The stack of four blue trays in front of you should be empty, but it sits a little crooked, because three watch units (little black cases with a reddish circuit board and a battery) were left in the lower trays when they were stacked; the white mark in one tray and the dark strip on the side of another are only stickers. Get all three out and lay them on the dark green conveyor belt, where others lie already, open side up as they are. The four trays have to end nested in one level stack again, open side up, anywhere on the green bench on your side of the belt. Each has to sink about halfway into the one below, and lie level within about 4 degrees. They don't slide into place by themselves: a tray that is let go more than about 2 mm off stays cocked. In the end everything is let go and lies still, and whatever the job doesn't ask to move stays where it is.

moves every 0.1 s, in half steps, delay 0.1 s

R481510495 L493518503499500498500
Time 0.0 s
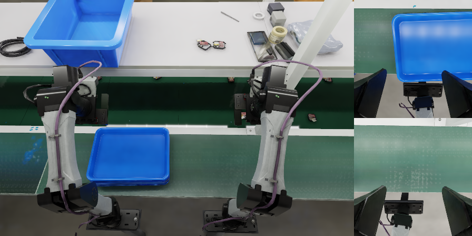C557 R561666352502588547600499498087 L423665354500588547600502496087

R463520489497500503500 L485534506499500496500
R441528483498500505500 L477546507498500494495
R429522479500502506500 L476540510503500492495
R442512480506506504500 L484522513508502493500
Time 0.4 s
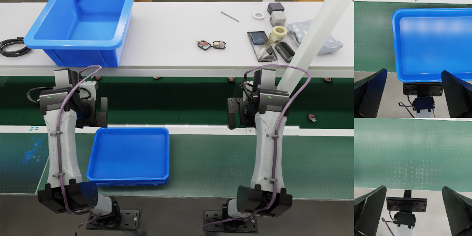C557 R553673350497591541600502502087 L419674354501591541600500499083

R443512482504508505491 L490516513510504494489
R441518483502510506491 L490514513512504493489
R430526483499508509494 L489520509510504492493
R427530480500508511488 L486520508509504490488
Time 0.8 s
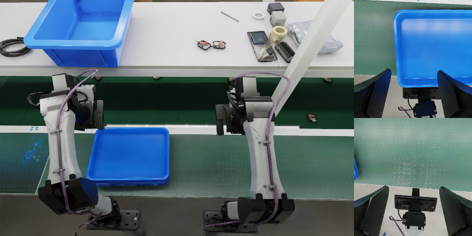C557 R542678346494592538600505504079 L416680356503591541600496500072

R428528482500510511489 L489518509509504490488
R425526481500510511493 L489520511509504490492
R426524482499510513488 L489524511506504489489
R426528482497510514488 L488526513506504489490
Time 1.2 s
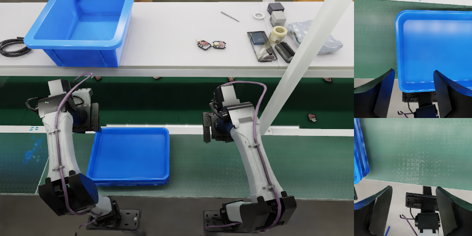C557 R529685343489594534599510505063 L413685356506591541600492502057

R426528482497510514493 L488530513506504489494
R422528482497510514491 L488536513504504488495
R420528483498510516491 L486538514502504488495
R420528483496510517494 L487538516502504488500
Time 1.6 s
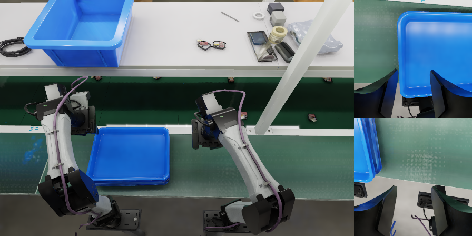C557 R517691339485594529599515505048 L410690357510591541599488503047

R420530483495510515500 L487538516502504488500
R418532484493508516500 L486538514502504488500
R413538483493508516500 L486538514504504488500
R416540484491508515500 L486540514504504488500
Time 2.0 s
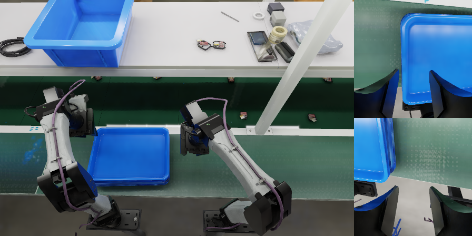C557 R505697335480594527598520504048 L407696358513591540599485503047

R421536487493508514500 L490538513503504490500
R432528491494508513500 L490532513503504490500
R441524492494506511500 L494526511503504492500
R459514495495506509500 L497516508503504492500
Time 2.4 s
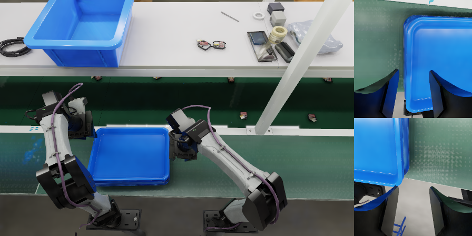C557 R495702333477594524597524502048 L405701359515591540598482504047

R465512495497506508500 L501510504504504494500
R468512491496504506500 L503506503504504494500
R470514489495502504500 L505504502502504495500
R472514490495502504500 L504502500502504495500
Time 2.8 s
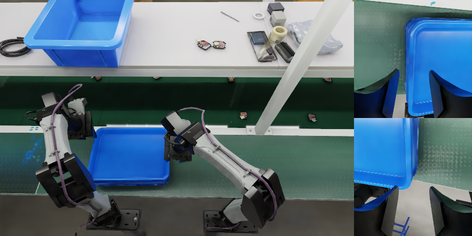C557 R491703333475594524597526502048 L405702360515590540598482503047

R475514493495504504500 L504502500501504493500
R477514492495504504500 L504502500501504493500
R477514492494502502500 L504502500501504493500
R479512491 L504502500502502495500
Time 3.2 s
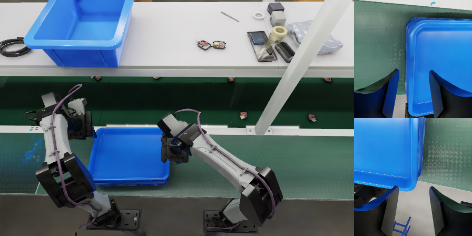C557 R488705332474594524596527501048 L404702360515590540598482503047

R484510492 L506502500502502495500
R489504494 L504502500501502493500
R491502495 L506502500500502494500
R493504494 L506500500500502494500
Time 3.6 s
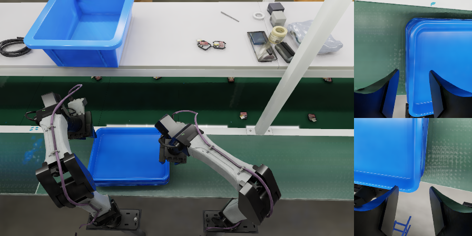C557 R487706332474594523596527501048 L404703360515590541598482503047

R493504494 L506500500501502493500
R493504494 L506500500500502494500
R493504494 L506500500500502494500
R493504494 L506500500500502494500
R494504496 L506500500501502493500
R497502497 L506500500500502494500
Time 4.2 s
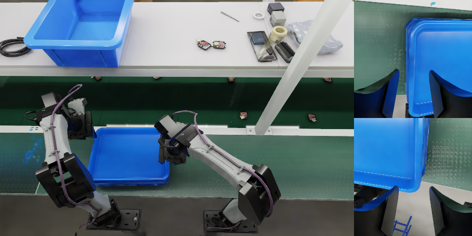C557 R486706332474594523596527500048 L405703360516590541598482503047

L506500500
L504500499
L504500499
L504498499
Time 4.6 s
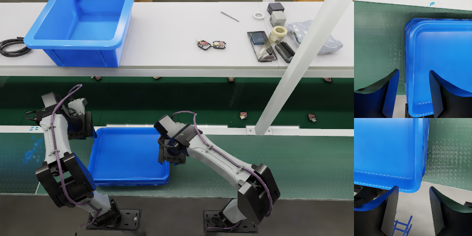C557 R486706332474594522596527500048 L405703360516590540598481502047

L504498499
L504498499
L504498499
L504498499
L504498499
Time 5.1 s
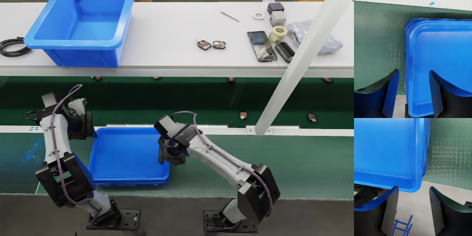C557 R486706331473594522596527500048 L405703360517590541598481502047

L504498499
L504496499
L502496499
hold
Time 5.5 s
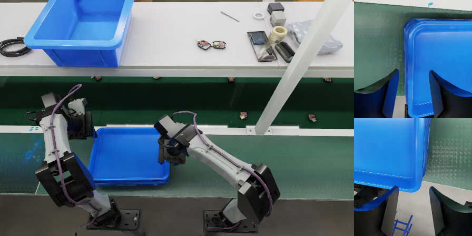C557 R486706331473594522596527500048 L405703360518590541598479502047

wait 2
R499518498 L500512511
R497530499 L501524519
R497532499 L501526519
R496530501 L503530518
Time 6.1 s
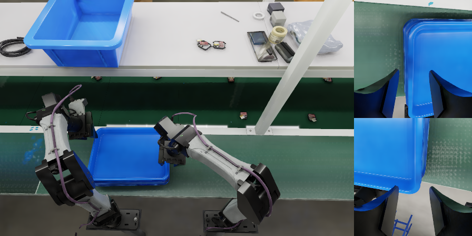C557 R486709330474594521596526500048 L405705361519590539598479502047

R494528507 L502532516
R495528504 L505536513
R496526506 L505536513
R495518504 L506528510
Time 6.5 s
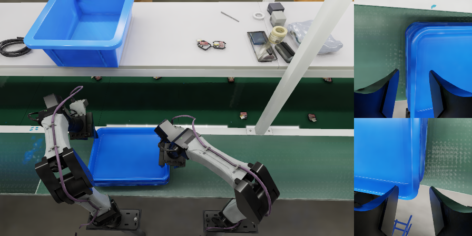C557 R486713331474594521596527500048 L404708362519590540598479502047

R495516504 L506526509
R497518503 L507528508
R499522503 L507530506
R499520503 L507528506
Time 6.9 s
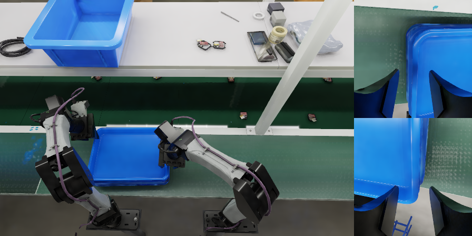C557 R486715331473594522596527500048 L404711363519590540598479501047

R499514503 L507522506
R500508504 L507518506
R499506503 L507516506
R501506502 L508514503
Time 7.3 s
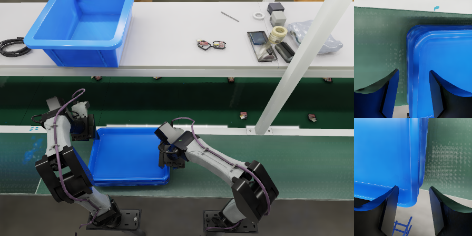C557 R485716331473594522596528500048 L404712363518590541598479501047

R501506502 L510516503
R503506501 L510514503
R503506501 L510514503
R503506501 L507514501
R503506501 L507514501
R503506501 L507514501
R501506502 L507514501
L507514501
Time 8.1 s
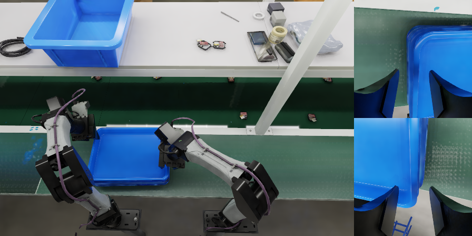C557 R486717331473594522596527500048 L404712363518590541598479501047

L507512501
L503506503
hold
hold
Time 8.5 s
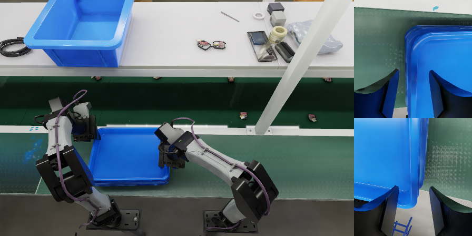C557 R485717331473594522596528500048 L405713363519589540598479502047

hold
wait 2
R502500499500502500494 L500502500500500500494
R502500499500502500494 L499502498500500500494
R500498500500502500489 L499502498500500500489
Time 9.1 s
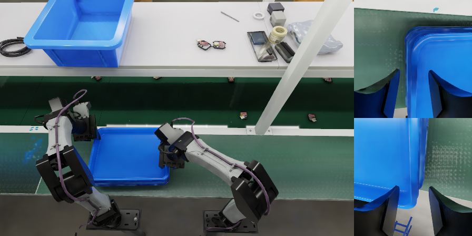C557 R486717331473594522596527500042 L405713363519589541598479502042

R500496500501502502489 L499500498500500500489
R498496501501500502489 L500500500501500502489
R498496501501500502489 L500500500501500502489
R500496500501500502489 L500500500501500502489
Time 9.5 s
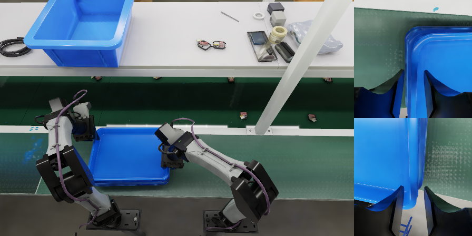C557 R486717331473594522596527500027 L405714363519589541598479502026

R500496500500500500489 L497498499501500502489
R500496500500500500489 L497496499501500502489
R500496500500500500490 L497496499500500500490
R500496500500500500492 L497496499500500500492
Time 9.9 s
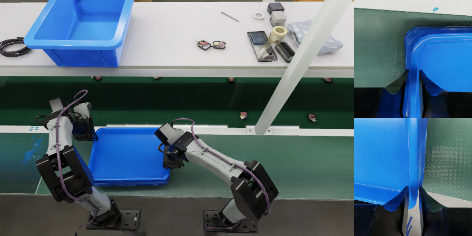C557 R486717331473594522596527500011 L405714363519589541598479502010

R501496502500500500494 L497496499501500502494
R500496500500500500495 L497496499501500502494
R500496500500500500495 L497496499501500502495
R500496500502500499504 L497496499501500502495
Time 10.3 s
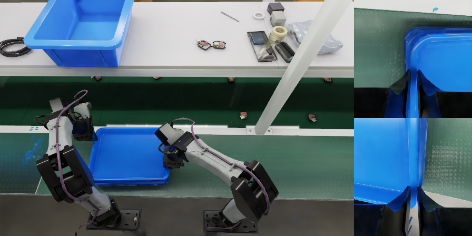C557 R486717331473594522596527500010 L405714363519589541598479502009

R500482500 L497482499501500502504
R500468500 L497468499
R500446500 L497446499
R498422501 L497422499
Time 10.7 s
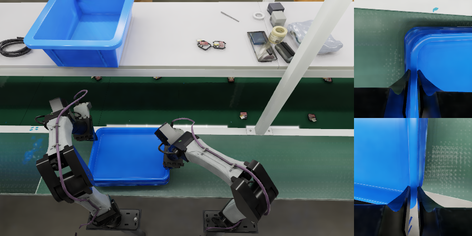C557 R485716331473594521596527500010 L405713364519589541598479502009

R525420498 L525420497
R553428494 L553430492
R584448488 L581452487
R596456487 L593458484
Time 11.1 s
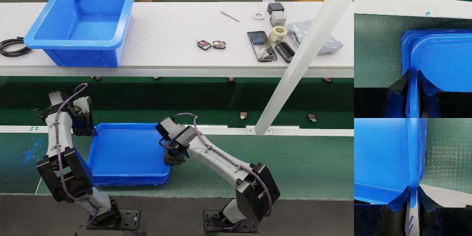C557 R493707332475594522596526498010 L413705366519589541598479500010

R592470487 L585466481500496500500
R590484483 L581480476
R590490487502496499500 L583488477497496499500
R591488489 L586488483
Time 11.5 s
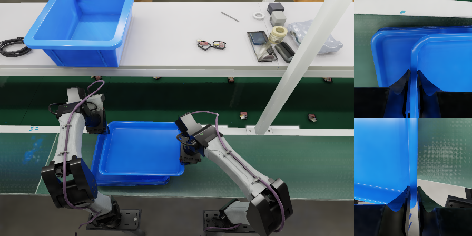C557 R505706330474594521596527497010 L425703365519590540598479500010

R593486490504496500500 L588486484501496497500
R591486491506496500500 L586484484
R589488490506494500500 L584486483
R589488490506494500500 L584486483502496499500
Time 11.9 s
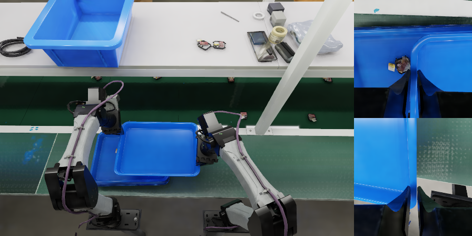C557 R520705330475595521596526495010 L441703365520589540598478499010

R589488490506492500500 L584486483
R589490490506492500500 L582486484502496499500
R586490489506490500500 L580486485
R586488489508490499500 L580488485502498499500
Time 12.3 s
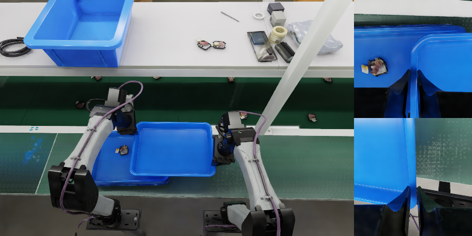C557 R537705329476595521596526494010 L457703364521589541598478499010

R584488488507490497500 L579488487
R584488490507490497500 L581490491
R586486493506490498500 L582490495499498498500
R588484499507490497500 L584488500
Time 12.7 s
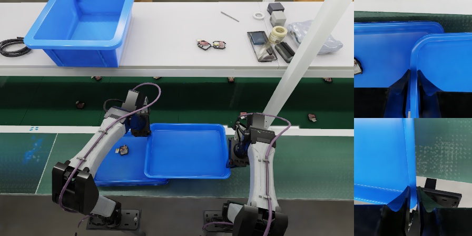C557 R549706327476595521596526493010 L470704362521589540597478498010

R588482505509490496500 L584486505
R588484505511490496500 L584488505
R586486504509490496500 L581490504504498499500
R575510504510490498500 L571514504
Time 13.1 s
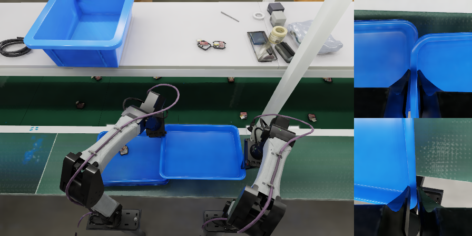C557 R564707326476595521596526492010 L484705361522589540597477498010

R563532507510490498500 L559534506
R555546508512490497500 L551548508
R548562511512490497500 L544564508
R546570512510490498500 L542574509
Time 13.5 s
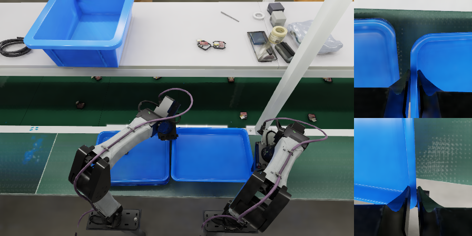C557 R573715325476595520596526493010 L494714360522589539597476498010

R538558515512490497500 L535562512506498500500
R536552515512492497500 L531556513508498499500
R532544515513492495500 L528546515508498499500
R529542512512494497500 L525544514507500501500
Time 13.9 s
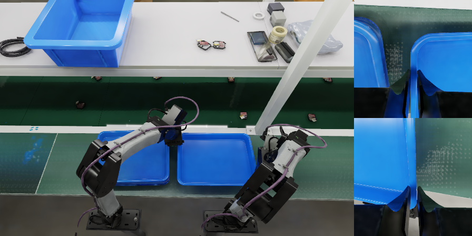C557 R578725325476595521596526494010 L499724360523589539597476499010

R520526511510494498500 L516528513507500501500
R518520512510494498500 L513524512507500501500
R515518511508494499500 L511520511507500501500
R514520507506494500500 L511522511
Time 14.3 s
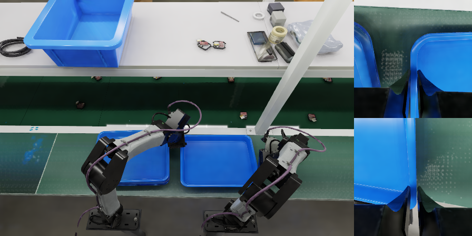C557 R580728326476595522597525495010 L501727360523589540597475499010

R512520504506494500500 L510524509
R510514503506496500500 L507518508
R508512503506496500500 L507516508
R509514505506494500500 L505516507
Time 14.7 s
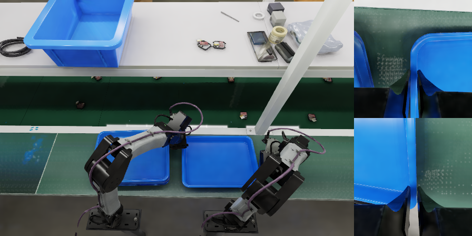C557 R582731326477595522597525495010 L502730361523588541597475499010

R508516503504494500500 L505518507
R507512501504494500500 L504516505
R505506502504496500500 L505510507
R503504501504496500500 L502508506
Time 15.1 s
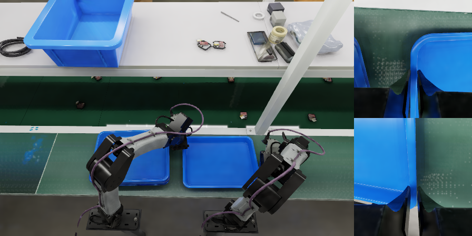C557 R583733326476594523597525495010 L503732361523588541597475499010

L500506504
L500506504
L500506504
L500506504
L500506504
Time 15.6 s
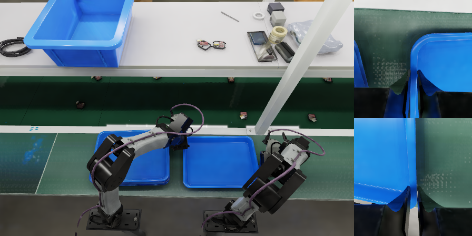C557 R583733326476594523597525496010 L503732361523588541597475499010

L500506504
L497506503
L497504503
L497504503
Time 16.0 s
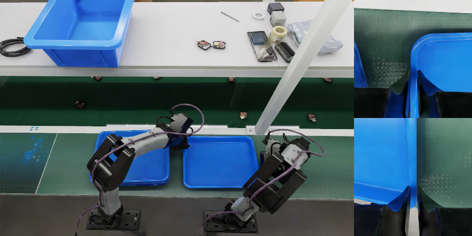C557 R583734326476594524597526497010 L504732361523588541597475499010

L497506503
R500498500500498500520 L497504503501500504520
R502498499500500500520 L497504503501500504520
R500498500500500500515 L497504503501500502515
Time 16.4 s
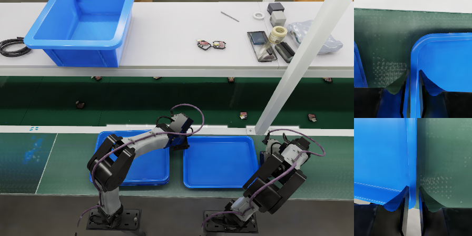C557 R583734327476594525597525499028 L504733361522588541597476499028

L498500505
R497498497 L498498505
R495498498 L498498505
R494484496 L498474505
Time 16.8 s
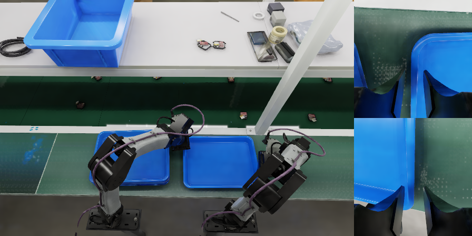C557 R584734327477594525597524500029 L503733361522589541597476499028

R494468496497504503500 L498452505
R494448496497504503500 L498418505501500502500
R494426496497504503500 L498384505501500504500
R491422495497504503500 L478372500502500506513
R487424488495504504500 L455376490501502508513
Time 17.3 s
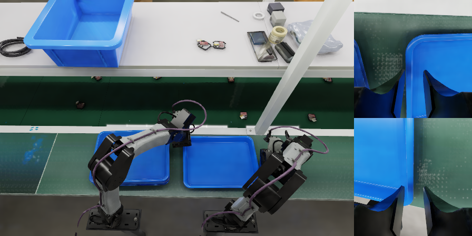C557 R586728328478594526597523500029 L505724363522588542597476499033

R481432484494504507500 L434386481498502512508
R481448484494504507500 L415412481498502512516
R481460484495504504500 L396434484498500512516
R481470486495504504500 L384450480497500514510
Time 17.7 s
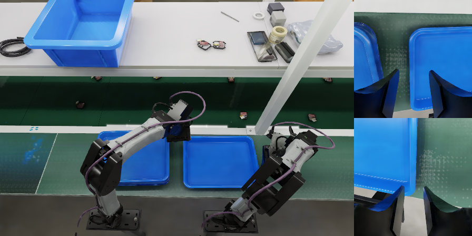C557 R585723328477594525597524500029 L498712362519589542598480498056

R484472487497504503500 L412468475496502510500
R487474488 L415480472494504511517
R487474490 L411486471494504511517
R487474490 L396484471496502510510
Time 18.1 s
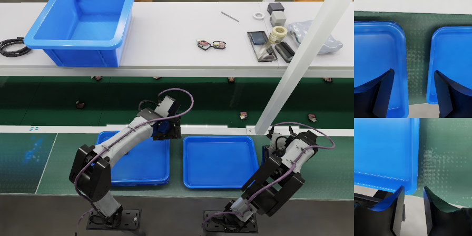C557 R585723328477594525597524500029 L485710361514590541599486498072

R487474490 L419478475497502508500
R487474490 L422476473498506505512
R487474490 L420480472497506508512
R487474490 L401486469495504509508
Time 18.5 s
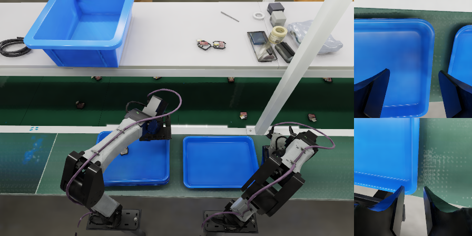C557 R585723328476594525597524500029 L473710360509591541600490499084

R488476492 L426482472496504506500
R491482495 L428482471496506506500
R493492494 L425484470496508506500
R494496496 L405486467494506507500
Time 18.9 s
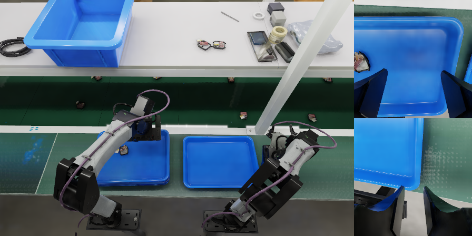C557 R584720327476594525597524500029 L459709359504591540600496500084

R497498497 L427484469495506504500
L435484468495508504500
L439486466494510502500
L435488466494506502500
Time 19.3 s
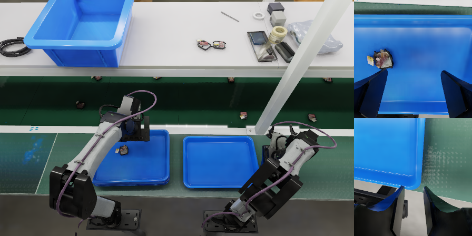C557 R584720327476594524597525500029 L449709358501592540600499499084

L440486468494506502500
L466486469496508500500
L473488470496508500500
L475488469497506497500
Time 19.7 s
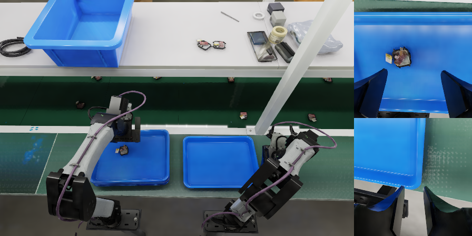C557 R583720326476594524597525499029 L442709358499592539600501498084

L474488472
L476486473
L481488473
L482488473
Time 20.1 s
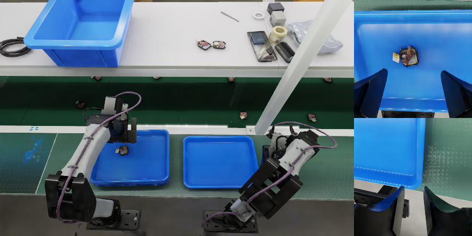C557 R583720326476594524597525498029 L437709357499592539600502498084

L482488473497504497500
L483486474
L490486474
L494486474
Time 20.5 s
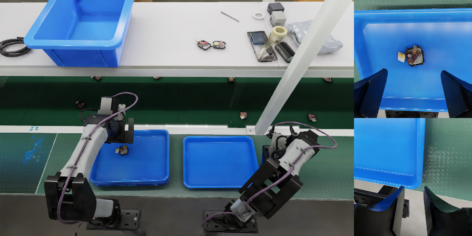C557 R583720326476594524597525498029 L435709357499592538600503498084

L500486474
L501486476
L501486476
L501486476
L501486476
L501486476
L501486476
L501486476
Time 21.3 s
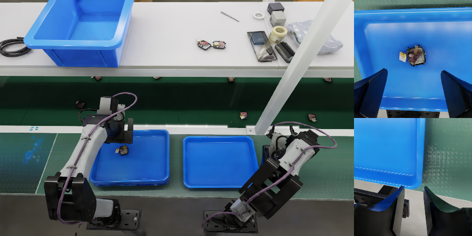C557 R583720326476594524597525498029 L435709356499593538600502497084

L500488478
L500494485
L501500491
L500504496
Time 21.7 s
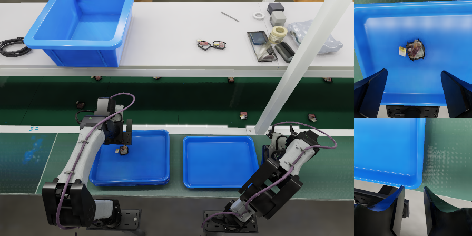C557 R583720326476594524597525498029 L435707354501592538600501497084

hold
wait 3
L500506500498506501500
L500508500498514501500
L501512502500522500500
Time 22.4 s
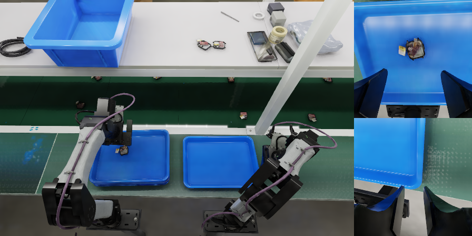C557 R583720326476594524597525498029 L435707354502593537600501494084

L501514504500528500500
L505514507500538500500
L505512513502544499500
L506514515502548499500
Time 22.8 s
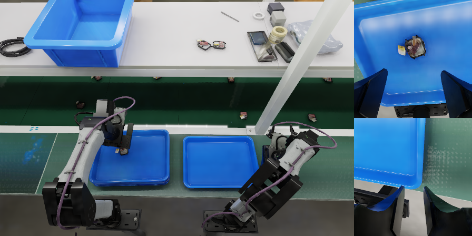C557 R583720326476594524597525498029 L435709352507593535598500479084

L506518515502552499500
L508520514502554499500
L508522514499556498500
L508520514499556498500
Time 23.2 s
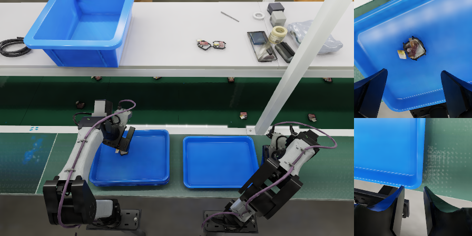C557 R583720326476594524597525498029 L435710353516593533590500456084

L507520512499558498500
L508516510501558497500
L508514510501558497500
L510514509499556498500
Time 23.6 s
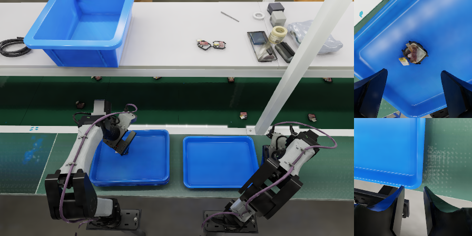C557 R583720326476594524597525498029 L435713354524593528575501434084

L509514507497556499500
L507510508499556496500
L506506510500556496500
L506506510500556496500
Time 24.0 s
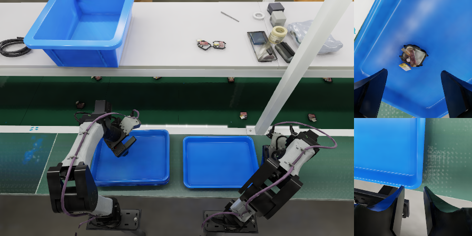C557 R583720326476594524597525498029 L435716354530593520556499417084

L509508507499556496500
L509510505499552496500
L508510503499548496500
L506516504499536496500
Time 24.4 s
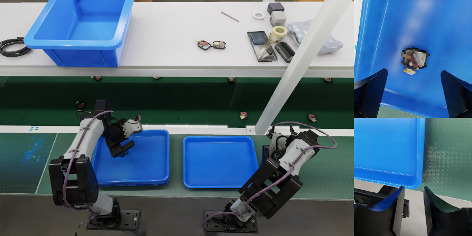C557 R583720326476594524597525498029 L435718354534593512533500406084

L506522504497526497500
L506524504497516497500
L505524502497510497500
L507526501497506497500
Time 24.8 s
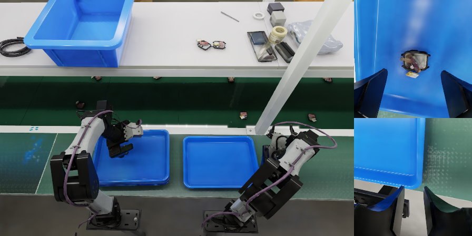C557 R583720326476594524597525498029 L435720354535593508523500403084

L506528504496504495500
L507530506
L506532509
L505530507
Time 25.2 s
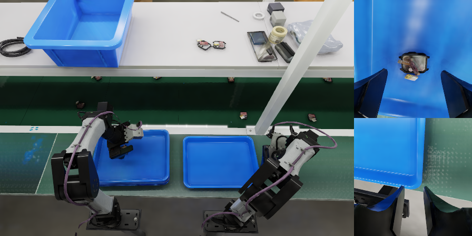C557 R583720326476594524597525498029 L435723354535593507521499402084

L506522509
L506516509
L506514509
L507514506
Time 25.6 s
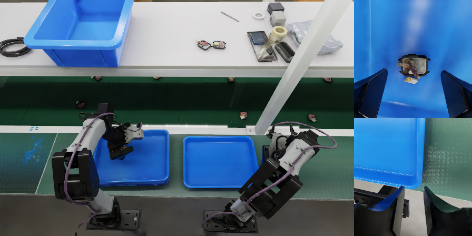C557 R583720326476594524597525498029 L435724354535593507521499402084

L506514504
L506514504
L506514504
L506514504
L506514504
L506512504
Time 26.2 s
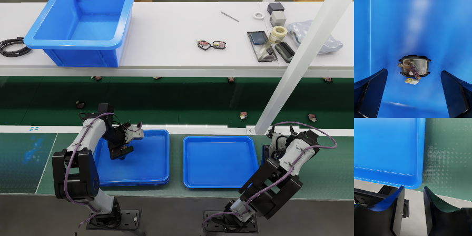C557 R583720326476594524597525498029 L436725354536593507521499402084

L503508503
L503508503
L503508503
L503508503
L503508503
L503506503
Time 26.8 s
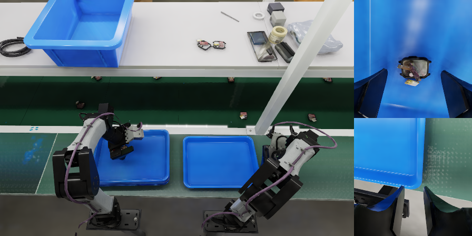C557 R583720326476594524597525498029 L436725354536593506521498402084

L503502503
L501500502
hold
hold
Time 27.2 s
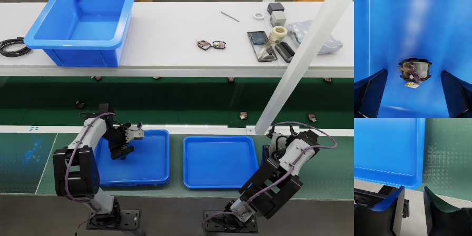C557 R583720326476594524597525498029 L436726355537593506521498402084

L502500499
L506500498
L506500498501500502494
L505500496500500500494
L503500497500500500489
L503498497500500500489
L506498498500500500489
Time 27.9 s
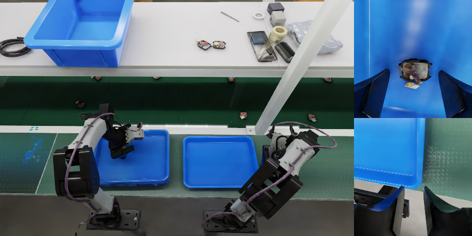C557 R583720326476594524597525498029 L436726355537593506521498402071

L506498498500500500489
L504498499500500500489
L505498496500500500489
L504498499500500500489
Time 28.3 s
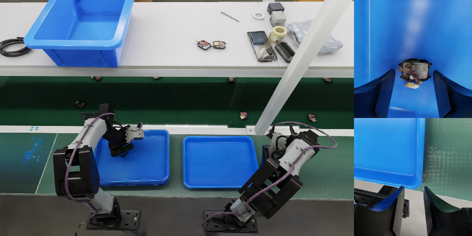C557 R583720326476594524597525498029 L436726355537593506521498402054

L505498496500500500489
L506498498500500500489
L504498499500500500489
L504498499501500502489
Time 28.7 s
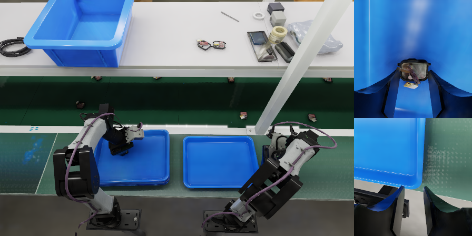C557 R583720326476594524597525498029 L436726354537593506521498402042

L504498499501500502489
L504498499501500502494
L503498497501500502494
L503480497501500502494
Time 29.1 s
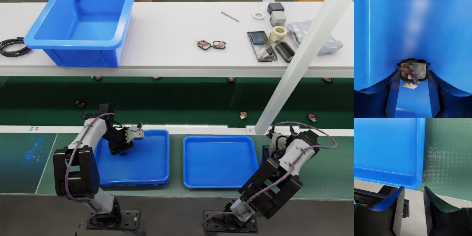C557 R583720326476594524597525498029 L436726354537593506521498402042

L501464497500500500504
L496436501500496500500
L493410505500494500500
L473416519502488499500
L451438524499482498500
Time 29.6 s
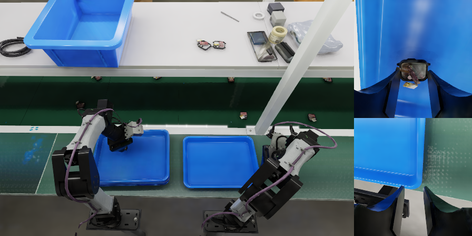C557 R583720326476594524597525498029 L435718359537593510522501402042

L444462522495478498500
L440482527492478497500
L438490529493476494500
L432490534498474494500
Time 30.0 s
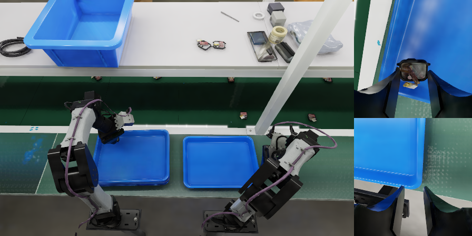C557 R583720326476594524597525498029 L424715365536592515535501406042

L453488521498480494500
L453486523498478494500
L449488529500474494500
L436488534500470494500
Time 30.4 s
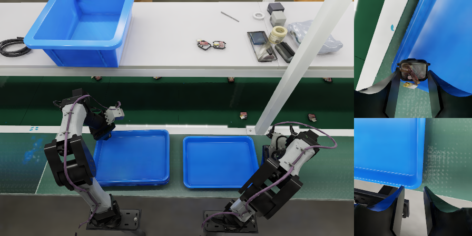C557 R583720326476594524597525498029 L415714370535591520545502411042

L429490537500464494500
L428490542501462493500
L438490540501464493500
L436494545503464492500
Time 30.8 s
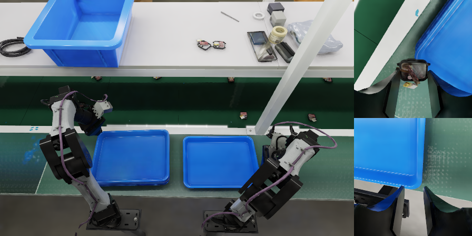C557 R583720326476594524597525498029 L403715376533591526560501420042

L435500552506462493500
L437500553506464493500
L440508559507464495500
L442512569507462495500
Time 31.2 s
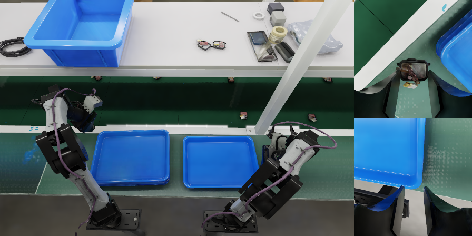C557 R583720326476594524597525498029 L393717381531590531572499431042

L443516573509462496500
L446518580509462496500
L450518585509462496500
L451516593509462496500
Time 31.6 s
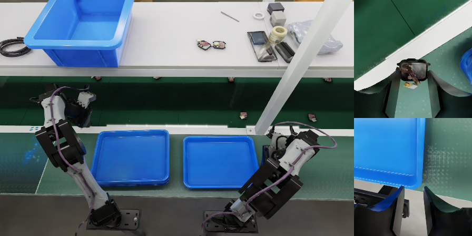C557 R583720326476594524597525498029 L386722391528588538582498443042

L463506569508472499500
L469508568506474500500
L475508571504474500500
L473510582506474500500
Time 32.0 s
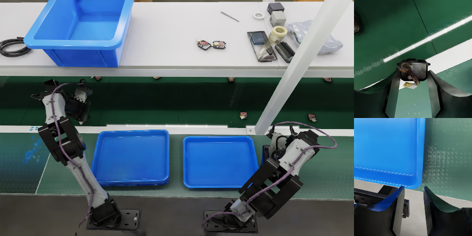C557 R583720326476594524597525498029 L381725402524587543589498454042

L481512555503480501500
L490518541501484502500
L495518535501488502500
L491518542502490506500
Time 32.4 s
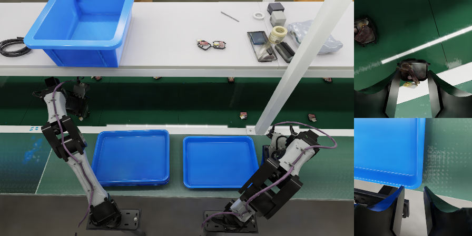C557 R583720326476594524597525498029 L379729407523586545592496460042

L489520541502490506500
L492514533502492506500
L493510526502492506500
L492508523505494507500
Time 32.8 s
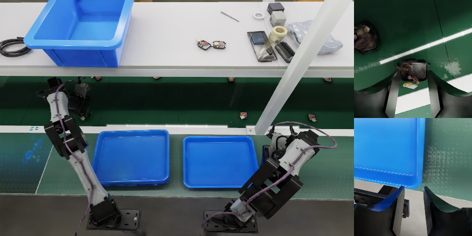C557 R583720326476594524597525498029 L379733410523586545593495462042

L492510523505496507500
L493516520503496507500
L497524514502496506500
L498526512500496504500
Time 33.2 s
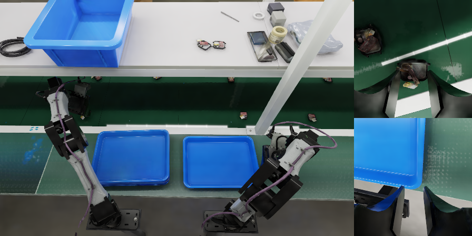C557 R583720326476594524597525498029 L378733411521586547593497463042

L500520511
L497506514502496506500
L497506514502496506500
L499506513500496504500
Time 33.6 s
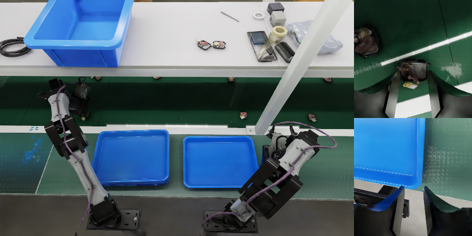C557 R583720326476594524597525498029 L378735411522586547593497463042

L498506512500496504500
L498504512500496504500
L498504512500496504500
L498504512500496504500
L498504512500496504500
L498504512500496504500
L498504512
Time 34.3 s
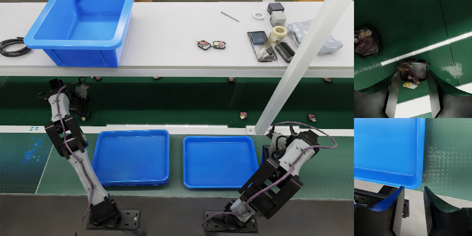C557 R583720326476594524597525498029 L378735411521586546593497463042

L496500512
L495494509
L492492507
L494492507
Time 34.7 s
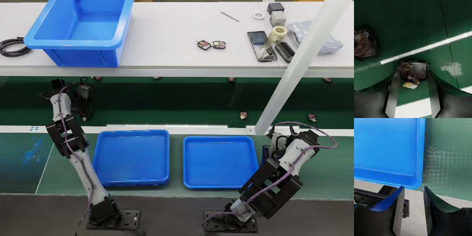C557 R583720326476594524597525498029 L378736412520587546593498464042

L494492507
L494492507
L494492507
L494492507
L494492507
L494492507
L494492507
L495494504
L497496503
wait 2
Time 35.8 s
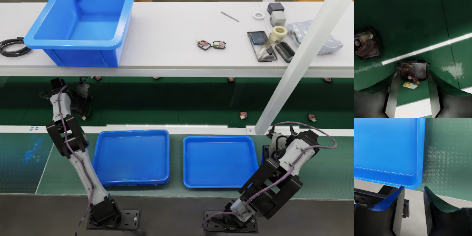C557 R583720326476594524597525498029 L378736413519586547593499464042

L498504501
L498508501
L498512501
L499514498
L500516496
L501516493
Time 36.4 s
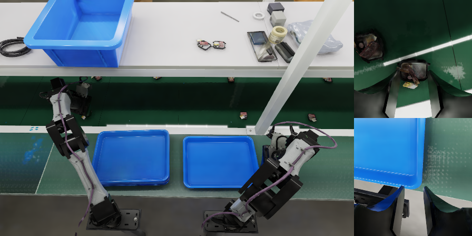C557 R583720326476594524597525498029 L377735414518586548593500464042

L503516492497500499516
L503518490497500497516
L504518490495500498512
L504516490
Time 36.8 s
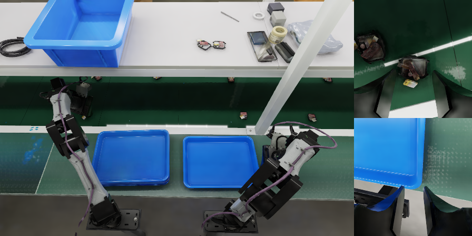C557 R583720326476594524597525498029 L377735414518585549593501464057

L504516490
L504516490
R479498502 L504494490
R456494503 L504472490
R430492502 L511450478494498496500
R408496501 L517436463493496494500
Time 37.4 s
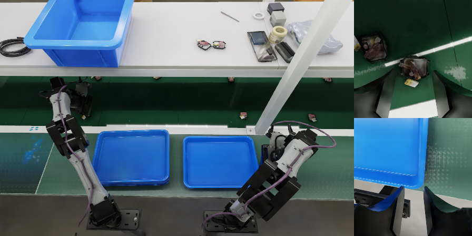C557 R579718327477594525597524500029 L376732415517585550593502464057

R422502499495504504500 L523446454491496493500
R424504498495506504500 L530438440491494493500
R422504499494508502500 L534428430493492492500
R410504497494508502500 L537422425495490493500
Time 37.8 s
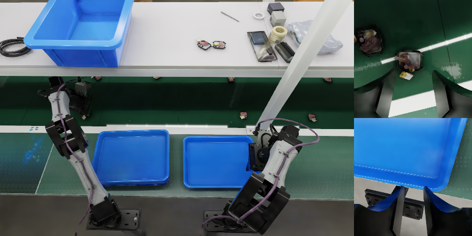C557 R566716328476594524597525502029 L380730409520587546594496467057

R410500502496508500507 L535422427497488493495
R415502502496512500507 L534428428497486493495
R415504504495512498500 L532436431496484491500
R447508502497514497500 L523450450500488494500
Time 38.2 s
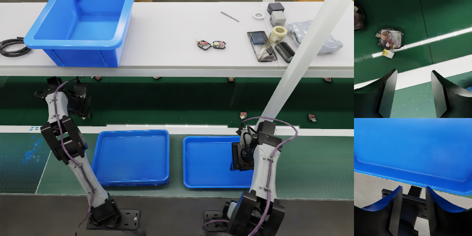C557 R550714327474594523597526504036 L385723400521588544596491472053

R448508504497514497505 L525450449500488494500
R442508506499514496505 L526450442499488492500
R421506508499510496500 L531444433496486491500
R447506508499512496500 L523446450500488494500
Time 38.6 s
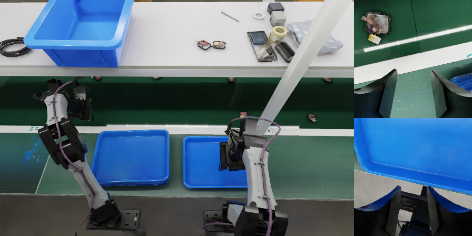C557 R539713327474594521597525505040 L389720393521588542597487478053

R449506512500516496500 L522446443499486492494
R441504515500516496500 L528454430496486489494
R422502516502510495500 L535454417493484488500
R447502519503512497500 L528458435496488491500
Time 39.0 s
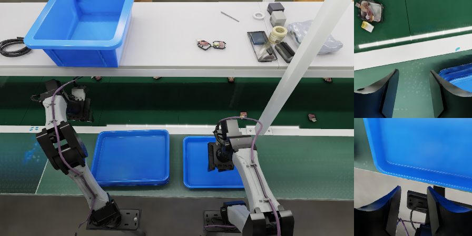C557 R528713326474595519597525505040 L392715388521588543597485484047

R447498528505516496506 L529462432496486491500
R437494532507516495506 L533474426495486487500
R416492532507510497500 L538480411492484486500
R438494534508512499500 L529478432496488489500
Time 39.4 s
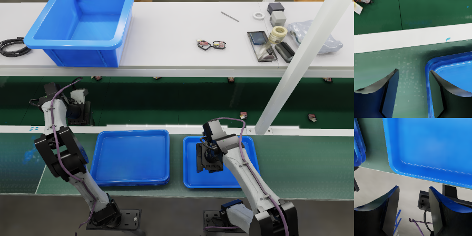C557 R518712325476595518597524505046 L396713379522588541598481490047

R439494535508514499500 L530476434498488490500
R430494535507514497500 L534482430498488490500
R409492532508510499500 L542488416497488486500
R433494531508510499500 L530482440501490491500
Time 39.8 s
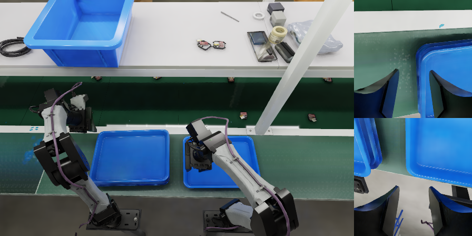C557 R507711326477596517597523504046 L400713370522589539597477496047

R437496532508512499500 L525480451503492492500
R437496532510512498500 L526484453503494492500
R430496528508508499500 L528490448501494493500
R436498528509508501500 L524486453503494492500
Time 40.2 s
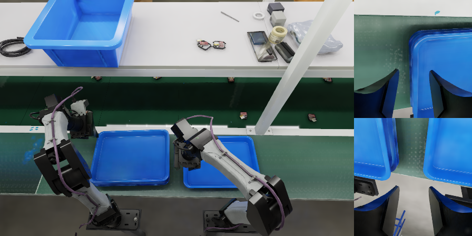C557 R498710327478596518597522503046 L403713364523589539597475500047

R457500528509510501500 L520484468504496494500
R461500526509508501500 L513486478505496496500
R463502526508508499500 L512488482505498496500
R460502525508506499500 L512488482505498496500
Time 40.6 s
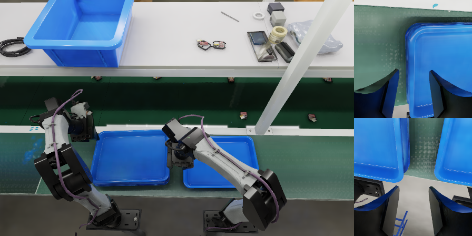C557 R493709328478596519597523501046 L404713362523589539597475501047

R464504523508506499500 L511486485507498495500
R468502522508506499500 L509484485507500495500
R468502522508504499500 L511484485507500495500
R466502522508504499500 L511484485505500496500
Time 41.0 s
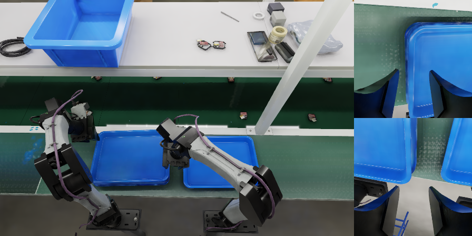C557 R490709328478596519597522501046 L404713362523589539597474501047

R470504521508504499500 L511484485505500496500
R478506520506504500500 L511484485506500498500
R482506520506504500500 L511484485506500498500
R484506519506504500500 L511484485505500496500
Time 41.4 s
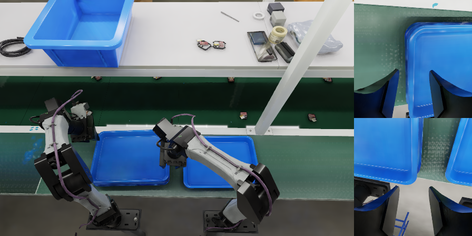C557 R488708328478596519597522501046 L404713362523589539597474501047

R484506519508504499500 L511486485505500496500
R486506519506504500500 L511486485505500496500
R486506519508504499500 L511486485505500496500
R486506519506504500500 L511486485505500496500
R486506519506504500500 L509484485505500496500
R486506519506504500500 L509486485
R486508519506504500500 L506492489
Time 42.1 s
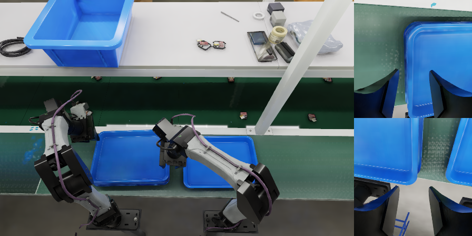C557 R488708328478596519597522500046 L404711361523588541597474501047

R486506519506504500500 L508498488
R486506519508504499500 L506500489
R486506519508502499500 L506500489
R486508519506502500500 L506500489
R486508519506502500500 L506500489
R486506519506502500500 L506500489
R486506519506502500500 L506500489
R486506519506502500500 L506500489
R486506519506502500500 L507498491
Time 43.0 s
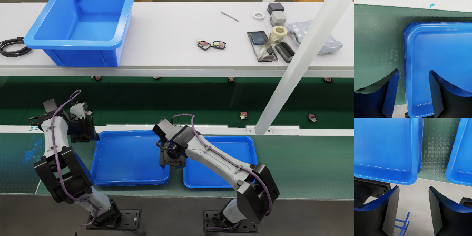C557 R488708329478596519597522500046 L405711361524588541596473501047

R486508519506502500500 L506498493
R488506518506502500500 L503498497
R490502513506502500500 L503500497
R491500510506502500500 L503500497
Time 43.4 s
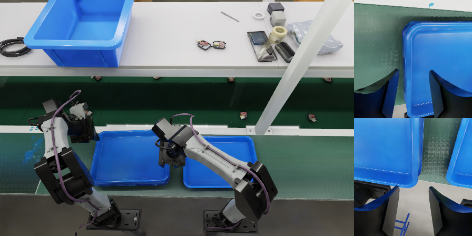C557 R487709330479596520598522500046 L405711361524588542596473501047

R490500508 L503500497
R491500510
R491500510
R493500509
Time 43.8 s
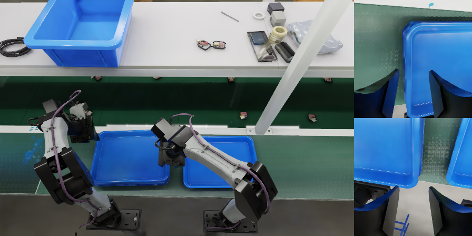C557 R487709330479596521598521500046 L405711361524588542596473501047

R493502509
R493502509
R490520508 L502518506
R490536508 L502534514
R491540506 L502534516
R498550501 L498536522
R498548501499502498500 L495538526
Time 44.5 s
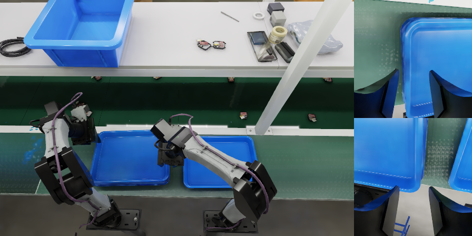C557 R486712331478595522597523500046 L406714360525588541596472501047

R498546501 L495542526
R498542501 L497542525
R500536500 L497536525
R500534500 L497536520
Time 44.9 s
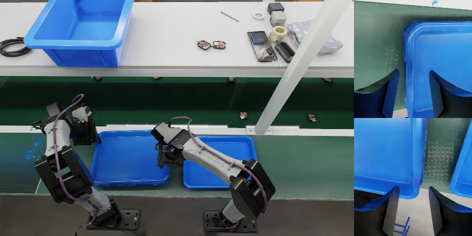C557 R485716331478595522597523500046 L405717361524588541596473501047

R501534497 L499536520
R503538497 L499538518
R503536497 L499538518
R503532497 L499530518
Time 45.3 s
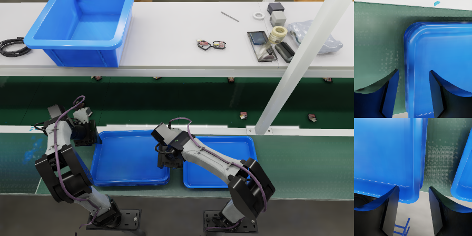C557 R485718331478595522597523500046 L405720361524588541596473501047

R503526497 L498526516
R503522497 L500522515
R504522494 L500522515
R506522493 L502522514
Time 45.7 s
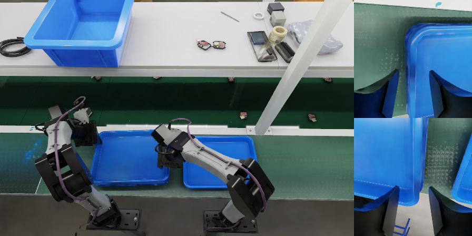C557 R485719332477595523597523500046 L405720361524588542596473501047

R506522493 L502520514
R506522493 L502520514
R506520493 L501520513
R506520493 L501520513
R506520493 L501520513
R506520493 L501520513
R506520493 L501520513
R505518496 L500518511
R502512499 L499512509
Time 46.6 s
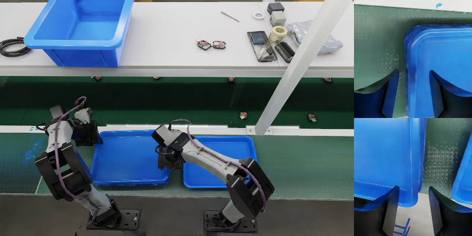C557 R485721331478595522597522500046 L405722362525588541596472501047

R500506500 L498504505
hold
hold
hold
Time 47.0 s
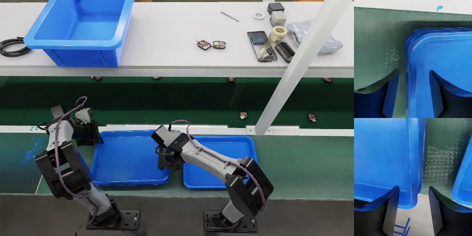C557 R485721331479595522598522499046 L405723363525588541596472501047

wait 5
R500500500500500500494 L497502499499498503494
R500500500500500500494 L497502499499498503494
R500500500500500500489 L497500499499498503489
R500500500500500500489 L497500499499500503489
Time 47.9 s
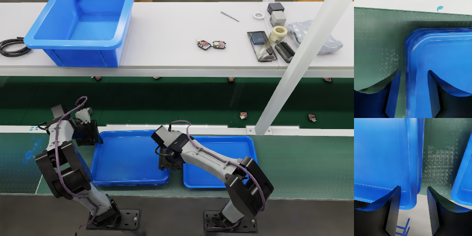C557 R485721331479595522598522499035 L405723363524588541596473502036

R500500500500500500489 L497500499499500503489
R500500500500500500489 L497500499501500502489
R500500500500500500489 L497500499501500502489
R500500500500500500489 L497500499501500502489
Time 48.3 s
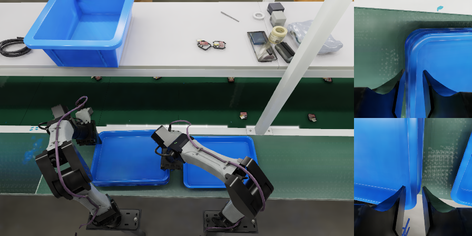C557 R485721331479595522598522499020 L405723363524588541596473502022

R500500500500500500489 L497500499501500502489
R500500500500500500491 L497500499499500503490
R500500500500500500493 L497500499499500503492
R500498500500500500494 L497500499500500500494
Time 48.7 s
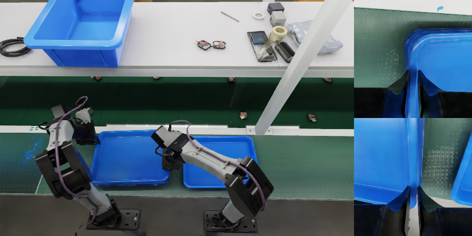C557 R485722331479595522598522499010 L405723363524588541596473502010

R500498500500500500495 L497500499500500500494
R500498500500500500495 L497500499500500500495
R500498500500500500504 L499500498500500500495
R500484500 L499486498500500500504
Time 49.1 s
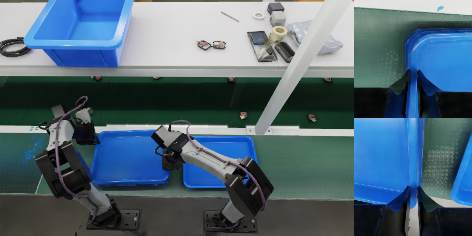C557 R485722331479595522598522499010 L405723363524588541596473502010

R500470500 L497470499
R502446499 L499448498
R501422502 L500424500
R530422499 L528422500
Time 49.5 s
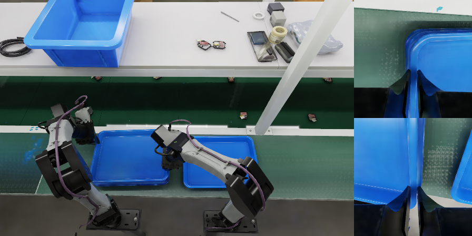C557 R485718331479595522598522499010 L405720364524588541596473502010

R561432495 L558430494
R559450491 L558446489
R571462489 L568454486
R576480486498494505500 L570470480
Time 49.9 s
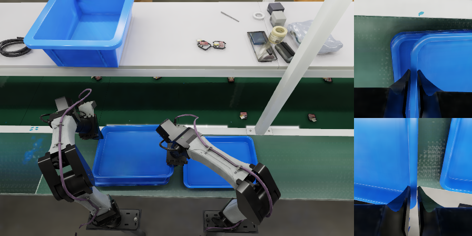C557 R492711332480595524598521498010 L413713366525587542596473499010

R588488484497496503500 L582480478
R594488486 L588480482501496502500
R592488489 L586478484
R589490492503494503500 L583478486
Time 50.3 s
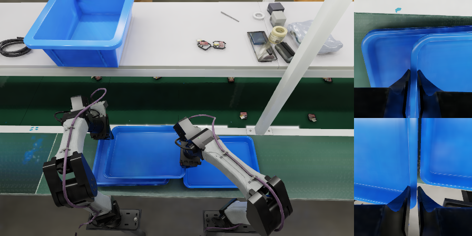C557 R506711330480596521598521497010 L427713364524588540596474500010

R589490492503494503500 L585480485
R589490492504494505500 L583480486503496501500
R588490493503494503500 L583480486
R587490491506492504500 L581480487
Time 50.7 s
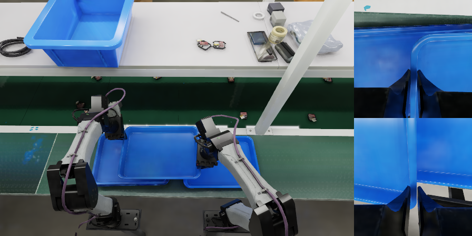C557 R523712329479595521597522494010 L444712364524588540597474499010

R587492491506492504500 L580482485
R584492490506490504500 L578482486503496503500
R582490490506490504500 L578482486
R582490490506488504500 L577480488
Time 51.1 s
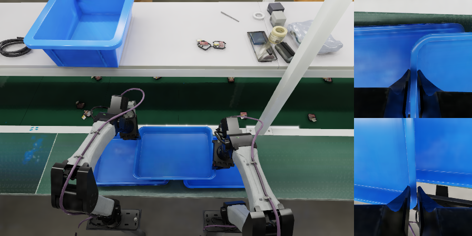C557 R536712328479595521597523493011 L457712363524589540597475499010

R581490493508488503500 L576480491
R582490495508488503500 L576480495
R582490499508488503500 L578480501
R583488503510488503500 L578480505
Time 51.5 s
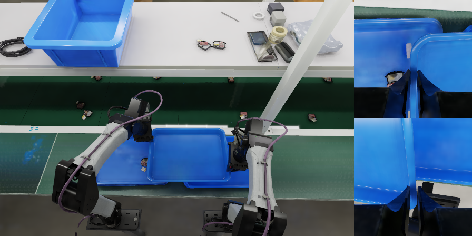C557 R552713325478595520597524492011 L473712360523589539597476499010

R585484507511488500500 L580480506505498502500
R587484508511488500500 L581480508507498501500
R585486509511488500500 L579484509506498500500
R581500508511488500500 L577500508506498500500
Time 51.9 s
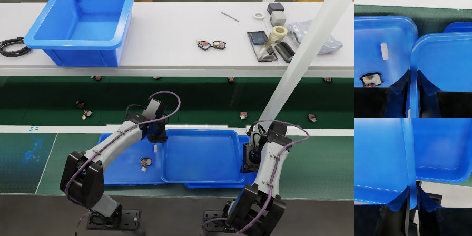C557 R564714325477595520596525492011 L485713360522589539597476499010

R573512509513488499500 L568512509506498500500
R560514510513488499500 L556516510506498500500
R552514516514488498500 L547514515509498501500
R544510519514490498500 L540510518511498500500
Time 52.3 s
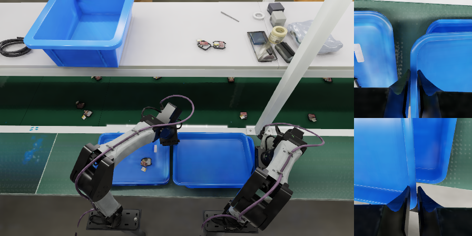C557 R574719324476595519596526492011 L495718358522590537597476500010

R538508519514490498500 L534506521511498500500
R531506518514492498500 L528504521511500500500
R524498516514492498500 L520496522511500500500
R519498516513492499500 L517494521512500502500
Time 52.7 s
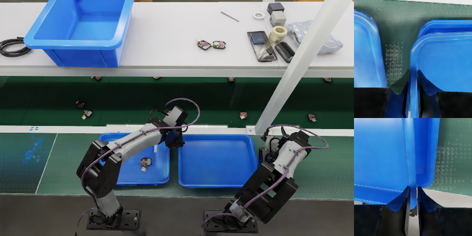C557 R579722324477595520597525494010 L499722358523590538597475500010

R519498514512494502500 L516494519512500502500
R519500514512494502500 L516496519512500502500
R520500513512494502500 L516496519512500502500
R519498514512494502500 L516494519512500502500
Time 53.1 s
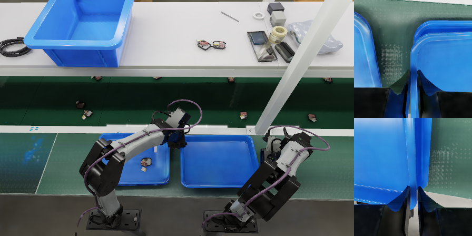C557 R581724324477595520597525494010 L501724358523590538597476500010

R516496513512494502500 L515494520512500502500
R512492513511494500500 L510490520512500502500
R508488514511494500500 L506486521512502502500
R505488513512494502500 L504484520512502502500
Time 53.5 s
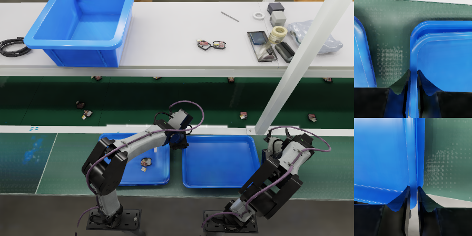C557 R582725324477595520597525495010 L502725358522590538597476500010

R505488513512496502500 L504484520510502503500
R505488513512496502500 L504484520510502503500
R505488513512496502500 L504484520510502503500
R505488513510496503500 L504484520510502503500
R505488513510496503500 L504484520510502503500
R504488511509496501500 L500486517510502503500
R504486509509496501500 L500486515510500503500
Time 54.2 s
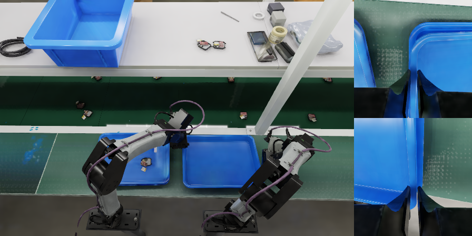C557 R582725324477595521597525495010 L503725358522589539597476500010

R502486510507496501500 L500486515510502503500
R502486510507496501500 L500486515509502501500
R502486510507496501500 L500486515509500501500
R502488510507496501500 L500486515509500501500
R502486510507496501500 L500486515510502503500
R502486510507496501500 L500486515510500503500
R502488510507496501500 L500486515509500501500
R502488510507496501500 L500486515509500501500
R502488510507496501500 L500486515510502503500
R502486510507496501500 L500486515510502503500
R502486510507496501500 L500486515509500501500
R501488508507496501500 L500486515507500501500
R500490506505498502500 L499488513508502503500
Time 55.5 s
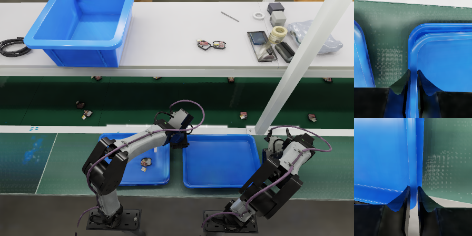C557 R583725325477595522597525496010 L503725359523589539597475500010

R500490506 L499488513508502503500
R500490506 L499488513508502503500
R500496506504500500500 L499494513507502501500
R501502508 L501500513506502500500
R501504508 L501502513
R500508506504500499500 L502508510
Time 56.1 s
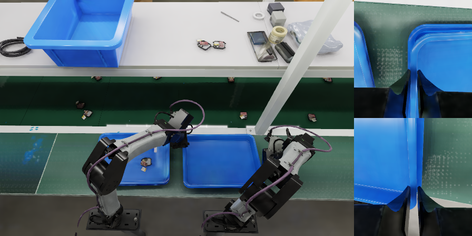C557 R583725325477595523597524497010 L503724359523589540597475500010

R500514504 L501514508
R497516503 L499516507
R496518500 L498518505
R495518498 L496518501
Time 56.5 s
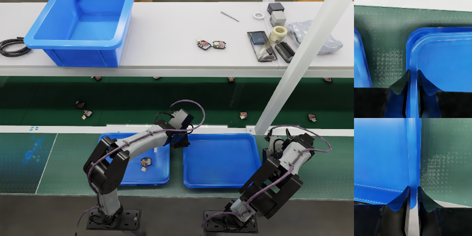C557 R583726326478595524597523497010 L504726360524588541597474500010

R495514498 L494514502
R495512498 L494510502
R495508498 L494508502
R494508496 L494508502
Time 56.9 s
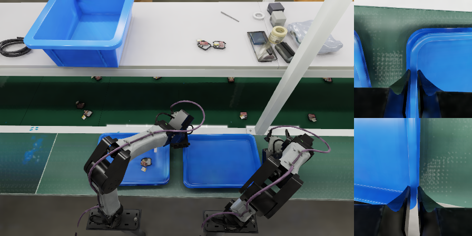C557 R584727326478595524597523497010 L504726360524588541597474500010

R494508496 L494508502
R494508496 L494508502
R492508497 L494508500
R492508497 L493506499
R494506496 L493504499
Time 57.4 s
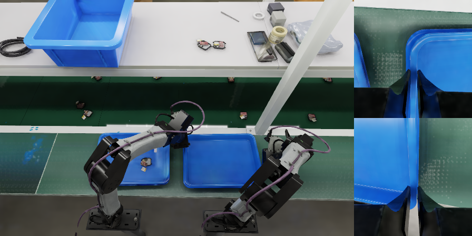C557 R584727326478594525597523497010 L504727360524588542596474499010

R494504496 L494502500
R494504496 L494502500
R494504496 L494502500
R494504496 L494502500
R494504496 L493502499
R495504498 L493502499
R495504498 L495502498
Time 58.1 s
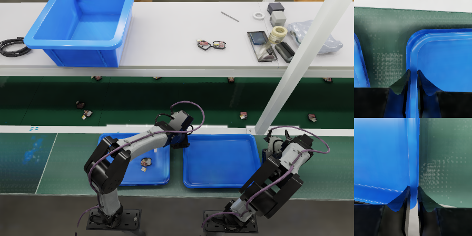C557 R583728326478594525597523497010 L504727360524588542597474499010

R495502498 L496502500
L496500500
L496502500
L497502499
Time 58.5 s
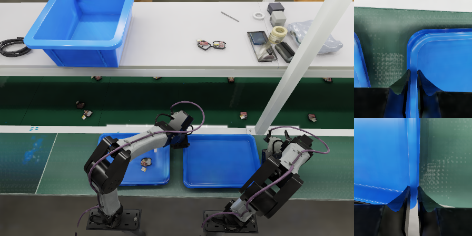C557 R583728326478594524597523497010 L504727360524588542597474499010

L497500499
L497500499
L496502500
L496502500
L496502500
R500502500 L497504499
R500506500 L497508499
R498506501500502500520 L497508499500500500520
R498506501500502500520 L497508499500500500520
R501502502502502499514 L500504500499498498515
hold
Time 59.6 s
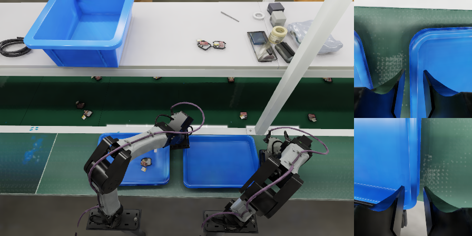C557 R583729326478594524597524497029 L503728360523588541597476497029

L504500500
L504500500
R501484502 L504480500
R501470502 L504460500
R499448503 L496432495499498498505
R499428503 L488404492498500501505
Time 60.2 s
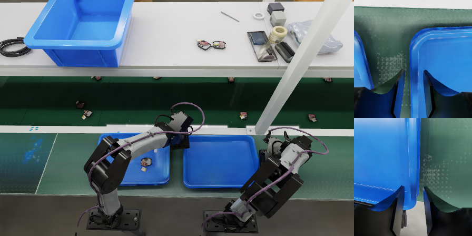C557 R583728326478594524597524497029 L503727360522588541597477497030

R498420501 L463406478499504503522
R493426494 L436420463500508506520
R487436490 L420440457499508507512
R487454490496500506500 L408468449496510512523
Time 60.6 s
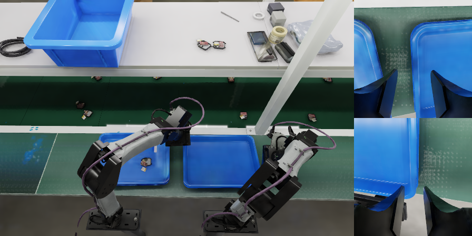C557 R585719327479594526598522497029 L498716358522588542597479491052

R488466492 L406486443493512516523
R488474492 L410490442492514516514
R491478493 L411486445493516516512
R494478496 L412482447495516515512
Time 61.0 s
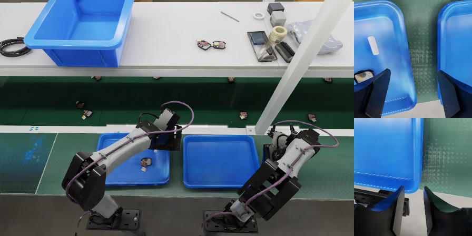C557 R584718326478594524597523497029 L484716352517590540598488484078

R495478498 L413486445495516515508
R495478498 L417486443494514513500
R495478498 L425488448496512510500
R495478498 L433490452495510509500
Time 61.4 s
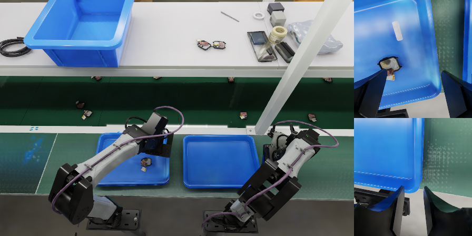C557 R584718326478594524597524497029 L472715346513591539597496476085

R495478498 L444492458494508507500
R495478498 L462492466495504504500
R497480499 L470492469494502502500
R497486499 L473492470
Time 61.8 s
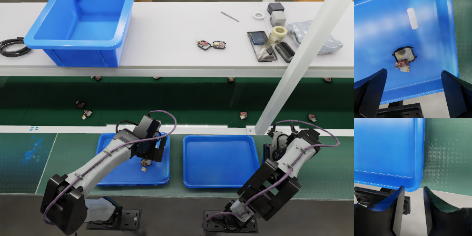C557 R583716326478594524597524497029 L466715343511592538596500471085

R497492499 L471492471494500500500
R497496499 L471492471495498498500
R498496501 L475492469495498498500
R500496500 L477494469495498498500
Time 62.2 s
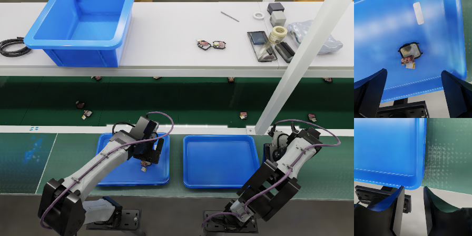C557 R583716326477594524597524497029 L462715341510592539595502470085

R500496500 L479494470495498498500
R500496500 L482494473494498496500
R499496503 L486494476494498496500
R499496503 L491492478493496494500
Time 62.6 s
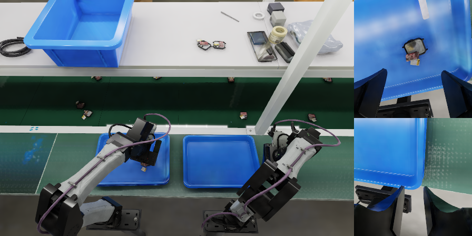C557 R583716326477594524597524497029 L460715340509592539595504469085

R501496502 L495494478493496494500
L497494477493496494500
L498494479493496494500
L498494479493496494500
L498494479493496494500
L498494479493496494500
L498494479493496494500
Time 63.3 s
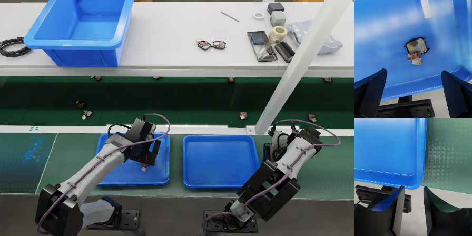C557 R583715326477594524597524497029 L459715340509592538595504469085

L499492481495496493500
L501494487498496494500
L503496492499496496500
L502500495
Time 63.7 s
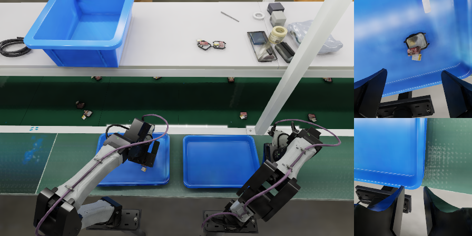C557 R583715326477594524597524497029 L459714338510592537595503469085

L503500497
L503500497
L503500497
L504500499
L504500499
L504500499
L504500499
L504500499
L504500499
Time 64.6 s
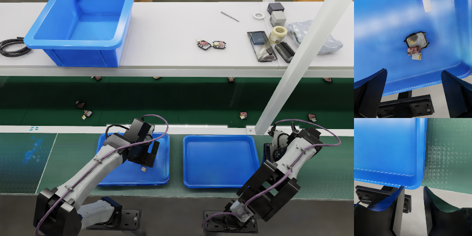C557 R583715326477594524597524497029 L459714338510593537595502470085

hold
hold
hold
hold
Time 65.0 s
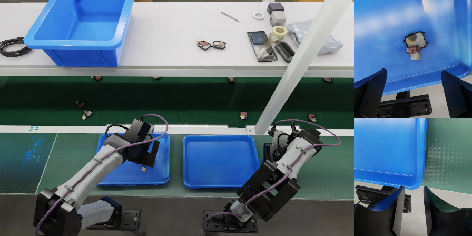C557 R583715326477594524597524497029 L459714338510593537596501471085

L502508506500494500500
L504516511498486501500
L505524517498478501500
L507532523497472503500
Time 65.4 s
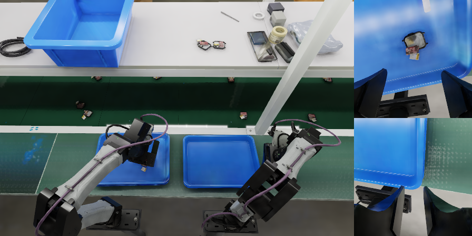C557 R583715326477594524597524497029 L459715338509593535597500476085

L508536529500462504500
L508536536502456506500
L507536538506454504500
L506538536507456506500
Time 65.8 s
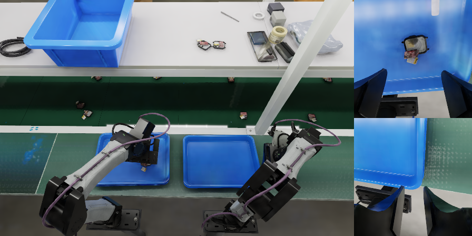C557 R583715326477594524597524497029 L460720339501595531600501494085

L505540533509466505500
L504542526509476505500
L503540523509484505500
L503532523509490505500
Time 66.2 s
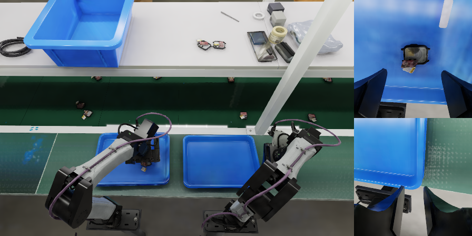C557 R583715326477594524597524497029 L460726341496595531600502509085

L503522523508494503500
L502520521508496503500
L501522519508498503500
L498526516507498506500
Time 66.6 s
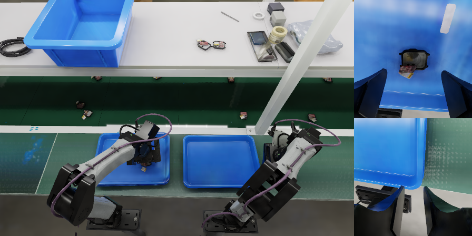C557 R583715326477594524597524497029 L461728342496595532599501511085

L498528516507500506500
L498526516507500506500
L500520517507500506500
L500514517507500506500
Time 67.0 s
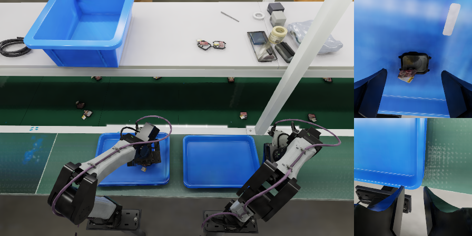C557 R583715326477594524597524497029 L461731341495595532599501511085

L500510517507500506500
L500508515507500506500
L499508513507500506500
L499508513507500506500
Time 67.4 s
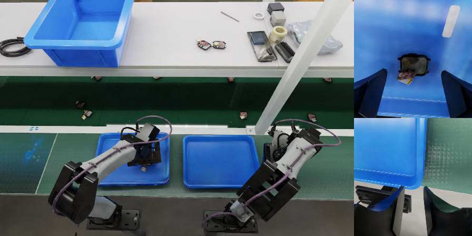C557 R583715326477594524597524497029 L461731342495595532599501512085

L499508513505500507500
L499508513505500507500
L499508513505502507500
L499508513505502507500
L499508513504502505500
L497508514505502507500
L499508513505502507500
L499508513505502507500
L499508513505502507500
L499508513505502507500
L499508513505502507500
L498506512504502505500
L497502510
L499500507
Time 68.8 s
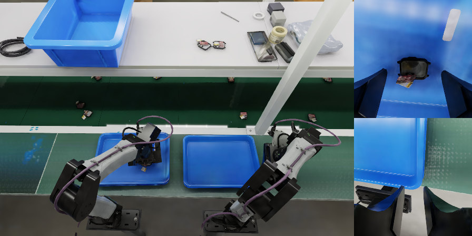C557 R583715326477594524597524497029 L461732343494594533599503512085

L497500503
L499500503
hold
L497500503
L496502506
L496500506501500502494
L498500505501502502494
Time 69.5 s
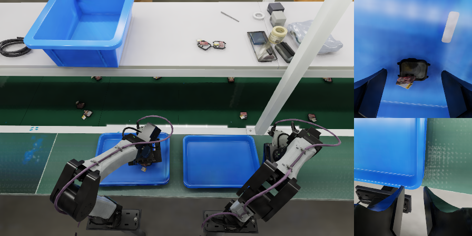C557 R583715326477594524597524497029 L461732343493594534599503512084

L498500505501502502489
L498500505502502499489
L498500505502502499489
L497500503500502500489
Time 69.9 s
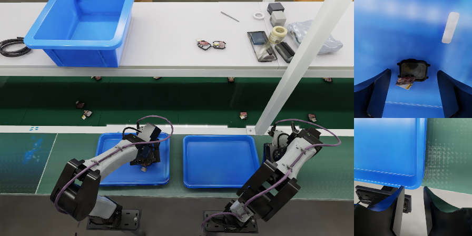C557 R583715326477594524597524497029 L461732344494594534599502512069

L498500501500502500489
L498500501501502502489
L498500501501502502489
L496500501501502502489
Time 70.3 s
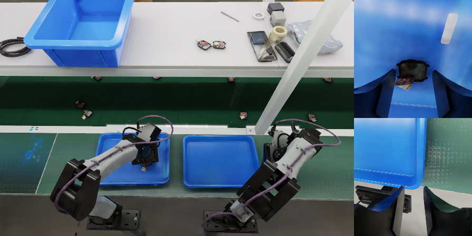C557 R583715326477594524597524497029 L461732344493594534599502512053

L496500501500502500489
L496500501500502500489
L496500501500502500489
L498500501500502500494
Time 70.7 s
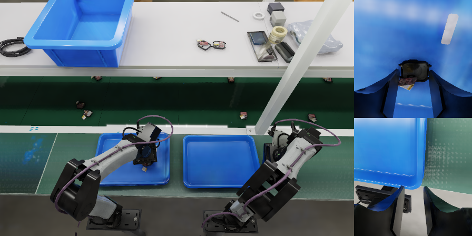C557 R583715326477594524597524497029 L461732344493594535599503512045

L497500499500502500494
L497482499500502500494
L497466499500502500504
L496440506
L496412517
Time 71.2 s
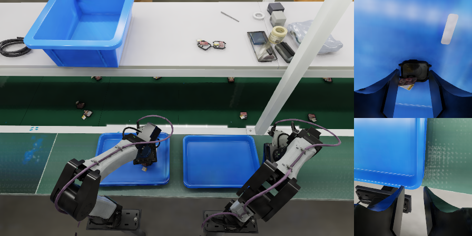C557 R583715326477594524597524497029 L461729345493594535599503512045

L487418542502506499500
L472440559502506499500
L465466557498508501500
L470486560494512502500
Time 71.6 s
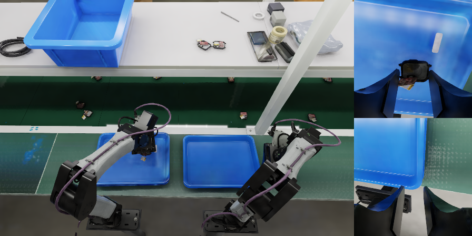C557 R583715326477594524597524497029 L458720354493592539599502514045

L478492567494516500500
L480490579497516497500
L486488557499514496500
L488486561500514496500
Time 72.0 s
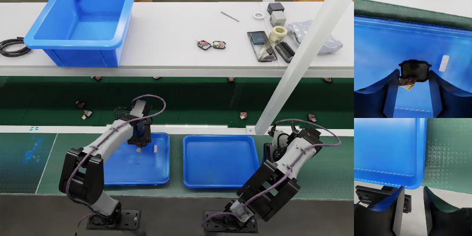C557 R583715326477594524597524497029 L454721364492593536599505510045

L490484571504516494500
L484484593506514493500
L487486570504512494500
L488488572506514493500
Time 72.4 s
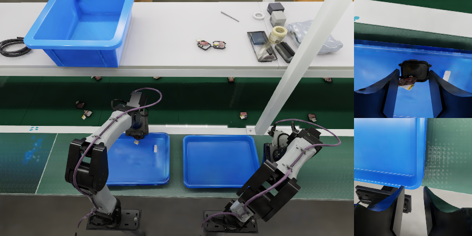C557 R583715326477594524597524497029 L450721374493593536600505507045

L490488577506514493500
L484488595508514493500
L489490574506512493500
L488498572506514493500
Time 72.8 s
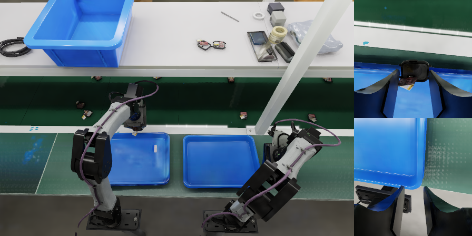C557 R583715326477594524597524497029 L448721385495592538600504504045

L488504576506514493500
L484512593506514493500
L485508571507510495500
L485508571507510495500
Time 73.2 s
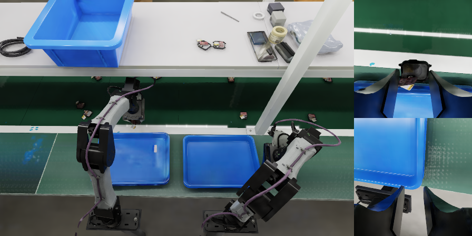C557 R583715326477594524597524497029 L445725396497592538600504501045

L487506574509512494500
L484508584508512493500
L486508557506508493500
L491514542504508494500
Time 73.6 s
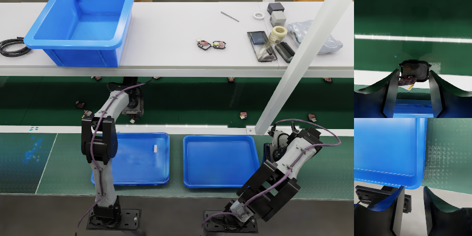C557 R583715326477594524597524497029 L442728405498592540600503498045

L496516534504508494500
L497520540506508493500
L496520538506506493500
L495510535506506493500
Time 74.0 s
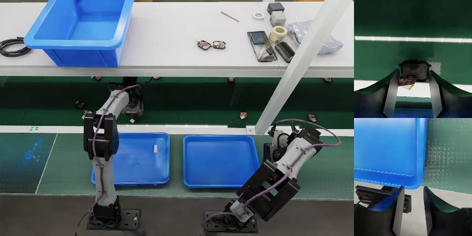C557 R583715326477594524597524497029 L442732407498592538600503497045

L497504531509504494500
L499502529509504494500
L500506526509504494500
L500514522506504493500
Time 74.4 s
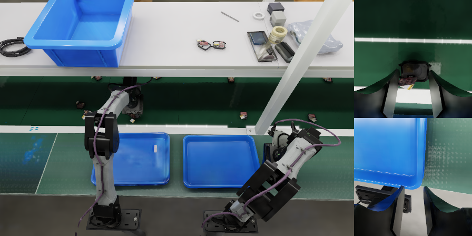C557 R583715326477594524597524497029 L442733409499592540600503496045

L499520518504504494500
L499520513502504495500
L497518510502504495500
L498514505500504496500
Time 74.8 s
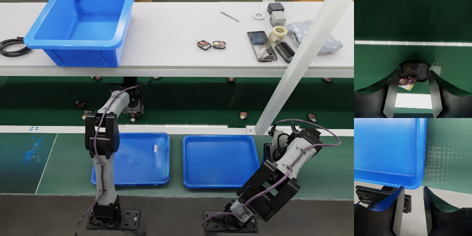C557 R583715326477594524597524497029 L442734410499591542600503496045

L498514505500504496500
L498512505500504496500
L498512505500504496500
L497512503500504496500
L497512503500504496500
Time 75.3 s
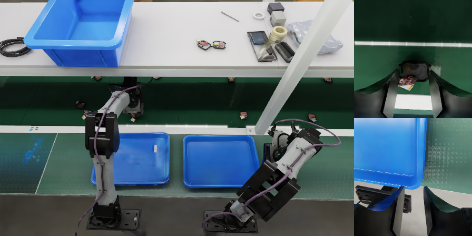C557 R583715326477594524597524497029 L442735411499591542600503496045

L497512503499504496500
L497508503
L499508503
L497506503
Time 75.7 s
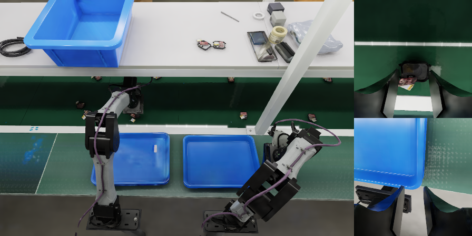C557 R583715326477594524597524497029 L442735410499591542600503496045

L497504503
L498504505
L500504504
L500504504
L500504504
L500504504
L500504504
L498502505
L498500505
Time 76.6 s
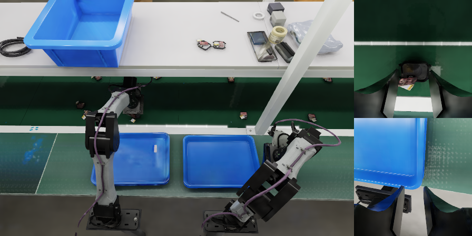C557 R583715326477594524597524497029 L442737410501591541600502495045

L500496504
L502494506
L502494506
L500494506
L500494506
L500500506
L502504506
L500504506504500499516
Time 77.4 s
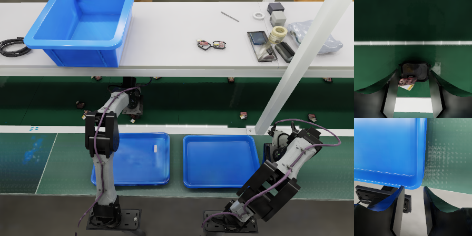C557 R583715326477594524597524497029 L441737410501591541600501495045

L501504504502500499516
L500504500502500499512
L499506498
L499506498
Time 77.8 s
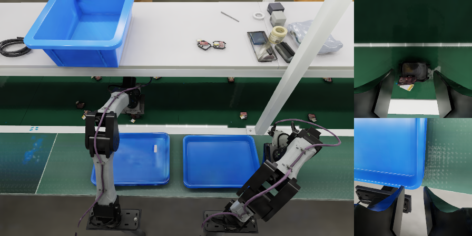C557 R583715326477594524597524497029 L441737411501591542600501495060

L499504498
R477500501 L499484496
R456502503 L500462496
R429504501 L492438486
R414510500 L486416476499500496500
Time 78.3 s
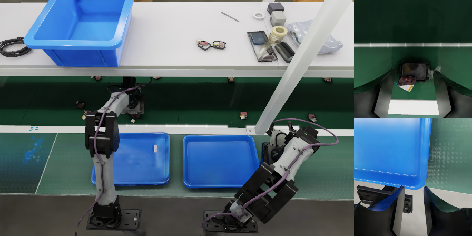C557 R578714326478594525597523499029 L441736411501591542600501495060

R432512502498506501500 L483414474
R435512505500508500500 L475408460502498495500
R432512508500510500500 L471404454506500493500
R421514508498508501500 L468410442506500493500
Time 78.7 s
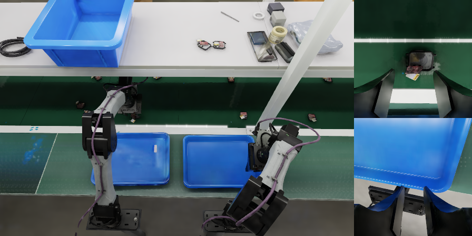C557 R565714326476594524597524501029 L438730408503591541600499496060

R419512509498510501506 L464424428501500493494
R419514509498512501506 L466438425499500492494
R421516508497512499500 L467444425498500490494
R422516510499512498500 L469446424500500489492
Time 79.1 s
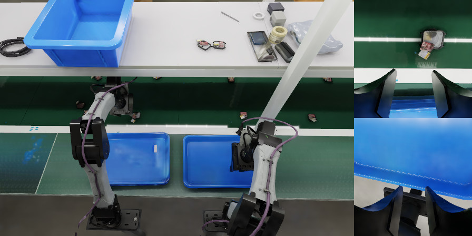C557 R549714326473594522596526504035 L430723399505591541600495498054

R423516512499514496500 L469444424500502489494
R424516514499516496500 L471444423500502489500
R423514518501518497507 L471452423502502488495
R424516520503518497507 L472464419499502487495
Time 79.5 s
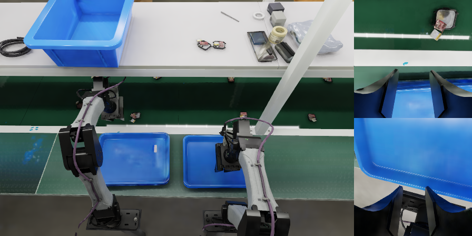C557 R535714326473594520596527506037 L423718390509590542600490500047

R425516522503518497500 L471474417499502487500
R423514523503518497500 L472476421500502489500
R422516525504518499500 L474478420502504488500
R419516528504518499500 L475476422502504488500
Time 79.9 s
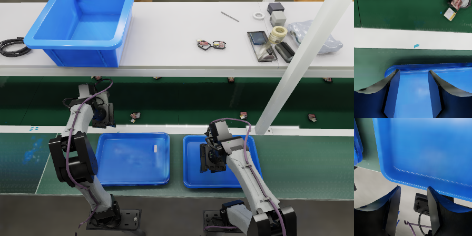C557 R519715325473594518596527506041 L415718378513590541599485503044

R417514534506518498500 L476476424502504488500
R412508538508516499500 L476478424502506488500
R408502544511516500500 L479480422500506489500
R408500546513516501500 L485482426501506491500
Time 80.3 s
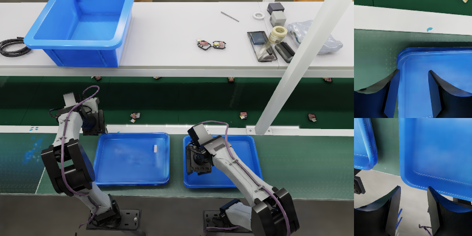C557 R508717325474595516597525505041 L408718370515589542598481504044

R417500544512516502500 L493482434501506491500
R426502541512514502500 L500482442501508493500
R438502540512514502500 L504482451500506494500
R456502535512512502500 L510482461500506494500
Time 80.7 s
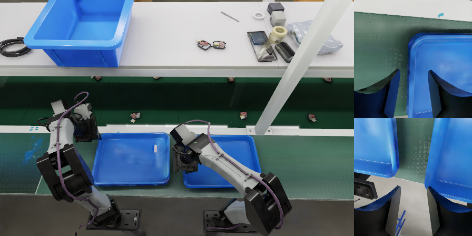C557 R497717326474595517597525503041 L403718364517589543598480503044

R462502535512510502500 L517482472500506496500
R463502532512508502500 L520482475500504496500
R461502531511508500500 L521482477
R463504530509506501500 L521482477
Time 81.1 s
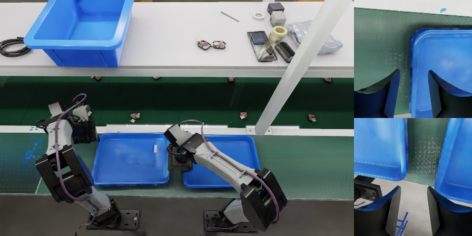C557 R493717327475595518597525502041 L403718363518589543598479502044

R465504531509508501500 L520482479
R469504530509506501500 L520482479
R468504528512506502500 L520482479
R468504528512506502500 L520480479
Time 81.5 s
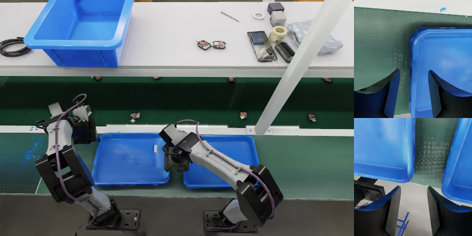C557 R490717327475595518597525502041 L403718363518589543598479502044

R474504528512506502500 L518480480
R480504530509506501500 L518480480
R484504530509506501500 L518480480
R483504528509506501500 L518480480
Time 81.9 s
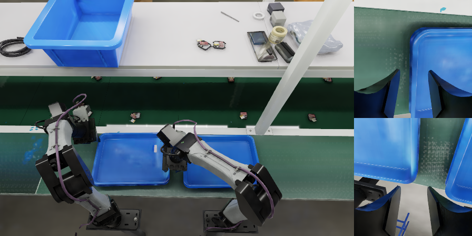C557 R488717328475595519597526502041 L403718363518589543598479502044

R485504528509506501500 L518480480
R487504527509506501500 L517484482
R487506527509506501500 L512492487
R487506527509506501500 L508502493
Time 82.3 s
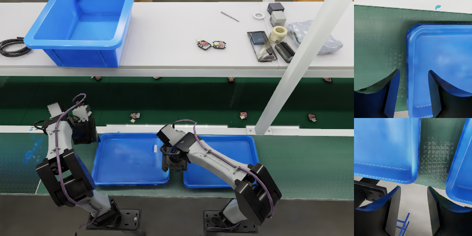C557 R488717328475595519597526501041 L405715361519588544598479501044

R486506525509504501500 L504504494
R487506527509504501500 L505504496
R487506527509504501500 L503504497
R487506527509504501500 L503504497
R487506527509504501500 L503504497
R487506527509504501500 L503504497
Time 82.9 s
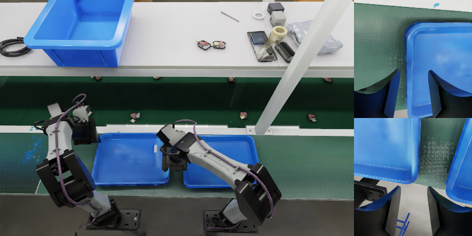C557 R488717328475595519597526501041 L405715361519588543598478501044

R488504524509504501500 L504502499
R490500517507504501500 L502502499
R494498511504504500500
R496498506
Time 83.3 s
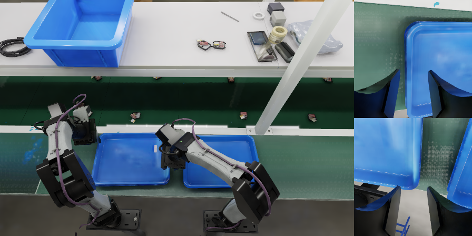C557 R487718331475594522597526501041 L405715360519588543597478501044

R497498503
hold
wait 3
R494520500 L499516509
R493534499 L500530517
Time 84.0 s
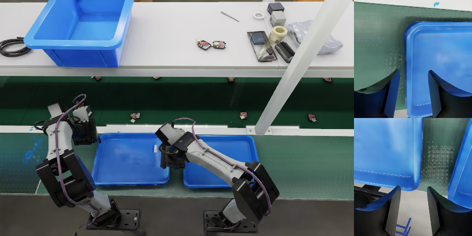C557 R487717331475594523597526500041 L405715360520588543597478501044

R495538498 L501532519
R501544493 L498538522
R505546491497500499500 L493538526
R504544490 L493538526
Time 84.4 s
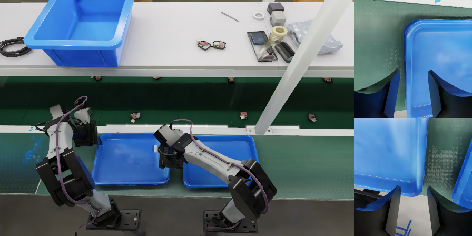C557 R485721332474594524596527500041 L406719360521589541597477502044

R506542489 L495536526
R505534491 L495528526
R507532491 L495526526
R508534488 L495528524
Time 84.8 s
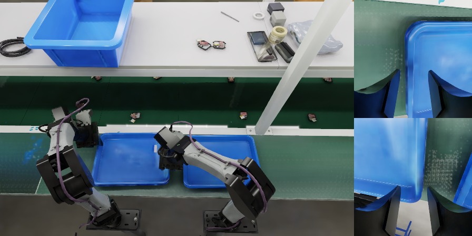C557 R484724332473593525596527500041 L406722361521589541597477501044

R510536487 L497532520
R510536487 L497530519
R510528487 L497524519
R510522487 L496518521
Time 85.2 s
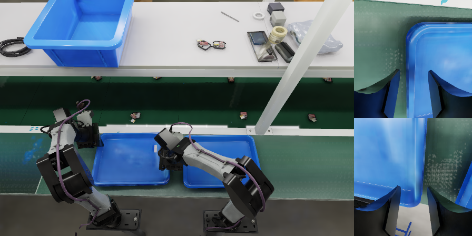C557 R484727332473593525596527500041 L406725361521589541597477501044

R510520487 L497516519
R512520487 L497514519
R511520485 L498514516
R513520484 L498516516
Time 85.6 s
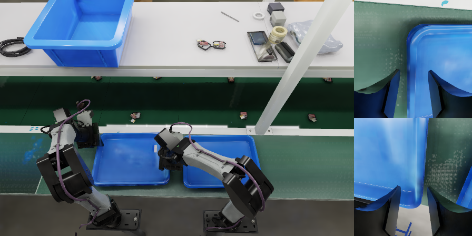C557 R484727333473593525596528500041 L405725361520589542597477501044

R513520484 L498514516
R513520484 L498514516
R513520484 L498514516
R513520484 L498514516
R510516487 L498514516
R506508493 L497512514
R503504497 L498508512
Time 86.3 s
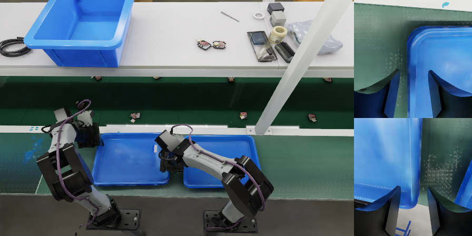C557 R485729331475594523597526500041 L406726362520588542597477501044

R501504497 L499502507
R501504497 L498500505
R501504497
R501504497
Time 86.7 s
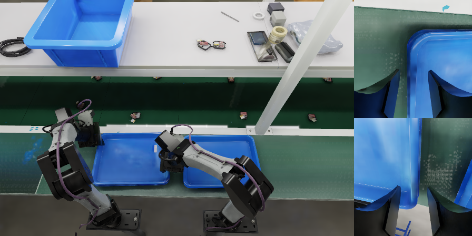C557 R485729331474594523596526500041 L406726363520588542597477502044

R503502497
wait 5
R500500500500500500494 L498500501499502503494
R500500500500500500494 L498500501499502503494
R500500500500500500489 L497500499499502503489
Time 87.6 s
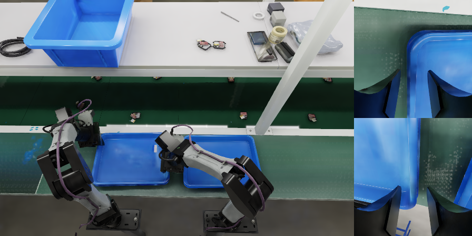C557 R486729331475594523597526500034 L406727363521588542597477502037

R500500500500500500489 L496498500501500502489
R499500498500500500489 L496498500501500502489
R500500500500500500489 L496498500501500502489
R500500500500500500489 L496498500501500502489
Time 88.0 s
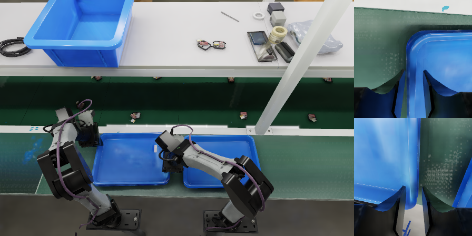C557 R486729331475594523597526500020 L406727363521588542597477501023

R500500500501500502489 L496498500501500502489
R500500500501500502491 L496498500501500502490
R500498500501500502493 L496498500501500502491
R500498500500500500494 L496498500501500502493
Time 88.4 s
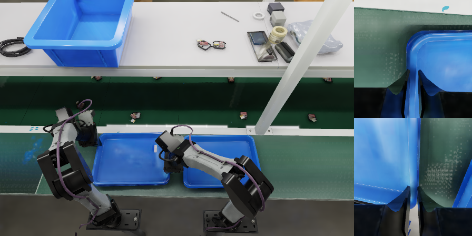C557 R485729331474594523596526500010 L406727363520588542597477502010

R500498500500500500495 L497498499501500502494
R500498500500500500495 L500498500500502500495
R500498500500500500504 L500498500500502500495
R500484500 L500482500500502500504
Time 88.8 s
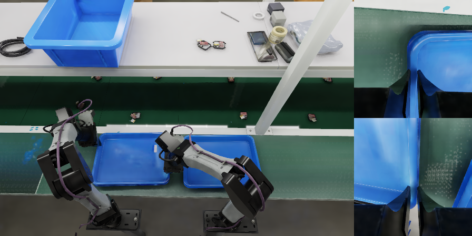C557 R485729331474594523596526500010 L406727363520588542597477502009

R500470500 L500468500
R500446500 L500444500
R498422501 L498422501
R521410498 L521412498
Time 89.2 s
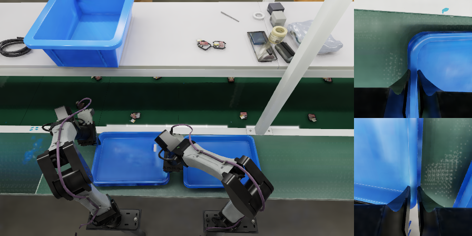C557 R484726332474594523596527500010 L405723364520588542597478501010

R543406494 L544410491
R573428488 L569430485
R589448490 L587450486
R593468490 L588468484
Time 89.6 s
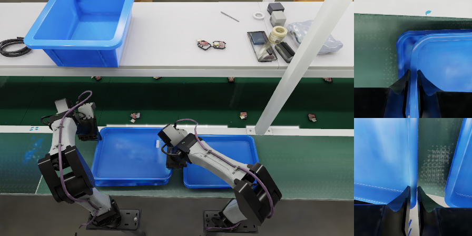C557 R492716331475594525597526498010 L413714365521588543597477499010

R595484485499496498500 L588486477
R594488486 L589494479
R592490489 L588492484
R593488490 L586490484
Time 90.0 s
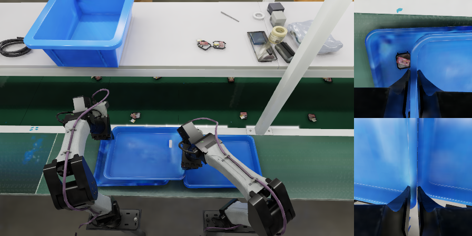C557 R507716330475594523597526497010 L428713364521589541597477499010

R592488493504494499500 L585490485500496500500
R590488494504494499500 L582490484
R589490492504494499500 L583492486
R591490491504494499500 L584492483
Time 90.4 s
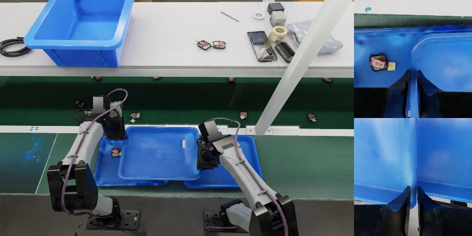C557 R523715329476594522597526495010 L444713364522588541597477498010

R589490490504492499500 L581494482500496500500
R589490490504492499500 L581492482
R587490491504490500500 L579492483
R585488492506490500500 L579492483
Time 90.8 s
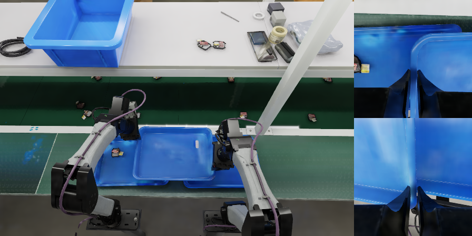C557 R536715328476595522596526493010 L457713363522588541597476498010

R585488492506490500500 L581494487
R587486495506488498500 L580494489500496500500
R588486499506488498500 L580494496
R590482505507488497500 L582490501
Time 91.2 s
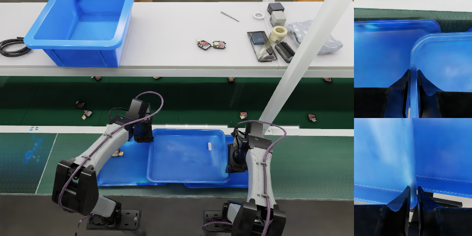C557 R550716326476595520596526493010 L471714360522589540597476498010

R591480506510490498500 L586486504
R589478507510488498500 L583486503
R589482507510488498500 L583492503
R585484509510488498500 L578496501
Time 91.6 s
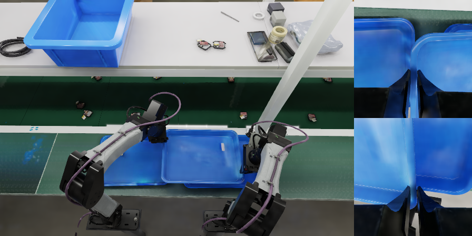C557 R566716325476595521596526493010 L487714360523588541597476498010

R574486507510490498500 L567496501
R559490508510490498500 L553502502
R549492508510490498500 L542504502
R543494511510490498500 L536506505
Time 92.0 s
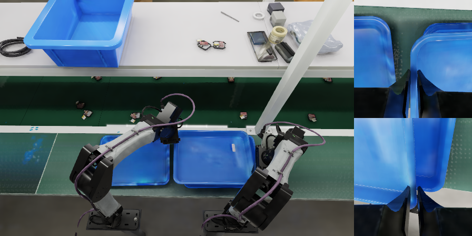C557 R574718324476595520596526493010 L495716359523589540597476499010

R538494513510492498500 L532504509
R529490514512492497500 L523500510506498500500
R525490514512492497500 L520498511507498501500
R525490514512494497500 L520498511507500501500
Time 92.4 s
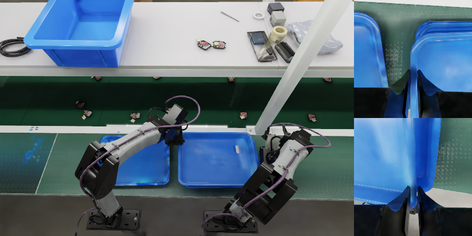C557 R578719324476595520596526494010 L499718358522589539597476499010

R526492516510494498500 L520502513507500501500
R526492516510494498500 L520500513507500501500
R528492515510494498500 L522500513507500501500
R524490512510496498500 L518496512507500501500
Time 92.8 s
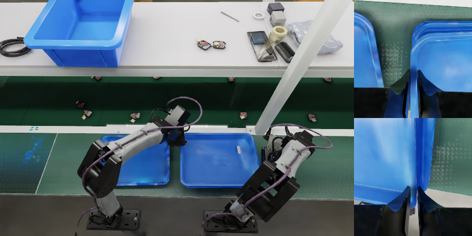C557 R581721324476595520596526495010 L501720358523589539597476500010

R519488514510496498500 L514494514507500501500
R514484514510496498500 L510492513507500501500
R512484514510496498500 L508490514507500501500
R512484514510496498500 L507490512507500501500
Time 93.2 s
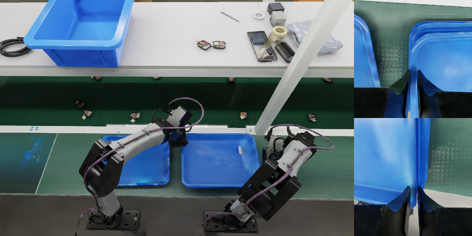C557 R581721324476595521597526495010 L502720358523589539597475500010

R512484514510496498500 L507490512507500501500
R512484514510496498500 L507490512507500501500
R512484514510496498500 L507490512507500501500
R509486511508496499500 L504490511508500503500
R505490507504496500500 L501494508506500504500
R501496502 L497498503
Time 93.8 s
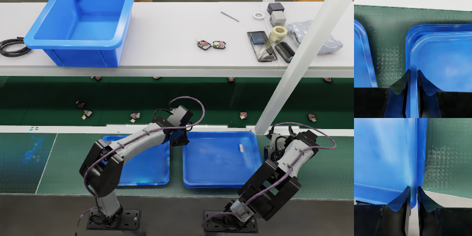C557 R583719326477594524597524497010 L503719360524588542597474500010

L494502502
R497498499 L494502502
R497498497 L494502502
R497498497 L494502502
R497498497 L494502502
R497498497 L494502502
R497498497 L494502502
R497498497 L494502502
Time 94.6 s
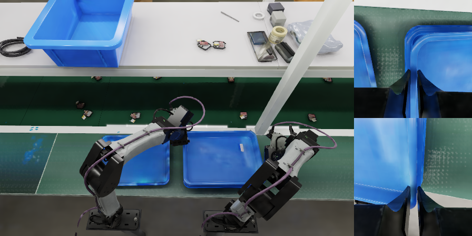C557 R583719326477594524597525498010 L503719360523588542597474500010

R497498497 L494500500
R497498497 L494500500
R497498497 L494502500
R497498497 L494502500
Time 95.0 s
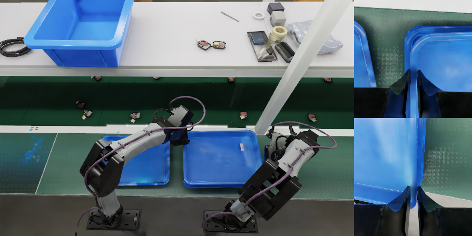C557 R583719326477594525597524499010 L504719360523587543597475500010

R496498495 L493502499
R496500495 L493502499
R496500495 L493502499
R495506498 L494510502
R496512500500502500500 L495516504498502501500
R496514500 L497518503
R496520500 L497520503
R496526500 L496522501
R493526499 L494524500
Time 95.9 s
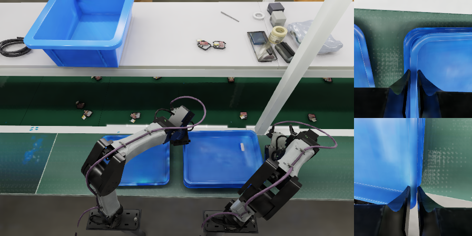C557 R584720327477594525597524499010 L504720361523588543597475499010

R493526499 L494524500
R493528499 L495526498
R492526497 L494522496
R492522497 L494520496
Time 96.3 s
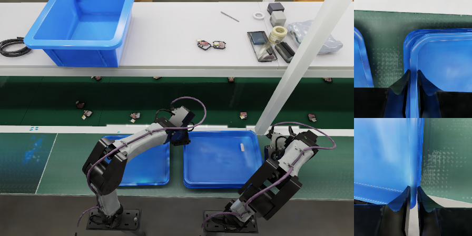C557 R584721327477594525597524499010 L504721361523588543597475499010

R492518497 L492516497
R492518497 L492516497
R492518497 L492516497
R492518497 L494516496
R492518497 L494516496
R492518497 L494516496
R492514497 L494516496
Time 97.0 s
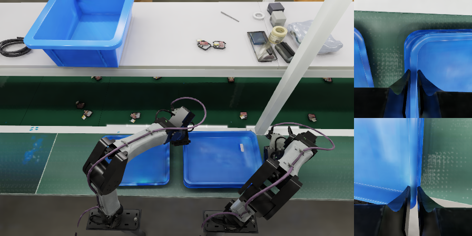C557 R583723327477594526597524499010 L504722361522588543597476499010

R497508497 L496514495
R499504498 L498510494
L498508494
L498508494
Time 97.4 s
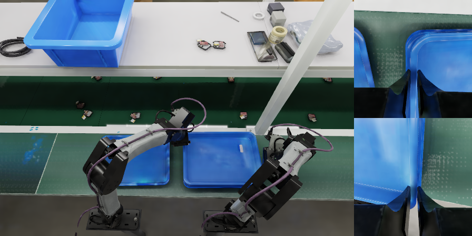C557 R583723327477594526597524499010 L504723361522588543597476499010

L498508494
L498508494
L498508494
L498506494
L498504494
L498500494
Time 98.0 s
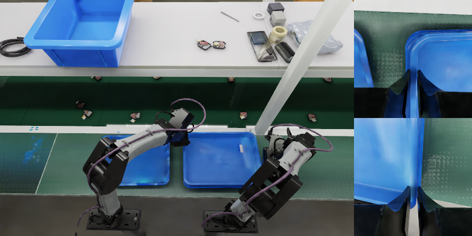C557 R583724327477594525597524499010 L504723361523587543597476498010

L498500494
L498500494
L498500494
L498500494
L498500494
L498500494
R499502498 L498502494
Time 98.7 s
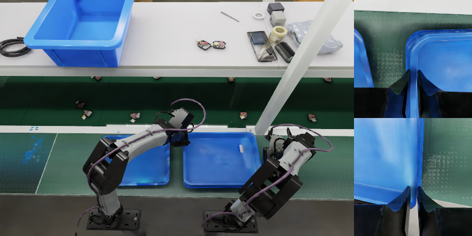C557 R583724327477594525597525498010 L504724361523588543597475499010

R499504498 L499504496
R500504500499498498520 L499504496499500498520
R501502502501498497520 L501500497501500497520
R501502502501498497515 L502498499501500497515
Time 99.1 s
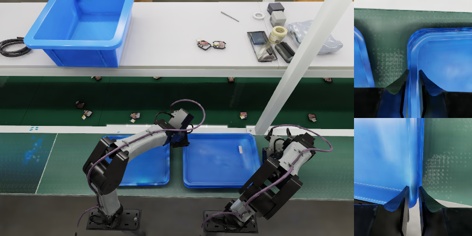C557 R583724326477594525597525496029 L502726360522589541597477498028

L507490506502498495500
L509488507504498494500
L509488507504496494500
R501486502 L509464507504496494500
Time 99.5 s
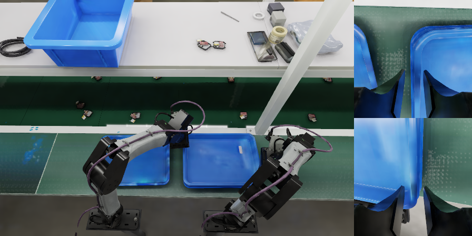C557 R583724326477594525597525496029 L502726360522589541597478497028

R501470502 L509440507503496492500
R501450502 L491416506502496495500
R501428502 L473394507502496495500
R500424500 L443408504503494497513
R493430494 L423434497502494499513
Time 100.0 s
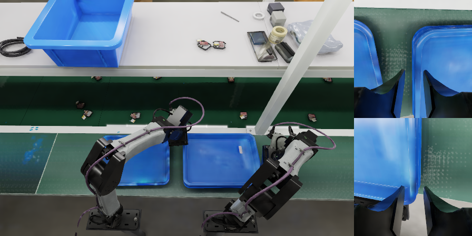C557 R585719328479594526597523496029 L498718361521589541598478498033

R487438490 L414464490501496502508
R487452488 L435486483
R487462490 L435496483496498506516
R490472491 L435492488498498505516
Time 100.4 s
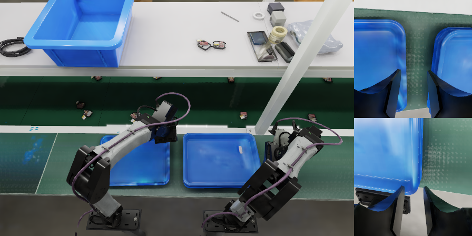C557 R584714327478594525597524496029 L486716361517589542598481500047

R491474493 L418492488498498505510
R494474496 L435486489
R494474496 L437486489501498502517
R497474497 L435488488500500504517
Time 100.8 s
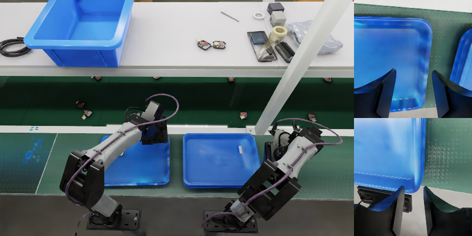C557 R584714327477594524597525496029 L474716360513591541599485502063

R497476497 L419492487498498505510
R497474497 L438490491
R497476497 L441490487500500504512
R497476497 L436492485500500504512
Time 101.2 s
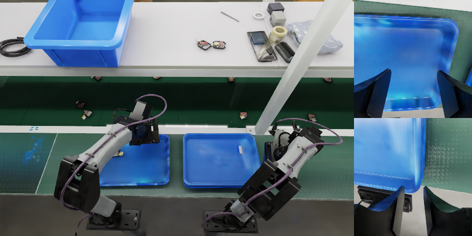C557 R583714327477594524597525496029 L462718360508591540599489504077

R497476497 L419494485499498507508
R497476497 L439492488
R497476497 L442492489500500504500
R497478499 L437494489500500504500
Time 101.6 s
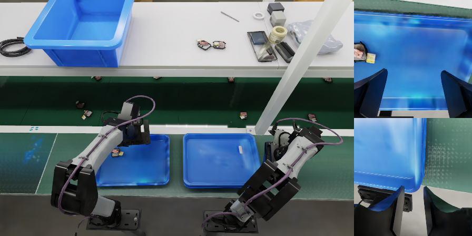C557 R583712327477594525597524496029 L451719359504592538600494505084

R497486499 L419496487500498506500
R497494497 L440492490
L446492489501502504500
L447492491
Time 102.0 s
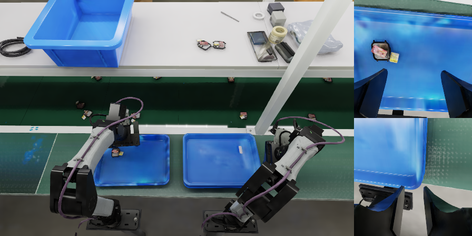C557 R583711326478594525597524496029 L438720358499593537600498507084

L442494491501500502500
L450492494
L475488497
L481488497
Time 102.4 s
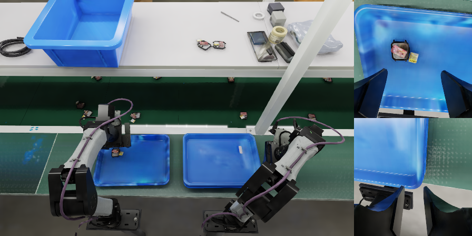C557 R583711326477594525597524497029 L429721357497593536600500508084

L484490498504502499500
L480490497
L484490498
L487490499
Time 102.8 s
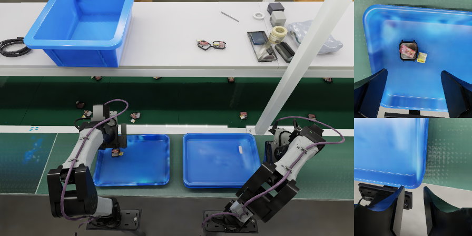C557 R583711326478594525597524498029 L425721356497593535600501506084

L489490500504498499500
L488490503
L488490503506498498500
L493490503506498498500
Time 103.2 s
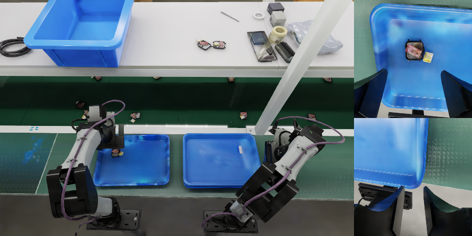C557 R583711326478594525597524498029 L422721355496594535600502506084

L500490504506498498500
L505488507506498498500
L505488507505498496500
L505488507505496496500
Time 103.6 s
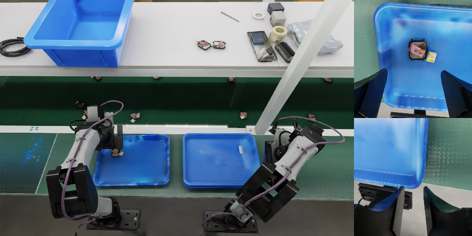C557 R583711326478594525597524498029 L422721355496593535600502506084

L505488507505496496500
L505488507506496498500
L505488507506496498500
L505488507505496496500
L505488507505496496500
L505488507505496496500
L505488507506496498500
L505488507506496498500
L505488507506496498500
L505488507506496498500
L505488507506496498500
L505488507506496498500
L505488507506496498500
L502492506
L502494506
L502494506
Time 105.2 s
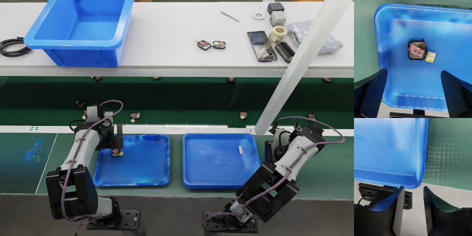C557 R583711326478594525597524498029 L422721355496593536600501507084

L502494506
L502494506
L502494506
L502494506
L502496506504492499500
L500500506502486499500
L500504506502476499500
L496508506502468499500
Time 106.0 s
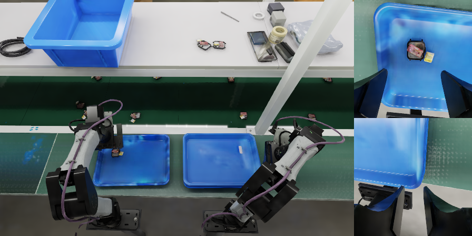C557 R583711326478594525597524498029 L422721356496593536599499512084

L496512506501460502500
L493516505500452504500
L493520503498448505500
L490522502495444504500
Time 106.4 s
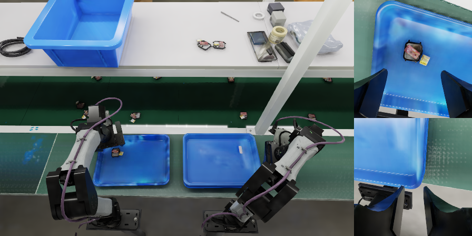C557 R583711326478594525597524498029 L423720357491592537595497531084

L487526499495440504500
L487528499493440505500
L487526499493440505500
L488526496491440506500
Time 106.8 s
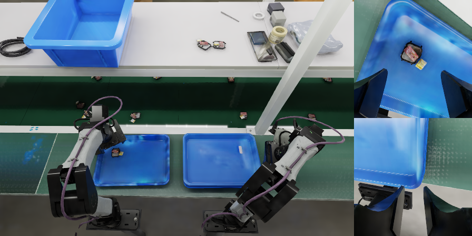C557 R583711326478594525597524498029 L423722357483593533583496555084

L488524496491440506500
L487520494491440506500
L485516495491440506500
L486514493490438506500
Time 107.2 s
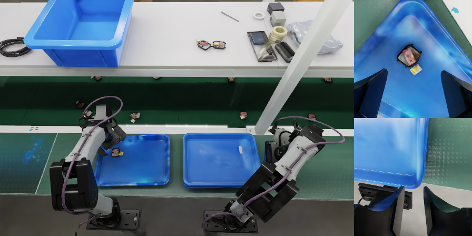C557 R583711326478594525597524498029 L423724358476593528565494576084

L487516490490440506500
L488518486488440507500
L486520482488440507500
L484520483485440506500
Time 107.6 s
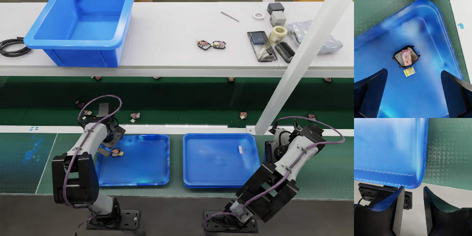C557 R583711326478594525597524498029 L423726359471593520541493591084

L486520482485440506500
L486520482486442508500
L487520479486446508500
L488520477486450508500
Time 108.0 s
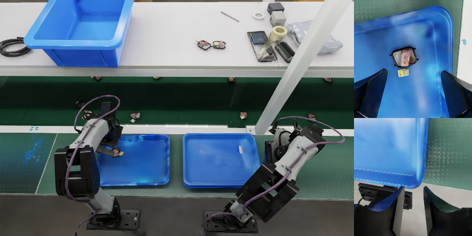C557 R583711326478594525597524498029 L423727360468594511514493599084

L487528477486460508500
L487534477484472509500
L487538477484480509500
L488532477484488509500
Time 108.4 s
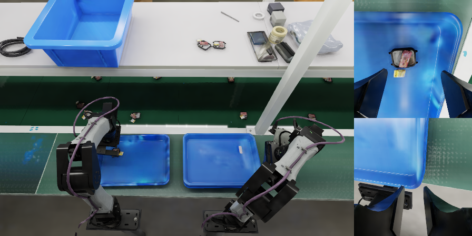C557 R583711326478594525597524498029 L423730360468595505497494600084

L488530477485494510500
L488532477485496510500
L488538475485498510500
L486544476484500509500
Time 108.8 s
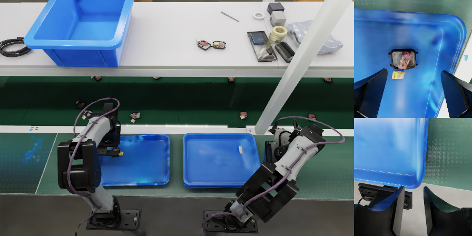C557 R583711326478594525597524498029 L423731360468595504494494600084

L487544477485502510500
L487536479485502510500
L487530479487502510500
L487526477487502510500
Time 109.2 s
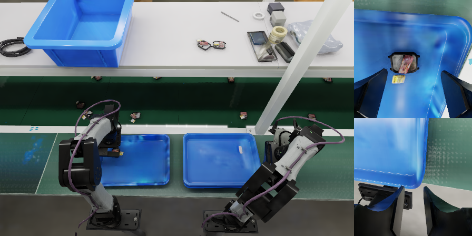C557 R583711326478594525597524498029 L423734360468595503493494600084

L487526477485502510500
L488524477485502510500
L487524477485502510500
L487522477485502510500
L487522477485502510500
L488522477487502510500
L488522477485502510500
L488524477484502509500
L488522477484502509500
L488522477484502509500
L488522477487502510500
L488522477487502510500
L488522477484502509500
L488522477484502509500
L488522477484502509500
L488522477485502510500
L488522477485502510500
L488522477484502509500
L488522475484500509500
L488522477486500508500
L487522477486502508500
L488522477484502509500
L488502477484502509500
L488484477484502509500
L487468473486502508500
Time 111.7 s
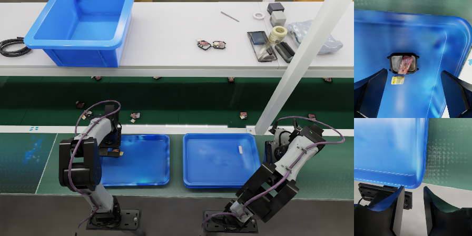C557 R583711326478594525597524498029 L423734360468595503493494600084

L485456469487502510500
L487480467487502510500
L487500467487502510500
L486520471484502509500
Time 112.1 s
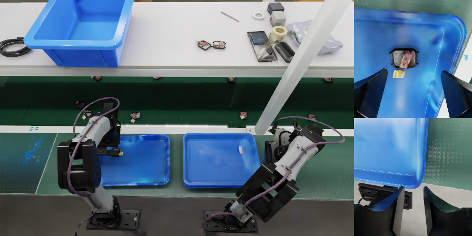C557 R583711326478594525597524498029 L423730360468595504494494600084

L485528469484502509500
L485530469484502509500
L486534471486502508500
L487534477487502510500
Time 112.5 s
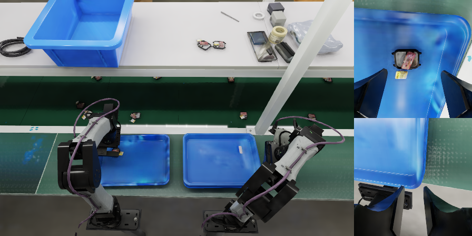C557 R583711326478594525597524498029 L423731358468595503493495600084

L487538479487502510500
L488538481487502510500
L485538480487502510500
L485532478487502510500
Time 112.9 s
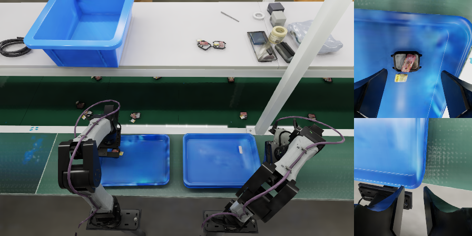C557 R583711326478594525597524498029 L423733359468595503493495600084

L485528478487502510500
L487524477486502508500
L486524476484502509500
L486524476484502509500
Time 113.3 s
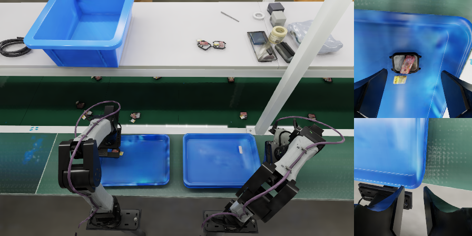C557 R583711326478594525597524498029 L423734359468595504493494600084

L488524475484502509500
L488524475484502509500
L488524475484502509500
L486524476484502509500
L486524476484502509500
L488520477486502508500
L489516478488502507500
L489514478488502507500
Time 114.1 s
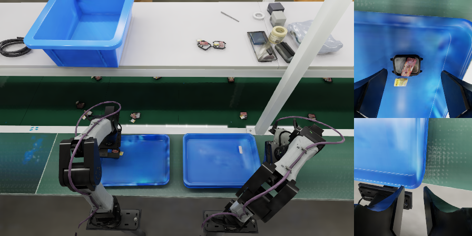C557 R583711326478594525597524498029 L423735359467594502494495600084

L489514478488502507500
L489514478488502507500
L489514478488502507500
L489514478488502507500
L492514480490502506500
L495508483493502503500
L497504488
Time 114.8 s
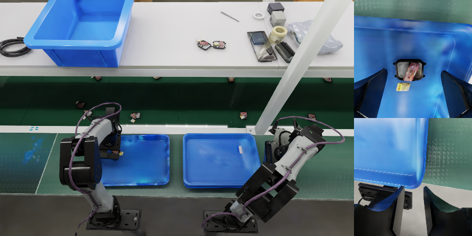C557 R583711326478594525597524498029 L422737357465594499494498600084

L499500492
L500500494
L500500494
L500500494
L500500494
L500500494
L499500492
L498498494498502501494
L499498496498500501494
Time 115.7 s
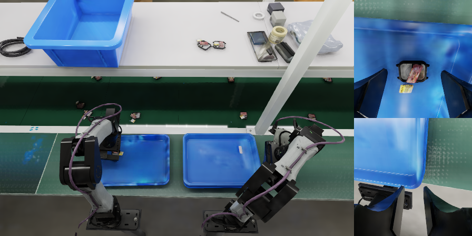C557 R583711326478594525597524498029 L421737356465593498494500600081

L499496498498500501489
L499496498498500501489
L499496498500500500489
L499496498500500500489
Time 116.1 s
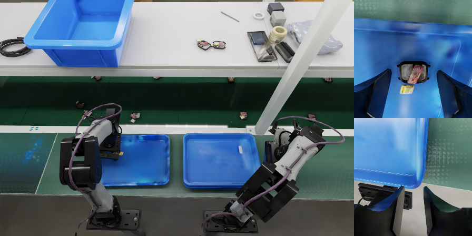C557 R583711326478594525597524498029 L421737356464593498494500600068

L502496499500500500489
L502496499500500500489
L501496497500500500489
L499496498500500500489
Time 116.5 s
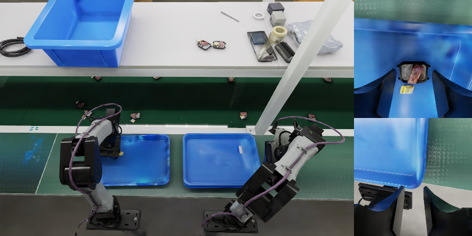C557 R583711326478594525597524498029 L421737356464593498494500600052

L499496498500500500489
L499496498500500500489
L499496498500500500489
L499496498500500500489
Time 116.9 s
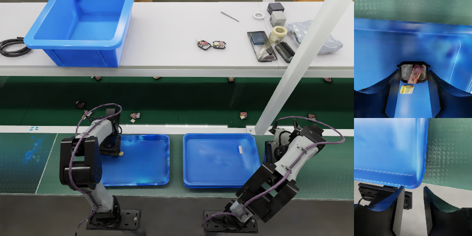C557 R583711326478594525597524498029 L421737356464593498494500600042

L502496499500500500494
L502496499500500500494
L502480499500500500494
L499464498500500500504
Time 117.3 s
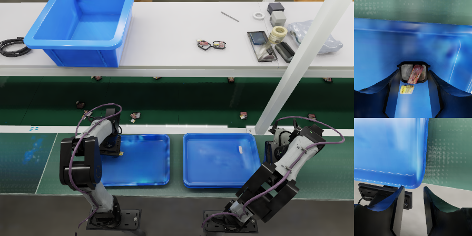C557 R583711326478594525597524498029 L421737356464593498494500600042

L497440508500502500500
L495416519503506501500
L487420553508518503500
L478438569507526506500
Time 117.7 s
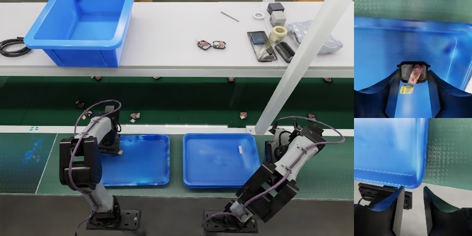C557 R583711326478594525597524498029 L421730358464593499498501600042

L478462558504524505500
L472482565500530506500
L468494571499536507500
L474492564500530506500
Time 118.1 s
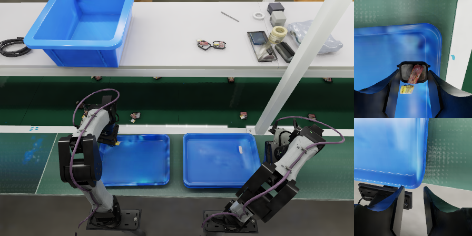C557 R583711326478594525597524498029 L418727366462592504512501599042

L473488578507534508500
L471486589512540508500
L465488607515546509500
L463490616515548509500
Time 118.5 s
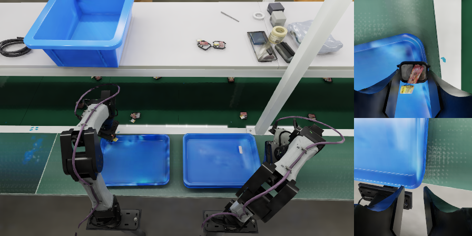C557 R583711326478594525597524498029 L415726374461592509530504595042

L464490618515550511500
L466492619517552510500
L467494621516552508500
L467494626516552507500
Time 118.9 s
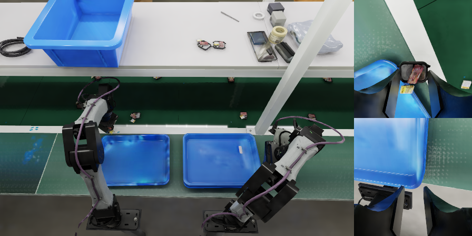C557 R583711326478594525597524498029 L410727387460590519552505585042

L475492605517538504500
L479492603518536501500
L481492598518532501500
L481492603517530500500
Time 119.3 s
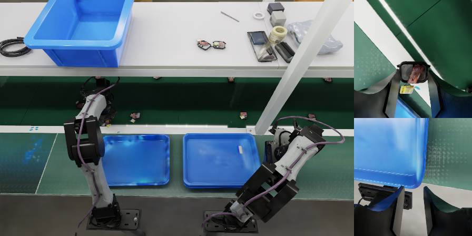C557 R583711326478594525597524498029 L406728399462588527568507573042

L483502591517524500500
L487508579516518498500
L489512569516514498500
L490508567518510497500
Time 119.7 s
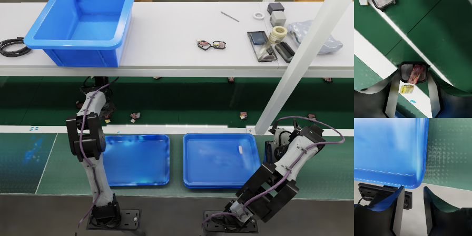C557 R583711326478594525597524498029 L405731404463588530573508568042

L491500562518508497500
L493498557520504496500
L494498554520504496500
L494504550517502495500
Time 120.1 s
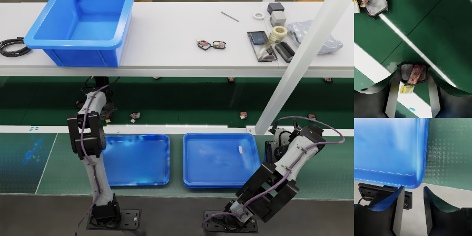C557 R583711326478594525597524498029 L404733406464588531575507566042

L495510547517502495500
L496514543516502496500
L496506543517502495500
L497502540516502496500
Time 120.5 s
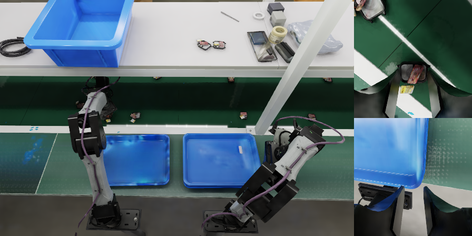C557 R583711326478594525597524498029 L404735407464588532575507566042

L498504538515500494500
L497504536513500495500
L497504536513500495500
L497502536515500494500
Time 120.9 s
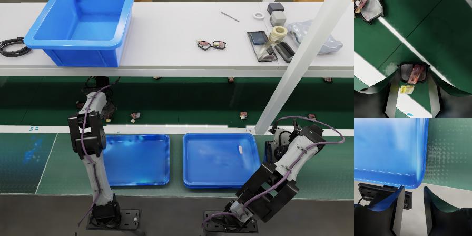C557 R583711326478594525597524498029 L404735407464588532575507566042

L497500536515500494500
L497498536516500496500
L497498536516500496500
L497498536516500496500
L496498534515500494500
L498500533513500495500
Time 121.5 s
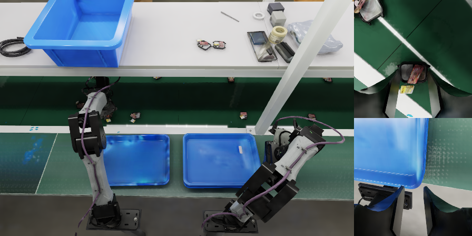C557 R583711326478594525597524498029 L404735408464587533575506566042

L497500531513500495500
L499500529511500496500
L499500529511500496500
L499498529512500497500
L498498527512500497500
L498498527512500497500
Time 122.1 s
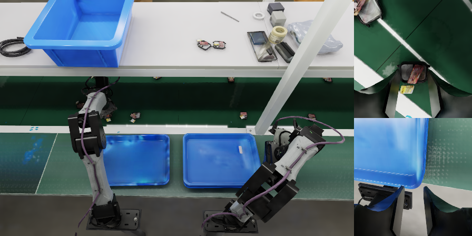C557 R583711326478594525597524498029 L404735409465587534575505566042

L500500526509500496500
L499500524509500496500
L499500524509500496500
L499500524509500496500
L499500524509500496500
L499500524509500496500
L498498522509500496500
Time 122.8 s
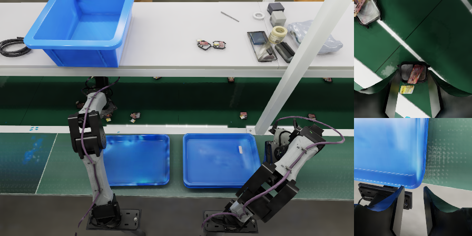C557 R583711326478594525597524498029 L404736409465587535575504566042

L497494520508500499500
L499490518508500499500
L500488515506500500500
L501490513
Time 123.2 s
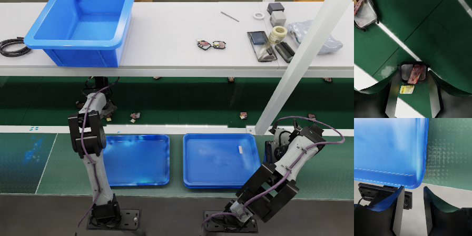C557 R583711326478594525597524498029 L404736410466587536575503566042

L501490513
L500490511
L500490511
L500496511
L500500511
L500502511
L499504509
L500502506
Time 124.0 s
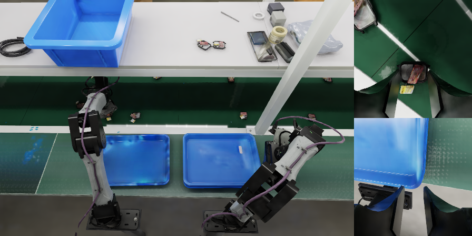C557 R583711326478594525597524498029 L403737411466587537575502566042

L500500506
L500500504502500499516
L501500504502500499516
L501500504502500499512
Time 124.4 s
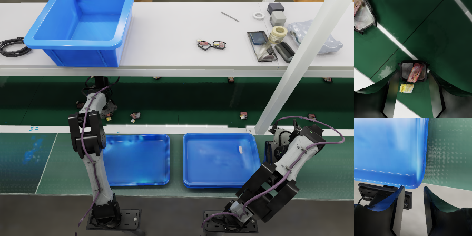C557 R583711326478594525597524498029 L403737411466586537575502566056

L501500504
hold
hold
R479502502 L501482502
R458504504 L501462502
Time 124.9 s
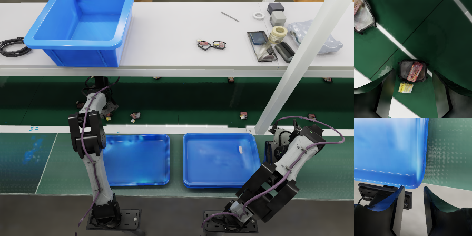C557 R583711326478594525597524498029 L403737412466586537575501566057

R432506502 L500440489502504499500
R418510501 L501422471499508498500
R442510502500506500500 L502432462497508497500
R444510505500510500500 L502428445499514496500
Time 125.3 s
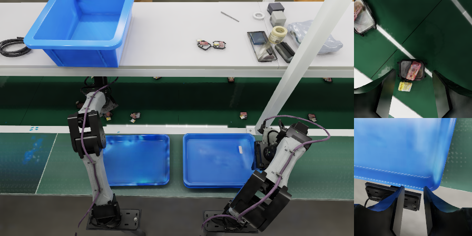C557 R570710326476594524597524503029 L403733411468587538576500565057

R438512508500510500500 L505434431500520494500
R426514508500508500500 L507446422499524492500
R423512507499510498500 L505450433501528491494
R426514508499512498500 L507452443505530491494
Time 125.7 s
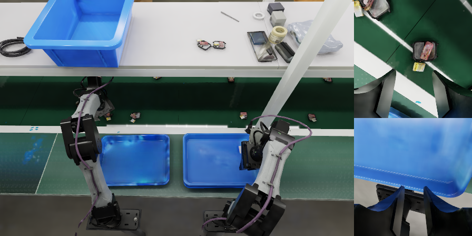C557 R558711327475594523597525504029 L403728401474589538581498559055

R422516510499514498500 L509454449506530493495
R450514509501514497500 L509456464507524495500
R449512512501516497506 L510456470509524494500
R443514514501516497506 L510458466509526494500
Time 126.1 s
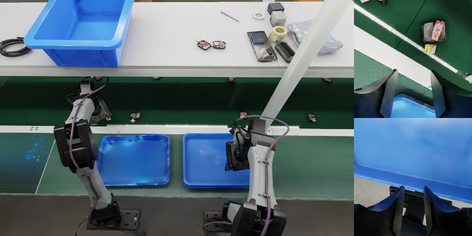C557 R545712327475594522597525504033 L403726394483590540587495549051

R424516514501512497500 L509462453508528493500
R447514513502514499500 L507460465509522494500
R448512517504518499500 L508460467509524494494
R441512519504518499500 L511466463508526493494
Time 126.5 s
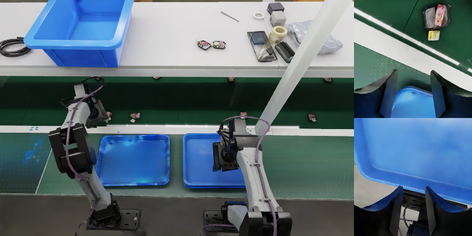C557 R535713327475595520597525504035 L403724389489590542590491542049

R421514519506512498500 L513470452505530491500
R444512521506514498500 L512470461506524493500
R445514524506518498506 L514472460506524493500
R439516525504518499506 L517476452505526491500
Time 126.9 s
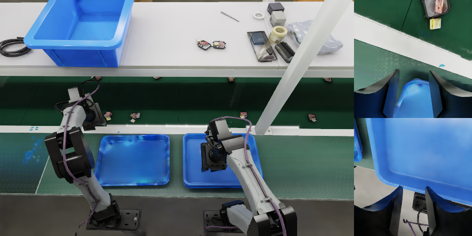C557 R524713327475594521597525505037 L402723385497590544594487533046

R421518523504514499500 L517480441503530492500
R440516527504514499500 L515476453504524494500
R438510534506516500500 L517476450503526492500
R429506537509516501500 L520480442503528490500
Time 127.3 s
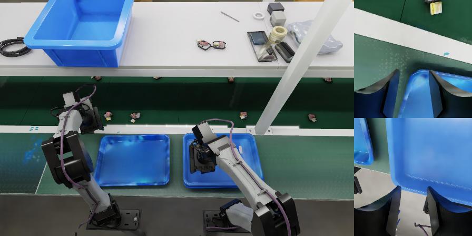C557 R513716325476595518597523504040 L402723380504589545596484523046

R410502539512512502500 L521484429500530489500
R430498539512512504500 L522484437500524489500
R428502542512514504500 L525490440500524489500
R423506540510514503500 L527500438500526489500
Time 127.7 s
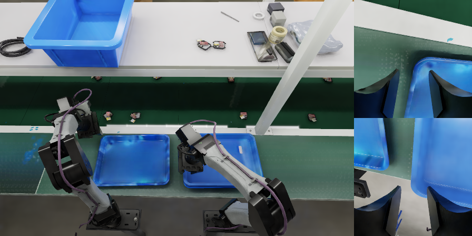C557 R503717326477596518597523503040 L402724373511589545597481514046

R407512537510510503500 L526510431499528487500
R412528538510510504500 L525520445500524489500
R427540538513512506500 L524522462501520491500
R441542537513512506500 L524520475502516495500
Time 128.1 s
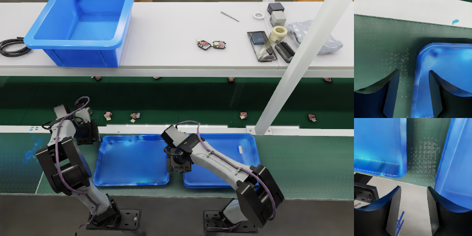C557 R491721327478596517597522504040 L403729366519589541597477506046

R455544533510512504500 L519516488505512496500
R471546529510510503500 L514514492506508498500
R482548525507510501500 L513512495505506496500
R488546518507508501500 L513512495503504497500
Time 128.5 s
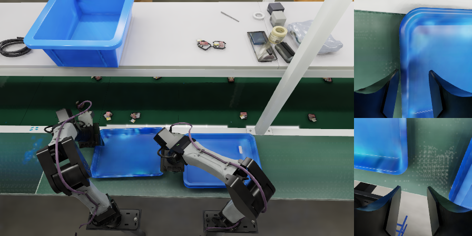C557 R486725329477595520597524502040 L403732365519589542597477503046

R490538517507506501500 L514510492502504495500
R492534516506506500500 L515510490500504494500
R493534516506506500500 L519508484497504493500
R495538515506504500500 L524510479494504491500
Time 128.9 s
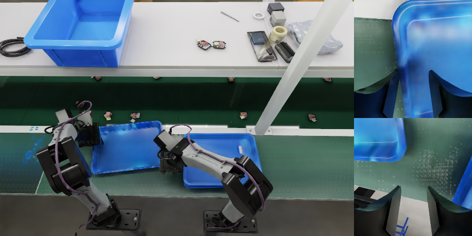C557 R485728330476595521597524502040 L402732367517588545598479502046

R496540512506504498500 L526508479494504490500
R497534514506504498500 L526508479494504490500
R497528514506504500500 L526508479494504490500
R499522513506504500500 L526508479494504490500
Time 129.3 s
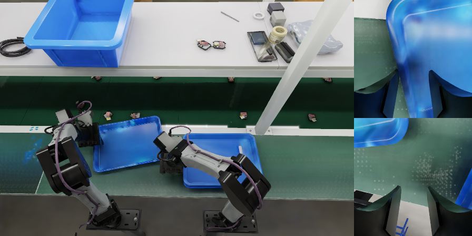C557 R485731330476595521597524502040 L402732367518588545598479502046

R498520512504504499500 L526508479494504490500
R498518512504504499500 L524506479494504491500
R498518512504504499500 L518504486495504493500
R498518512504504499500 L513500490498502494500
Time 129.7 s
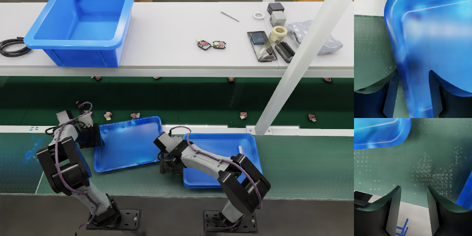C557 R485731330476595521597524502040 L403733365520588544597477502046

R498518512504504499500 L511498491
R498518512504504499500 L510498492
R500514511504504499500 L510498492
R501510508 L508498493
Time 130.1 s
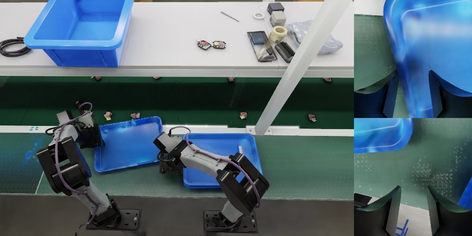C557 R485733331476595522597524501040 L404733365521587544597476501046

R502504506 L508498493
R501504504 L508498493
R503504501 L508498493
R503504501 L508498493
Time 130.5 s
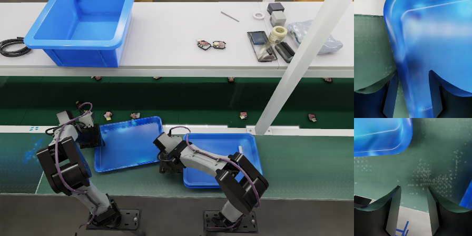C557 R485733331476594523597524501040 L404733365521587544597476501046

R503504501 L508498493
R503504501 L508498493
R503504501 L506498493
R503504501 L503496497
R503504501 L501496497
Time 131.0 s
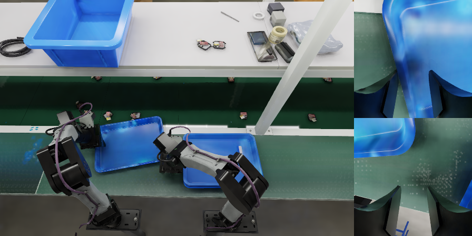C557 R485733331476594523597524501040 L405733364522588543597475501046

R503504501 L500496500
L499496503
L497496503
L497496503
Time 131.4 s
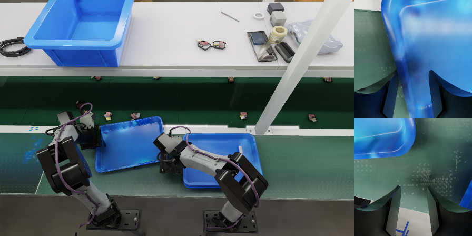C557 R485733331477595523597524501040 L405734363523588542596474502046

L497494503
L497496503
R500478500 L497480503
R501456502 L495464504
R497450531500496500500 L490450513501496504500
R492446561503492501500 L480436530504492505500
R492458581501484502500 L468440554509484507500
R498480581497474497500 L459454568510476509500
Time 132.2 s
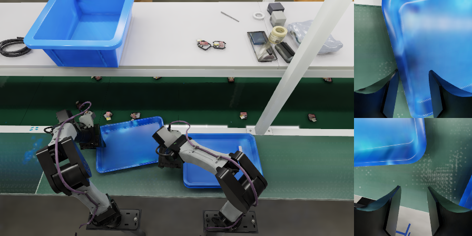C557 R483728341476593527597525500040 L405729365524588541596473503046

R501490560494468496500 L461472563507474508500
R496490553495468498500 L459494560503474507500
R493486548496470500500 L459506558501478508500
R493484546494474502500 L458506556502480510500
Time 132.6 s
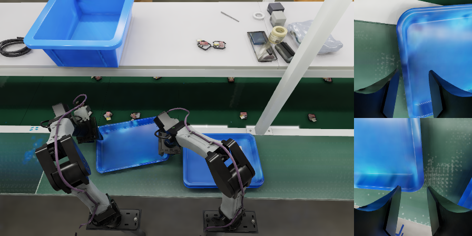C557 R483729353476594524597523509040 L402728370522588543595471512046

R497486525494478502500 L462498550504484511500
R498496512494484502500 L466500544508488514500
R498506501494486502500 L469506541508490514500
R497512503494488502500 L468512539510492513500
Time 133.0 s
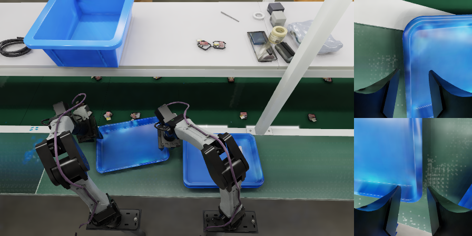C557 R483730357475594523597522514040 L401729372521588542594470516046

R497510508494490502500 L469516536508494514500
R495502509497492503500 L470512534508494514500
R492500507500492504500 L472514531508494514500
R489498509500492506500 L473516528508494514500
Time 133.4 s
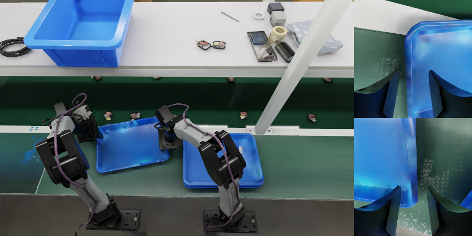C557 R484733357477595520597521514040 L401730373520588543594471516046

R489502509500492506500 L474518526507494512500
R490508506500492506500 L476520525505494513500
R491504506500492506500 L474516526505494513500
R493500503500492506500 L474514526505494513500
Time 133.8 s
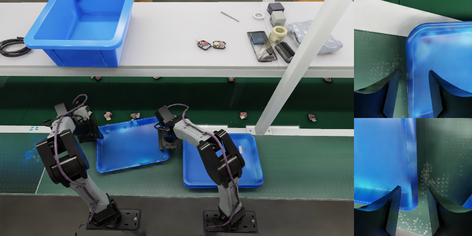C557 R483734358476595521597521514040 L401732373520588543594471516046

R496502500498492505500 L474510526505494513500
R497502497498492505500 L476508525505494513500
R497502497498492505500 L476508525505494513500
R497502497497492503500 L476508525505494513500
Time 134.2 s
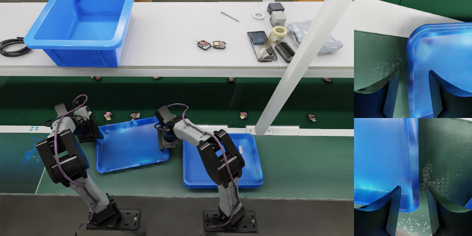C557 R483734358476595521597522514040 L400732373520588543594471516046

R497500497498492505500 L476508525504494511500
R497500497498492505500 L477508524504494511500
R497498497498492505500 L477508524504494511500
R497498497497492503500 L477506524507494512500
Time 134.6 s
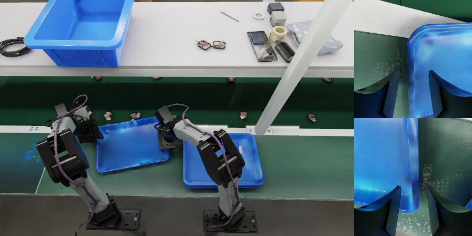C557 R483735358475595521597522514040 L400733373520588543594471516046

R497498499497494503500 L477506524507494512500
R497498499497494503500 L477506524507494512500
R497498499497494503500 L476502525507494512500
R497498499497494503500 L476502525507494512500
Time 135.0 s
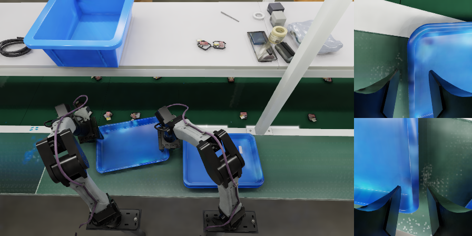C557 R483735358475595521596522515040 L401733373520588543594471516046

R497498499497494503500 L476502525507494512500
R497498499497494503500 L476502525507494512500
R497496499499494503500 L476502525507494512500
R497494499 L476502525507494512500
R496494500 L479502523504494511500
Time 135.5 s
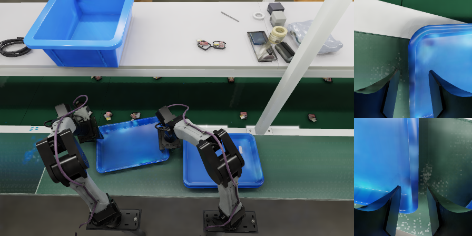C557 R483735358474595519596523516040 L399733374518588544595472517046

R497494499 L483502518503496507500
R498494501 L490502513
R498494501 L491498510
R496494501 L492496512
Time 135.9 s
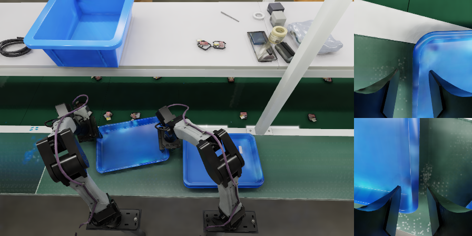C557 R483735358474595519596523517040 L398734375515588544595474518046

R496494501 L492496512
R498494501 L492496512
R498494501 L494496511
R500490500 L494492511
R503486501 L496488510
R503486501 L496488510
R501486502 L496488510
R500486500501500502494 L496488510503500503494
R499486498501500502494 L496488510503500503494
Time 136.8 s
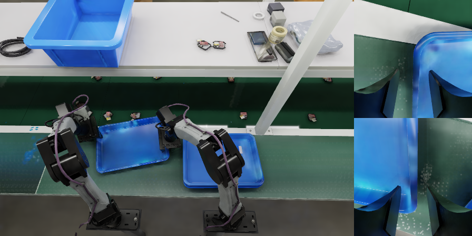C557 R483735358474595519596523517037 L398734375515588544595475518042

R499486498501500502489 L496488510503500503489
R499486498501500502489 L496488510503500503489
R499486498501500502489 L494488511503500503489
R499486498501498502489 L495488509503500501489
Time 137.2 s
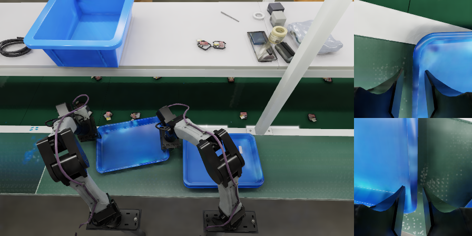C557 R483735358474595519596523517023 L398734375515588544595475518029

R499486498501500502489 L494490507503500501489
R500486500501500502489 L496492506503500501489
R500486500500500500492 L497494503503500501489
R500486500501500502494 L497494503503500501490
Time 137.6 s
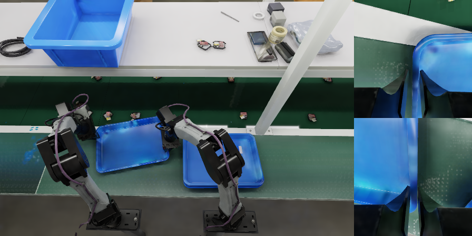C557 R483735358474595519596523517011 L398733376515588545595475518013

R498486501501500502495 L495494504503500501492
R498486501501500502495 L493494503501500502494
R498486501501500502504 L493494503501500502495
R498486501 L493494503501500502495
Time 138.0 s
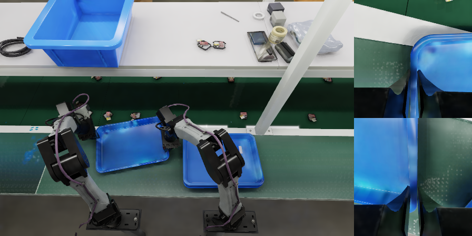C557 R483735358473595519596524517011 L399733376515588545595475518010

R498470501 L492478501501500502504
R498456501 L492464501
R499430503 L494440502
R500410500 L497422499
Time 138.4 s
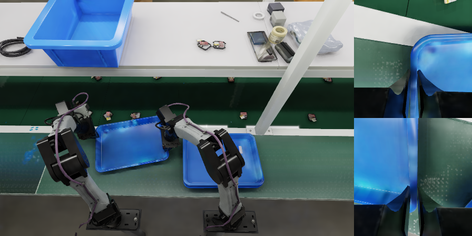C557 R482732359473594519596524517011 L398730377515588545595475518010

R502386495 L499398496
R506368489 L501378493
R538370476502504499500 L537378485503504503500
R571384463502506499500 L571388478503506503500
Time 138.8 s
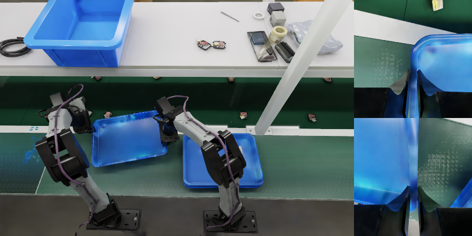C557 R482719360472594520595525517010 L398718379515588545595475518010

R596420450499508498500 L596426470501508502500
R603454450499508498500 L600456470498508501500
R596482448497506499500 L593482464496506501500
R562494462 L559498463
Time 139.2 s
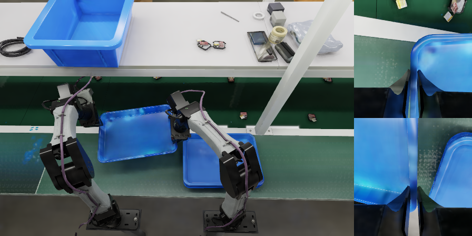C557 R497710354473594521596525511010 L414709378518587546596474512010

R563494468 L556496469
R568492470502502499500 L563490475501502502500
R585492466 L581488476503504503500
R563488475506502498500 L558484483505502502500
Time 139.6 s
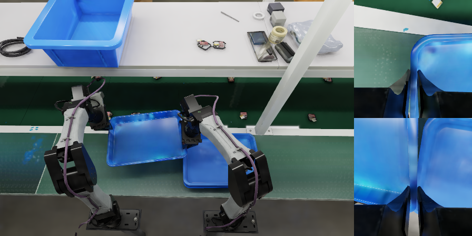C557 R507711349473595519596526508010 L425710374519589542596475511010

R561488475506502498500 L555486482505502502500
R565494474506504498500 L561490480503504503500
R583496466503504497500 L582492478503506503500
R563492475 L558490483505502502500
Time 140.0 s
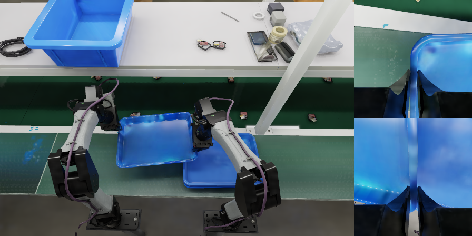C557 R518710345474594520596526505010 L436710373520589541596475508010

R559492476506502498500 L555490480505502502500
R565496474504502499500 L560490478504502505500
R581496465504504499500 L579492477503504503500
R559492474 L555490480505502502500
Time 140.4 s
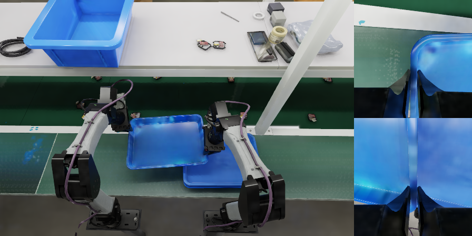C557 R529710342474594521597526503010 L448710372521589541597475505010

R556494473503502497500 L551492477503502503500
R562496473 L557492475503502503500
R579498466504504499500 L576494474503504503500
R555496471 L551494477
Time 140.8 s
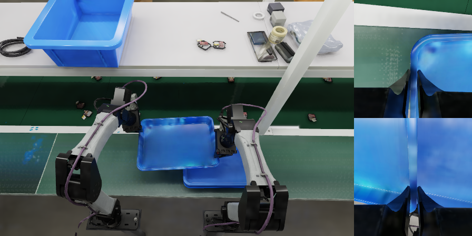C557 R539710339475594522597526500010 L459709370522588541597474502010

R554496474 L549496476503502503500
R561498475503500497500 L555496476501502504500
R578498469501502497500 L575496472501504504500
R554498474 L549496478
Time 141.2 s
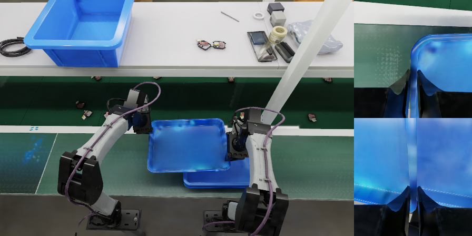C557 R550710335475594523597526498010 L470709368523588542597474501010

R554498478 L550498480
R563496479 L557498481
R581496476504500499500 L578498479
R586498478 L582502480
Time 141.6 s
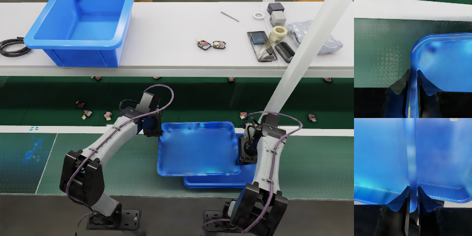C557 R560711330476594523596526496010 L481709365523588542597475499010

R585498485503496497500 L578504479
R574496492503494497500 L566504482
R563498496505494496500 L555508486
R551502499505494496500 L543512489
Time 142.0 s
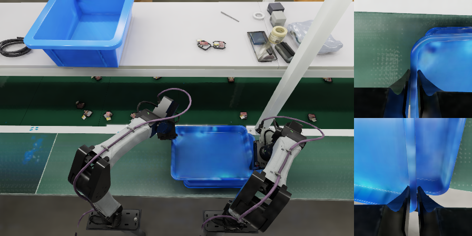C557 R572712327475594523596526495010 L493711361523588541597475499010

R543502500505494496500 L536512492
R538500502506496498500 L528512495
R528496506506496498500 L520508501
R523496508505496496500 L516506502
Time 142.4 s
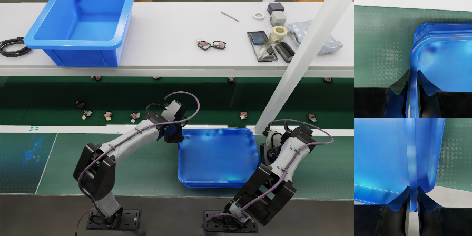C557 R578714325475594522596527496010 L499713359523589540597475500010

R521498509505498496500 L512506504
R521498509505498496500 L514506503506502504500
R523500508 L517508504506502504500
R523500508 L515508505506502504500
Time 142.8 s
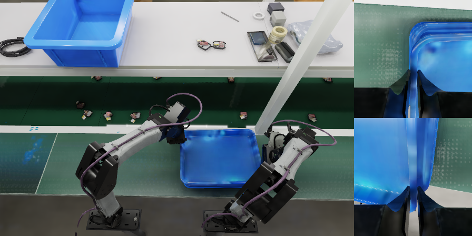C557 R580715325475594522596526497010 L501714359523589540597475500010

R520500507 L514508503506502504500
R516496508 L509504505506502504500
R512494508 L504502505506502504500
R508492510 L500500506506502504500
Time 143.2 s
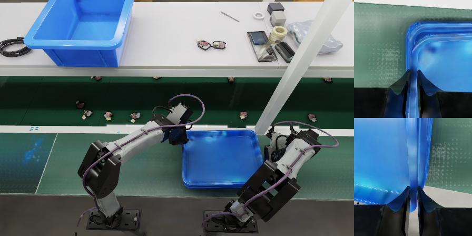C557 R581716325475594522596526497010 L502715359523589540597475500010

R508492510 L500500506504502505500
R508492510 L500500506506502504500
R508492510 L500500506506502504500
R508492510 L500498504504502505500
R507492508 L500500504504502505500
R504494505 L497500503504502505500
R501496504 L494502502502502506500
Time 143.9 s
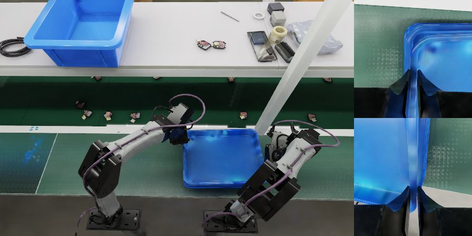C557 R582716326476594523597525498010 L503715359524588541597474500010

L494502500502502506500
L494502500502502506500
L494502500502502506500
L494502500502502506500
L494502500502502506500
L494502500502502506500
L494502500502502506500
L493502499502502506500
L493502499502502506500
L494502500
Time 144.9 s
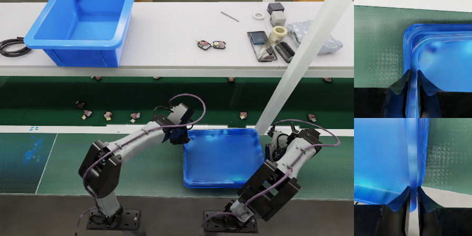C557 R583715326476594524597525498010 L503715359523588542597474500010

L493502499
L493502499
L493502499
L494502500
L493502499
R498508501 L494508502
R497516503 L496514506
R498518505501502502500 L498516505
R499524503 L499520507
R496528501 L496524506501502502500
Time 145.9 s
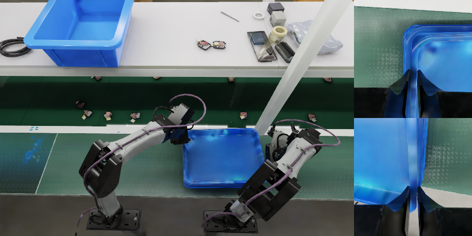C557 R583716326477594524597524498010 L504716360523588542597474500010

R494530500 L495524504
R492532497 L494526502
R491532495 L494528500
R493528494 L494526500
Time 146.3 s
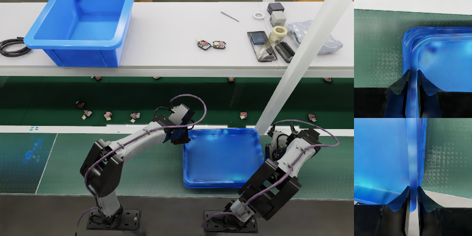C557 R583718327476594525597525499010 L504717361523587543597475500010

R493524494 L496520500
R493520494 L495518498
R493520494 L493518499
R491520493 L493518499
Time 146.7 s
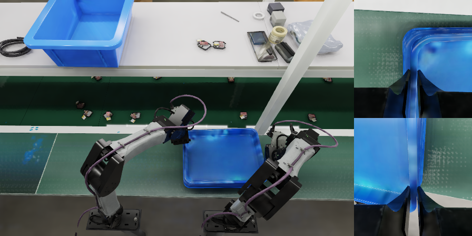C557 R583718327477594525597525499010 L504717361523587544597475499010

R493520492 L493518499
R493520492 L492518497
R493518492 L492518497
R493518492 L492518497
R493518492 L492518497
R493518492 L492516497
R491518493 L492516497
R493516494 L493512494
R496510495 L496508495
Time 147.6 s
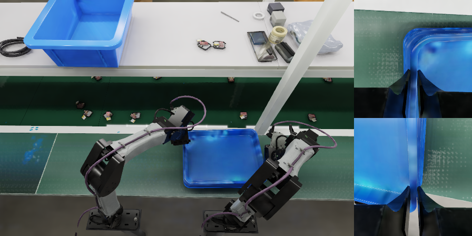C557 R583720327476594525597525499010 L504719361523587543597475499010

R497508497 L497506497
R496506495 L497506497
R496506495 L497506497
R496506495 L497506497
R496506495 L497506497
R496506495 L497506497
R497506497 L499504496
hold
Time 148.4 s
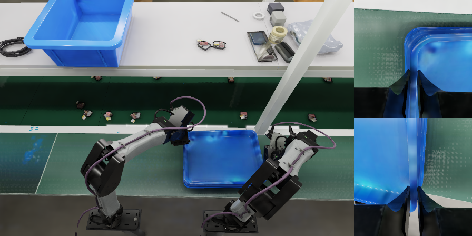C557 R583720327476594525597525498010 L504719360523587543597475499010

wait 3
L499504498
R499504498496502501500 L500506500496502501500
R499504498 L500508500
R500504500494500500500 L500508500494500502500
R499504503 L500508500494500500500
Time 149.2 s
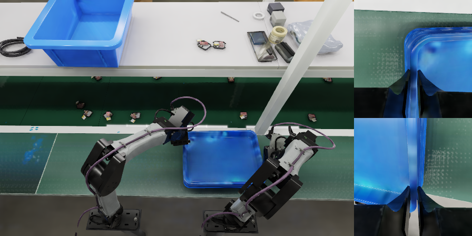C557 R583721326476594523597526497010 L504720361523587543597476498010

R499504503 L499510503494500500500
L499506503
hold
hold
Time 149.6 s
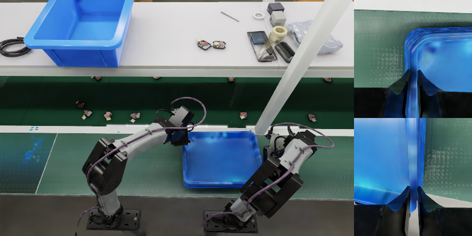C557 R583722326476594522597526497010 L504721361523588542597476498010

hold
R499500503501500502520 L498500501496500501520
R499500503501500502520 L500500500496500501520
R498500501501498502514 L498500501498498501515
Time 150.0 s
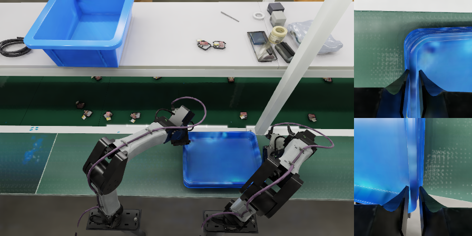C557 R583722327476595522597525495029 L503722360522589540597478496028

L501490504501494497500
L507482508503492492500
R497498497 L507480508503492492500
R497478499 L507458508503492492500
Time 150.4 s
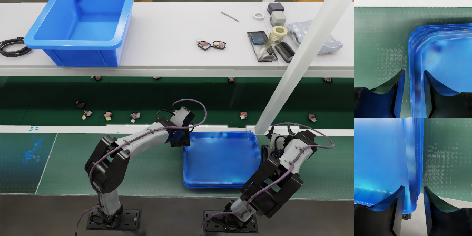C557 R583722327477595523597525494029 L503724360521590538598480496029

R497458499 L507434508503492492500
R507430501501494502510 L501402502503492492510
R514408503499494503510 L493380494505492491510
R512422497498494505507 L482396483503492492507
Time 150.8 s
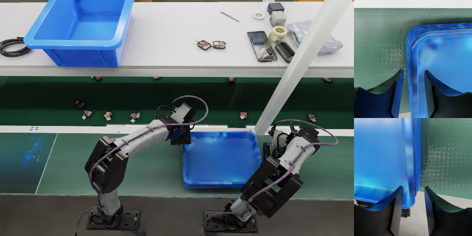C557 R586715330479595525597522495038 L503717360520590538598480496038

R502446488495494509500 L476414477505492491500
R494470479491494510500 L477432479505492491500
R494474479493494509500 L482444483504492490500
R500474483494494507500 L486454486504492490500
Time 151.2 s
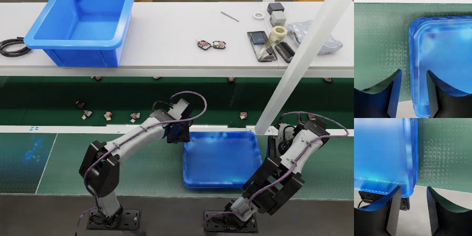C557 R588709331478595524597524494039 L500710357520591537598481496039

R503474486496494506500 L486456486504492490500
R504474488498492505500 L487458484506492489500
R503476486498492505500 L486460482504492490500
R500480485498492505500 L490464487504492490500
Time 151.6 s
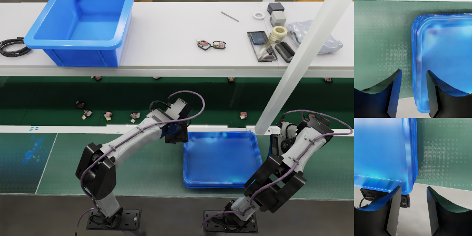C557 R589707331478595524597524494039 L498708356520590538598480496039

R496484484498492505500 L494466491504492490500
R494486485498494505500 L495470493504492490500
R494486485497494503500 L498470494504492490500
R497488486497494503500 L498470494504492490500
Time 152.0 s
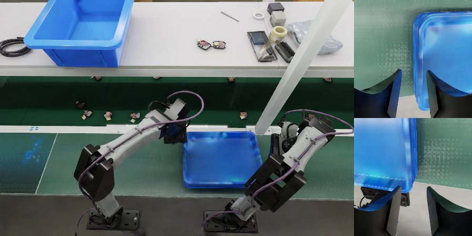C557 R589706331477595523597525494039 L498708355519591537598481496039

R497486486499494503500 L498468494504492490500
R497486486499494503500 L498468494506492489500
R497486486499494503500 L498468494506492489500
R497486486499494503500 L499468496506492489500
R497486486499494503500 L499468496506492489500
R496488489499494503500 L501468497506492489500
R495492493499494503500 L499468498506492489500
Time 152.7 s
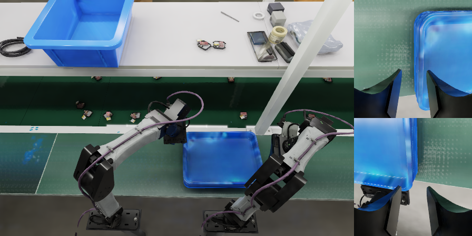C557 R589705330477595523597525496039 L498708355519591537598481496039

R496496495 L499468496506492489500
L501468497506492489500
L500468496506492489500
L499468496506492489500
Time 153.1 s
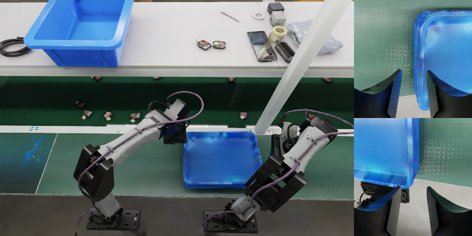C557 R589705329476594522597525497039 L498708355519591537598481496039

L499468498506492489500
L501468497506492489500
L500468496506492489500
L501468497506492489500
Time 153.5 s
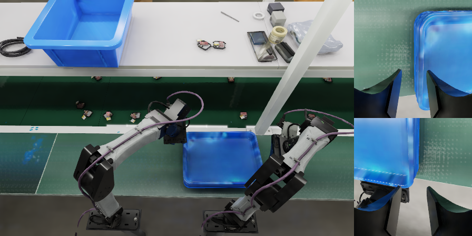C557 R589704329476594522597525497039 L498708355519591537598481496039

L499468498506492489500
L499468498506492489500
L501468497506492489500
L500468496506492489500
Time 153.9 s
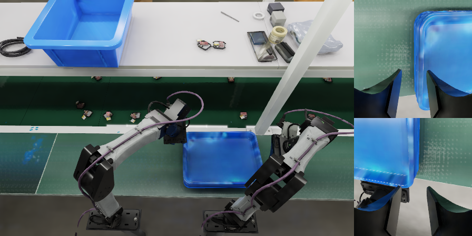C557 R589704329475594522597526497039 L498708355519591537598481496039

L501468497506492489500
L499468496506492489500
L499468496506492489500
L501468497506492489500
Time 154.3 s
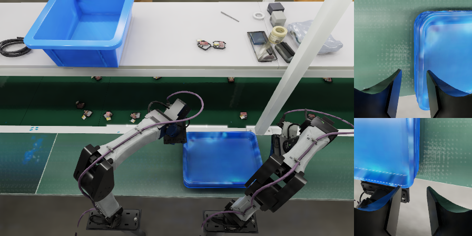C557 R589704329475594522597526497039 L498708355519591537598481496039

L500468496506492489500
L499468498506492489500
L499468496506492489500
L501468497506492489500
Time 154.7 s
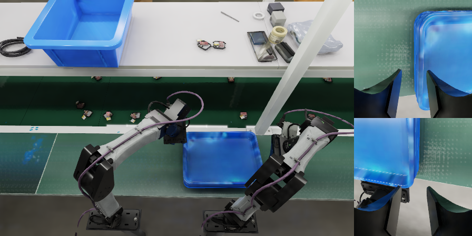C557 R589704329475594522597526497039 L498708355519591537598481496039

L501468497506492489500
L499468496506492489500
L499468496506492489500
done
